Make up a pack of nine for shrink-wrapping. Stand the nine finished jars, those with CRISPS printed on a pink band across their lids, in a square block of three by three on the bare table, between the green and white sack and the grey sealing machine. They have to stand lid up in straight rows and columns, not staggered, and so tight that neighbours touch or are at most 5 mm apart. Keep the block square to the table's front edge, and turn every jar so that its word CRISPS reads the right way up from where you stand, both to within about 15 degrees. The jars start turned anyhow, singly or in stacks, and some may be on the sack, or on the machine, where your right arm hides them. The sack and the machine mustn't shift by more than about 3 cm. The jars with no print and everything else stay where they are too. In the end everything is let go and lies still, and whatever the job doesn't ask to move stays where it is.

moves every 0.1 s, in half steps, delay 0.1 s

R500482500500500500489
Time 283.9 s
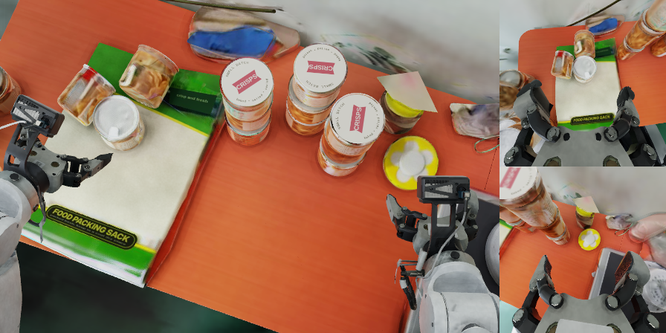C576 R570767307501557582600500499120e568762184 L429766331537560572590498456121e408756212

R500466500500500500489
R497442507496496501493
R494434511492494500500
R485430528485488497500
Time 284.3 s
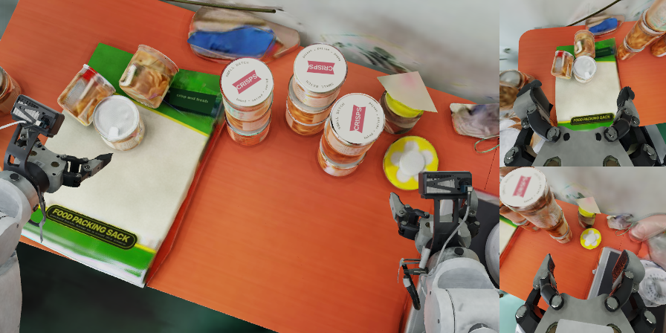C576 R569759307498561579600500502110e574760193 L429766331537560572590498456121e408756212

R471438537475482497500e605448621
R468448550474480495500e672390619
R474464552473478489500
R475480554471480488500
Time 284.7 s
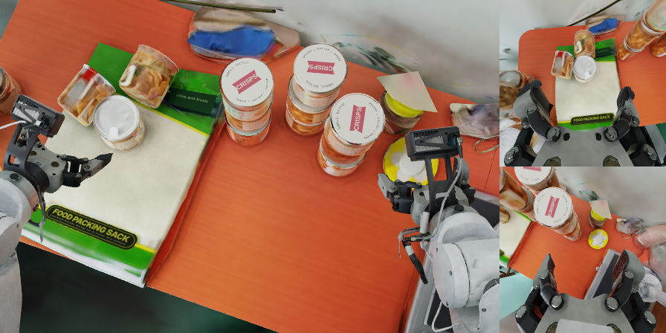C576 R560751314487576564599502517110e592746214 L429766331537560572590498456121e408756212

R469484556471480490500e553370607
R467486558479486490500
R470486560488492490500
R454490555493494495500e476450569
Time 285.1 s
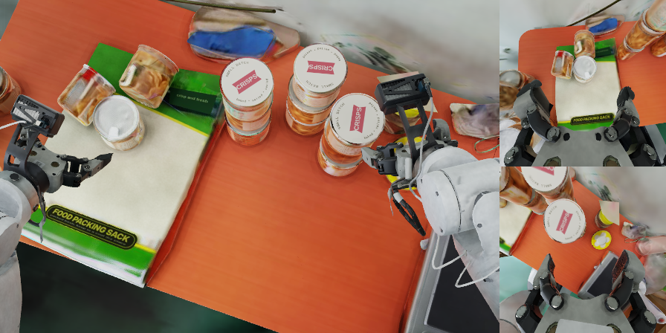C576 R553749325486586549596500528110e599727233 L429766331537560572590498456121e408756212

R456490554e473456557
R457490556
R454494555
R454494555
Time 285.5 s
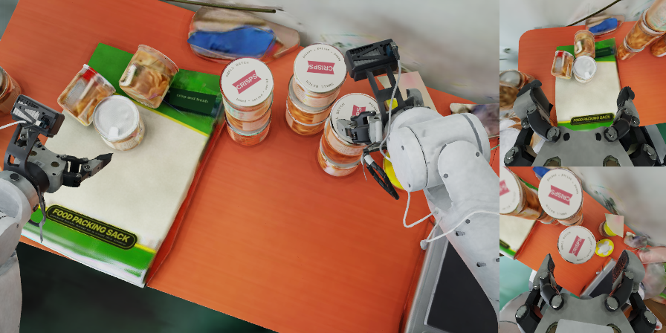C576 R544748336486587548596500528110e593719244 L429766331537560572590498456121e408756212

R454494555e464458544
R457494550e469452539
R469492545
R471496539
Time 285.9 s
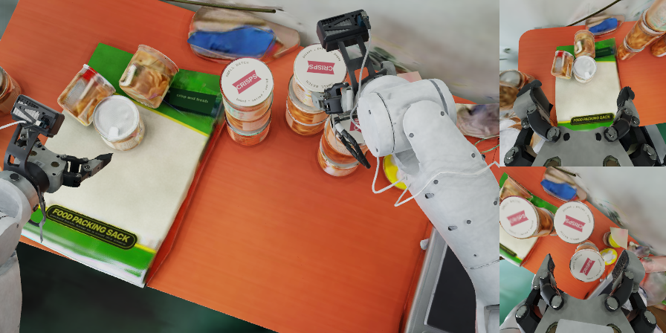C576 R535747346486587548596500528110e585714252 L429766331537560572590498456121e408756212

R472500532
R479500527
R482502522e485472515
R486502519e490472512
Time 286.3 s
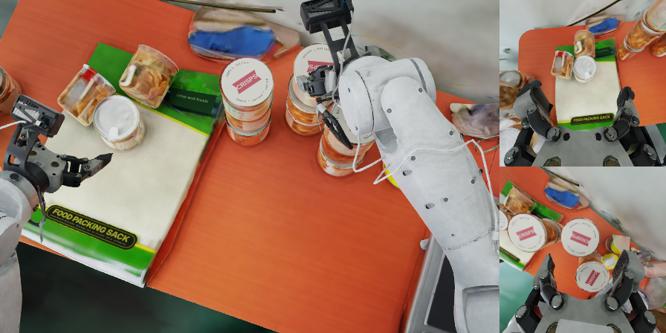C576 R530748351485587548596500529110e579711256 L429766331537560572590498456121e408756212

R494500518
R490504512
R490506510
R493508508
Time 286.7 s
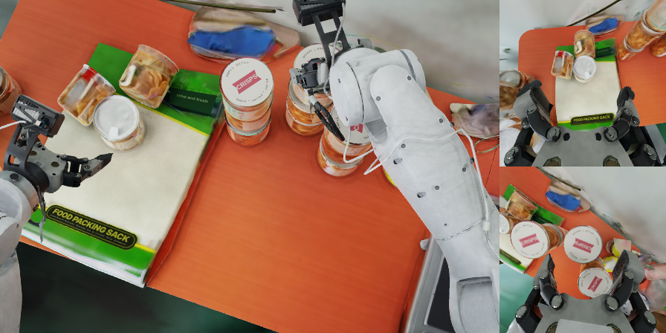C576 R528748354486587548596500528110e577708258 L429766331537560572590498456121e408756212

R495510507e498488502
R497512505e502488502
R505512503
R507506503
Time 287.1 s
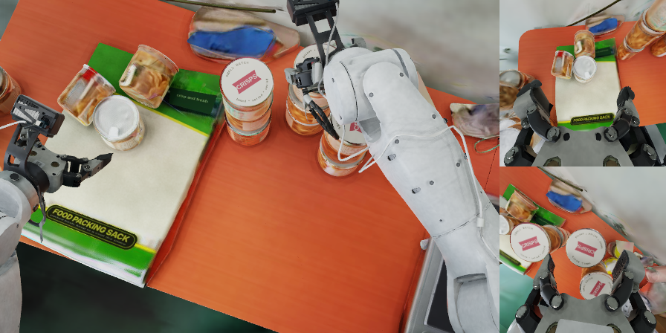C576 R527750355486586548596499529110e576707258 L429766331537560572590498456121e408756212

R504504501
R502504500
hold
hold
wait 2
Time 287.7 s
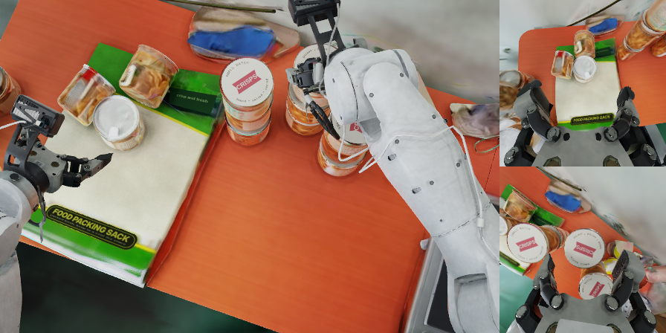C576 R527751355486587548596499529110e576707258 L429766331537560572590498456121e408756212

hold
R500510500
R500522500
R500526500
R502524500
R502520500
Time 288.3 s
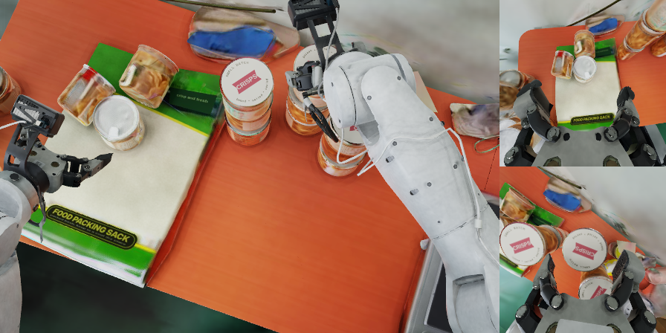C576 R527755355486586548596500528110e576709258 L429766331537560572590498456121e408756212

R500518500
R500516500
R500514500
R500514500
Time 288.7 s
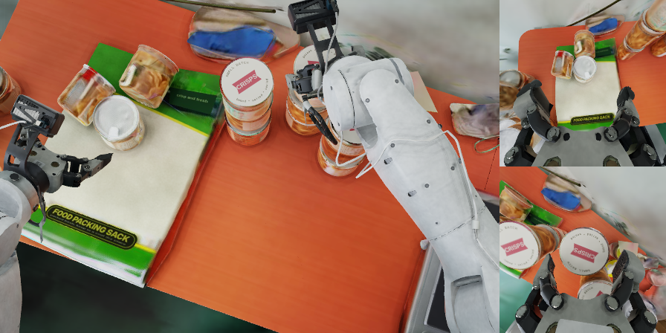C576 R527758355486586548596500528110e576710257 L429766331537560572590498456121e408756212

R500514500
R498514500500500500491
R498514500500498500491
R498506500498498500462e502494502
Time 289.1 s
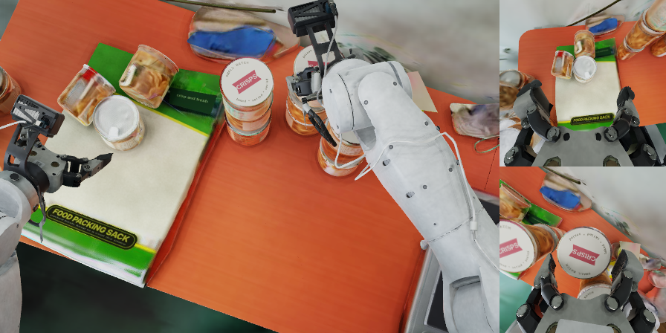C576 R527760355486586548596500528105e576711257 L429766331537560572590498456121e408756212

R500500500498500500467
R501494504502500500479
R498494502502500500481
R498494502502500500481
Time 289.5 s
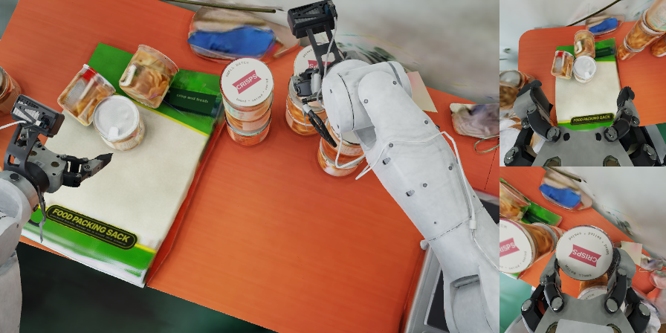C576 R527762355486587548596500529089e576711257 L429766331537560572590498456121e408756212

R500496502500500500481
R500496500
R498496500
R498496500
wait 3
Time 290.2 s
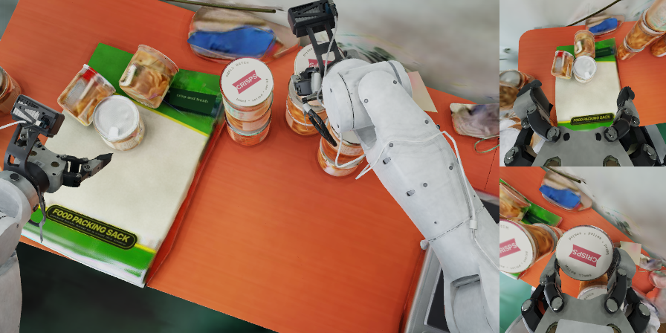C576 R527761355486587548596500528089e576710257 L429766331537560572590498456121e408756212

hold
R500484500
R500468500
R498444502
R500434502
R501426504
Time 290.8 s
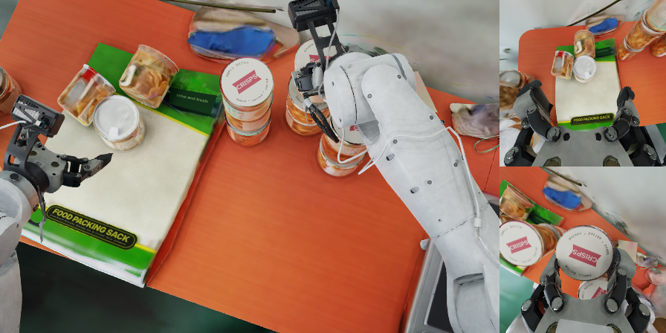C576 R528752354486587547596500529089e576706258 L429766331537560572590498456121e408756212

R498428502
R498428502
R500428502
R501428494
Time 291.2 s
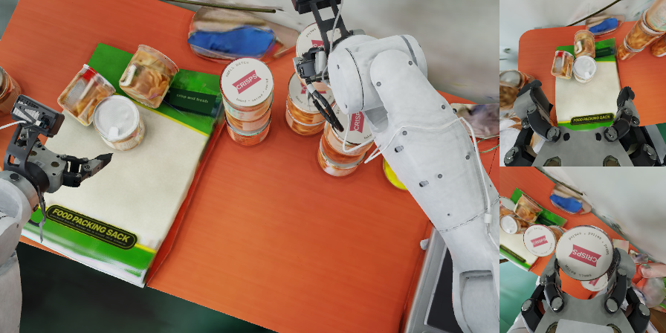C576 R527738354486587547596500529089e576699259 L429766331537560572590498456121e408756212

R497430486
R491444469e525460491
R491458455e538464486
R493482446
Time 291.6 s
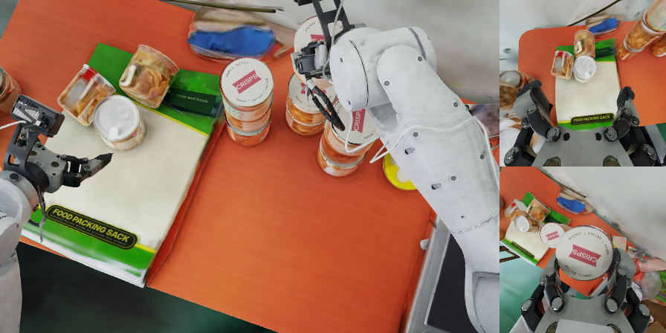C576 R525727348485587547596501528089e579694258 L429766331537560572590498456121e408756212

R489502439
R486520435
R486528435e540496477
R488532435e538490478
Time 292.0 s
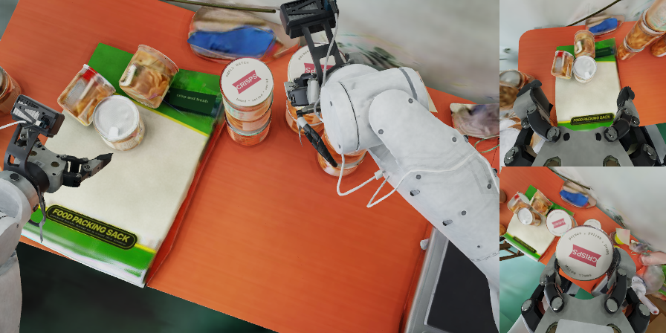C576 R522728337485587548596501528089e586693255 L429766331537560572590498456121e408756212

R491526439502498498490
R489526439502484498490
R485530438500472500490
R487532437500466500490
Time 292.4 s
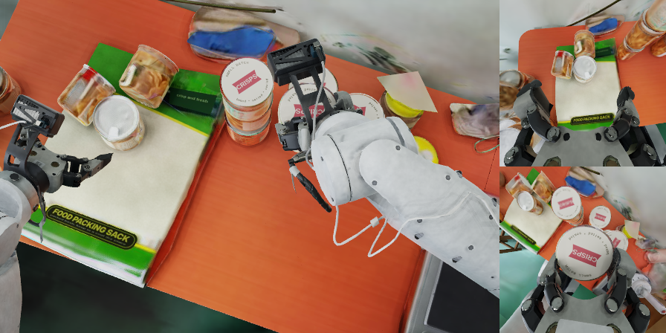C576 R519733324482587547593500536089e593693251 L429766331537560572590498456121e408756212

R485530438500462500490e539502469
R485528438500462500490e537498470
R491526439500464500490
R489528437500462500490
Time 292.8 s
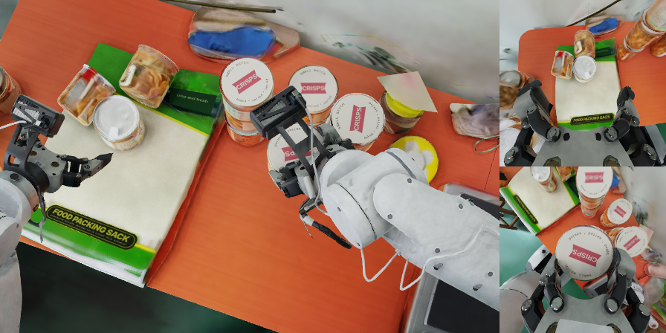C576 R515738310469586539578500563089e600695245 L429766331537560572590498456121e408756212

R486530435498462500490
R484530436498462500490
R487530437500462500490
R486530435500462500490
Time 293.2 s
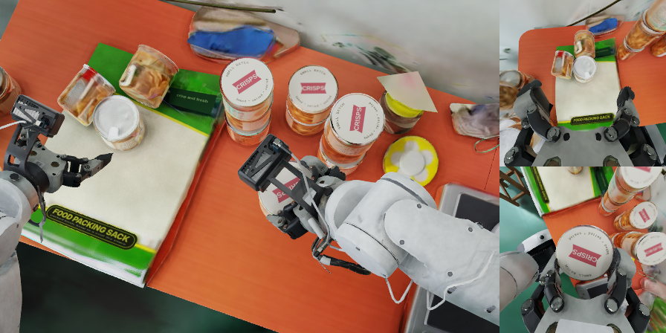C576 R512743297459587529556499583089e605698240 L429766331537560572590498456121e408756212

R486530435498462500490
R485534438498462500490
R485538440498464500490
R488546445498464500490
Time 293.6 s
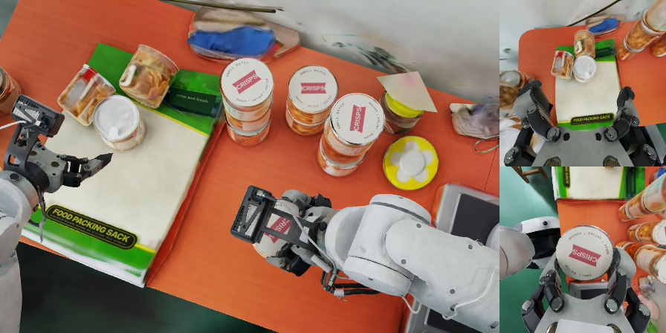C576 R509749285453587516531499595089e607701237 L429766331537560572590498456121e408756212

R489552449498462500490
R493560457498462500490
R493564465498462500490
R495570477498464500490
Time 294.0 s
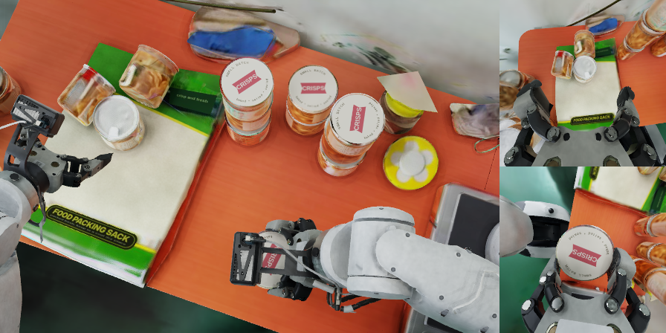C576 R507760276450587502502499600089e606705237 L429766331537560572590498456121e408756212

R496572482498462500490
R499574488496462499490
R499574494496464499490
R499574496498464500490e471542516
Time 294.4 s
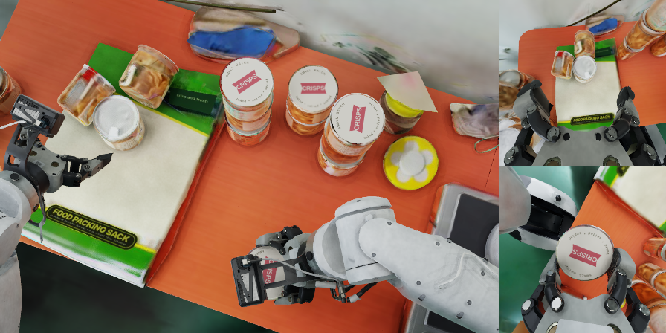C576 R507774274452587488473499596089e602710240 L429766331537560572590498456121e408756212

R499574494498464500490
R499556494496464501490
R497538495496464501490
R509530504501462496490
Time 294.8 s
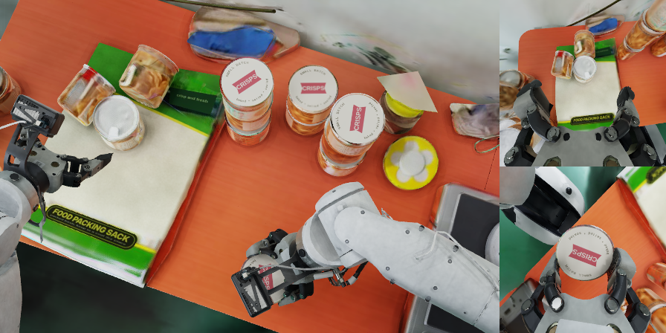C576 R505785272455585474448499586089e594708246 L429766331537560572590498456121e408756212

R516532507503460493490e429398562
R515528505501460494490e426428548
R511524506501462496490
R507522505502462498490
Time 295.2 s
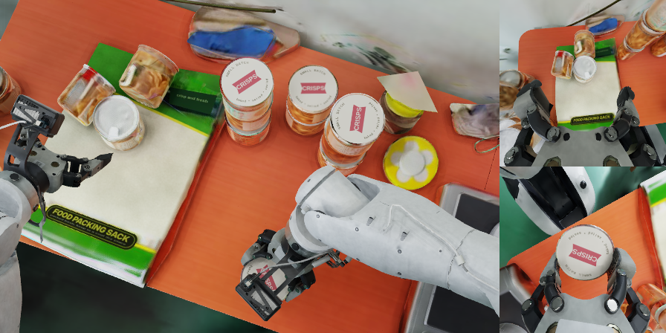C576 R507790273466586463425499567089e582693257 L429766331537560572590498456121e408756212

R504522499500462498490e440486525
R502520498498462498490e432480525
R507518503502462498490
R507516503502462498490
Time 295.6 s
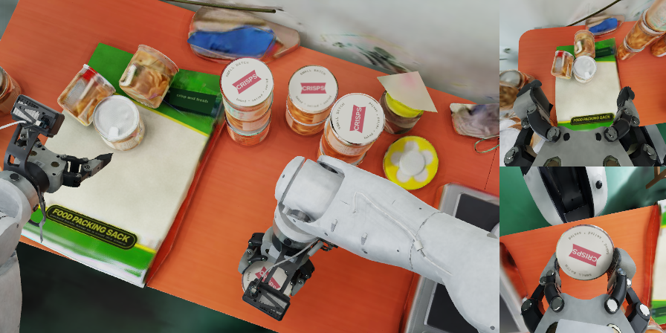C576 R507793273476586456411499546089e571691261 L429766331537560572590498456121e408756212

R504514501500462498490e425482514
R502512502500462498490e424482510
R509512504502460498490
R507512503500460498490
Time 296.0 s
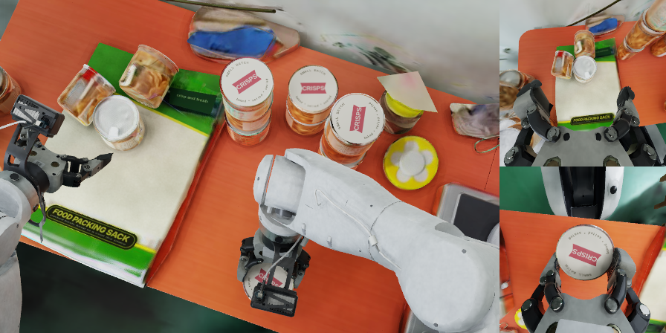C576 R507796273490587451402499519089e558688263 L429766331537560572590498456121e408756212

R504510501500462498490
R502510498500468500490
R502510498500474500490
R502508498500486498490
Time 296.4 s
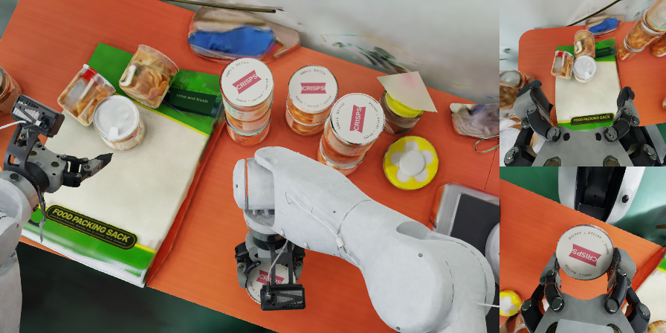C576 R508797273504587451400500491089e549689264 L429766331537560572590498456121e408756212

R502506498
R502504498
hold
hold
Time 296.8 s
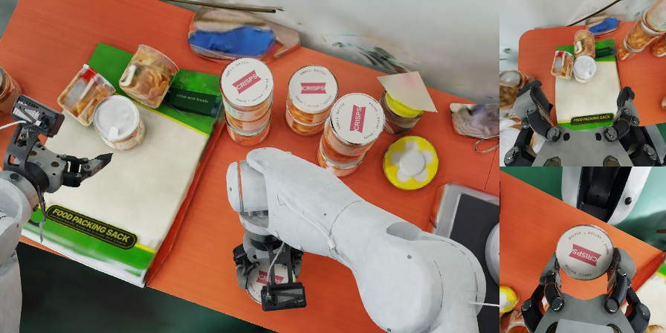C576 R508798273505587451401500490089e547689264 L429766331537560572590498456121e408756212

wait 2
R502506500
R502512500
R500514500
R500514500
R500510500e510514500
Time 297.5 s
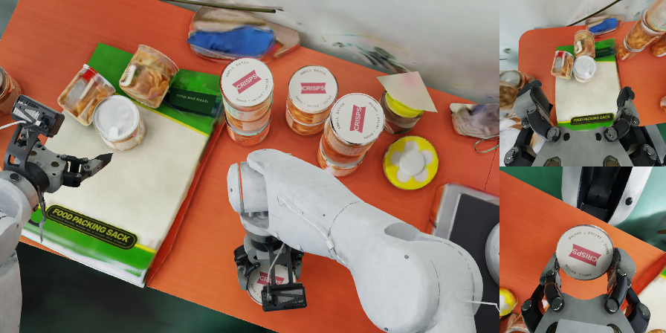C576 R508800273506587450401501490089e547691264 L429766331537560572590498456121e408756212

R500504500e511510502
R498500498
R498500500
R500500500
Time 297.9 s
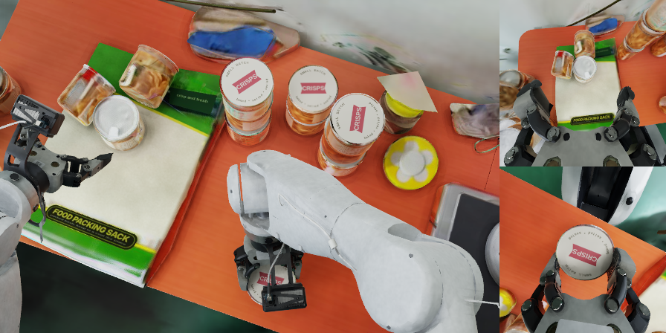C576 R508801273506587451401500490089e547693264 L429766331537560572590498456121e408756212

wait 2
R500502500
R500504500
R500508500
R500508502
R500508500500500502504
R498508500e508514500
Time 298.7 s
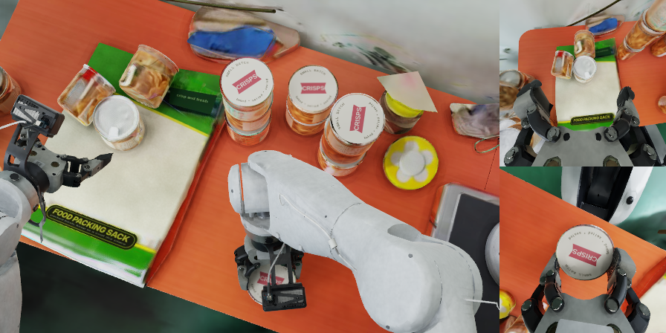C576 R508802273505587451401500490089e548694264 L429766331537560572590498456121e408756212

R500506500498500500514e510516500
R498502498
R498502500500502502518
R500502500502500500509
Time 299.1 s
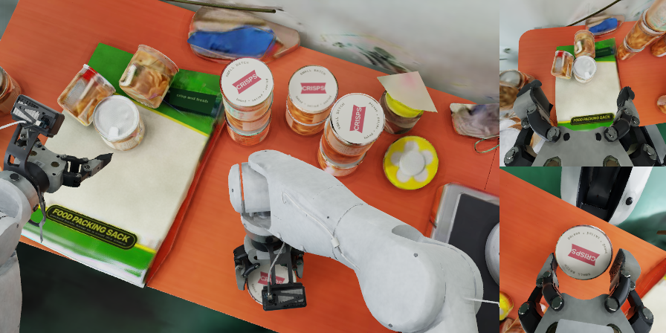C576 R508803273505586450400499490104e549696264 L429766331537560572590498456121e408756212

R500502500500500500505
hold
hold
hold
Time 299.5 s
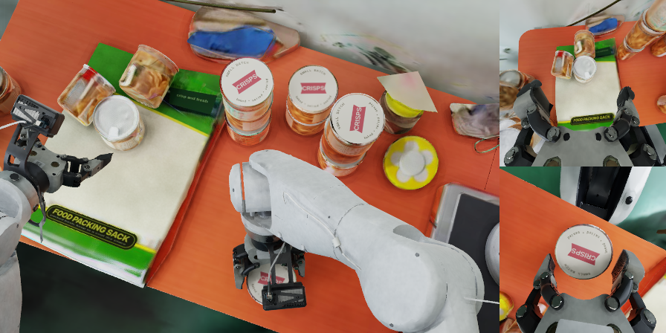C576 R508803273504586450400500490109e549696264 L429766331537560572590498456121e408756212

hold
R500484500
R500466500
R504444511506502501500
R510434520511506502500
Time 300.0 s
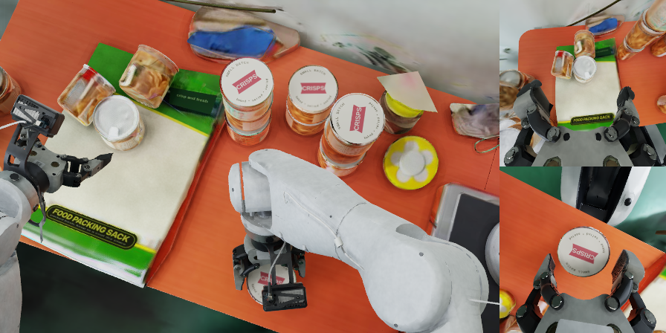C576 R508799273505587450401499490109e551692264 L429766331537560572590498456121e408756212

R517434533521510502500
R521440541529512500500
R523442542529514500500
R524444546529514502500
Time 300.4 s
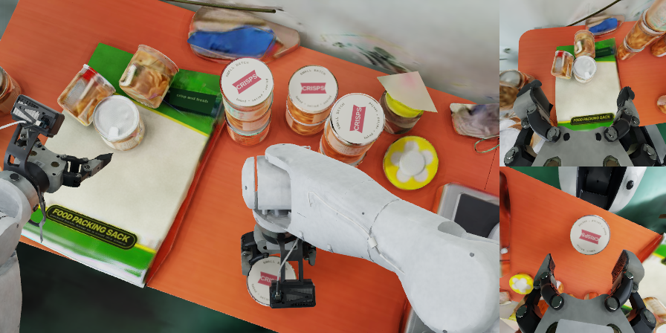C576 R512786280501594466400500499109e561679262 L429766331537560572590498456121e408756212

R527448550531512502500
R529450549531512500500e534444476
R529452549528514498500e521444475
R534452552530514496500
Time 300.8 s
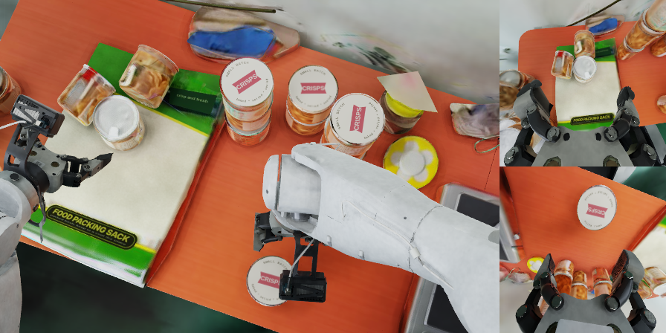C576 R517777290498599487400499508109e569669258 L429766331537560572590498456121e408756212

R534454552524512497500
R529454549516508499500
R529454551510504498500e484454483
R532452553e472454485
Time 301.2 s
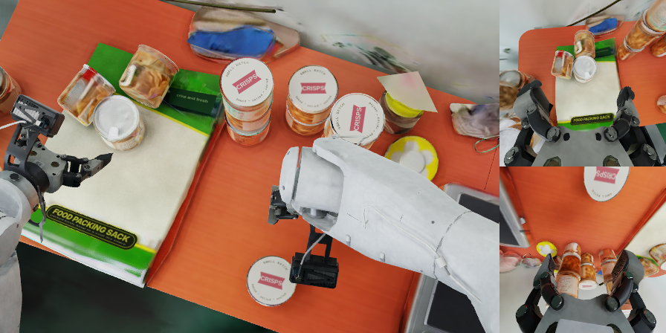C576 R523769300499600499401499513109e571663254 L429766331537560572590498456121e408756212

R536450556
R534452556
R532454555
R530454555
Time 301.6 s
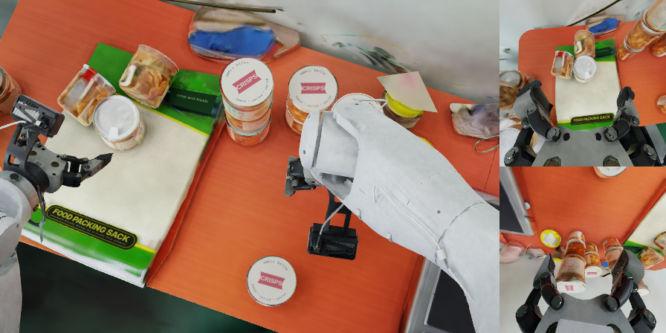C576 R529760310500600499401500513109e568658253 L429766331537560572590498456121e408756212

R530454553
R530454553
R529458551
R528462547
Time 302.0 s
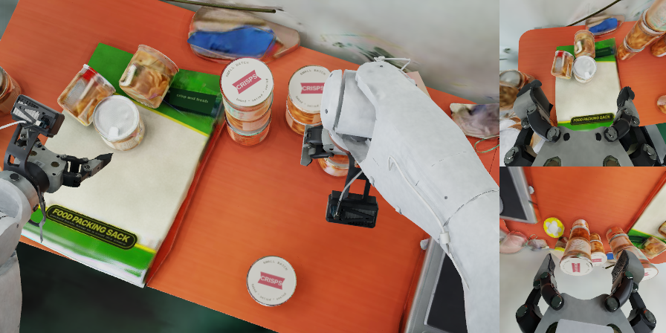C576 R535751320500600500401500513109e566657253 L429766331537560572590498456121e408756212

R523474540
R520480537
R516490529
R516496525
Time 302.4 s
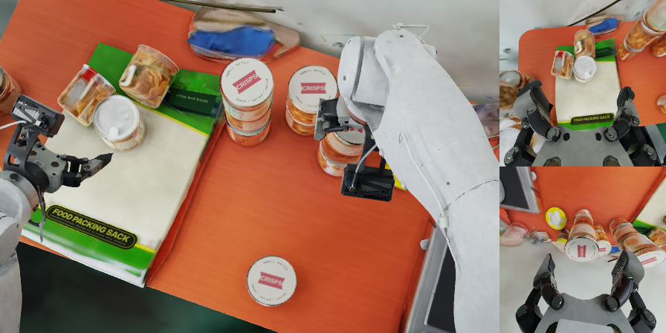C576 R539746327500600500401500514109e564659255 L429766331537560572590498456121e408756212

R512506518
R507510515
R504514507
R501514504
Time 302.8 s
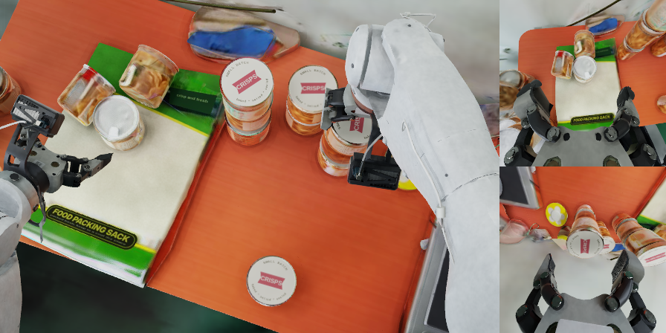C576 R541748330500600500401500514109e563662256 L429766331537560572590498456121e408756212

R500514502
R500512502
R500514502
R500514500
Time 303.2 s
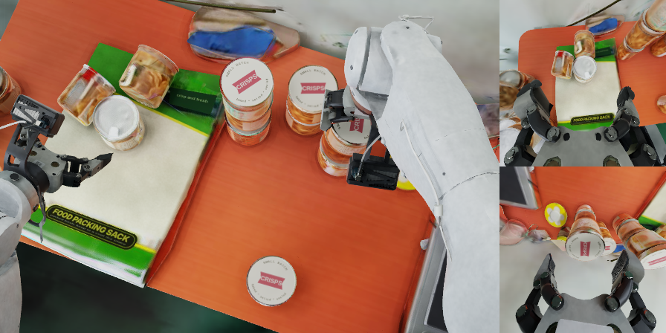C576 R541751330500600500401500514109e563664257 L429766331537560572590498456121e408756212

R500510500
hold
hold
hold
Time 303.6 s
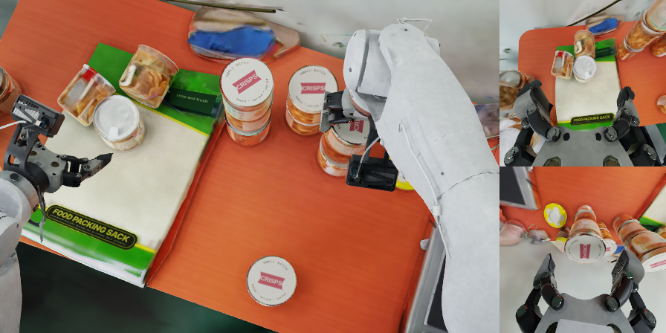C576 R541752330500600500401500514109e563664257 L429766331537560572590498456121e408756212

hold
R502510500
R500520500
R500524498
R500522500
R500518500
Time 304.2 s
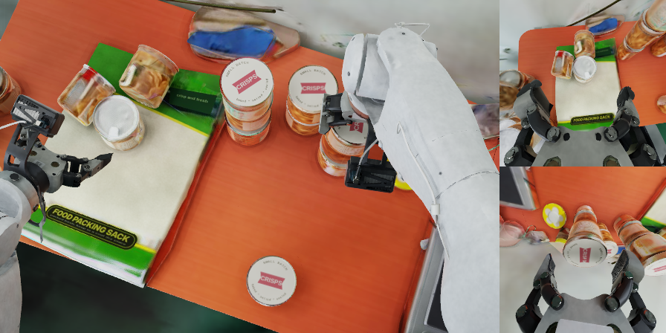C576 R541755330500600500401500514109e563666258 L429766331537560572590498456120e408756212

R500514500
R500512500
R500512500
R500512500
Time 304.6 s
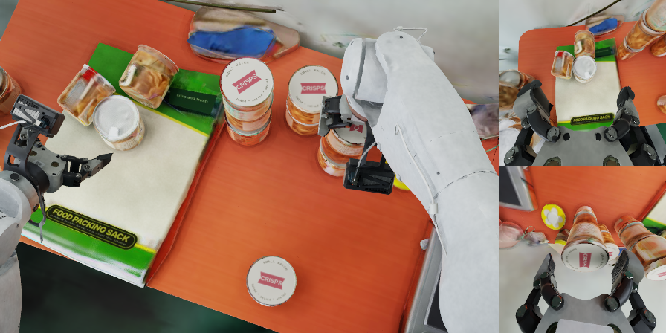C576 R541758330500600500401500514109e563667258 L429766331537560572590498456120e408756212

R500512500
R500512502500500502492
R500512500500500502492
R502506500500502500463
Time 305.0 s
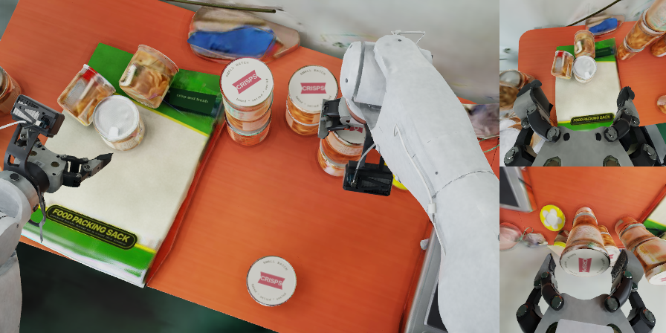C576 R541761330500600500401500514102e563669259 L429766331537560572590498456120e408756212

R500500500500500500467
R500498500500500500479
R500498500500500500481
R500498500500500500481
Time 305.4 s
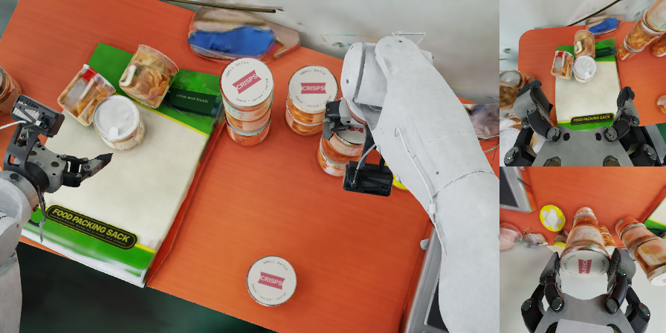C576 R541761330500600500401500514089e563668258 L429766331537560572590498456120e408756213

R500498500500500500481
R500482500 L502484502500500500489
R500464500 L507468503500500500489
R497452484500504500490 L529456510502500502493
R493450467 L548456514
R489470449502518500490 L565464517
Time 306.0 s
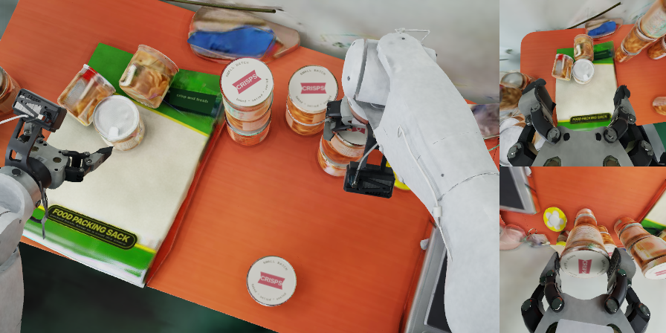C576 R541754326500600499401500516089e565663256 L434760332536560571590499456110e409756217

R490488441502530500490 L568472520e501498535
R488506431500534502490 L572480520e499496535
R486512433500536502490 L569482518
R486516432500536500490 L571484518
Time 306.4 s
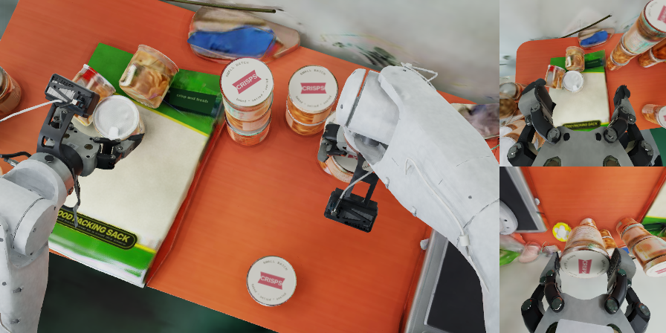C576 R539755315500600500407500537089e571657251 L445756335536560572590499456110e411756223

R484518434500534500490e526486480 L574486519500500500500
R484518434498534502490e514478481 L572488520492496502500
R495518436500536498490 L573486517485494505500e518484574
R495518436500536498490 L574482519483494508500e516474587
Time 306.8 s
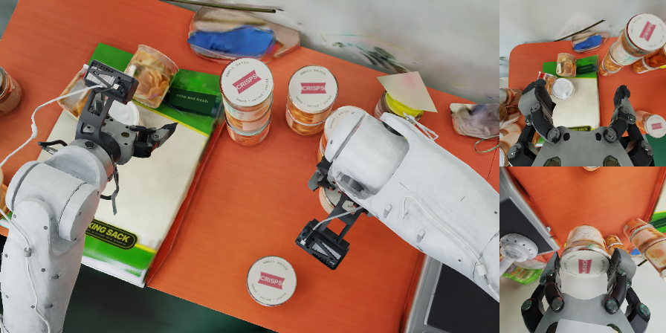C576 R536759300499600500423499564089e576654247 L460754339532565569592497460110e417755234

R492520432500536500490 L570482520484494510500
R493518436502536498490e454446477 L572482522483494508500
R497518435499536496490e446448479 L574482521483494508500
R499518439501536496490 L568482522484492510500
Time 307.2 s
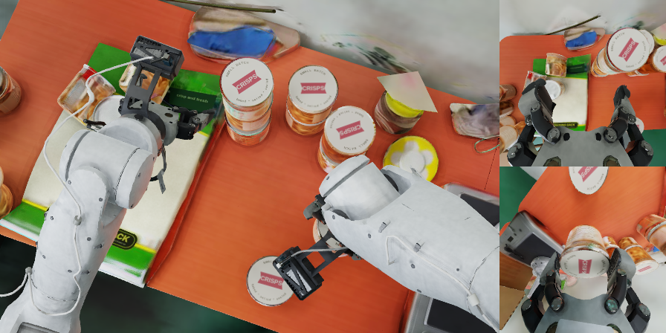C576 R533763288498600500441499581089e574648244 L474752342526574561593496464110e420748250

R497522437502536498490 L549484529485490515500
R495528438500536498490 L554484523482492512500e499376600
R493534440499536496490 L546484523482492512500e519386582
R493544448499536496490 L536486523484490512500
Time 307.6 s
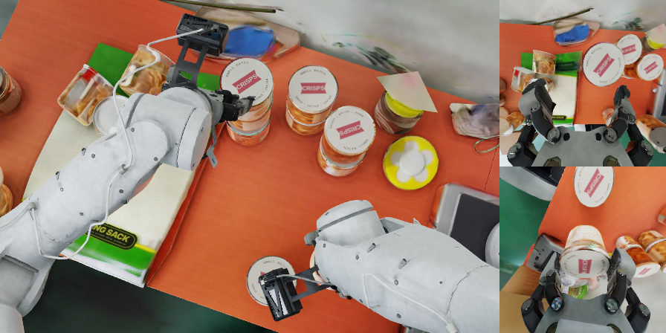C576 R531770274499600501469499595089e567644243 L487750345517585549596497472110e415723273

R490550453500536498490e493524526 L537488519484490510500
R492560463498536500490e502540536 L531494512483492508500
R487566468496536501490 L525492513483490506500
R492564481498536498490 L519498510481490506500
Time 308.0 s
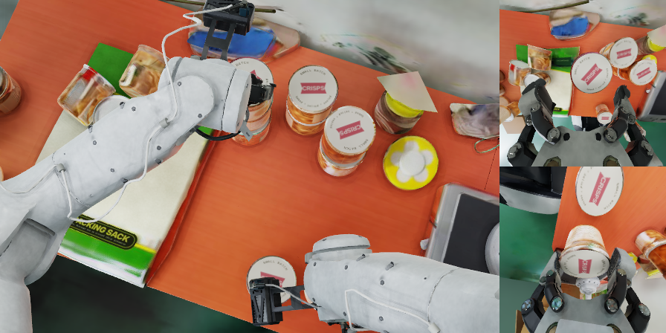C576 R529781267500600501497499600089e565650248 L494749347510592538598498478110e423708281

R494558489498536498490 L516496509481490506500
R495550497498534500490 L512500508485490505500
R496544499498532500490e514550526 L510500510487492505500
R496536499500520500490e512542520 L509506506492496502500
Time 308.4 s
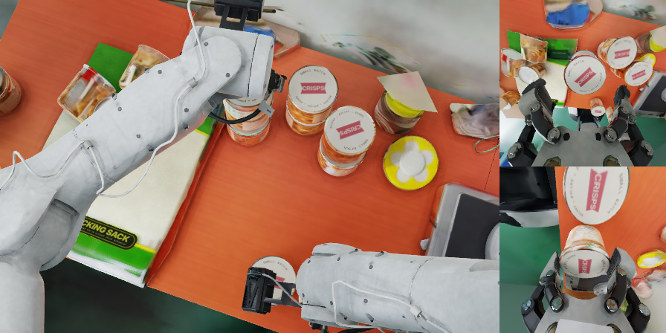C576 R528791266500600501521499598089e564658254 L497750348505596526599499484110e431699284

R494530499500508500490 L507506505
R494524501 L504512501e502484502
R496520503 L502516500e500480502
R498518500 L491504506
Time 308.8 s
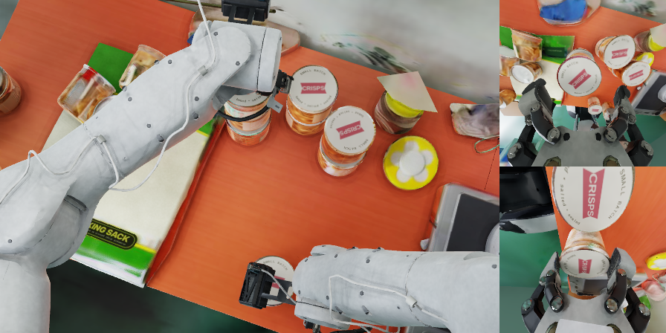C576 R527796266500600500525499597089e564664257 L499752348506597525599498484110e434697284

R498516502 L493500506501498504500
R498510502
R498508502
R498512502 Le496476503
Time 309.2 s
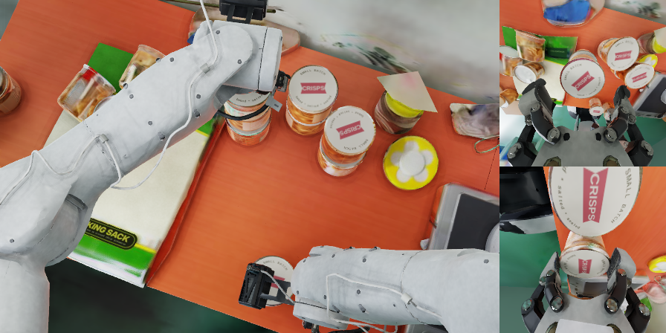C576 R527798266500600500525500597089e564666258 L498752349504597525599500485110e434695284

R498510502 Le495472503
R498510502 L491496506
R498512502
R498508502
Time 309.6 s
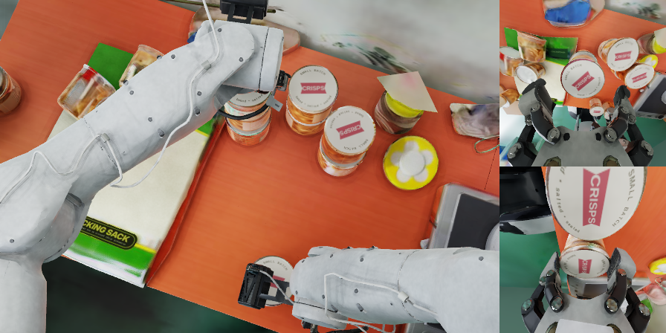C576 R527800266500600500525499597089e563667258 L498752349504597526599500485110e434692285

hold
Le498482500
Le498484500
L497496505
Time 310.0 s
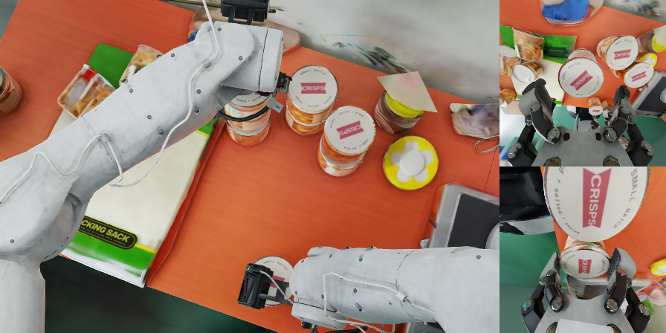C576 R526801266500600500525499597089e563668259 L498752349504597526599500485110e433691285

hold
hold
hold
hold
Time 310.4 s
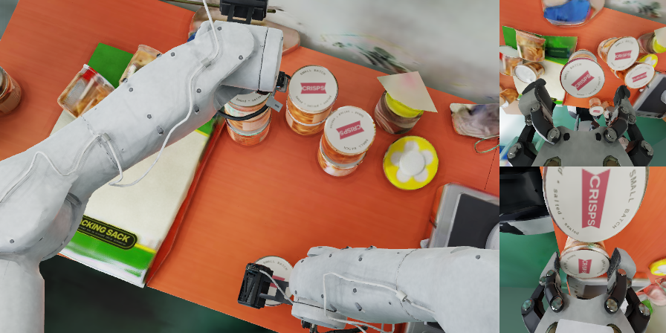C576 R526801266500600501525499597089e563668259 L498752349504597525599500485110e433691285

hold
hold
hold
R496502501 L500512500
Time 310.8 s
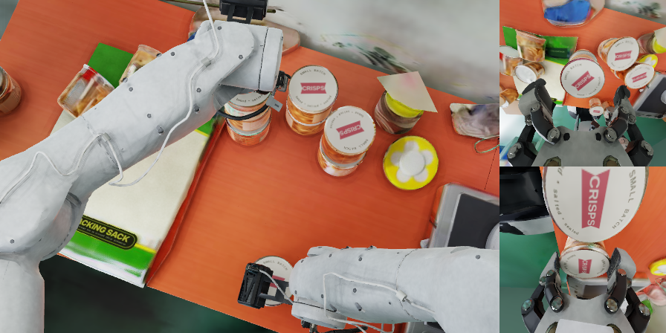C576 R526801266500600501525499597089e563668259 L498752349504597526599500485110e433691285

R493506504 L500522500
R493508504 L500528498
R494508501 L502526498
R496506499498500500505 L502522498
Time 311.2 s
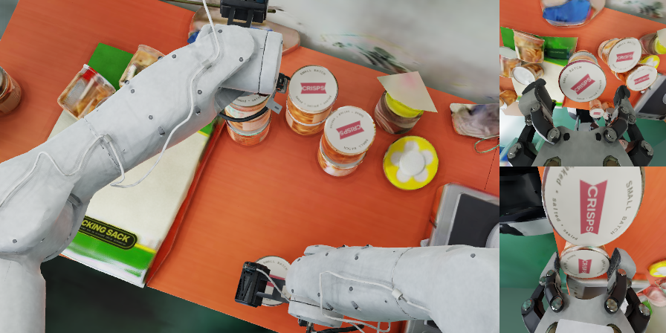C576 R525802267500600501525499597089e562669259 L498756349504596526599500485110e434692285

R500506500 L502518498e500494500
R500504500500500500514 L500516498e500492500
L496512503
R502502498500500500496 L498508500
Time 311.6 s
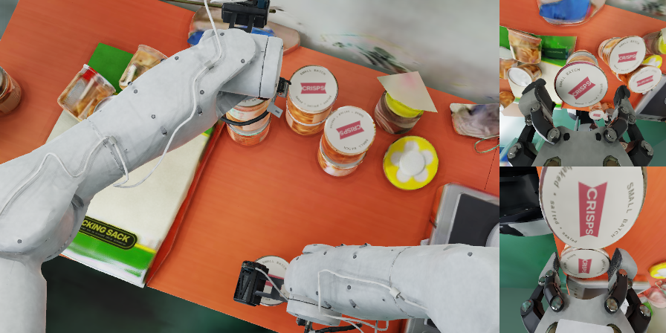C576 R525803267500600501525499597100e562670260 L498759349504597526599500485110e434692285

R501502496498500500509 L500512498500498500490
R501500496498500500513 L500516498500498500490
R502500498500500500513 L501514496498500500494
L502506498498500498468
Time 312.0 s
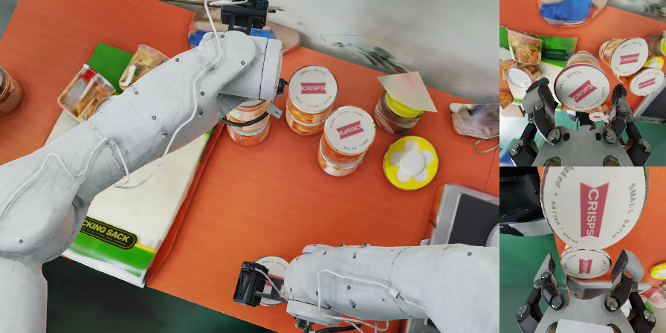C576 R525803267500600500525500597109e562670260 L498760349504596526599500486101e434693285

L500500498500500498468
L500500498500500500479e498488500
L498502498500500500481e500488500
L496502501500500502481
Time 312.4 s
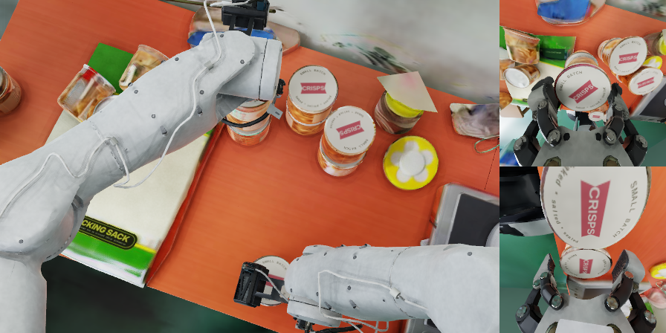C576 R525803267500600500525500597110e562670260 L499760349505597526599499486089e434692285

L498502500500500500481
hold
hold
hold
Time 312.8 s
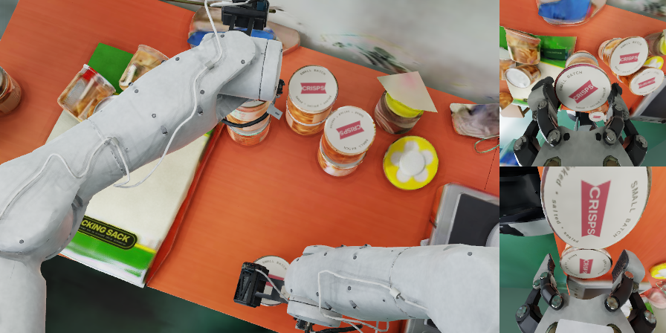C576 R525803267500600500525500597110e562670259 L498760349504596526599499486089e434692285

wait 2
R500482500
R500466500
R503446505
R506434509
R513432524
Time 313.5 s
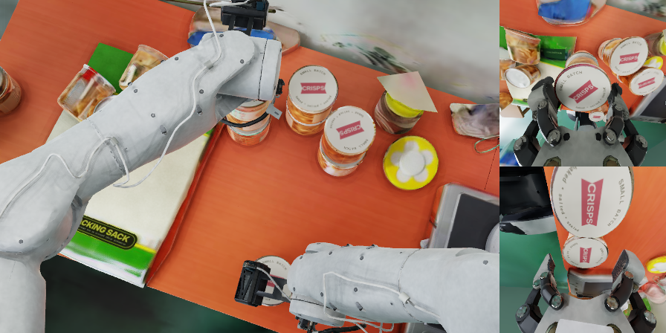C576 R525795267500600500525500597110e564664257 L498760349504596526599499486089e434692285

R519438533500502500500e539466471
R527446541500510500500e544478476
R529454549502516500500 Le504488501
R534462554502518500500 Le504486501
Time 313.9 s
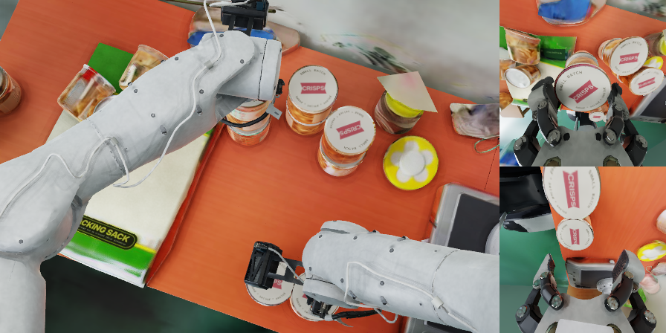C576 R531783274500600500530500595110e571657251 L498760349505596526599499486089e434691285

R536468556500518500500
R541472557500518500500
R541472559502518500500e533506491
R541474557502518500500e531510493
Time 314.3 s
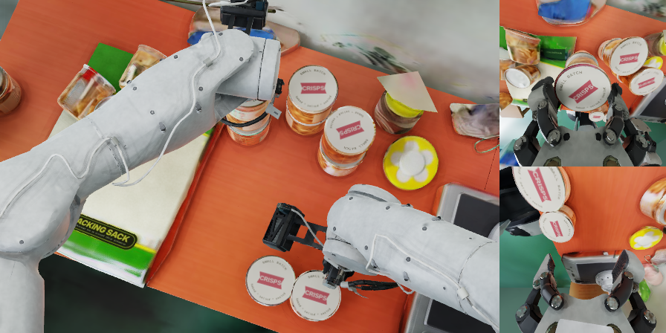C576 R539776286501600500542499591110e576656249 L498760349505596526599499486089e434690285

R534476556500518502500
R536476554498518500500
R540476555500518500500
R540476555500518500500
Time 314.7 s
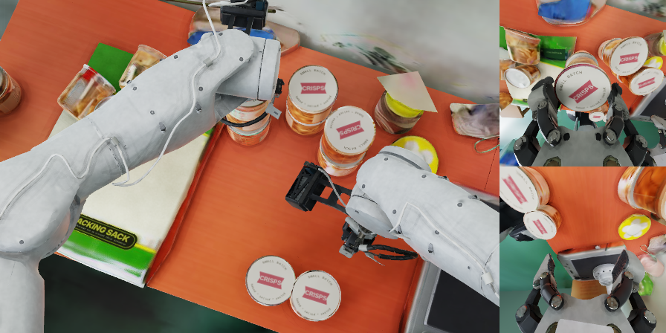C576 R546771297500600500553500585110e580657248 L498760349505596526599499486089e434690285

R540476555500518500500
R540476555500518500500e517522505 L502484498
R540478553500518500500e516526507 L502466498
R533480550500518502500 L512450487
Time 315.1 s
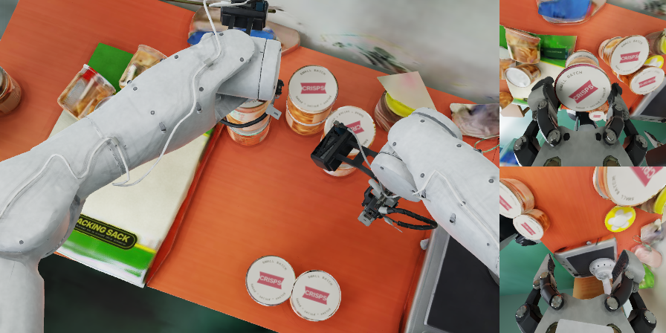C576 R553767306501600500562499578110e581659248 L498760348504597525599499485089e434689285

R530480547500518502500 L518444478502502500490
R527484539500518500500 L530464459502512500490
R522486534500516500500 L536484449502518500490e494476499
R516490527498516500500 L539502445500522500490e496486499
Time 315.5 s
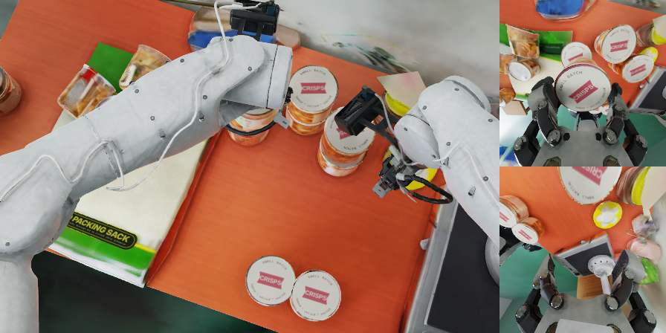C576 R560762316500600501573500568110e582662250 L504753340506597524598499479089e432685285

R513492524498516500500 L534506448502522502490
R510494518500516500500 L534512448502522500490
R507494515500518500500 L536516445502522500490
R507496513500518500500 L536518445502524500490
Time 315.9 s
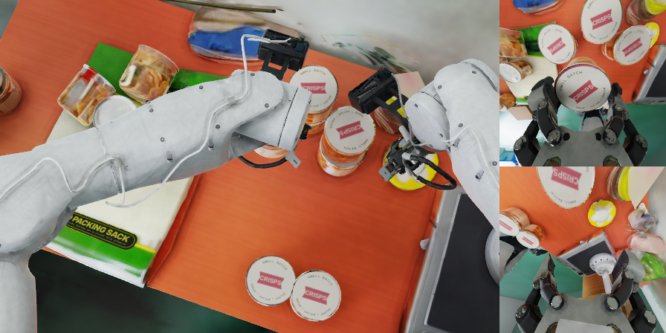C576 R563760320500600500581500559110e581664251 L510756329509597524593500464089e432685285

R506498511500516500500e503514505 L536518445500524498490
R506498509498516500500e505514505 L533524444500524498490
R504496509498518500500 L532528446502524500490
R504496511500514500500 L527534445500524500490
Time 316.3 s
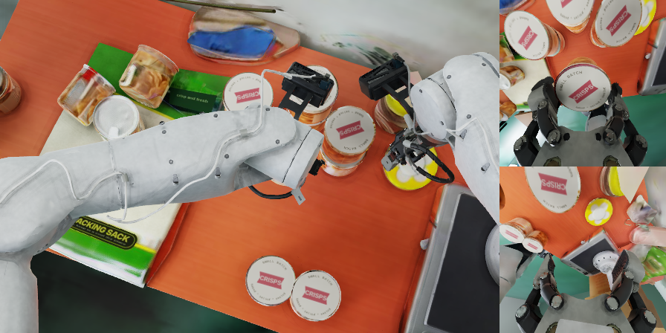C576 R565759322500600500588500548110e581666252 L516761318514597522586500449089e432687285

R504496511500508500500 L524540448500524500490
R501500506 L515546454500522500490
L511550455500522500490
R496502499 L504554460500524500490
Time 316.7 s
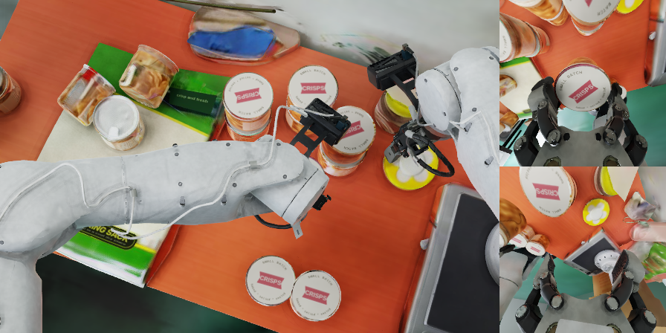C576 R566759323500600501590499544110e581667252 L519771308517597519576500435089e432692285

L501556465500524500490
L494558471502522500490
L492558473502522500490
L491554475500522500490
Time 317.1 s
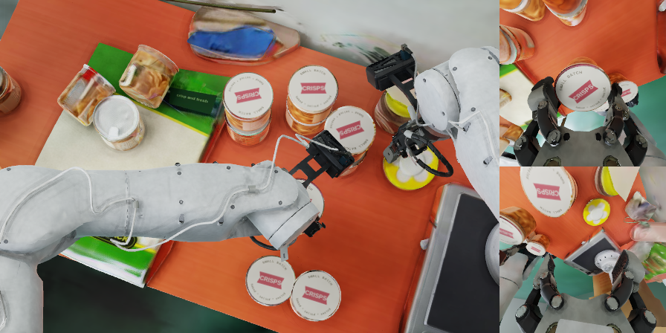C576 R565759323500600500590500545110e581667252 L518783302520597517564500423089e431697284

L492548479500522500490
L493538485500518500490
L495532487500516500490e495524495
L498526492502510500490e495522495
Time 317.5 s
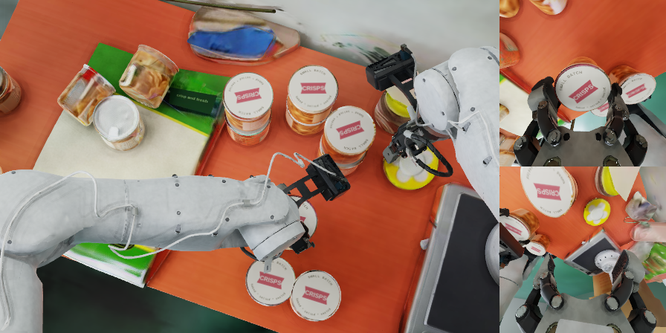C576 R565759323500600500590500545110e581667252 L517792298522597513552500414089e430701284

L498522492
L499516496
L499514496
Re492492500 L500512498
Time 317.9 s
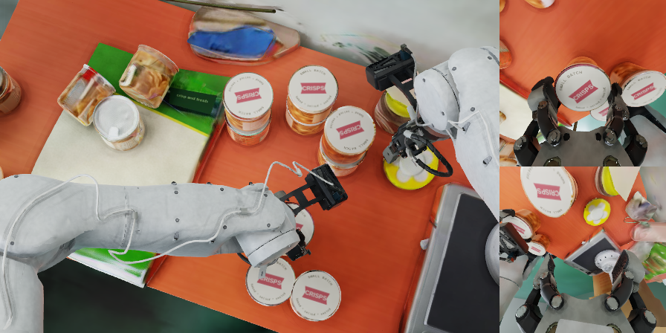C576 R565759323500600500590500545110e580667253 L516796296522597513551500414089e430704283

Re492492500 L502510498
R504498501 L502504500
L502504500
L504506499
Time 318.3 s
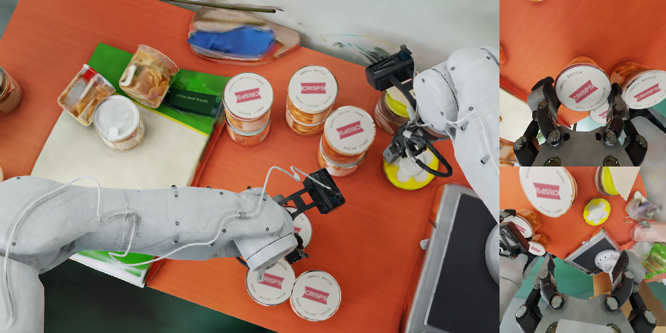C576 R565759323500600500590500544110e580666253 L515798295522597513551500414089e429705283

L502508498
L504508497
L504504501
L505500503
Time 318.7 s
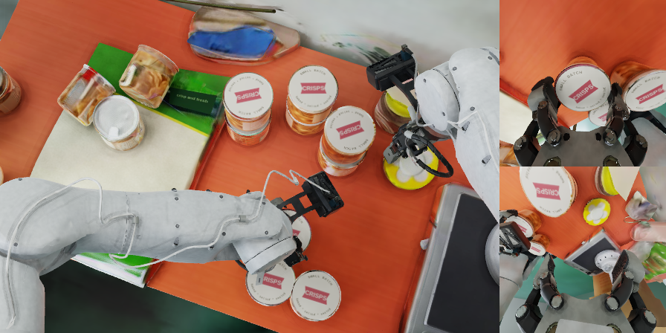C576 R565759323500600500590500544110e580666253 L515800294522597513551500414089e429706283

L505496505
L505496503
L505496503
L503496504
L503496504
L502498502
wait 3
L498502498
L495504497
L494508493
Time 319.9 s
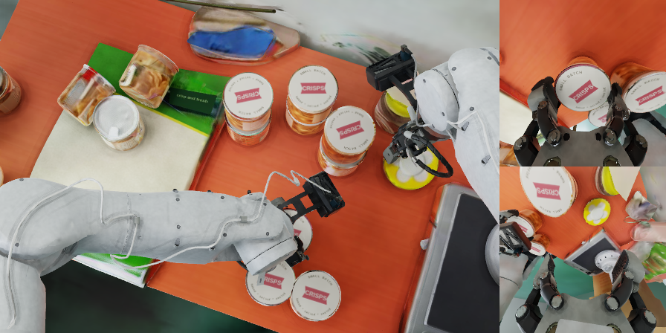C576 R565759323500600500590500544110e580666253 L516800294523596514551500414089e430706282

L492510493
L492512493498500500504
L493510495
L495510497498500500514
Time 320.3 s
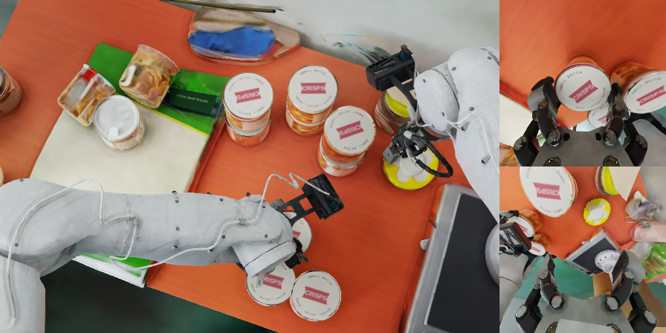C576 R565759323500600500590500544110e580666253 L515801293523596513551500414089e429707282

L496508499
L496506499498500502517
L497504496498500502509
L497504495500500500505
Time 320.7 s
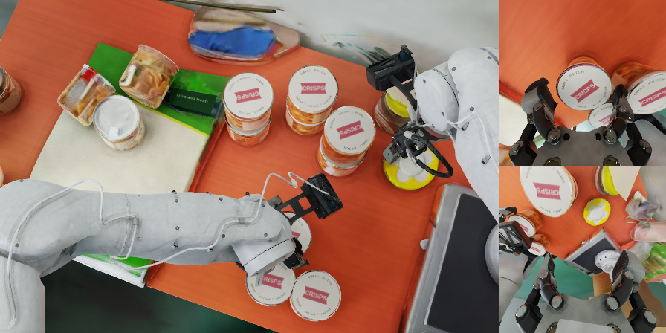C576 R565759323500600500590500544110e580666253 L515802294523596513551500414108e429707282

L497504496
L496504499
hold
hold
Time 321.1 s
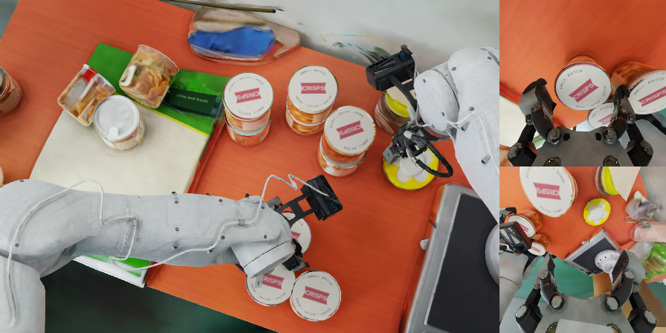C576 R565759323500600500590500544110e579667253 L515802293523596513551500414109e429707282

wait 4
R486504511 L500484500
R474508520 L500468500
R457516529 L491448508
R451522537 L483440516
R447524540 L467446527
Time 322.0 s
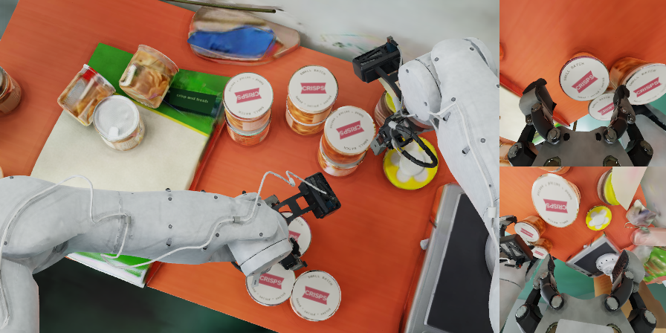C576 R558761329500600501590499545110e573671257 L512794294522597513551500414109e425703283

R447524538 L460456531
R445524540502500502500 L450470535500500500500
R445524540505500503500 L448476535
R447524538511500506500 L444482536e447496489
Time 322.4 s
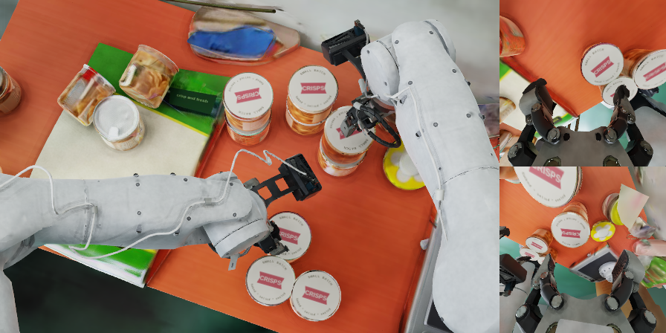C576 R548764336500600502589499545110e563679262 L504789300523597513551499414109e417698283

R445524540517500511500 L444486534e448500486
R453520537519502510500 L445488532
R458520531521502510500 L446488534500502500500
R464516524521500510500 L445486538
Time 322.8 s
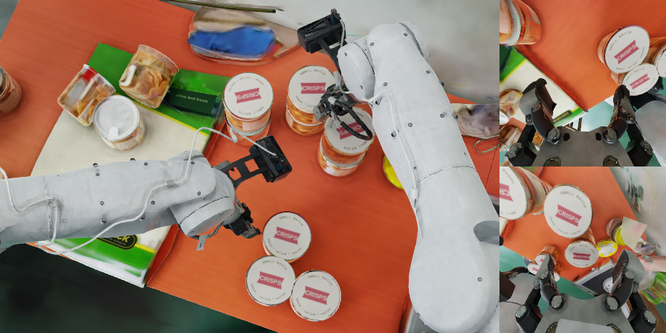C576 R536769346492598517590500544110e560683263 L491786307523597512550499413109e406697280

R472510520521500510500 L443486539
R479506519521500510500e535494493 L443486539
R482508514521500510500e539496492 L443488539
R482508510519502514500 L450490535e468502482
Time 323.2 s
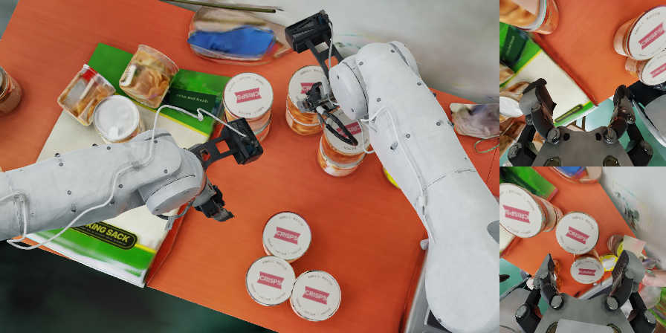C576 R531771351485593532590499545110e565681262 L480784314523597512549499413109e399694277

R485506505519500512500 L456490532e472506483
R491502508518500508500 L466492524
R493504508514500507500 L470492521
R491504506507500505500 L475494518
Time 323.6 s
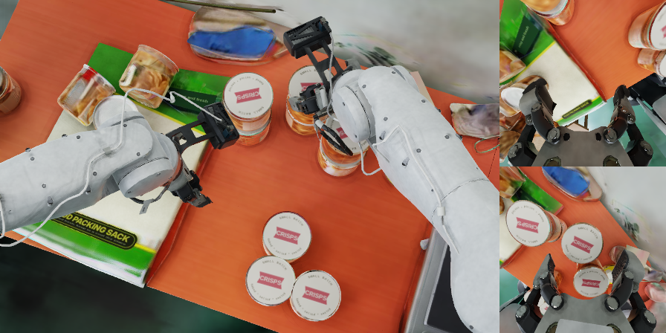C576 R528772352478587544589500545110e569681261 L472783319522597512550499413109e394694274

R493506506 L479492517
R491506508 L483492516
R492506510 L485492515502502500500
R495504505 L488494513
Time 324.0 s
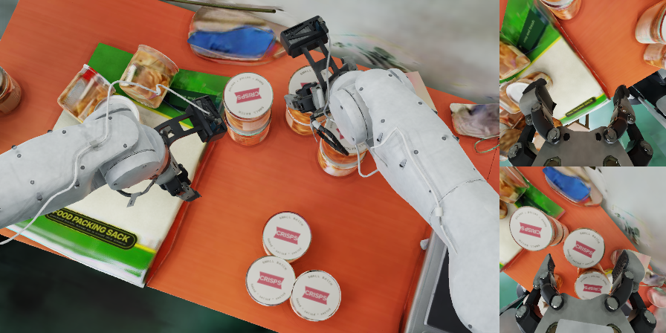C576 R526772354478586545589500545110e569682261 L468782321522597512549500413109e392694273

R498504500 L488494513
L490494510
L490494510
L490494510
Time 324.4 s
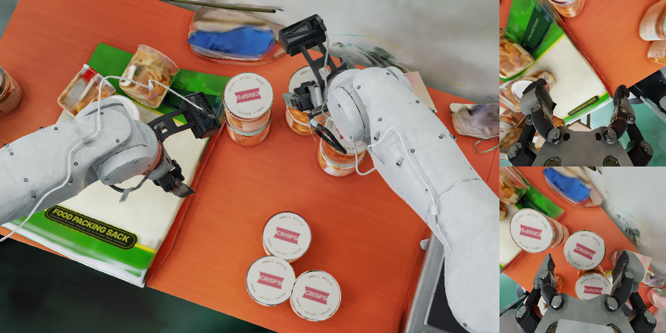C576 R526772354478587545589500545110e568682261 L466782322523597512549500413109e391693272

L488494511
L494496509
L499496506
L503496504
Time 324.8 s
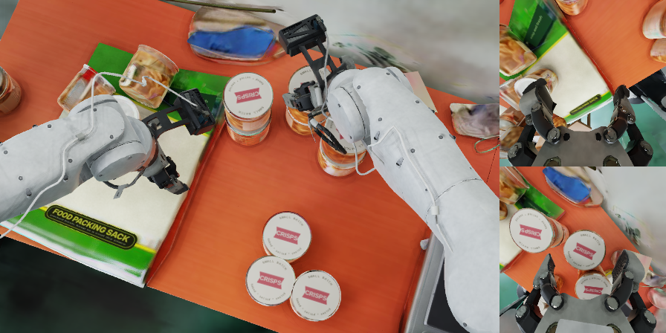C576 R526773354478587545589500545110e568683261 L464781323522597512549500413109e390693272

L502496502
L502496502
L502496502
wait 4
R500510498
R500520498
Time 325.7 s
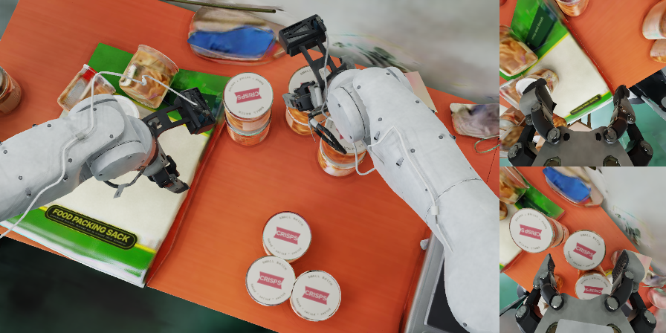C576 R526773354477587545589500545110e568683261 L464781324523597513549500413109e390693272

R500524500
R502522502
R502518502
R502516500
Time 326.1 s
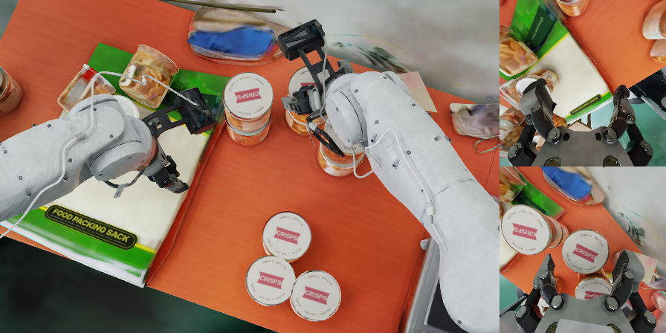C576 R526777354477587544589500545110e568685262 L464781324523597513549500413109e390693272

R502514500
R502514502
R502512502
R500512500
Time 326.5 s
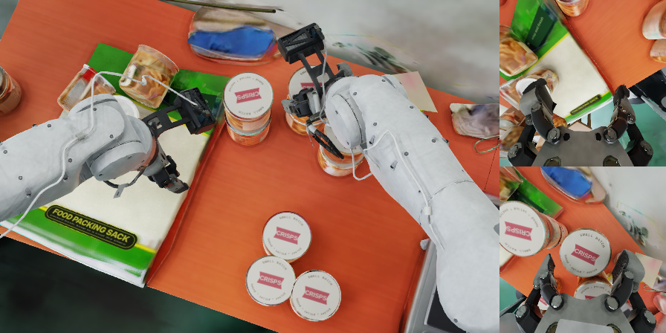C576 R526780354477587544589500545110e567687262 L464781324523597513549500413109e390693272

R500512500502500498491
R502514502502500498491
R502506502500502500462
R502500502500502500467
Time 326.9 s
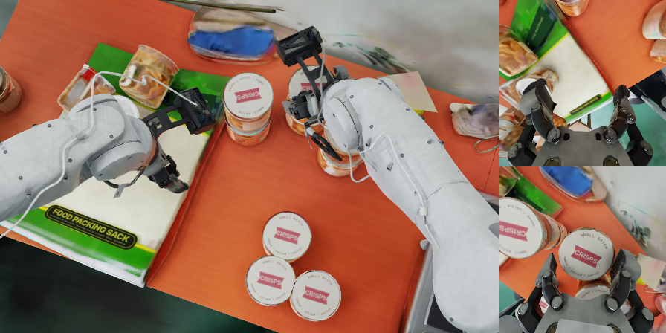C576 R526782354478587545590500545090e567688262 L464781324523597513549500413109e390693272

R502498502500500500479
R502498502500500500481
R502498502502500500481
R502498502502500500481
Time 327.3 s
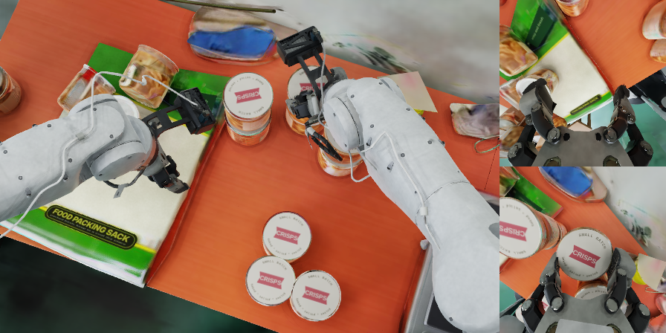C576 R526782354478587545590500545089e567688262 L464781324523597513549500413109e390693272

hold
hold
hold
hold
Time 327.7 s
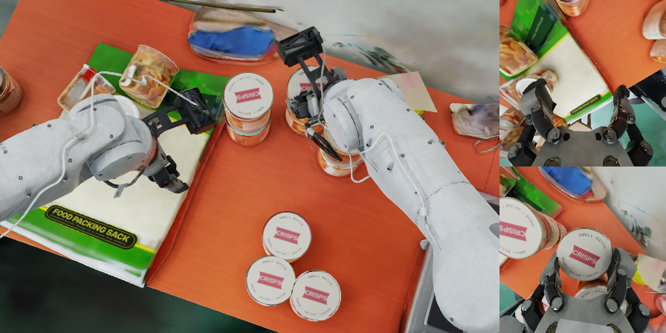C576 R526782353478587545590500545089e567688262 L464781324523597513549500413109e390693272

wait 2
R500482502
R500466500
R500442502500504500490
R498430500
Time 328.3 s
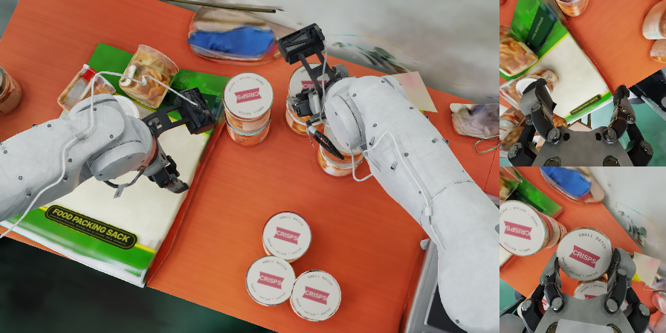C576 R526776353479587545590499543089e568684261 L464781324523597513549500413109e390693272

R496424503500508500490
R498426500500512500490
R496426493500512502490e523466485
R497426484500512502490e529466484
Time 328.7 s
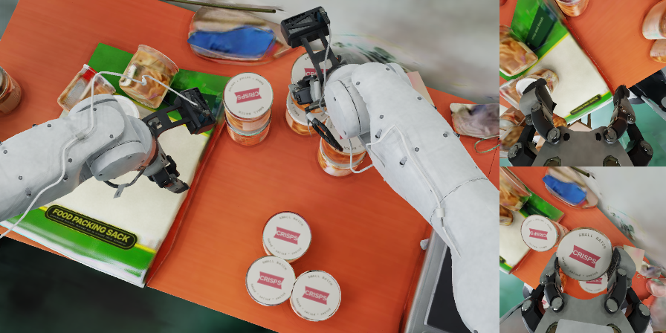C576 R527762353483587546593499537089e570676259 L464781324523597513549500413109e390693272

R492432471500512502490
R490438461500510502490
R490448451500510500490
R492456444500510500490
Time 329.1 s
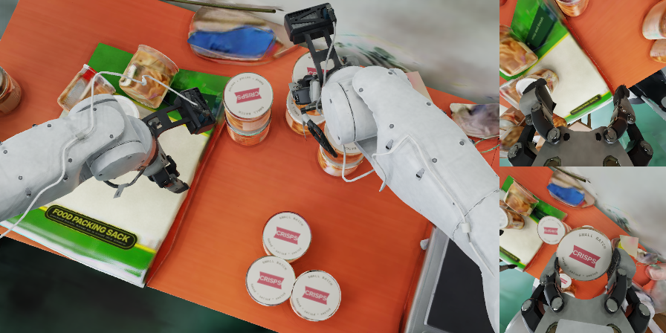C576 R526751347486587548596499529089e575669255 L464781324523597513549500413109e390693272

R489466437500510502490
R492472432500510502490e541484473
R489482429500510500490e540492475
R487490429500510502490
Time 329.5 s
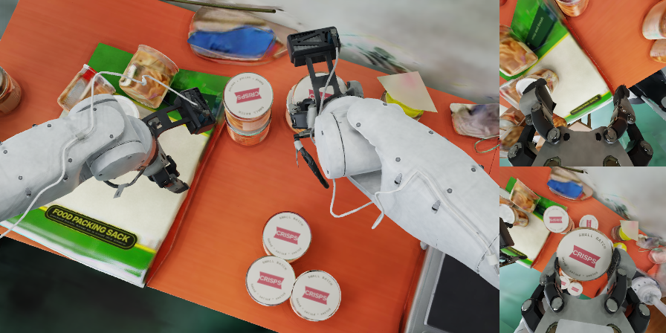C576 R525745333492587549598499518089e583663250 L464781324523597513549500413109e390693272

R488506431500510502490
R490518433500510500490
R488542445498506500490
R489558455498504500490
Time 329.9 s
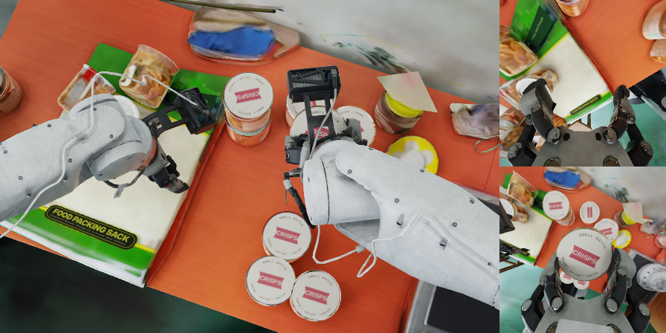C576 R524748321495586551599499511089e587665248 L464781324523597513549500413109e390693272

R496570470
R492574479e493528516
R498578488e487524517
R496578489
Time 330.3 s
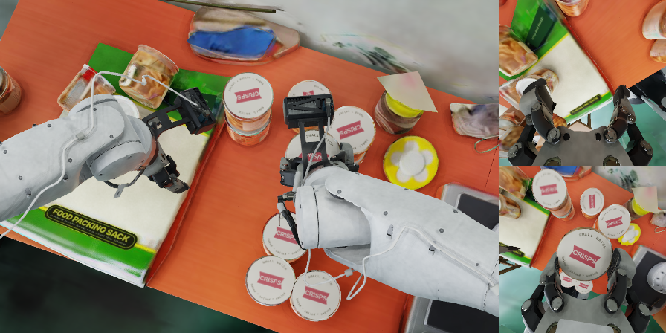C576 R523759317496586551600499509089e588671250 L464781324523597513549500413109e390693272

R498578490
R496576491
R494576493
R494578491e481534518
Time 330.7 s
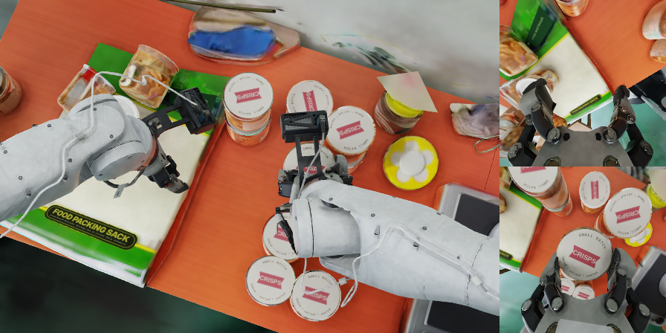C576 R523775316496586551600499510089e585679254 L464781324523597513549500413109e390693272

R496572491e479528517
R498566492
R497556495
R496550493
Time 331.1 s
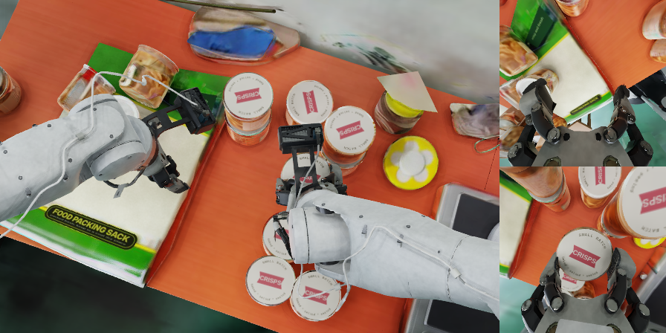C576 R523788315496586550600499510089e582685256 L464781324523597513549500413109e390693272

R495538495
R497534496e481508508
R495528497e481500508
R498522498
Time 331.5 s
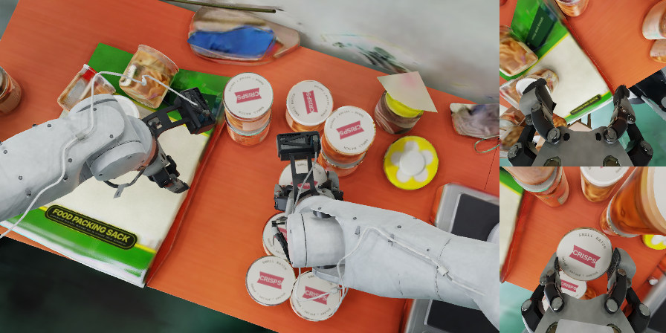C576 R522794314496587550600499510089e581688258 L464781324523597513549500413109e390693272

R498516500
R497518496
R497518496
R495518497e485498505
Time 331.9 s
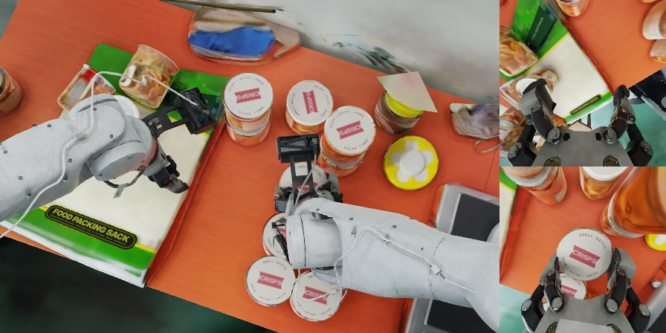C576 R523798314496586550600499510089e579689259 L464781324523597513549500413109e390693272

R496518499e481496508
R498514500
R498506502
R496506499
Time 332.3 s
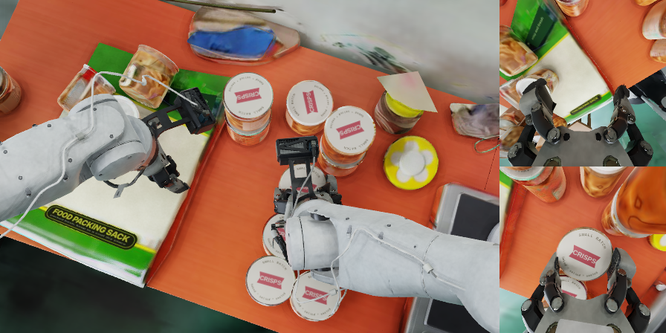C576 R523800314496586550600499510089e577690259 L464781324523597513549500413109e390693272

R496504499
R498504498
R498502498
R498502498
R498502498
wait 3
R497502495
R496506491
R496506491
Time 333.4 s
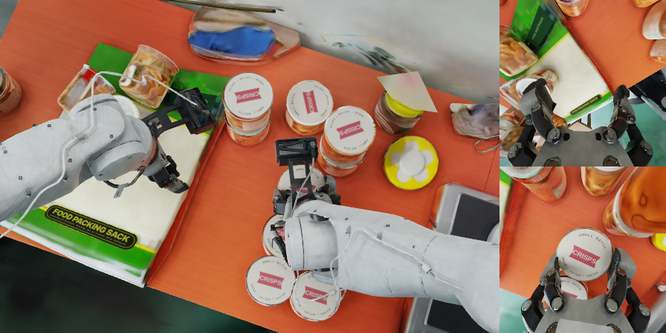C576 R522801314496586550600499510089e576690259 L464781324523597513549500413109e390693272

R496506491
R499506494500500500504
R499506496e489492504
R500504500500500502514e487488505
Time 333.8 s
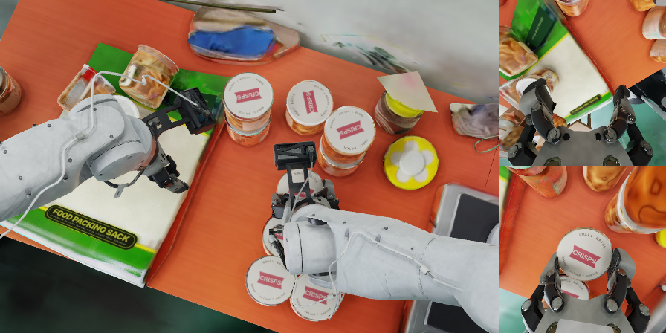C576 R521802312496587550600500510089e576691260 L464781324523597513549500413109e390693272

hold
R505500503500500498518
R502500502500500498509
R502498500500500500505
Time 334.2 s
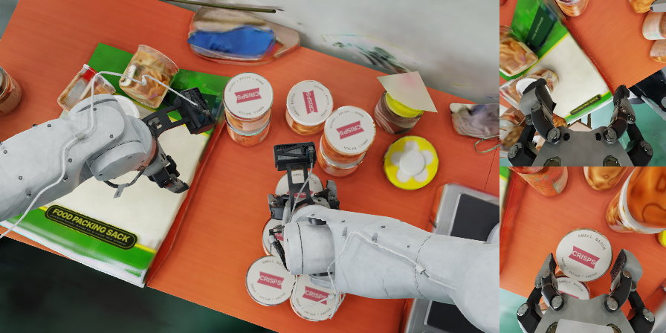C576 R521803313495587550599500510108e575690260 L464781324523597513549500413109e390693272

hold
hold
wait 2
R500482500 L512496510
R500466500 L525492519
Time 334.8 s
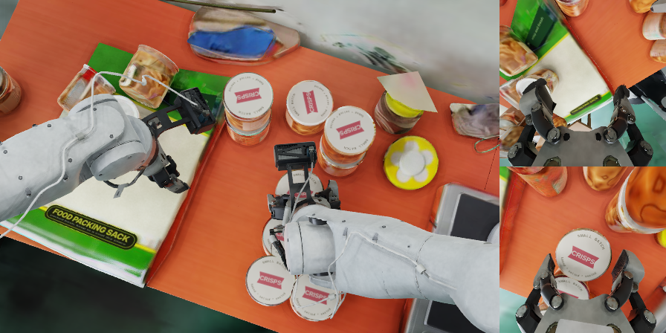C576 R522802312495587550599500510109e575688260 L464781324523597513549500413109e391693272

R507444503 L541484530
R514434499 L547480537
R531436500 L552478542
R544444497 L552478542
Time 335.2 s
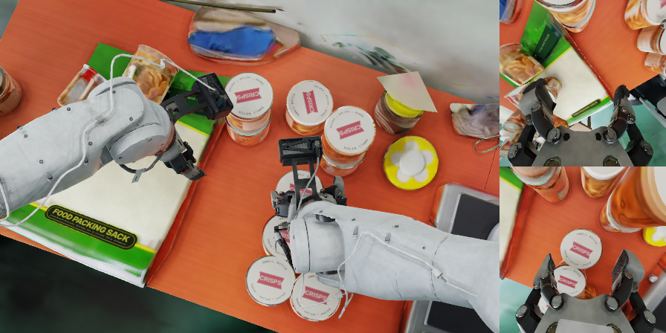C576 R524790312495587549599500510109e580680257 L473778331523597513549500413109e400693277

R560460493 L552478542
R566470492 L552478542
R571482489 L552478542
R572488491 L551480540e563510517
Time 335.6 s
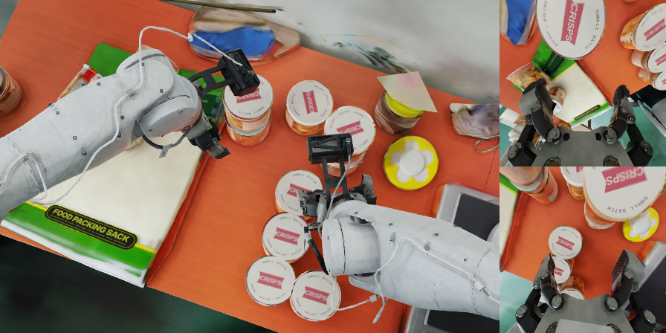C576 R537784311494587550599500510109e588673251 L484774339523597512549500413109e411693282

R569492489 L544482536e558512512
R565494490 L541488530
R556494492 L532494526
R548496494 L529494520
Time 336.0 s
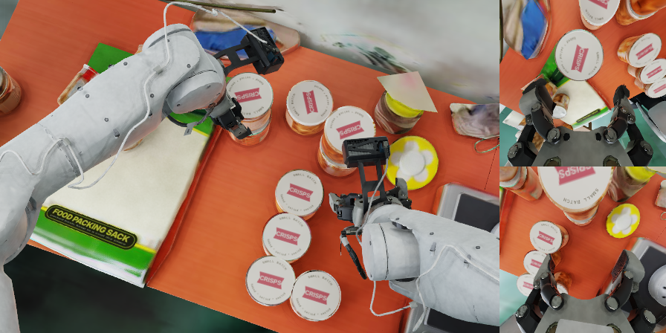C576 R548783309495587550599500510109e594669245 L491771345523597513549500413109e421694284

R538496494e528502476 L522496518
R531498493e526504478 L522496516
R525498495 L517498515
R520498498 L517498511
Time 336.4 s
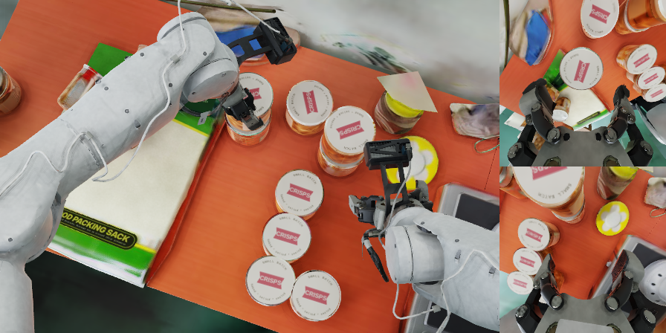C576 R556782308495587550599500510109e599669240 L496770349523597513549500413109e429694284

R518498498 L512500510
R516498497 L512502508
R510498498 L507502505
R508500498 L506506501
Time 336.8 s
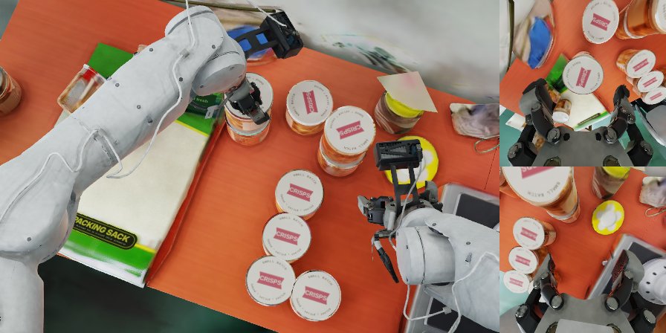C576 R559782308495587550600500510109e600668238 L498770351523596513549500413109e432695285

R512500498 L504510501
R510500498 L504510499
R510498498 L502512500
R512498498 L502514500
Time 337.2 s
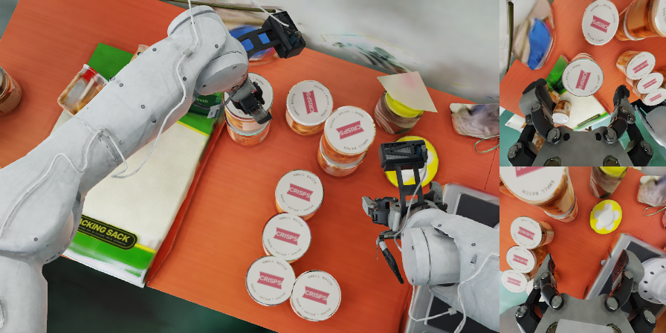C576 R561781307495587550600500510109e601668238 L499771351523596513549500413109e434695284

R510500498 L502512498
L500508498
L500504498
L500504498
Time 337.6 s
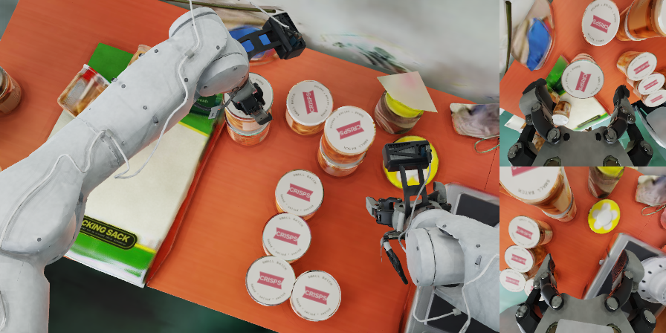C576 R562781307495587550600500510109e602667237 L499772351523596513549500413109e434696284

L500504498
hold
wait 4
L500510500
L500520500
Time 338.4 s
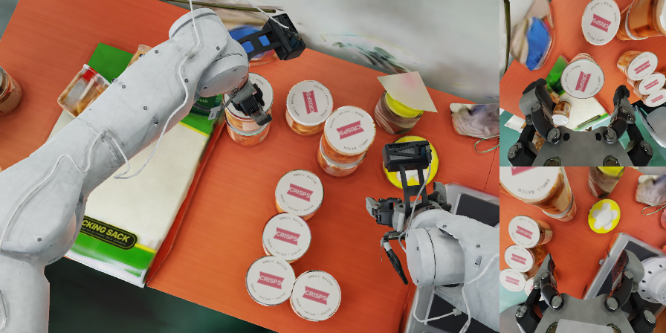C576 R562781307495587550599500510109e602668237 L499773351523597513549500413109e434696284

L500524500
L498522500
L498518500
L498514500
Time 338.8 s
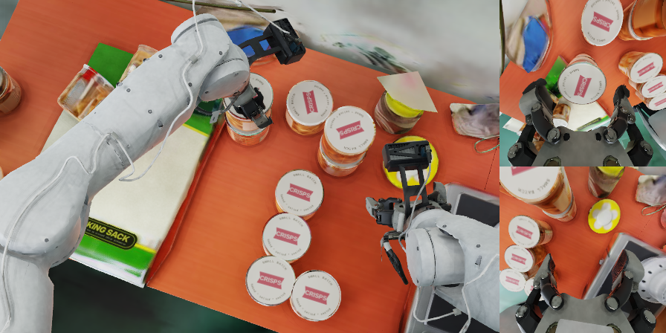C576 R562781307495587550599500510109e602668237 L499777351523597513549500413109e435698284

L500512500498502500500
L500512500
L498512500
L498512500
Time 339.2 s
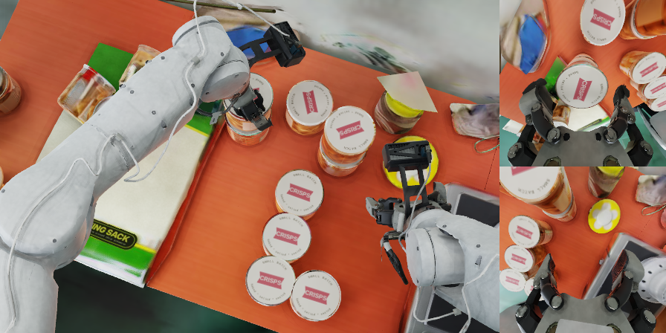C576 R562781307495587550599500510109e602668237 L499780351523597512548499412109e437700284

L498514500500500500492
L498514500500500500492
L498506500500500500463
L498500500500500500467
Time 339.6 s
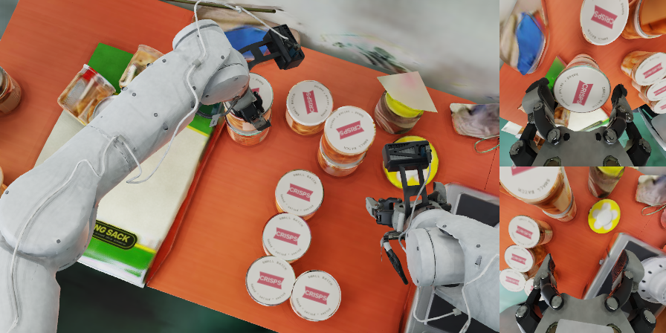C576 R562781307495587550599500510109e602668237 L499782351523597512548500412091e437701284

L500498500500500500478
L500498500500500500480
L498498500500500500480
L498498500500500500480
L498484502
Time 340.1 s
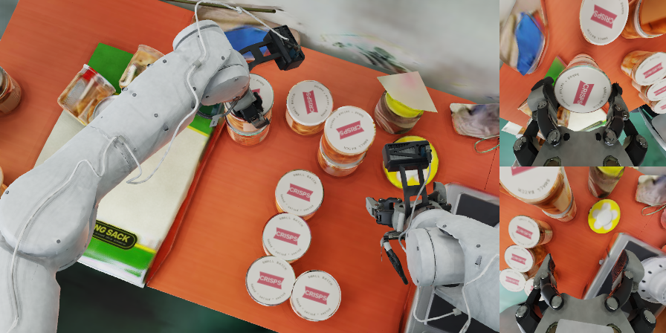C576 R562781307495587550599500510109e602668237 L499782350523597512548500412090e437700284

L498472502
L500462500
L502462498
L500468490
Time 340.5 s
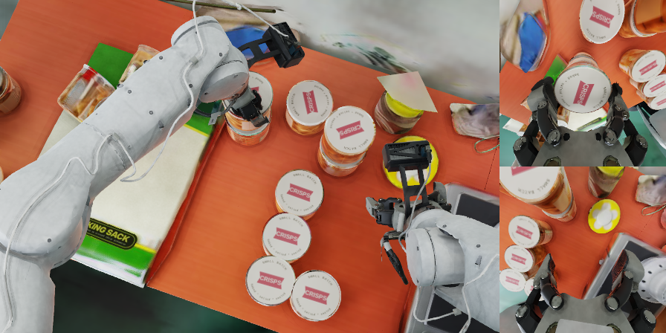C576 R562781307495587550599500510109e602668237 L498777350522597512548499412090e434698284

L498472482
L495480475500514500490
L496486472502526500490
R496484503 L494492473502534500490
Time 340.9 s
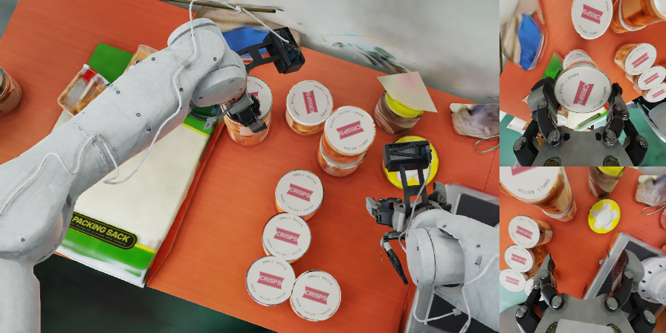C576 R562781307495587550599500510109e601667237 L498773345523597510540500408090e429696284

R495468505 L492496471500538498490
R480458523 L492498471500538500490
R469458537 L492502473502536500490
R462466551 L494504473502538500490e483510497
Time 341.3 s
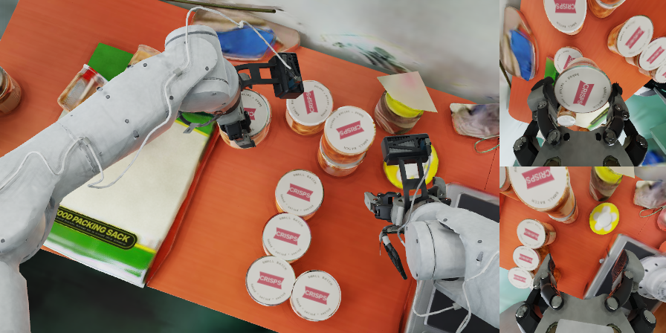C576 R559775310495587549600501510109e599665238 L497773338526597503513500401090e425695284

R459474556 L492504471500538500490e485512497
R458484552498510498500 L495508468498538498490
R457488550493520497500e460520543 L496508470500538498490
R457490546490526500500e459526546 L494508471500538500490
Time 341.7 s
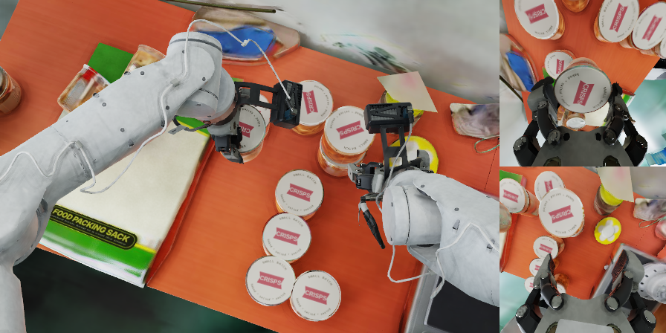C576 R552771321500588548600499502109e592665244 L495775332525597496484500401090e422696284

R458494542488530502500 L493510469500538500490
R465496536488532502500 L493510469500538500490
R470498531486534503500 L493508469498538498490
R475500526486534503500 L489504476500538502490
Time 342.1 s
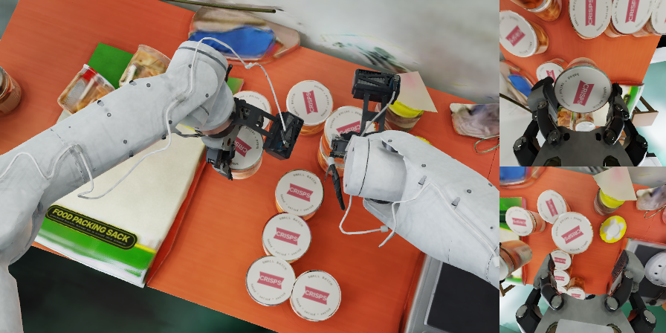C576 R546770327508592539598500481109e584669251 L495777326526596489461499408090e422693284

R478502523489532504500 L477504478505542505490e557394498
R481504516489532504500e446508524 L471506478506544507490e544430495
R484504514487534505500e443504522 L479506476503542505490
R491502516492528502500 L490506473500538502490
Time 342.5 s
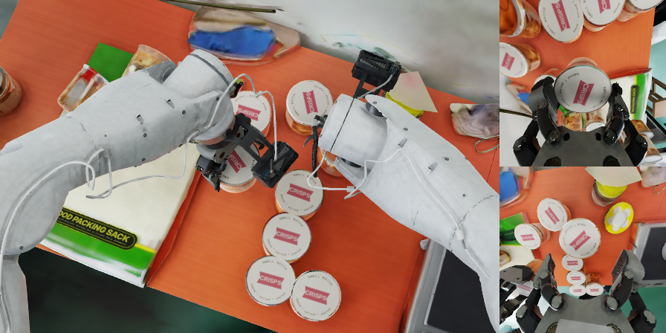C576 R542770331513596526589500455109e574673257 L492779320519597483433500426090e431677284

R493506514495524503500 L495508468498536500490e516488499
R491512506496512503500 L495510466500538500490e522484497
R491512506e465492507 L494506471500540502490
R494514501e464484504 L494506471500540502490
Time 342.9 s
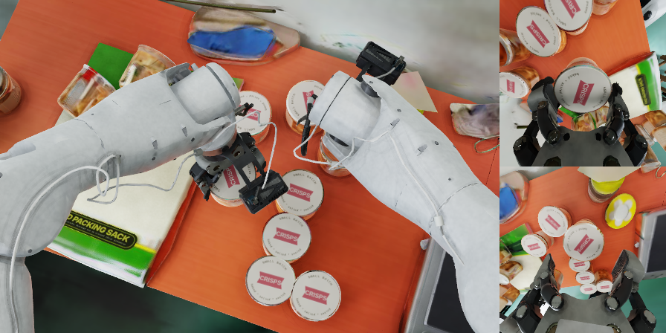C576 R540772333512597521584501445109e569674259 L490781314513597478415500447090e434674284

R503508505 L496506470500538500490
R505504503 L495506468500538500490e533474493
L494508471500538500490e539472490
Re471484500 L490506473500540502490
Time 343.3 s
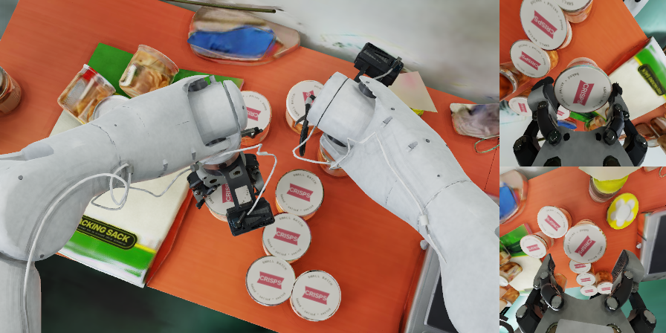C576 R541773334514596522584500446109e565672260 L490783307507596475404500473090e438672283

Re465480499 L490508473500538502490
R504496501 L494508471500538500490
L493508469500540500490
L493506469500540500490
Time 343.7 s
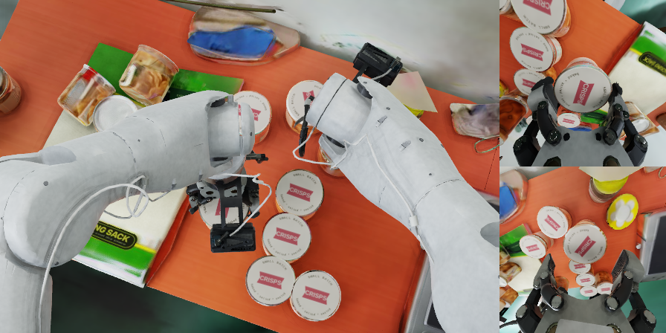C576 R541773334514596522584500446109e561670260 L487785302500597474400500501090e443669281

Re467484499 L493506469500538500490
Re463482498 L494508471500538502490
R505494503 L493508469500540502490
L495508468500540500490
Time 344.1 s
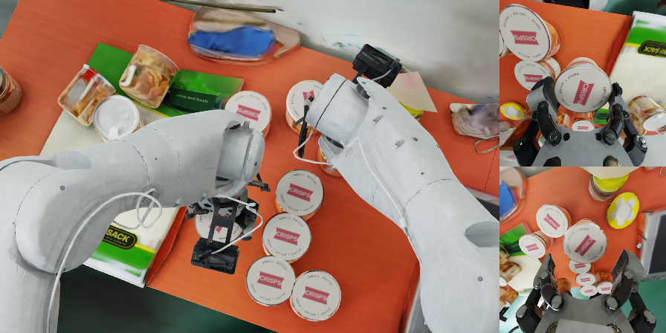C576 R541773333514596522584500446109e559669259 L486786297493597475403500526090e445668280

L494508471500538500490
Re473490499 L494510471500538500490
Re471490498 L494512471500540500490
R503498504 L497512474500540502490
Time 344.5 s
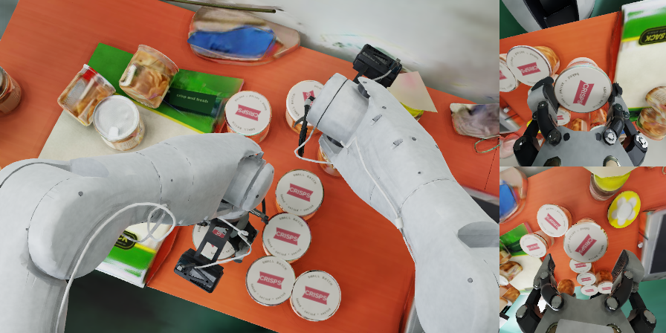C576 R540773333514597522584500446109e557668259 L485789291487597478415500552090e449666279

L497510478500538502490
L498510482500538500490e514502497
L498510482500538500490e512504498
L502512479498538500490
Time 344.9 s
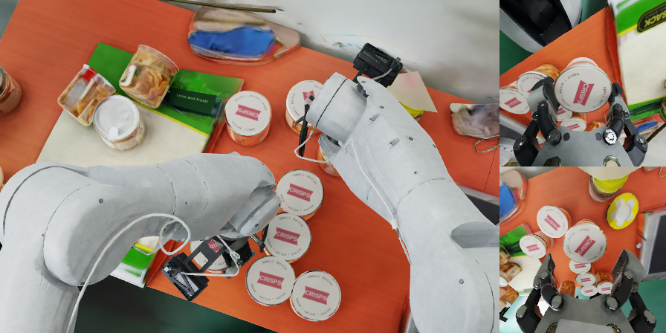C576 R541773334514596522584500446109e555667259 L484791287481597484433499574090e453666278

Re482494500 L501516477498540500490
Re481494498 L503516483500540500490
R504496501 L501516484500538500490
L501514487500538500490e508510500
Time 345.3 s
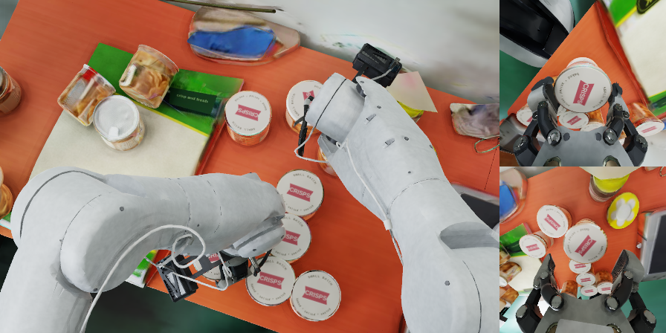C576 R541773334514596522584500446109e553666259 L485794283477597489456500590090e457666277

L500512492500540502490e504512501
L504512489498538500490
L504512489498538500490
L505510493498532500490
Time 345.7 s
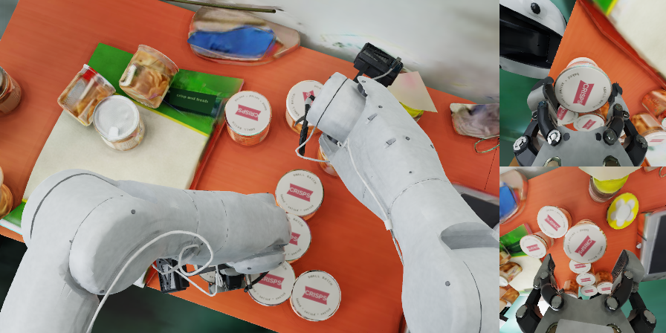C576 R541773334514596522584500446109e553666259 L485797282475597497487500599090e459668276

L503510495500526500490e497512505
L504510499500516500490e488518511
L504512491
L505508497
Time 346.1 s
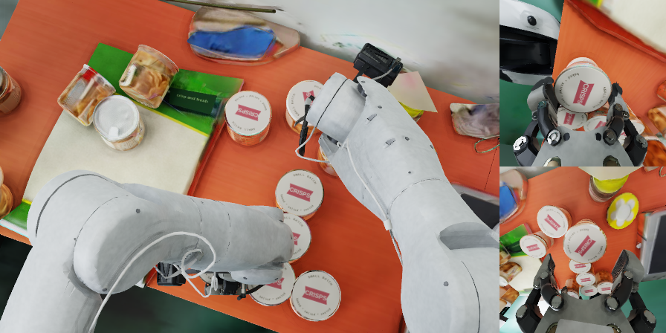C576 R541773334514596522584500446109e553666259 L485799281474597500499500600090e459670277

L502504502
hold
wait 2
L504504499
L506510499
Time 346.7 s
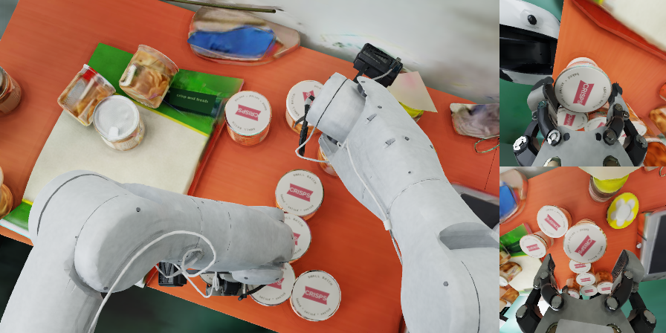C576 R541773334514597522584500446109e553666259 L486799281474597500499500600090e460671277

L504508499
hold
Le491506506
Le491506506
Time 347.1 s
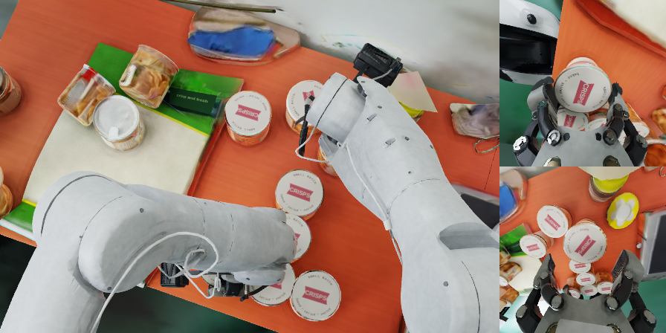C576 R541773334514597522584500446109e553666259 L486800281474597500500500600090e460672277

hold
hold
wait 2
R500510500 L504502499
R500520500 L506506499
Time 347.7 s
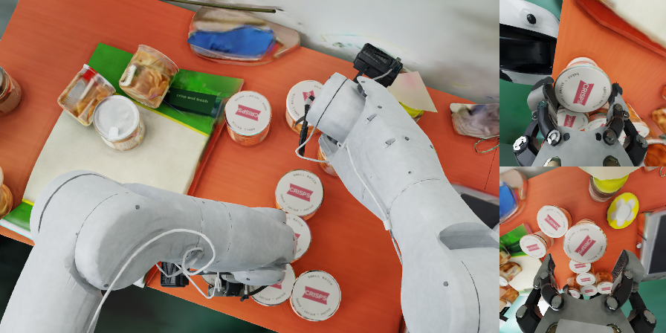C576 R541773334514597522584500446109e553667259 L487801281474597500499500600090e459673278

R500526500 L507508496
R500524502 L507508496
R500518502 L505508497
R500516502 L502508498e493514506
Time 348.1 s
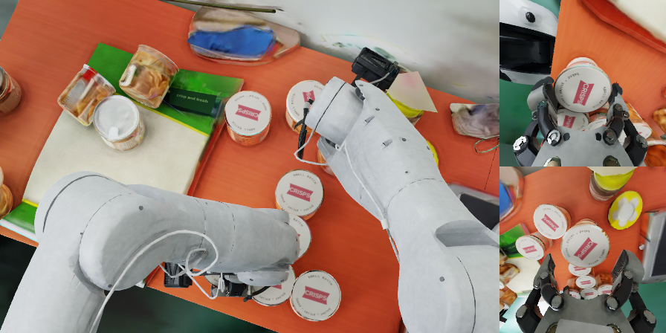C576 R541777333514597522584500446109e553669260 L488802281474597500499500600090e460674278

R500514502500502498500 L500506498500500500514e491512506
R500514502 L499504496
R502514500 L500500498500500500518
R502514500 L500500498500500500509
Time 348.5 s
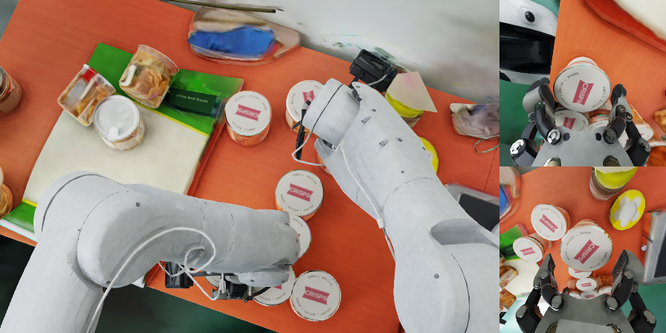C576 R540780334515597522584500445109e552671261 L488803281474597500499500600105e459676278

R502514500500500500492 L500500498500500500505
R502516502500500500492
R502508502500500500463
R502502502500500500467
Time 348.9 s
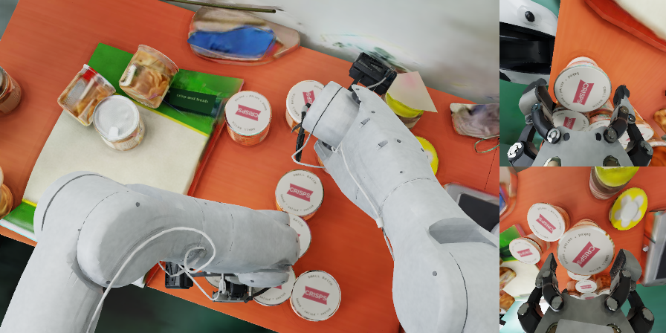C576 R540782333514597521584499445091e552672261 L488803281474597500499500600109e459676278

R500500502500500500479
R500500502500500500482
R503500504500500500482
R503500504500500500482
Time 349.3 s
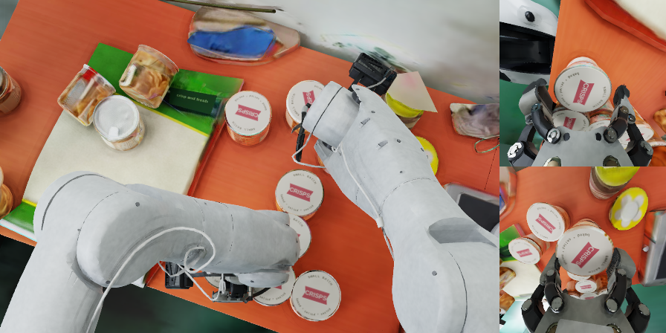C576 R540782333514597521584499445088e552673261 L488803281474597500499500600109e459676278

hold
hold
hold
R501488496 L500490500
R504476489 L500478500
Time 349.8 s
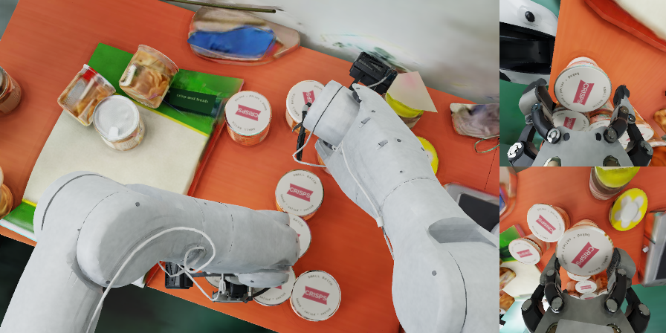C576 R541782333514597521584499446088e553671261 L488802280474597500499500600109e459675278

R508472482502486500490 L500470502500486502500
R511478475502474500490 L502470502500476502500
R513486467500466500490 L503470504502468500500
R515488464500464500490 L503470505502462500500
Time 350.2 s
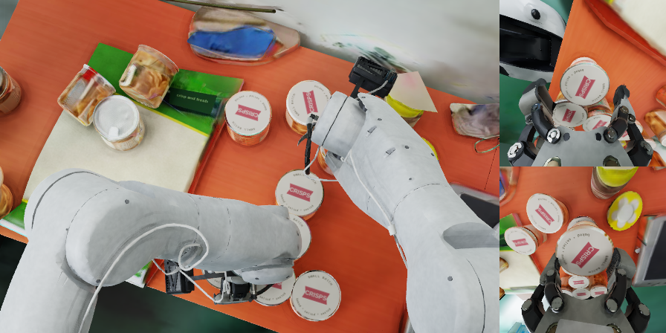C576 R542778329511597523591500457088e555666258 L488797280473596496487500599109e457673279

R517490464500464498490 L503470504500462502500e471496508
R515492464498462498490e533472483 L503472504500462502500e471498508
R515494464498462500490e537476482 L504474501498460500500
R511494465500464502490 L502474502498462500500
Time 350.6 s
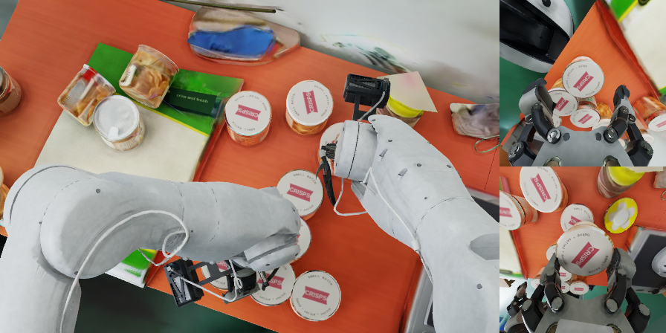C576 R544777322504597525599499488088e560658255 L487791280474596488456500590109e451671280

R513496465500462500490 L503472505500462500500
R515496466500462500490 L503470505500462500500
R517496466500464500490 L503470505500462500500
R515494466500464500490 L504472507500462500500
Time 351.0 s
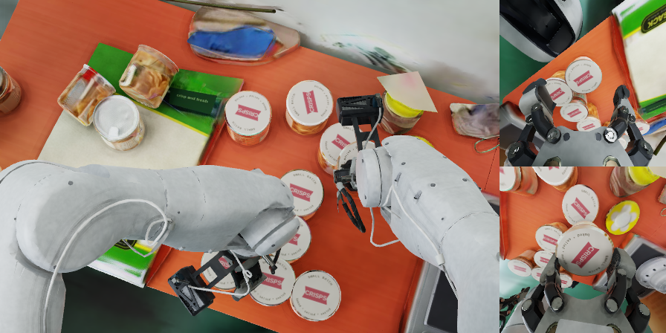C576 R547777314496597525599500517088e565654251 L488786280478595480433500574109e446670281

R513496467500462500490e531486483 L504472507500462502500
R513498467500462500490e533488483 L504472509500462500500
R509500465500464502490 L505472513500462500500
R509500465502464500490 L505474515500460500500
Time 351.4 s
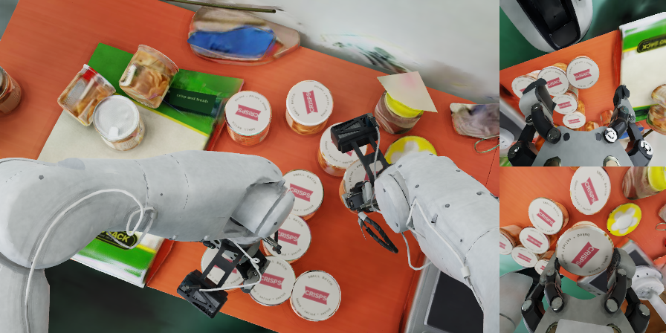C576 R549777308490597523591500541088e569652249 L488781280482595474417499556109e441669282

R507504466500464500490 L506476519500460500500
R505508464500462500490 L505478523498462500500
R503512467500462500490 L505482525498462498500
R499514467500464500490e522506495 L507486525500460498500
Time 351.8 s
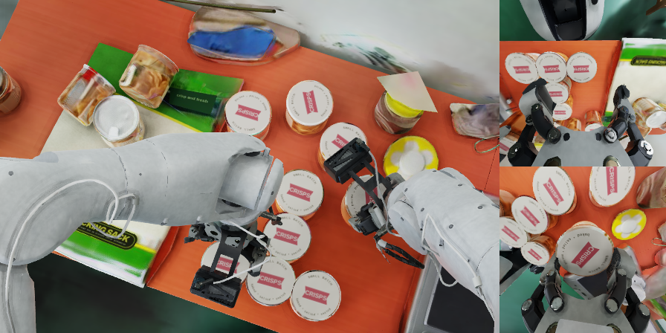C576 R550779300483597519573499568088e571651247 L489776284491594468404499527109e435668282

R496518470500464500490e522510499 L506492527500460500500e487496499
R488522470498462502490 L506494527498462500500e498492498
R486526472498462502490 L501498535500462502500
R487528476498462500490 L503500534500462500500
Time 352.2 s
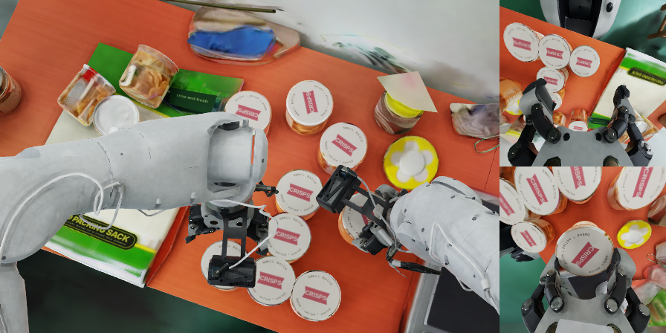C576 R549782295479597515555499584088e573653248 L490774288499594466400499502109e432669282

R486530481498462500490 L504504530500460498500e492500500
R483528485500462500490 L506506529500460498500e498496498
R483530485500462500490e505528515 L499506535500464502500
R481530486500462502490e507530515 L501506533498462502500
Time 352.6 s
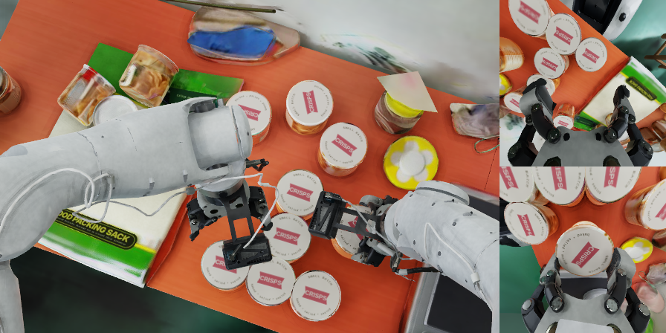C576 R546789291477597507525499597088e571657251 L491775294510593466405500470109e430670282

R478530490498464502490 L504510528498460500500
R478530490498462500490 L504510528500462498500e502492498
R478526492500462502490 L502508528500462498500e509482496
R482522492500462502490 L497508535502462502500
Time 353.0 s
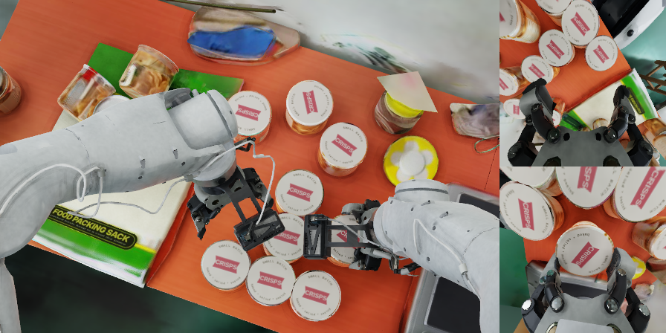C576 R542794289475597500497499600088e571663254 L492777299521593468417500444109e428671283

R486520493500462500490 L501508533500462500500
R487516495500462500490e500524510 L500508531500462500500
R487514495498468500490e504522507 L500510531500462500500e510488498
R487512497498474502490 L500510529500462500500e512486498
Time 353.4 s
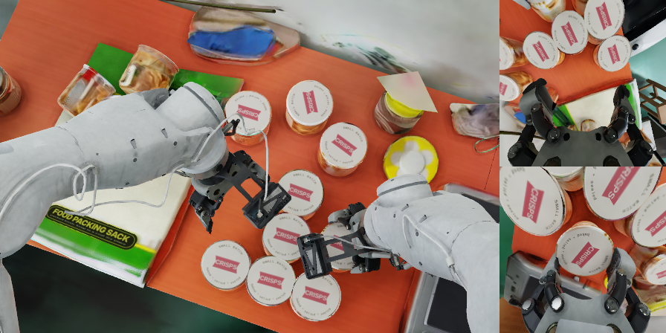C576 R541797288476597494473500596088e569666256 L493778304529592474434499425109e428669282

R489510498500486502490 L498510529502466502500
R491508498 L499508523500472500500
R491506498 L500504518500478500500
R494504499 L499502513502486500500
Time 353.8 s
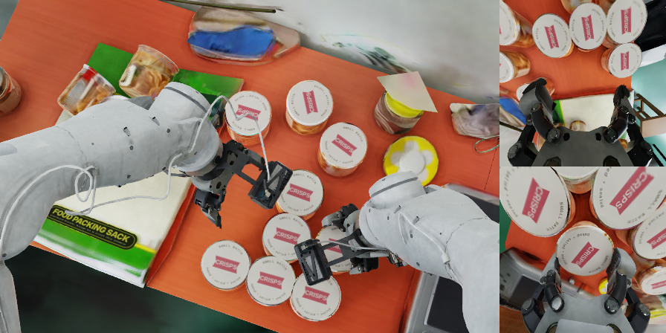C576 R539799287476597491465500594088e569669257 L494780309535592481454499411109e428668282

R494504499 L498504511502488500500
R494506499 L499504515500482500500
R494506499 L499504516500480500500
R494506499 L499504516500480500500
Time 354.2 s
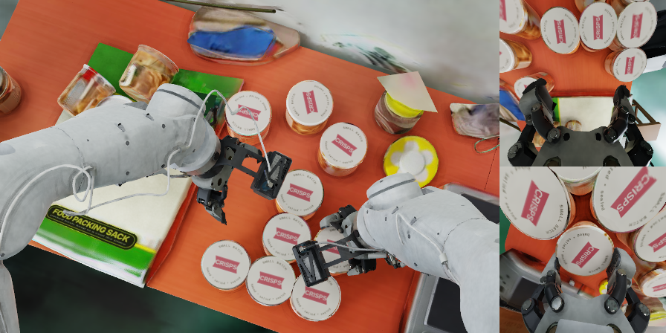C576 R539800287476597491465500594088e569669258 L494781311538592485465500406109e428668282

R494504501 L498504509500488500500
R496500501 L497502505
L496502501
hold
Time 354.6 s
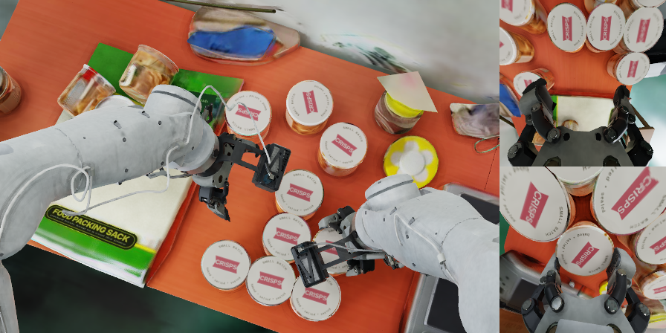C576 R538801287476597491465500594088e569670258 L494781312538591487469500405109e428668282

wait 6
R496504499 L502504512500484500500
R491506498 L505508522500468500500
R491508496 L503510524500464498500
R491510494 L503510522500464498500
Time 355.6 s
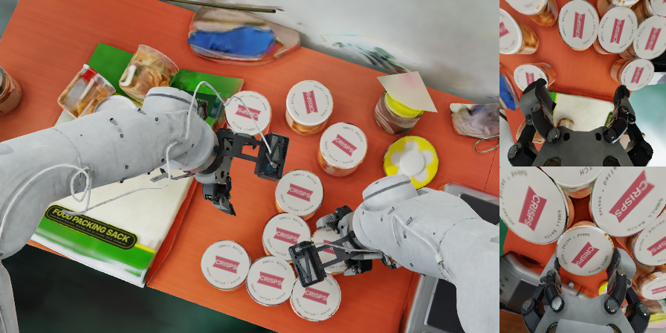C576 R537801287476597492465499594088e568670258 L495782316540591494485500401109e427668282

R495510495500500500505 L501510522500462498500
R497508496 L502510520500462498500e482516504
R500506498498500500514 L505510522500464498500e482520504
R500504498 L508508521497464496500
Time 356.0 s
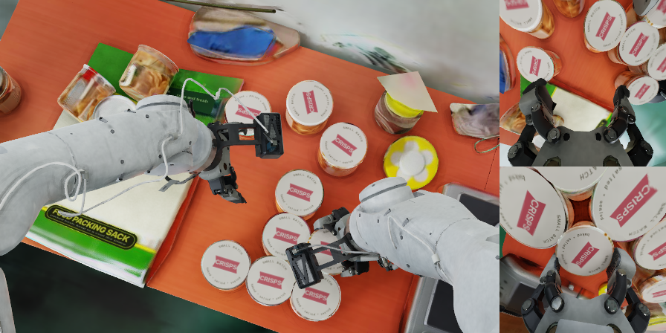C576 R536802287476597492465499594091e568671259 L495784322541591507517501401109e425671282

R500504498498500500518 L506508521499462496500
R501504496498500500510 L505508523502462498500
R501502496500500500505 L506510519500464498500
L508508521500464498500
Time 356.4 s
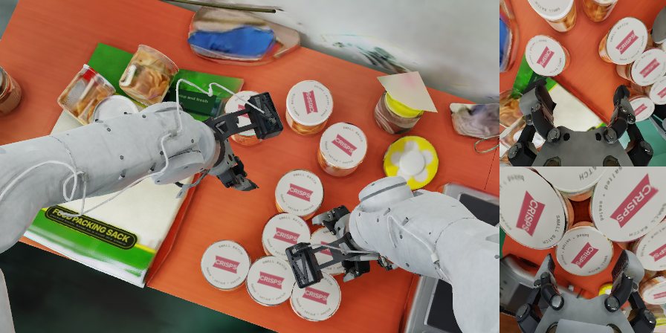C576 R536803287476597491465499594109e568671259 L495786327539590519544500410109e424674283

L508508521500464498500e495526505
L509508523502464498500e495530505
L507510523501462496500
L507508523502462498500
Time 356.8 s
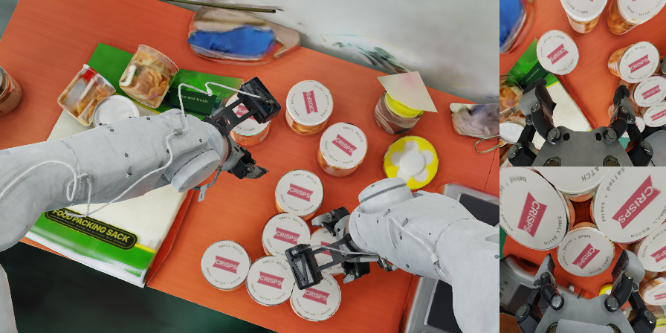C576 R536803286476597491465500594109e568671259 L496787333533590530567500426109e424678284

L509508525502462498500
L513508524502464498500
L509510523502464498500
L511508522502462498500
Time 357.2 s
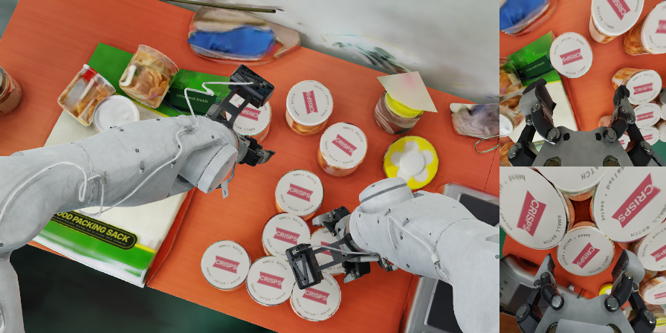C576 R536803286476597492465499594109e568671259 L496789338523589539585500448109e427683284

L511508522502462498500
L511508524502464498500e516544501
L509508525502464498500e518546500
L510510520502462498500
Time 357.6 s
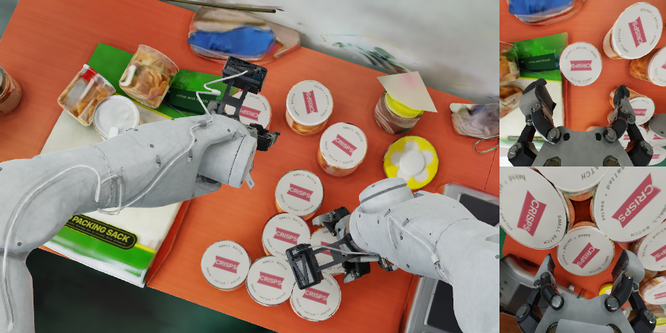C576 R536803286476597492465499594109e568671259 L496790343513588545596501470109e430689285

L512508518504462497500
L512508516502462498500
L509506512502462498500
L509504512502464500500
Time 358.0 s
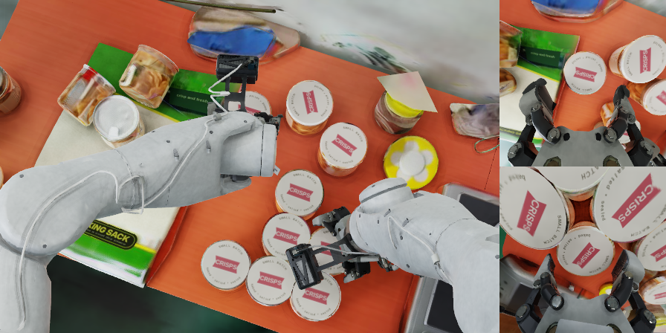C576 R536803286476597492465499594109e568671259 L497792347500588548600500499109e436697284

L507504505500478500500e532506495
L508502509502478500500
L501500516504468501500
L504498520506474501500
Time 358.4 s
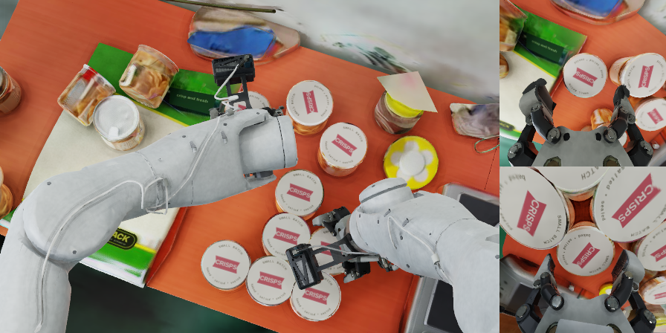C576 R536803286476597492465499594109e568671259 L498794347489588546597500524109e444699283

L503496524507484503500
L499498515502490502500
L503500504
hold
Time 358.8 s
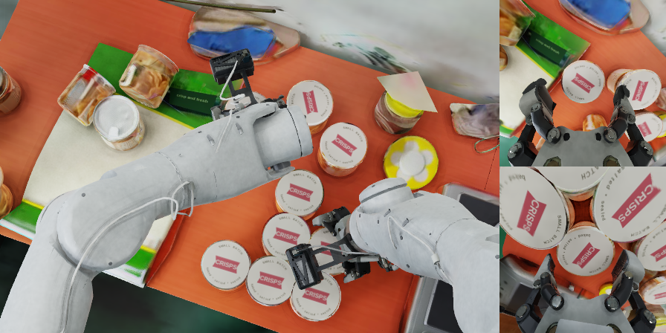C576 R536803286476597492465499594109e568671259 L498794350484587547595500531109e451699281

hold
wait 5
L500510500
L500520502
L500526500
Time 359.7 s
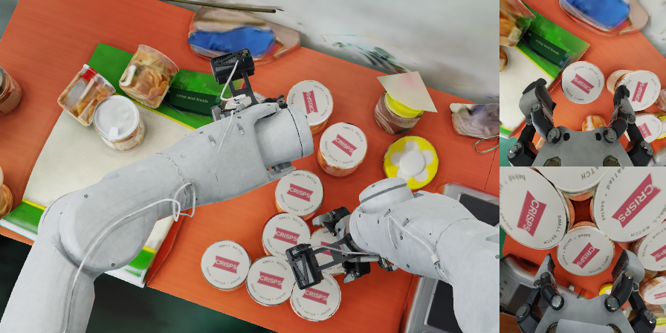C576 R536803286476597492465499594109e568671259 L498795351484586548595500531109e452700281

L500524498
L500520498e519496494
L502518498e521492494
L499508506
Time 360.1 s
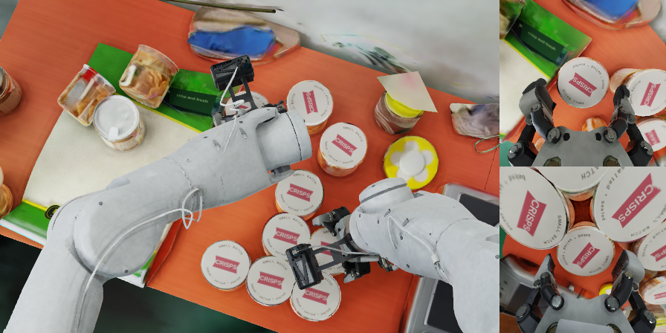C576 R536803286476597492465499594109e568671259 L498800350485587547595500531109e455701280

L499510504
L500510500
L500510498500502500491
L500512500500502500492
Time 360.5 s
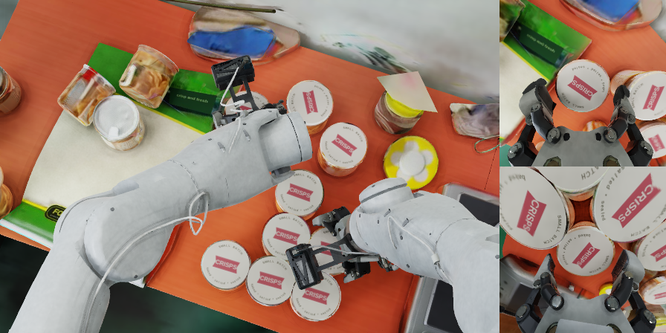C576 R536803286476597492465499594109e568671259 L498801351484586548595500531107e457702279

L500512498500500500494e513496495
L502504498500500500467e514490497
L499492506502502502468
L499494506500500500479
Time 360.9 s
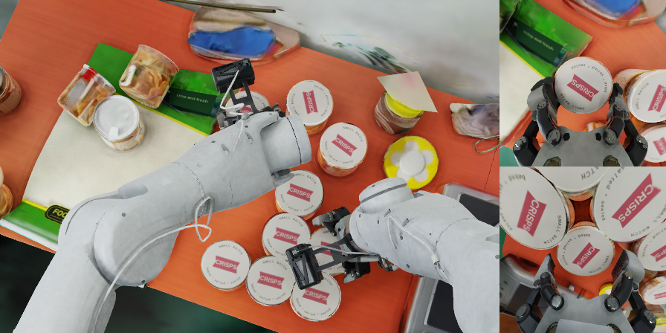C576 R536803286476597492465499594109e568671259 L498802350484587548595500531089e458702278

L500498502500500500481
L501496504502500500481
L502498500500502500481
L500500500
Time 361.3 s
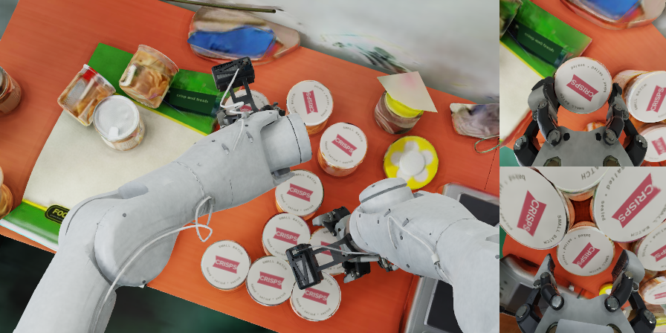C576 R536803286476597492465499594109e568671259 L498802350484587547595500531089e458701278

L499498504
L499498504
hold
hold
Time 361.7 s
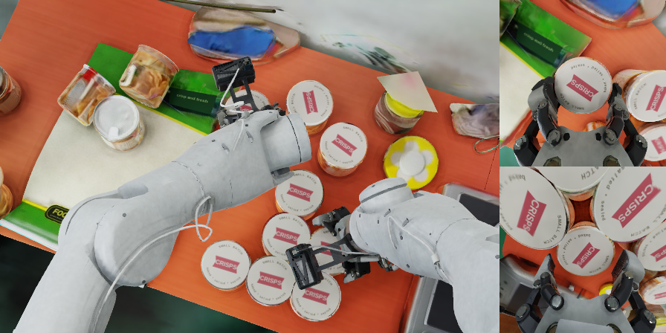C576 R536803286476597492465499594109e568670258 L498802350485587547595500531089e458701279

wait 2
R500484502 L500488500
R500468502 L500476500
R501460506 L500472498500510500490
R500460508 L502474498500522500490
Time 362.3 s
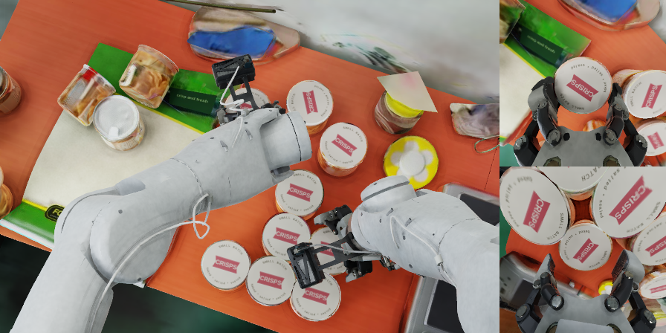C576 R537798287476597492465499594109e568667257 L498798350486587548596500528089e456697280

R503462514498512500500 L498476492500532500490
R504466518498524500500 L496476491500536500490
R509474523500532500500e524486487 L495480485498536500490e477440507
R511478524500536500500e526490488 L494480481500538500490e478444505
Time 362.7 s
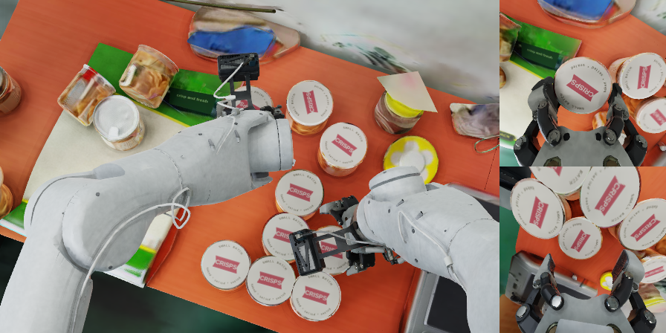C576 R538792290476597495479500598109e570663255 L499794349500587550600499503089e451687282

R510482527500536502500 L492482479500538502490
R511484530500536502500 L491486477498536502490
R513488534502538500500 L495490477500538502490
R516490536502540500500 L493492475500538500490
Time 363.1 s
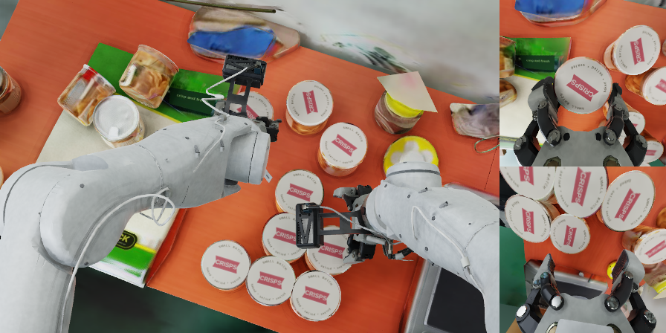C576 R540789296474597502507500600109e573662253 L499791344513586549597500474089e446678283

R515492534500538500500 L492496473498536500490
R516492536500538500500 L493496475498536502490
R512494538502538500500e518510498 L493496475500538502490e470484502
R510496537500538500500e518512500 L493496475500536500490e468488503
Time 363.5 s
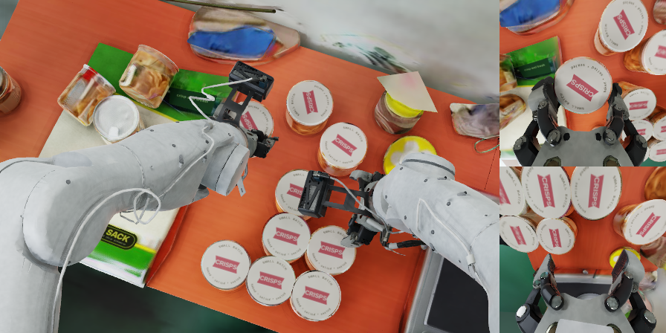C576 R543787302476597508532500595109e574662253 L498790340524586544587500451089e443673282

R503498534500538502500 L494500473498534498490
R504500536500538502500 L496500472498538500490
R501500535500538500500 L493500475500536500490
R500502537500538500500 L493500475500536500490
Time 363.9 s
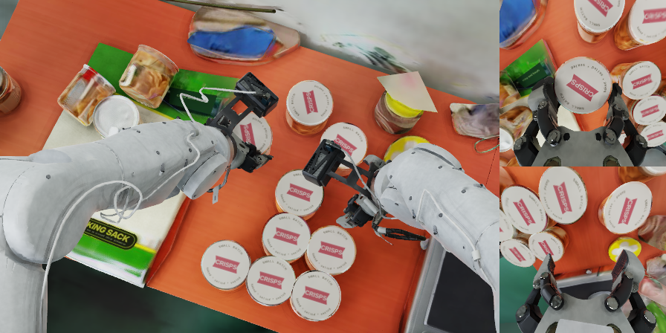C576 R545787310480597516561499580109e576664254 L498790334537586534568500426089e439671282

R495502536500536502500e506522507 L495500475500536500490
R495504536500536500500e506524507 L495500477500536500490e482500502
R491504535500538502500 L495500477500536500490e480502502
R489504535500538502500 L495502475500536500490
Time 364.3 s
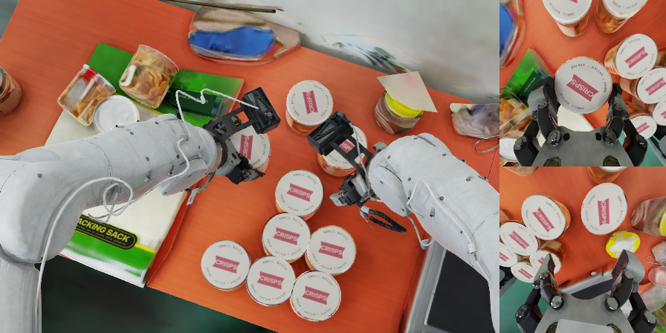C576 R545787318485597521580499560109e575668255 L497789328545587522545500410089e437669282

R489506535500536500500 L497502474500536500490
R489508535500536500500 L495502477500536500490
R487510533500538502500 L497500478500536500490
R486510532500538502500e494536511 L497500478500536500490
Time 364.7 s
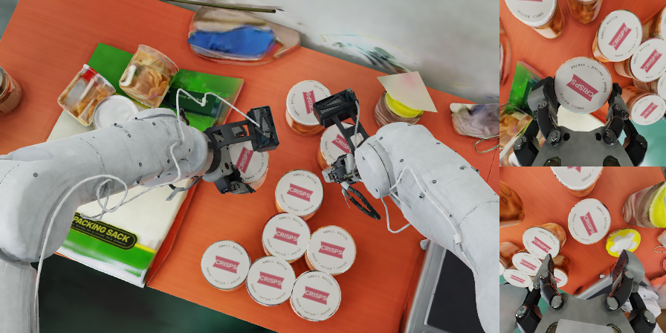C576 R544788325492597525594499535109e573672257 L496790323549587509518500402089e436670282

R487510527498536502500e496536511 L499502476500538500490e491512504
R488510523498538502500 L499504476500538500490e489514504
R492510520500538500500 L501502475498534498490
R489512517500536502500 L501502475500536498490
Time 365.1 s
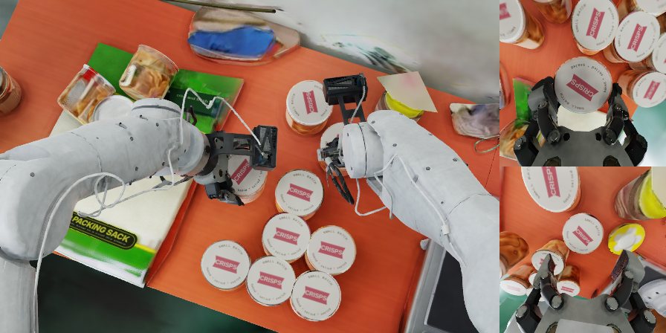C576 R543789329498597526599499510109e572677259 L495790318549587497493500400089e435671283

R491512514500530502500 L501506475500538498490
R492512512500524502500 L501508473498536500490
R491512508500512502500 L501508473500536500490
R493514508 L501508473500536500490e503520504
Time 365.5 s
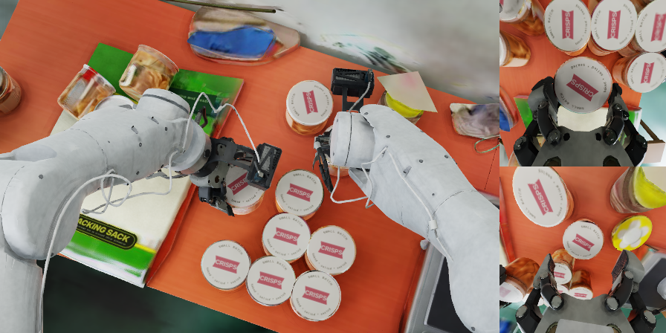C576 R542791332503597526599500490109e570682261 L495790313546587482462500407089e437674283

R495514503 L501510473498536500490e503524504
R496516501 L505508474497536496490
R496510501e504516501 L505510476500536498490
R496506501e506512501 L505512474500538500490
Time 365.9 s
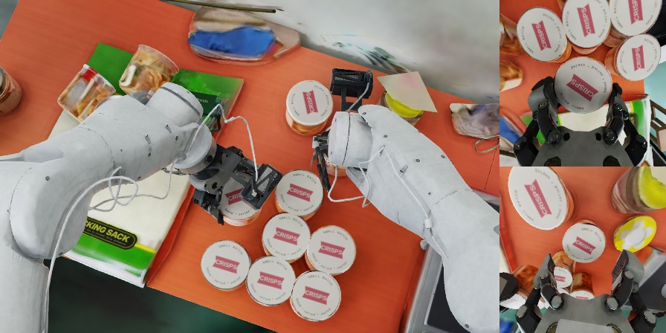C576 R542793332503597526599500490109e569684261 L494792308540587471441500419089e438677284

R496502501 L507514476498538498490
L506518478498536498490
L504520481500536500490
L505518483500538500490
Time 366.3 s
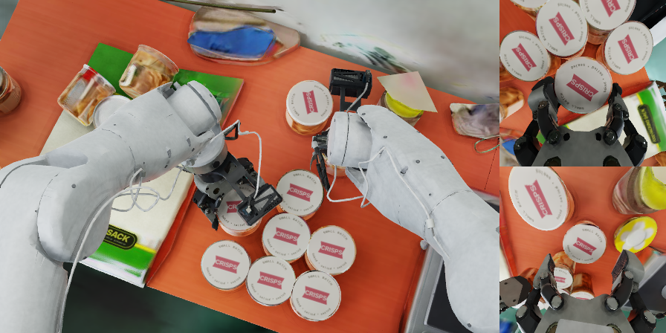C576 R541794333502597526599500490109e570685261 L494795304529587460419500441089e445683283

L506516489500532500490
L505516493500524500490
L505510493498514498490
L505510493
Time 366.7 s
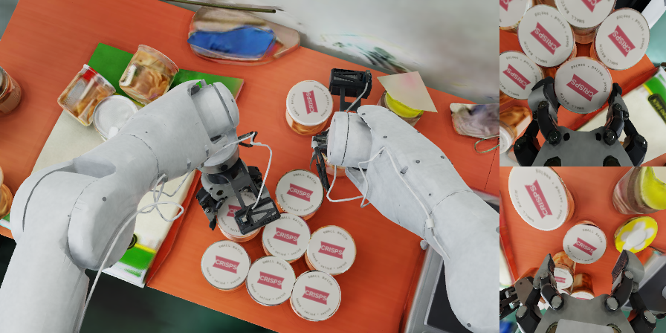C576 R541794333502597526599500490109e570685261 L495797302521587455410500457089e450687283

L503514493
L504516491
L504516491
L505510493
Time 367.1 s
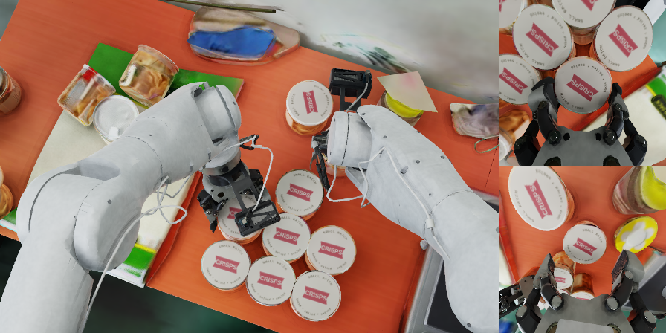C576 R541794333502597526599500490109e570685261 L495799302521587455410500457089e450689282

L503506495
L504502497
L504502497
L503502495
L503502495
L503502495
hold
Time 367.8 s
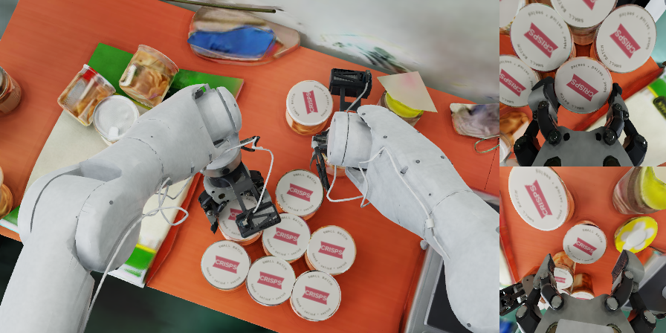C576 R541794333502597526599500490109e570685261 L495800301521586454410500457089e451690282

hold
hold
R500510498 L501502496
R500520498 L503506493
R500524500 L503508493
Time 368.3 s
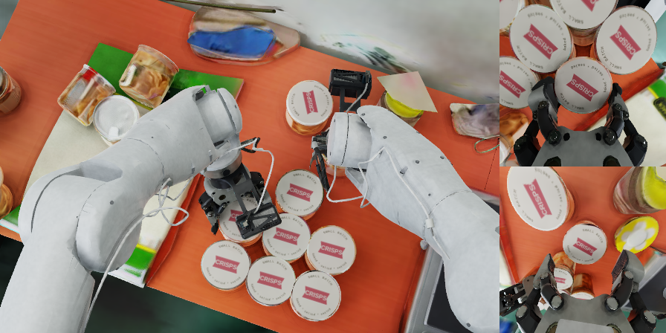C576 R541795332502597525599501490109e570686261 L495801300521586454410500457089e451690282

R502522502 L503508493
R502518502 L503508495500500500504
R502516500 L502506498
R502512500 L502504500500500500514
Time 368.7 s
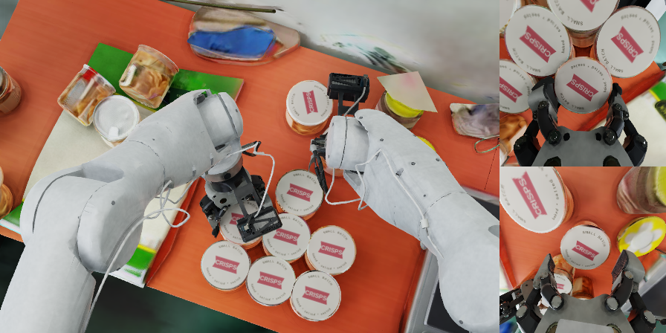C576 R541799332502597525599501490109e569689262 L495802300521586454410500457089e451691282

R502512502 L500502500
R502512502 L500502500502500500518
R502514500 L500502500500500500510
R502514500502500498491 L498500500500500500505
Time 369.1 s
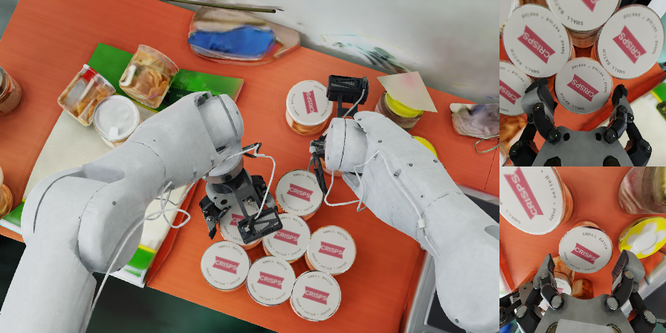C576 R541801332502597525599501490109e568690262 L496803299522586454410500457106e451691282

R502512502502500498491 L498500502
R502506502500502498463
R504500501500502500468
R502498500500500500479
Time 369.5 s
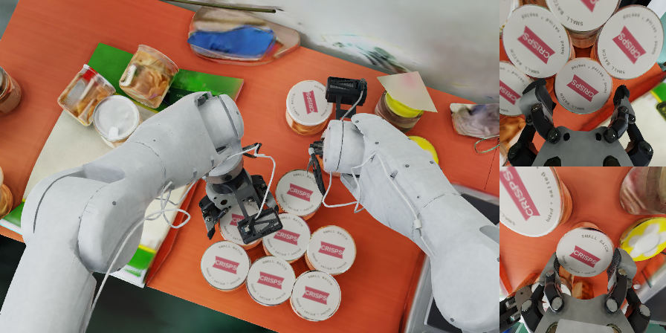C576 R541803333503597526599500489088e568692262 L496803299521586454410500457109e451691282

R502500500500500500482
R502500500500500500482
R502500500500500500482
hold
R505484495 L500484500
R508468490 L500468500500498500500
R525454481502496500490 L501456504498486500500
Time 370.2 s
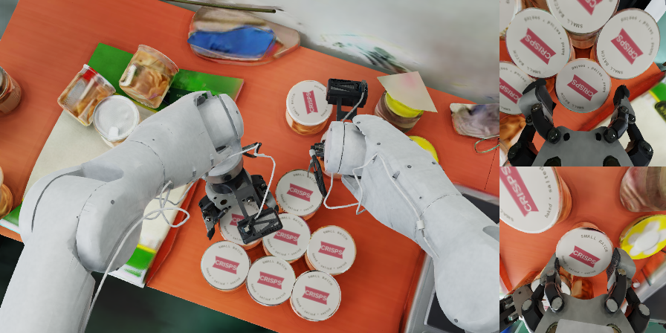C576 R542801330503597525599500490088e571688261 L496800299522586455410500457109e449688282

R535450470502492500490 L499450504496474499500
R543456460502484500490 L498450509495468497500
R542460458502476500490 L501450512495464497500
R539468451502474500490 L500454518495464497500
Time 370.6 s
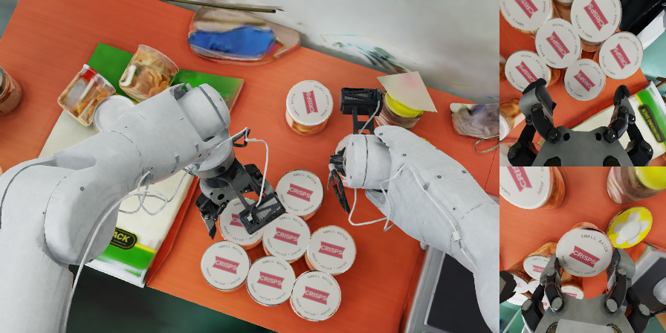C576 R549793322500597526600500502088e580679257 L496790301533585458422500437109e443679283

R534474446500476500490e559466461 L499456525497464496500
R511496445500476500490e545486472 L499466535497464496500
R487512450500476502490 L500474541497464495500
R474522463500474502490 L500486547497464495500
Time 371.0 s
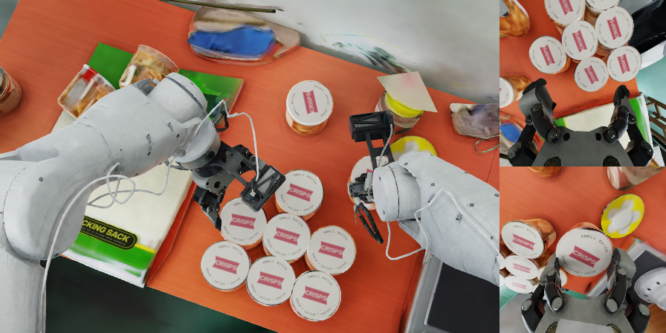C576 R552792311495597525598500520088e587674252 L497783308546582467442500419109e436674283

R477522476500476500490 L498492547497464496500
R476520485500486500490 L496500550497462496500
R477520487500492500490 L496506548497462495500
R482518492 L495508542499464494500
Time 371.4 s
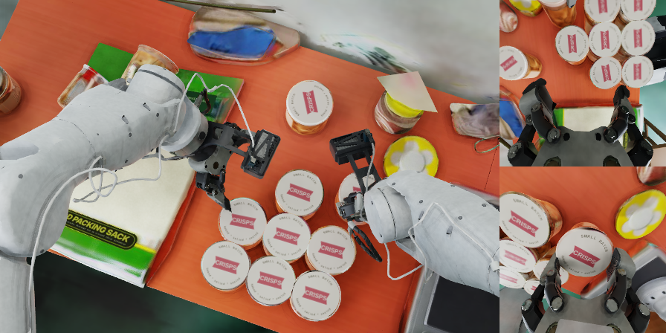C576 R548796308492597524595500530088e587675252 L497781317556580478463500407109e433674283

R483514495 L495508534499464496500
R485510495 L495508526497464496500
R485508497 L497506523497464495500
R487510497 L498504519499464494500
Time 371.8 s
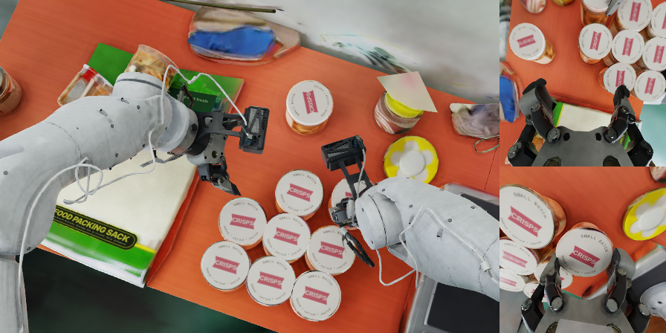C576 R546798306492597524595500531088e586677253 L497782324563577494490500401109e429674283

R485510497 L499504515501464496500
R487508497 L500502510501464494500e465498497
R487508499e502514502 L500500508499464494500e462502496
R492506500e504512501 L502500502497478496500
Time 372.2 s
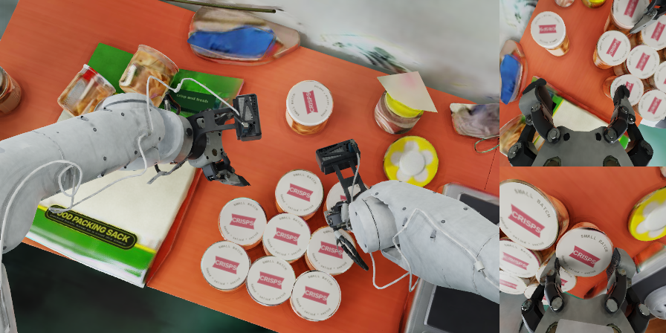C576 R543800305492597525595500532088e585678254 L496783329565574515521501402109e423673283

R496502501 L504504499499480496500
L500504510501468496500
R499498504 L497504507501472496500
R501498504 L501504504499482496500
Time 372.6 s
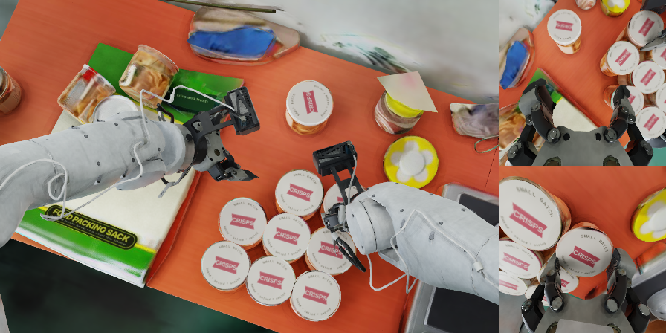C576 R543801305492597524595500532088e585680254 L497783331563573527539501408109e420674282

R501498504 L501504504500490498500
L502504500
L501504496
L499504496
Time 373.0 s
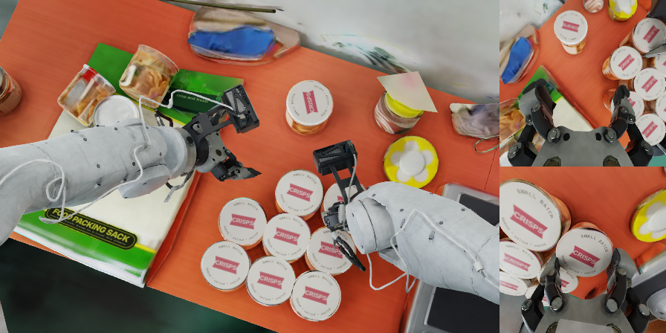C576 R543801305492597525595500532088e585680254 L497783332563572530543500410109e419674282

L500504498
hold
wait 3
R496502499
R491506496
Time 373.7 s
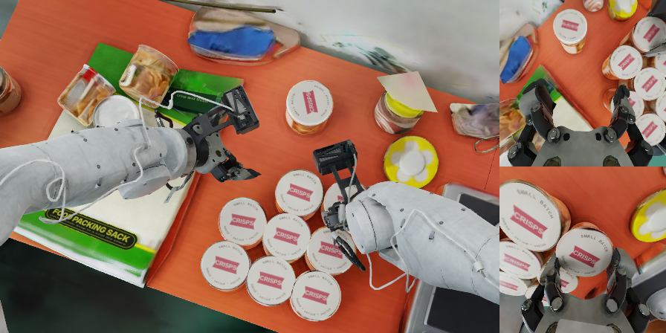C576 R543801305492597525595500531088e585680254 L497783332563572530543500410109e419674282

R489508494
R489508494
R493508497500500500505
R495508497
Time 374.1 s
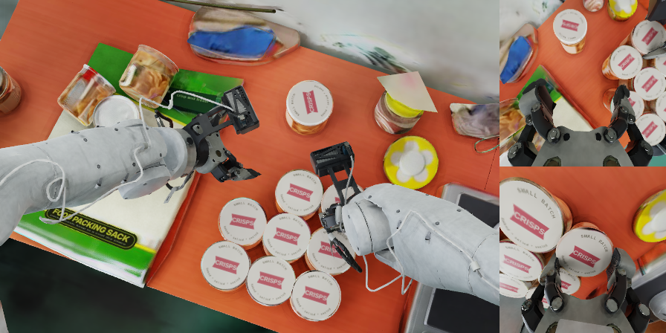C576 R541802304492597525595500531088e585681255 L497783332563572530543500410109e419674282

R496504499500500500514
R496502501
R498502500500500500518
R498502498500500500510
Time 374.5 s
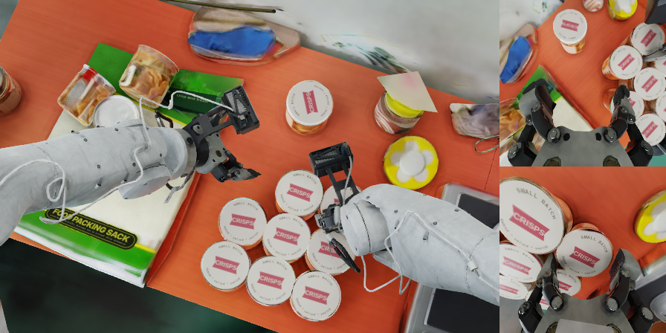C576 R541802305492597525595499531104e584681255 L497783332563572530543500410109e420674282

R497502496500500500506
R497502496
hold
hold
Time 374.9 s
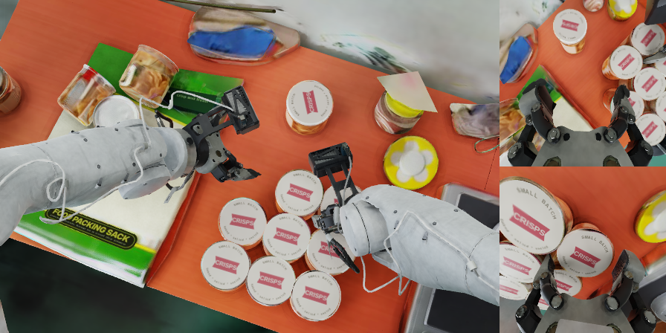C576 R541803304492597525595499531110e584681255 L497783332563572530543500410109e420675283

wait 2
R500484500 L514502509500498498500
R500466500 L527504521500494498500
R505442503 L543504532502490498500
R507428503 L551506538504486497500
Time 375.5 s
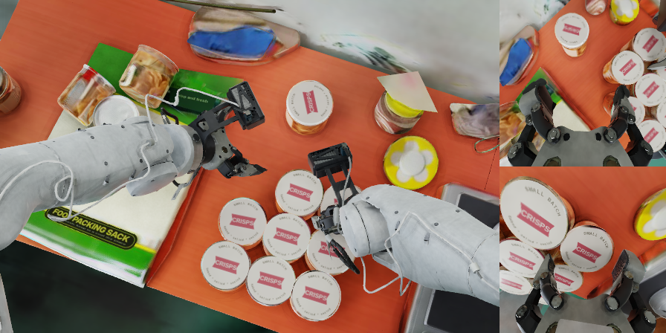C576 R541797303492597524595500531110e586677253 L501784336562571532546500411109e423677283

R518428498 L558506541502486498500
R529434492e543462460 L558508541502486498500
R547452480e552474454 L556506543503484495500e533544503
R554464474 L553508540501484496500e533548501
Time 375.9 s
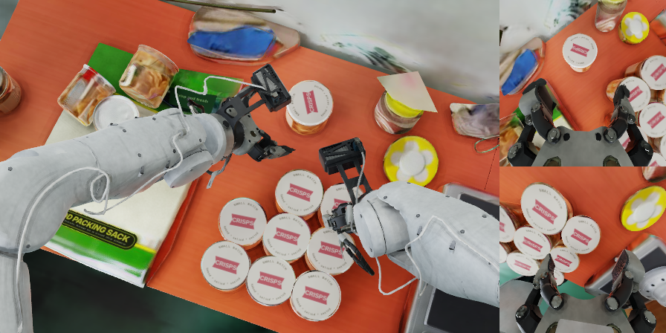C576 R546785301493597525595499531110e592670247 L513785344560569540555501417109e432684285

R555478472 L551508536501484496500
R552482475 L548506535503486495500
R546486476 L538510527502486498500
R539488480e533498462 L530510524502484498500
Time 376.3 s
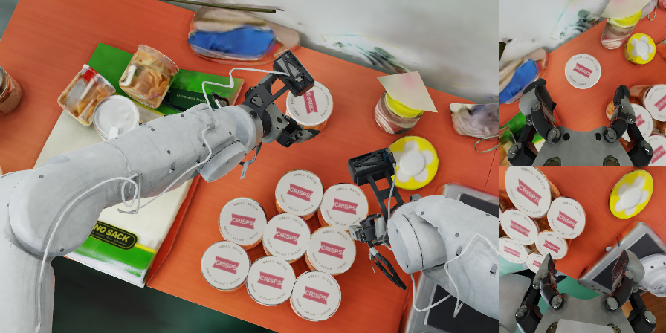C576 R556782296493597525595499531110e599666239 L522787351557567547564500423109e439691284

R531490483e528502468 L525508519502484498500
R526492486 L522508516502484498500
R521492492 L517508513502484498500
R519494492 L514508509502486498500
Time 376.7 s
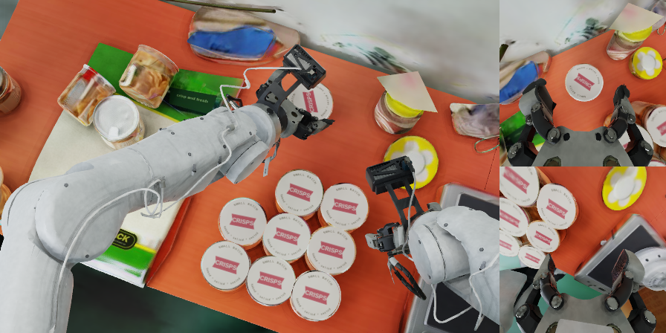C576 R562781293493597525595499531110e604666233 L526789355552566555572500431109e444696283

R517494492 L512508508502488498500
R515494493 L512508508502490498500
R507496496 L507504505502494498500
R507496496 L505506503
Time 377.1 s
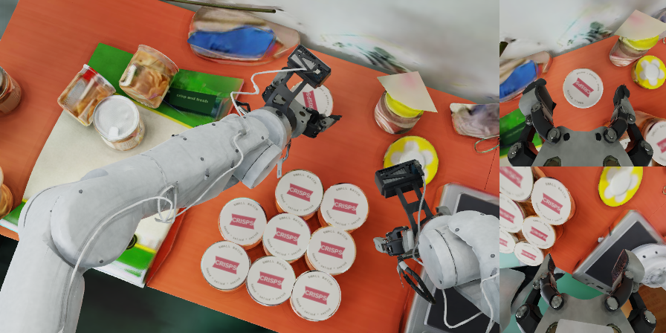C576 R564780292493597525595499531110e605665231 L528790356549565558576500435109e447699282

R511496496 L503508504
R509496496 L502506500
R507496496 L500508500
R509496494 L500512500
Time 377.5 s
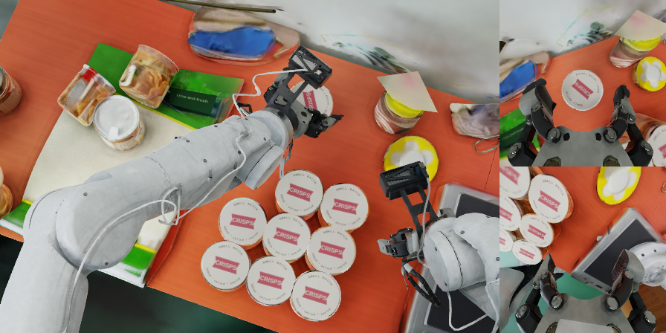C576 R566780291493597525595499531110e606665230 L528791357549564559577500436109e448701282

R507496496 L500510500
R504496499
hold
hold
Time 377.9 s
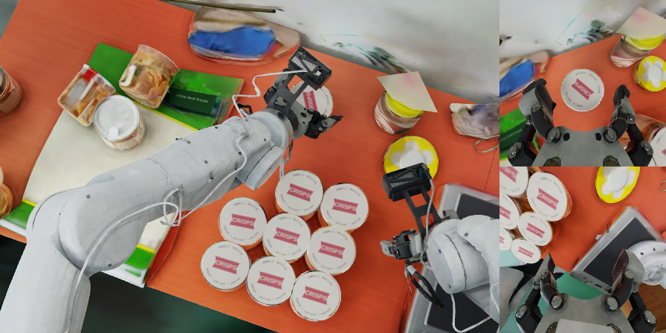C576 R567780290493597525595499531110e607665229 L528793357549564559577500436109e448702281

hold
L500510500
L500520500
L500524498
L500520498
L500516500
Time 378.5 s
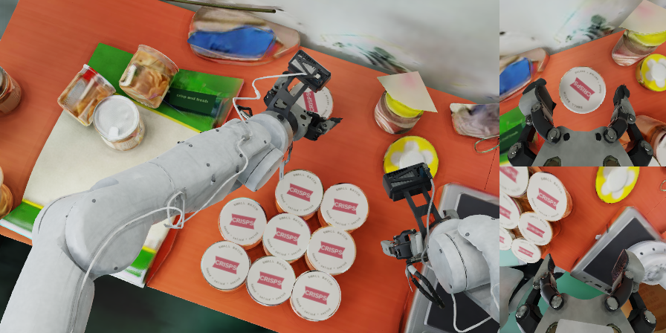C576 R567779290493597525595499531110e607665228 L528796356549564559577500436109e450705280

L500514500
L498514500
L498512500
L500512500
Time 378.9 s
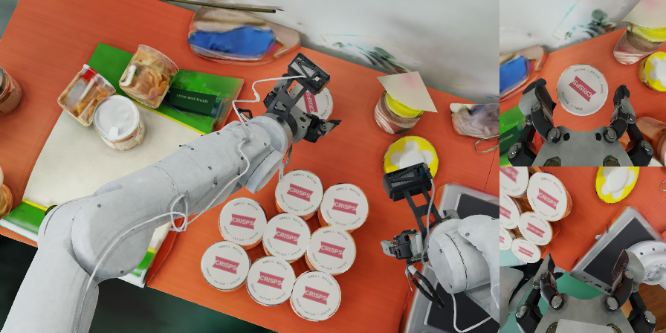C576 R567779290493597525595499531110e607665228 L528799356549564559577500436109e451707280

L500512500
L500514500500498500491
L500512500500498500491
L500506500500500500463
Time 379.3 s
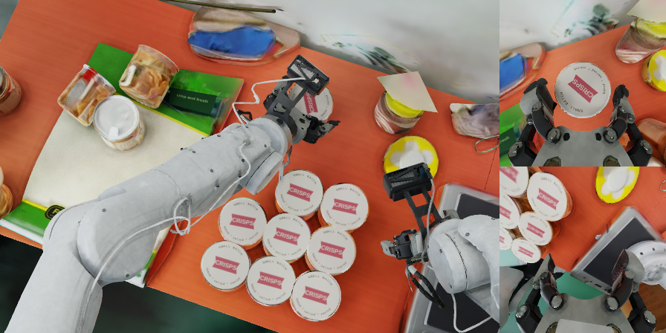C576 R567779290493597525595499531110e607665228 L529801356549564559577500437102e451709279

L498500500500500500468
L498498500500500500479
L498500500500500500481
L498500502500500500481
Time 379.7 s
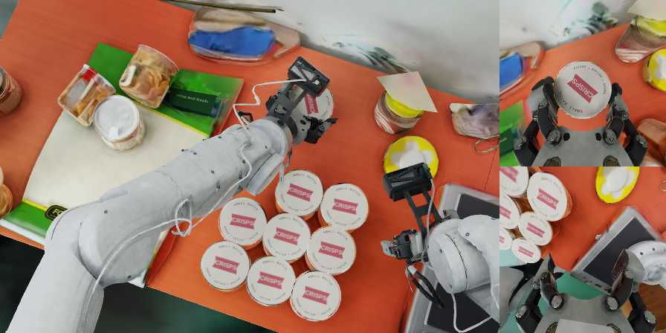C576 R567779290493597525595499531110e607665228 L529802356549564559577500436089e452710278

L498498502500500500481
hold
hold
L493484497
L490470492
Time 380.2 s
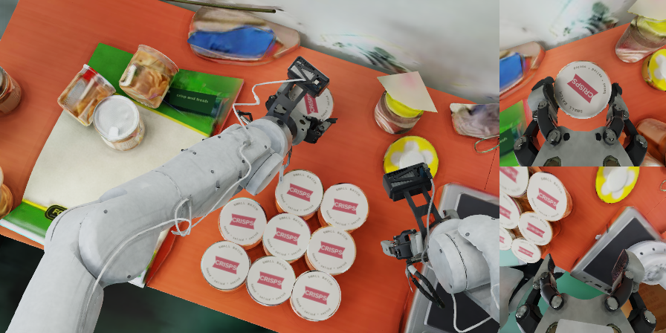C576 R567779290493597525595499531110e607665228 L528801356549565559577500436089e450708280

L476460483
L465458469
L455466460
L456468458
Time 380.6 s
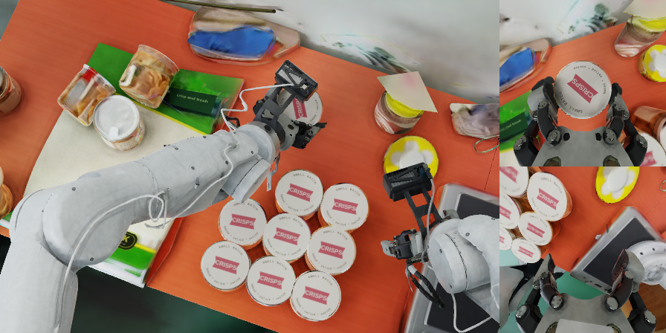C576 R567779290493597525595499531110e607665228 L522795351548564559577500437089e442700283

L454472457500504500490
L452474457500508500490e429468505
L452478457500522500490e424470500
L452480455498530498490
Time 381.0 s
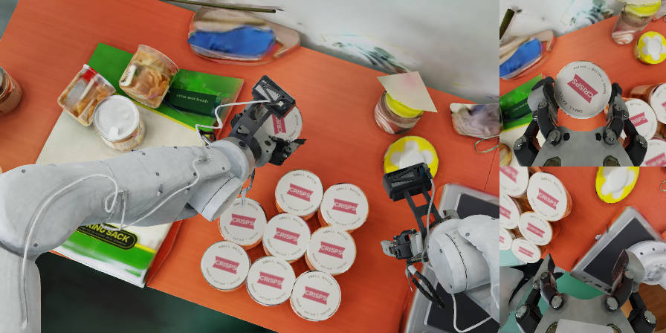C576 R567779290493597525595499531110e607665228 L512790342552564556573501432089e429692285

L451488461500534498490
L454496467502534500490
L462510475500534502490
L474518481500534500490
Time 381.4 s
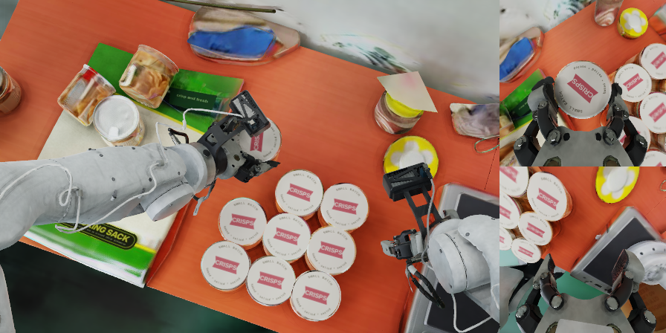C576 R567779290493597525595499531110e607665228 L503790333566565538551500414089e419687284

L482520494502534500490
L485524497500534500490
L494524499500534500490e508532500
L498522502500534502490e513536501
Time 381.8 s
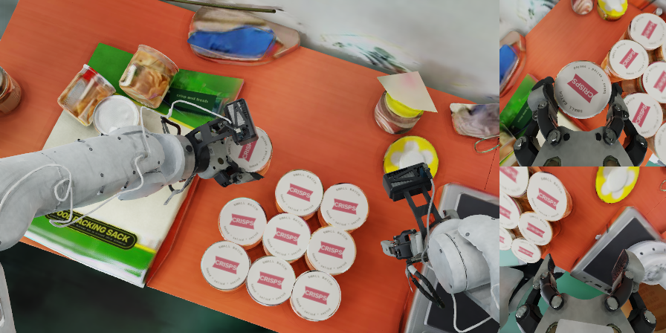C576 R567779290493597525595499531110e607665228 L500794330574564520526500404089e419690284

L501516504500528500490
L505512505502524498490
L503508504502512500490
L500510502
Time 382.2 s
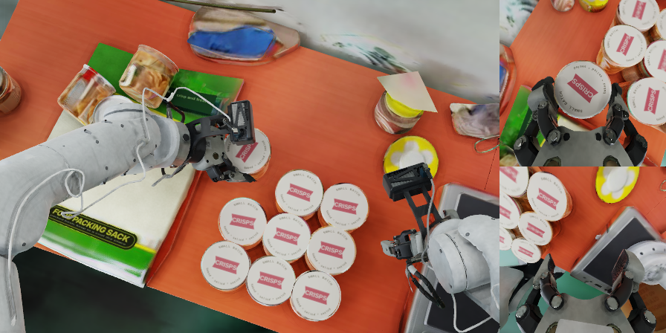C576 R567779290493597525595499531110e607665228 L500796331576564508511500401089e422695284

L502510500
L504508499
L504510499
L504512499
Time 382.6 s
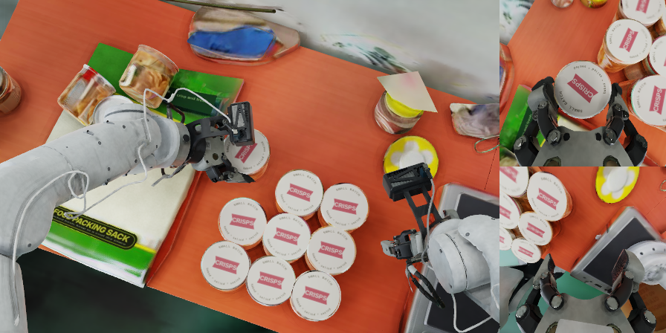C576 R567779290493597525595499531110e607665228 L500798331576565508510500401089e422697284

L504508497
L504502497
L504498499
L504498499
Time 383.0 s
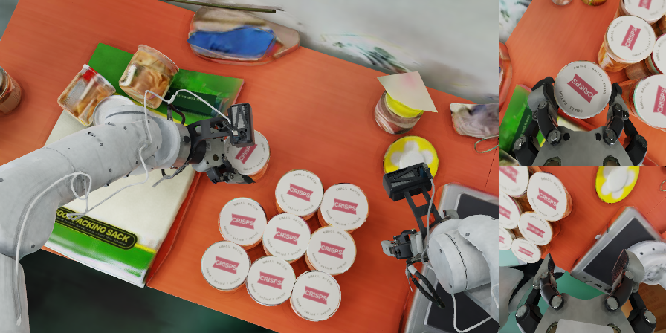C576 R567779290493597525595499531110e607665228 L500800331576565508510500401089e423698284

L504498499
L504498499
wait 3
L502502500
L502504500
L500508500
L498510500
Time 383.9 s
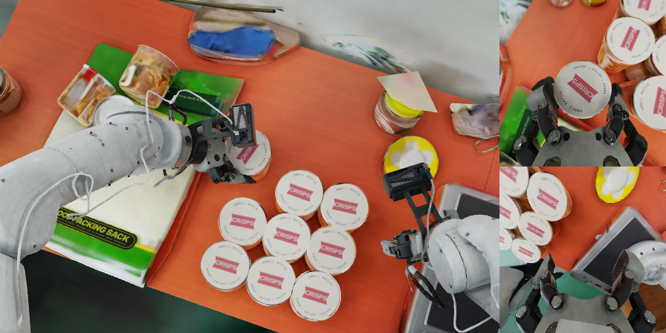C576 R567779290493597525595499531110e607665228 L500800331576564508510500401089e423698284

L500510500498500500504
L500508500
L500506500500500500514
hold
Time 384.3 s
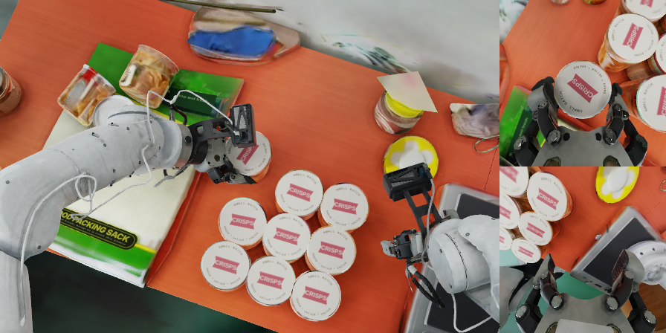C576 R567779290493597525595499531110e607665228 L500801331576564508510500401092e424699284

L498504498500500500518
L498504498500500500509
L498504498500500500505
hold
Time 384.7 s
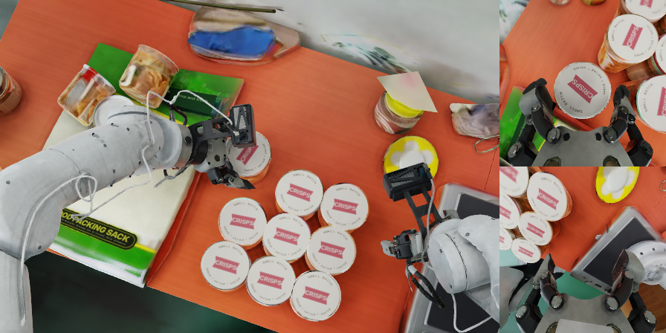C576 R567779290493597525595499531110e607665228 L500801331576564507510500400109e424699284

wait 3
L496502501499496515500
L494502499496492528500
L500494498496494531500
L502494498496494531500
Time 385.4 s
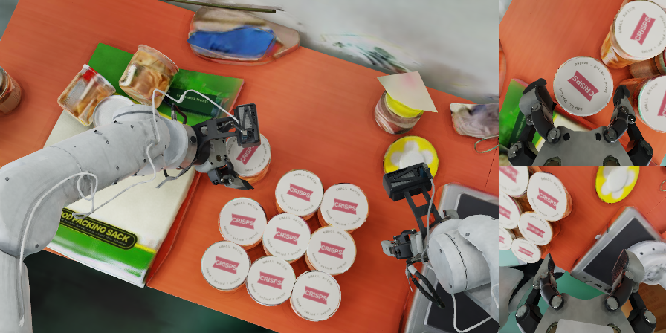C576 R567779290493597525595499531110e607665228 L498803331565576510515500401109e426695284

L499496496494494532500
L499496496494494532500
L500496498494492532500
L500496498494492532500e533492499
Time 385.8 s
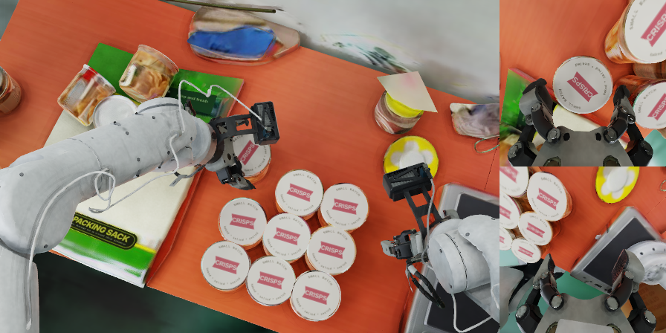C576 R567779290493597525595499531110e607665228 L497803330547588509520499402109e431689285

L500496500494494532500e535500499
L502496502492492530500
L504498499495496517460
L506496501499500504460
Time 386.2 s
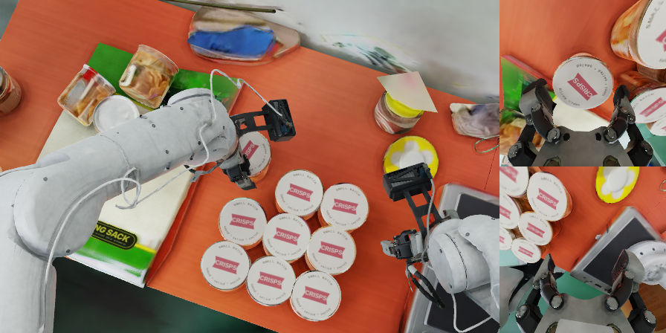C576 R567779290493597525595499531110e607665228 L496803330526596507526500403103e438688285

L500498500500500500472
L502498498500500500481
L502498498500500500481
L500498498500500500481
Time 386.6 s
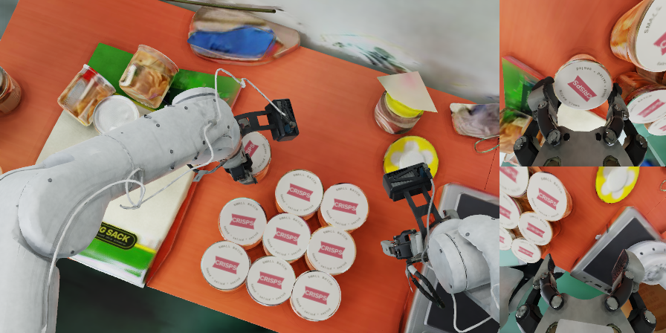C576 R567779290493597525595499531110e607665228 L497802330525597507526500403089e439688284

hold
hold
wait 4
L500490502500504500490
L500480502500506500490
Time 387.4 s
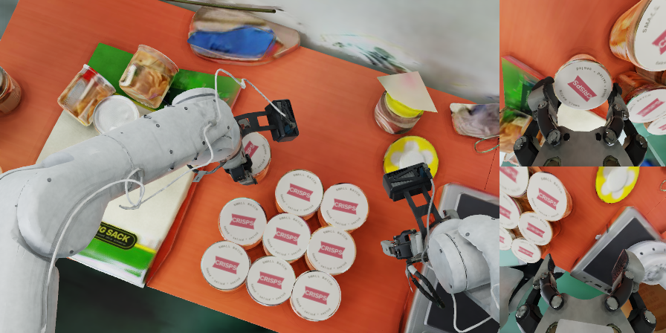C576 R567779290493597525595499531110e607665228 L497802330525597506525500403089e439688284

L500480500500520500490
L500486498500534500490
L502494500500538500490
L504496499500538500490
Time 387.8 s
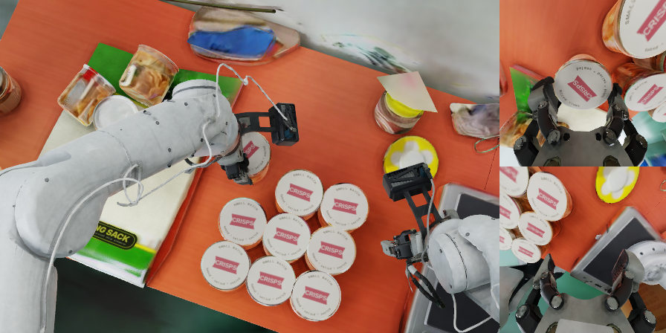C576 R567779290493597525595499531110e607665228 L496799330526596502508499400089e439686284

L505500495500538500490
L502504491500538502490
L504504491500538502490e506518499
L506502489500538500490e506520499
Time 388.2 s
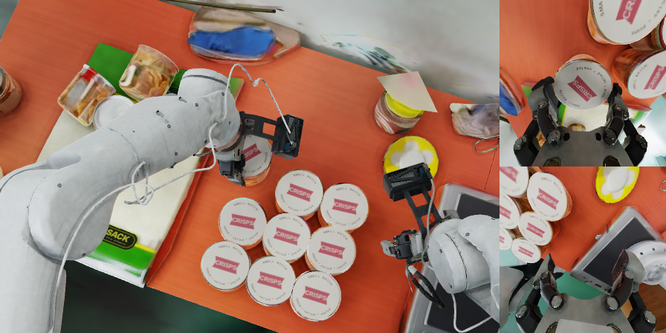C576 R567779290493597525595499531110e607665228 L497798329525597495480500402089e442688284

L511502485500536498490
L509502486500538500490
L511504483498540500490
L507504486498538500490
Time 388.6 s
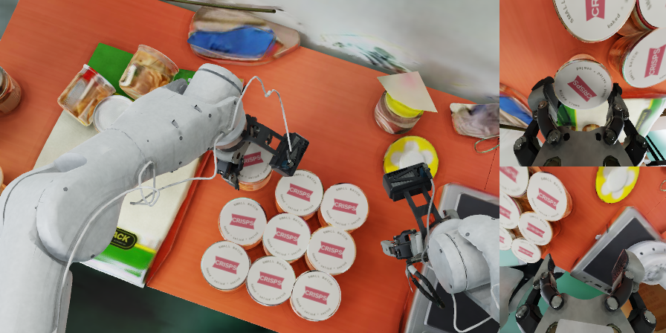C576 R567779290493597525595499531110e607665228 L498798326523597488453500412089e444690284

L507504486500538500490
L507506486500538500490
L507506484500538500490
L505508487500536502490e541508489
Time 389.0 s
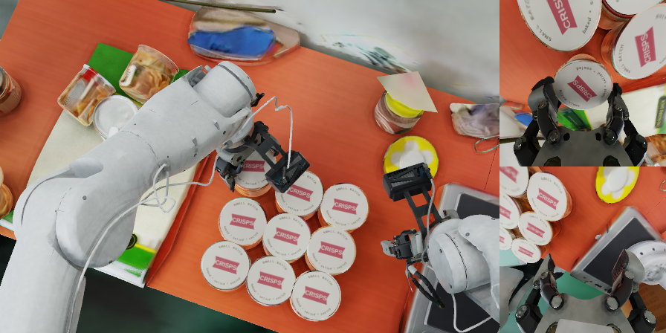C576 R567779290493597525595499531110e607665228 L499799324518596481427500431089e449693282

L504506491500530502490e540508487
L501506496501526504490
L500506498500514502490
L505510493
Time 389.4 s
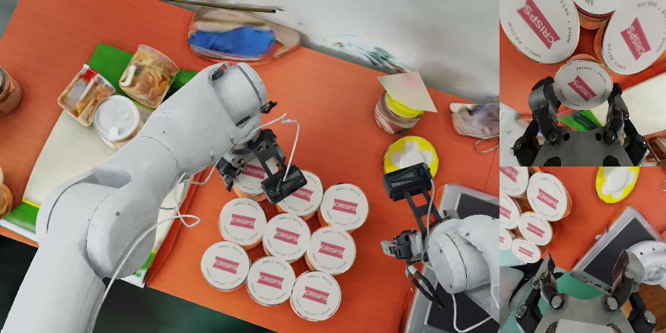C576 R567779290493597525595499531110e607665228 L500799322514596478417500445089e454694281

L503508493
L503504495
L503504495
L504502497
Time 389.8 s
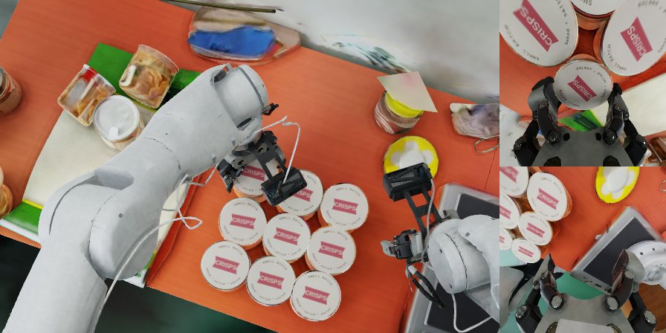C576 R567779290493597525595499531110e607665228 L500800322514597478417499445089e455695281

L502502498
L502502498
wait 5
L503504495
L504506491
L506508489
L505506493
L504506497500500498504
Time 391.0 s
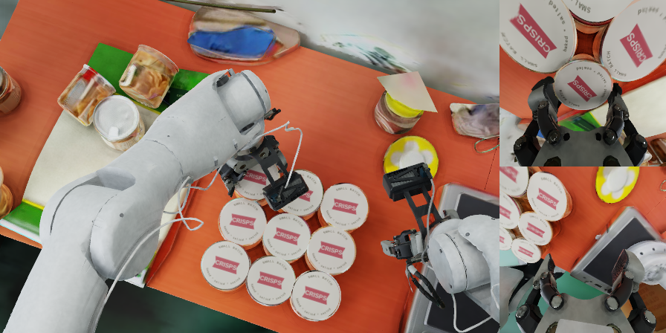C576 R567779290493597525595499531110e607665228 L501802320514597478416499445089e455695281

L502506498
L500504500500500500514
Le511496496
L500500502500500500518e511494496
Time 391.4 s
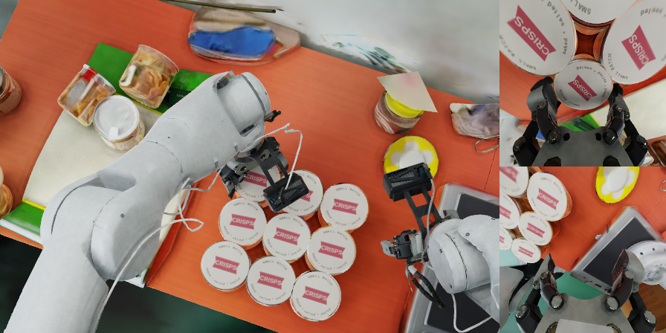C576 R567779290493597525595499531110e607665228 L501802320514596478416500445096e455696280

L495500505502500502509
L497498505502498500505
hold
hold
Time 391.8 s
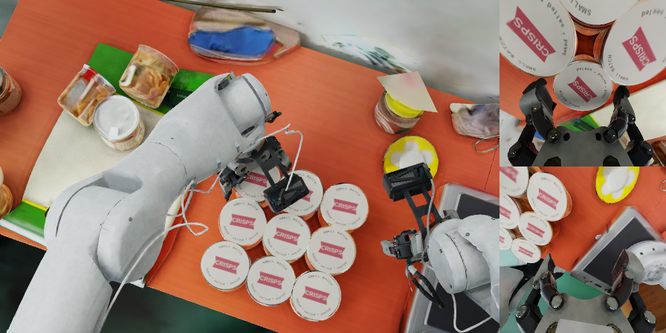C576 R567779290493597525595499531110e607665228 L501803320514597478416500445109e456695280

hold
hold
hold
hold
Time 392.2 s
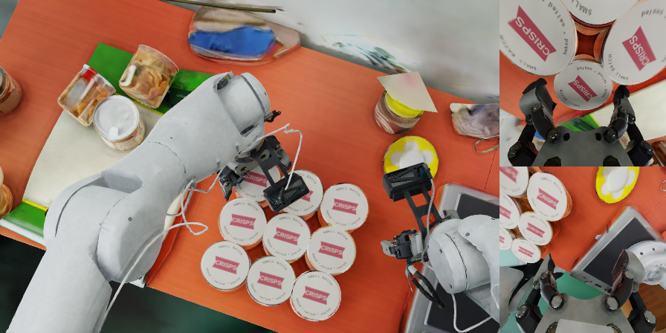C576 R567779290493597525595499531110e607665228 L501802320515596478417500445109e456694280

L500484500
L500466500
L496446503
L490436502
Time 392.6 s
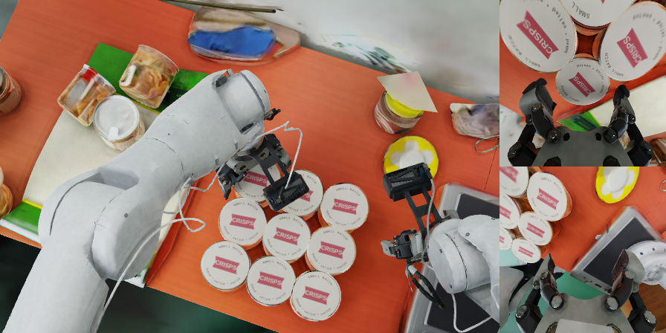C576 R567779290493597525595499531110e607665228 L501797320514596478417500445109e455689281

L472438504
L460444504
L446458505
L440468507e475452499
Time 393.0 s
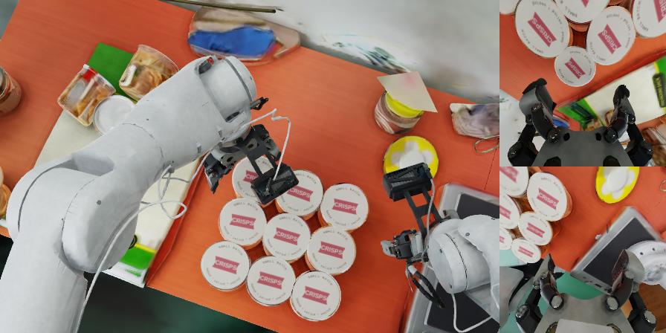C576 R567779290493597525595499531110e607665228 L493786321515597478417500445109e450677282

L434480506e477462497
L430486507
L435490503
L444492504
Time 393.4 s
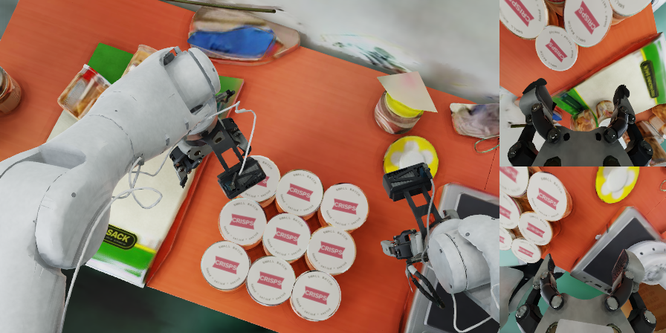C576 R567779290493597525595499531110e607665228 L480783322515597478417500445109e444671282

L454494504
L460496502
L467496501
L472496502
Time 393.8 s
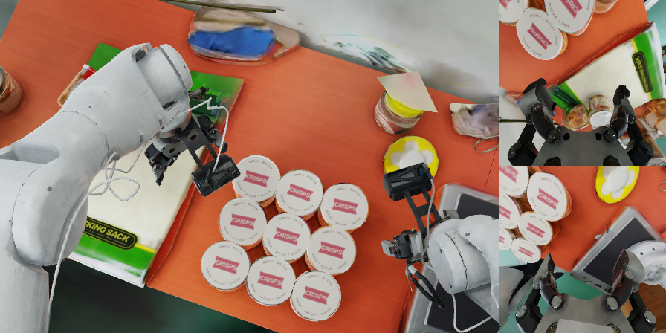C576 R567779290493597525595499531110e607665228 L473782323515597478417500445109e440668282

L478498501
L482498500
L484498499
L484498501
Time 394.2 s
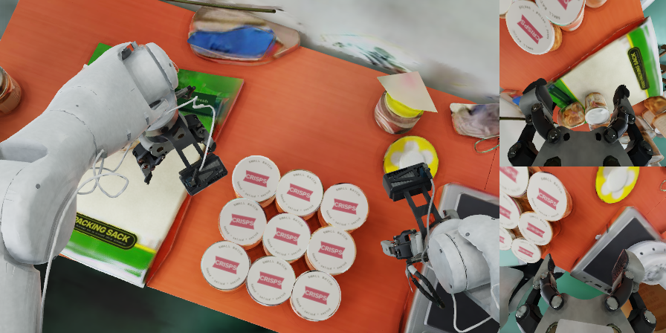C576 R567779290493597525595499531110e607665228 L468782323515597478417500445109e437667282

L492498500
L492498500
L490498500
L490500502
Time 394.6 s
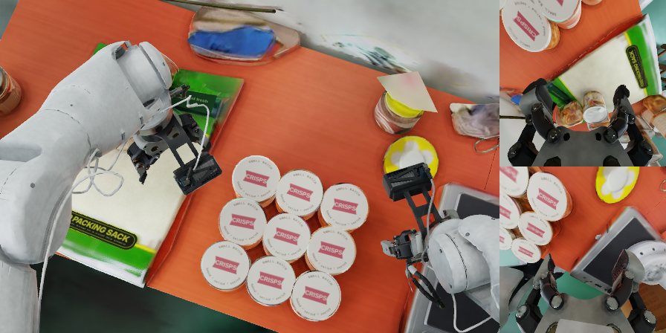C576 R567779290493597525595499531110e607665228 L466781323515597478417500445109e436667282

L492500500
L490500500
L492500500
hold
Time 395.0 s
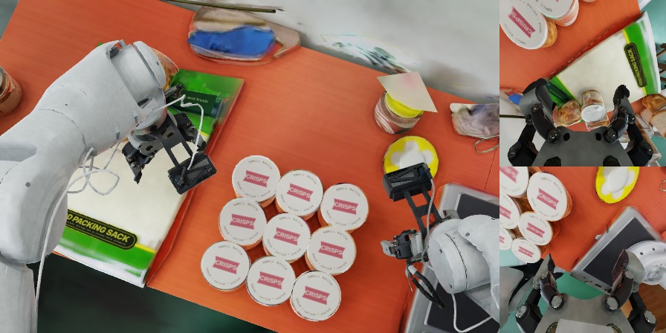C576 R567779290493597525595499531110e607665228 L464781323515597478417500445109e435667282

hold
hold
hold
hold
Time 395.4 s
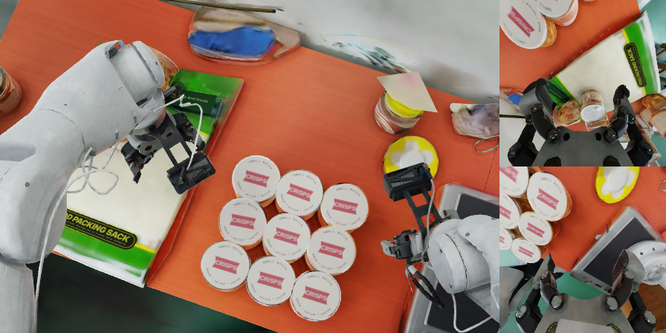C576 R567779290493597525595499531110e607665228 L464781323515597478417500445109e435666282

hold
hold
hold
hold
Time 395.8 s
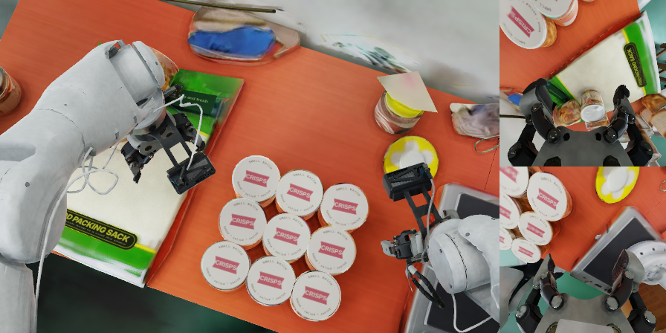C576 R567779290493597525595499531110e607665228 L464781323514597478417500445109e435666282

hold
hold
hold
hold
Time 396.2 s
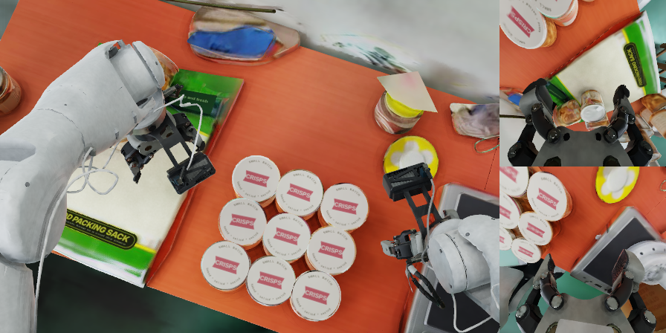C576 R567779290493597525595499531110e607665228 L464781323514597478417500445109e435666282

done
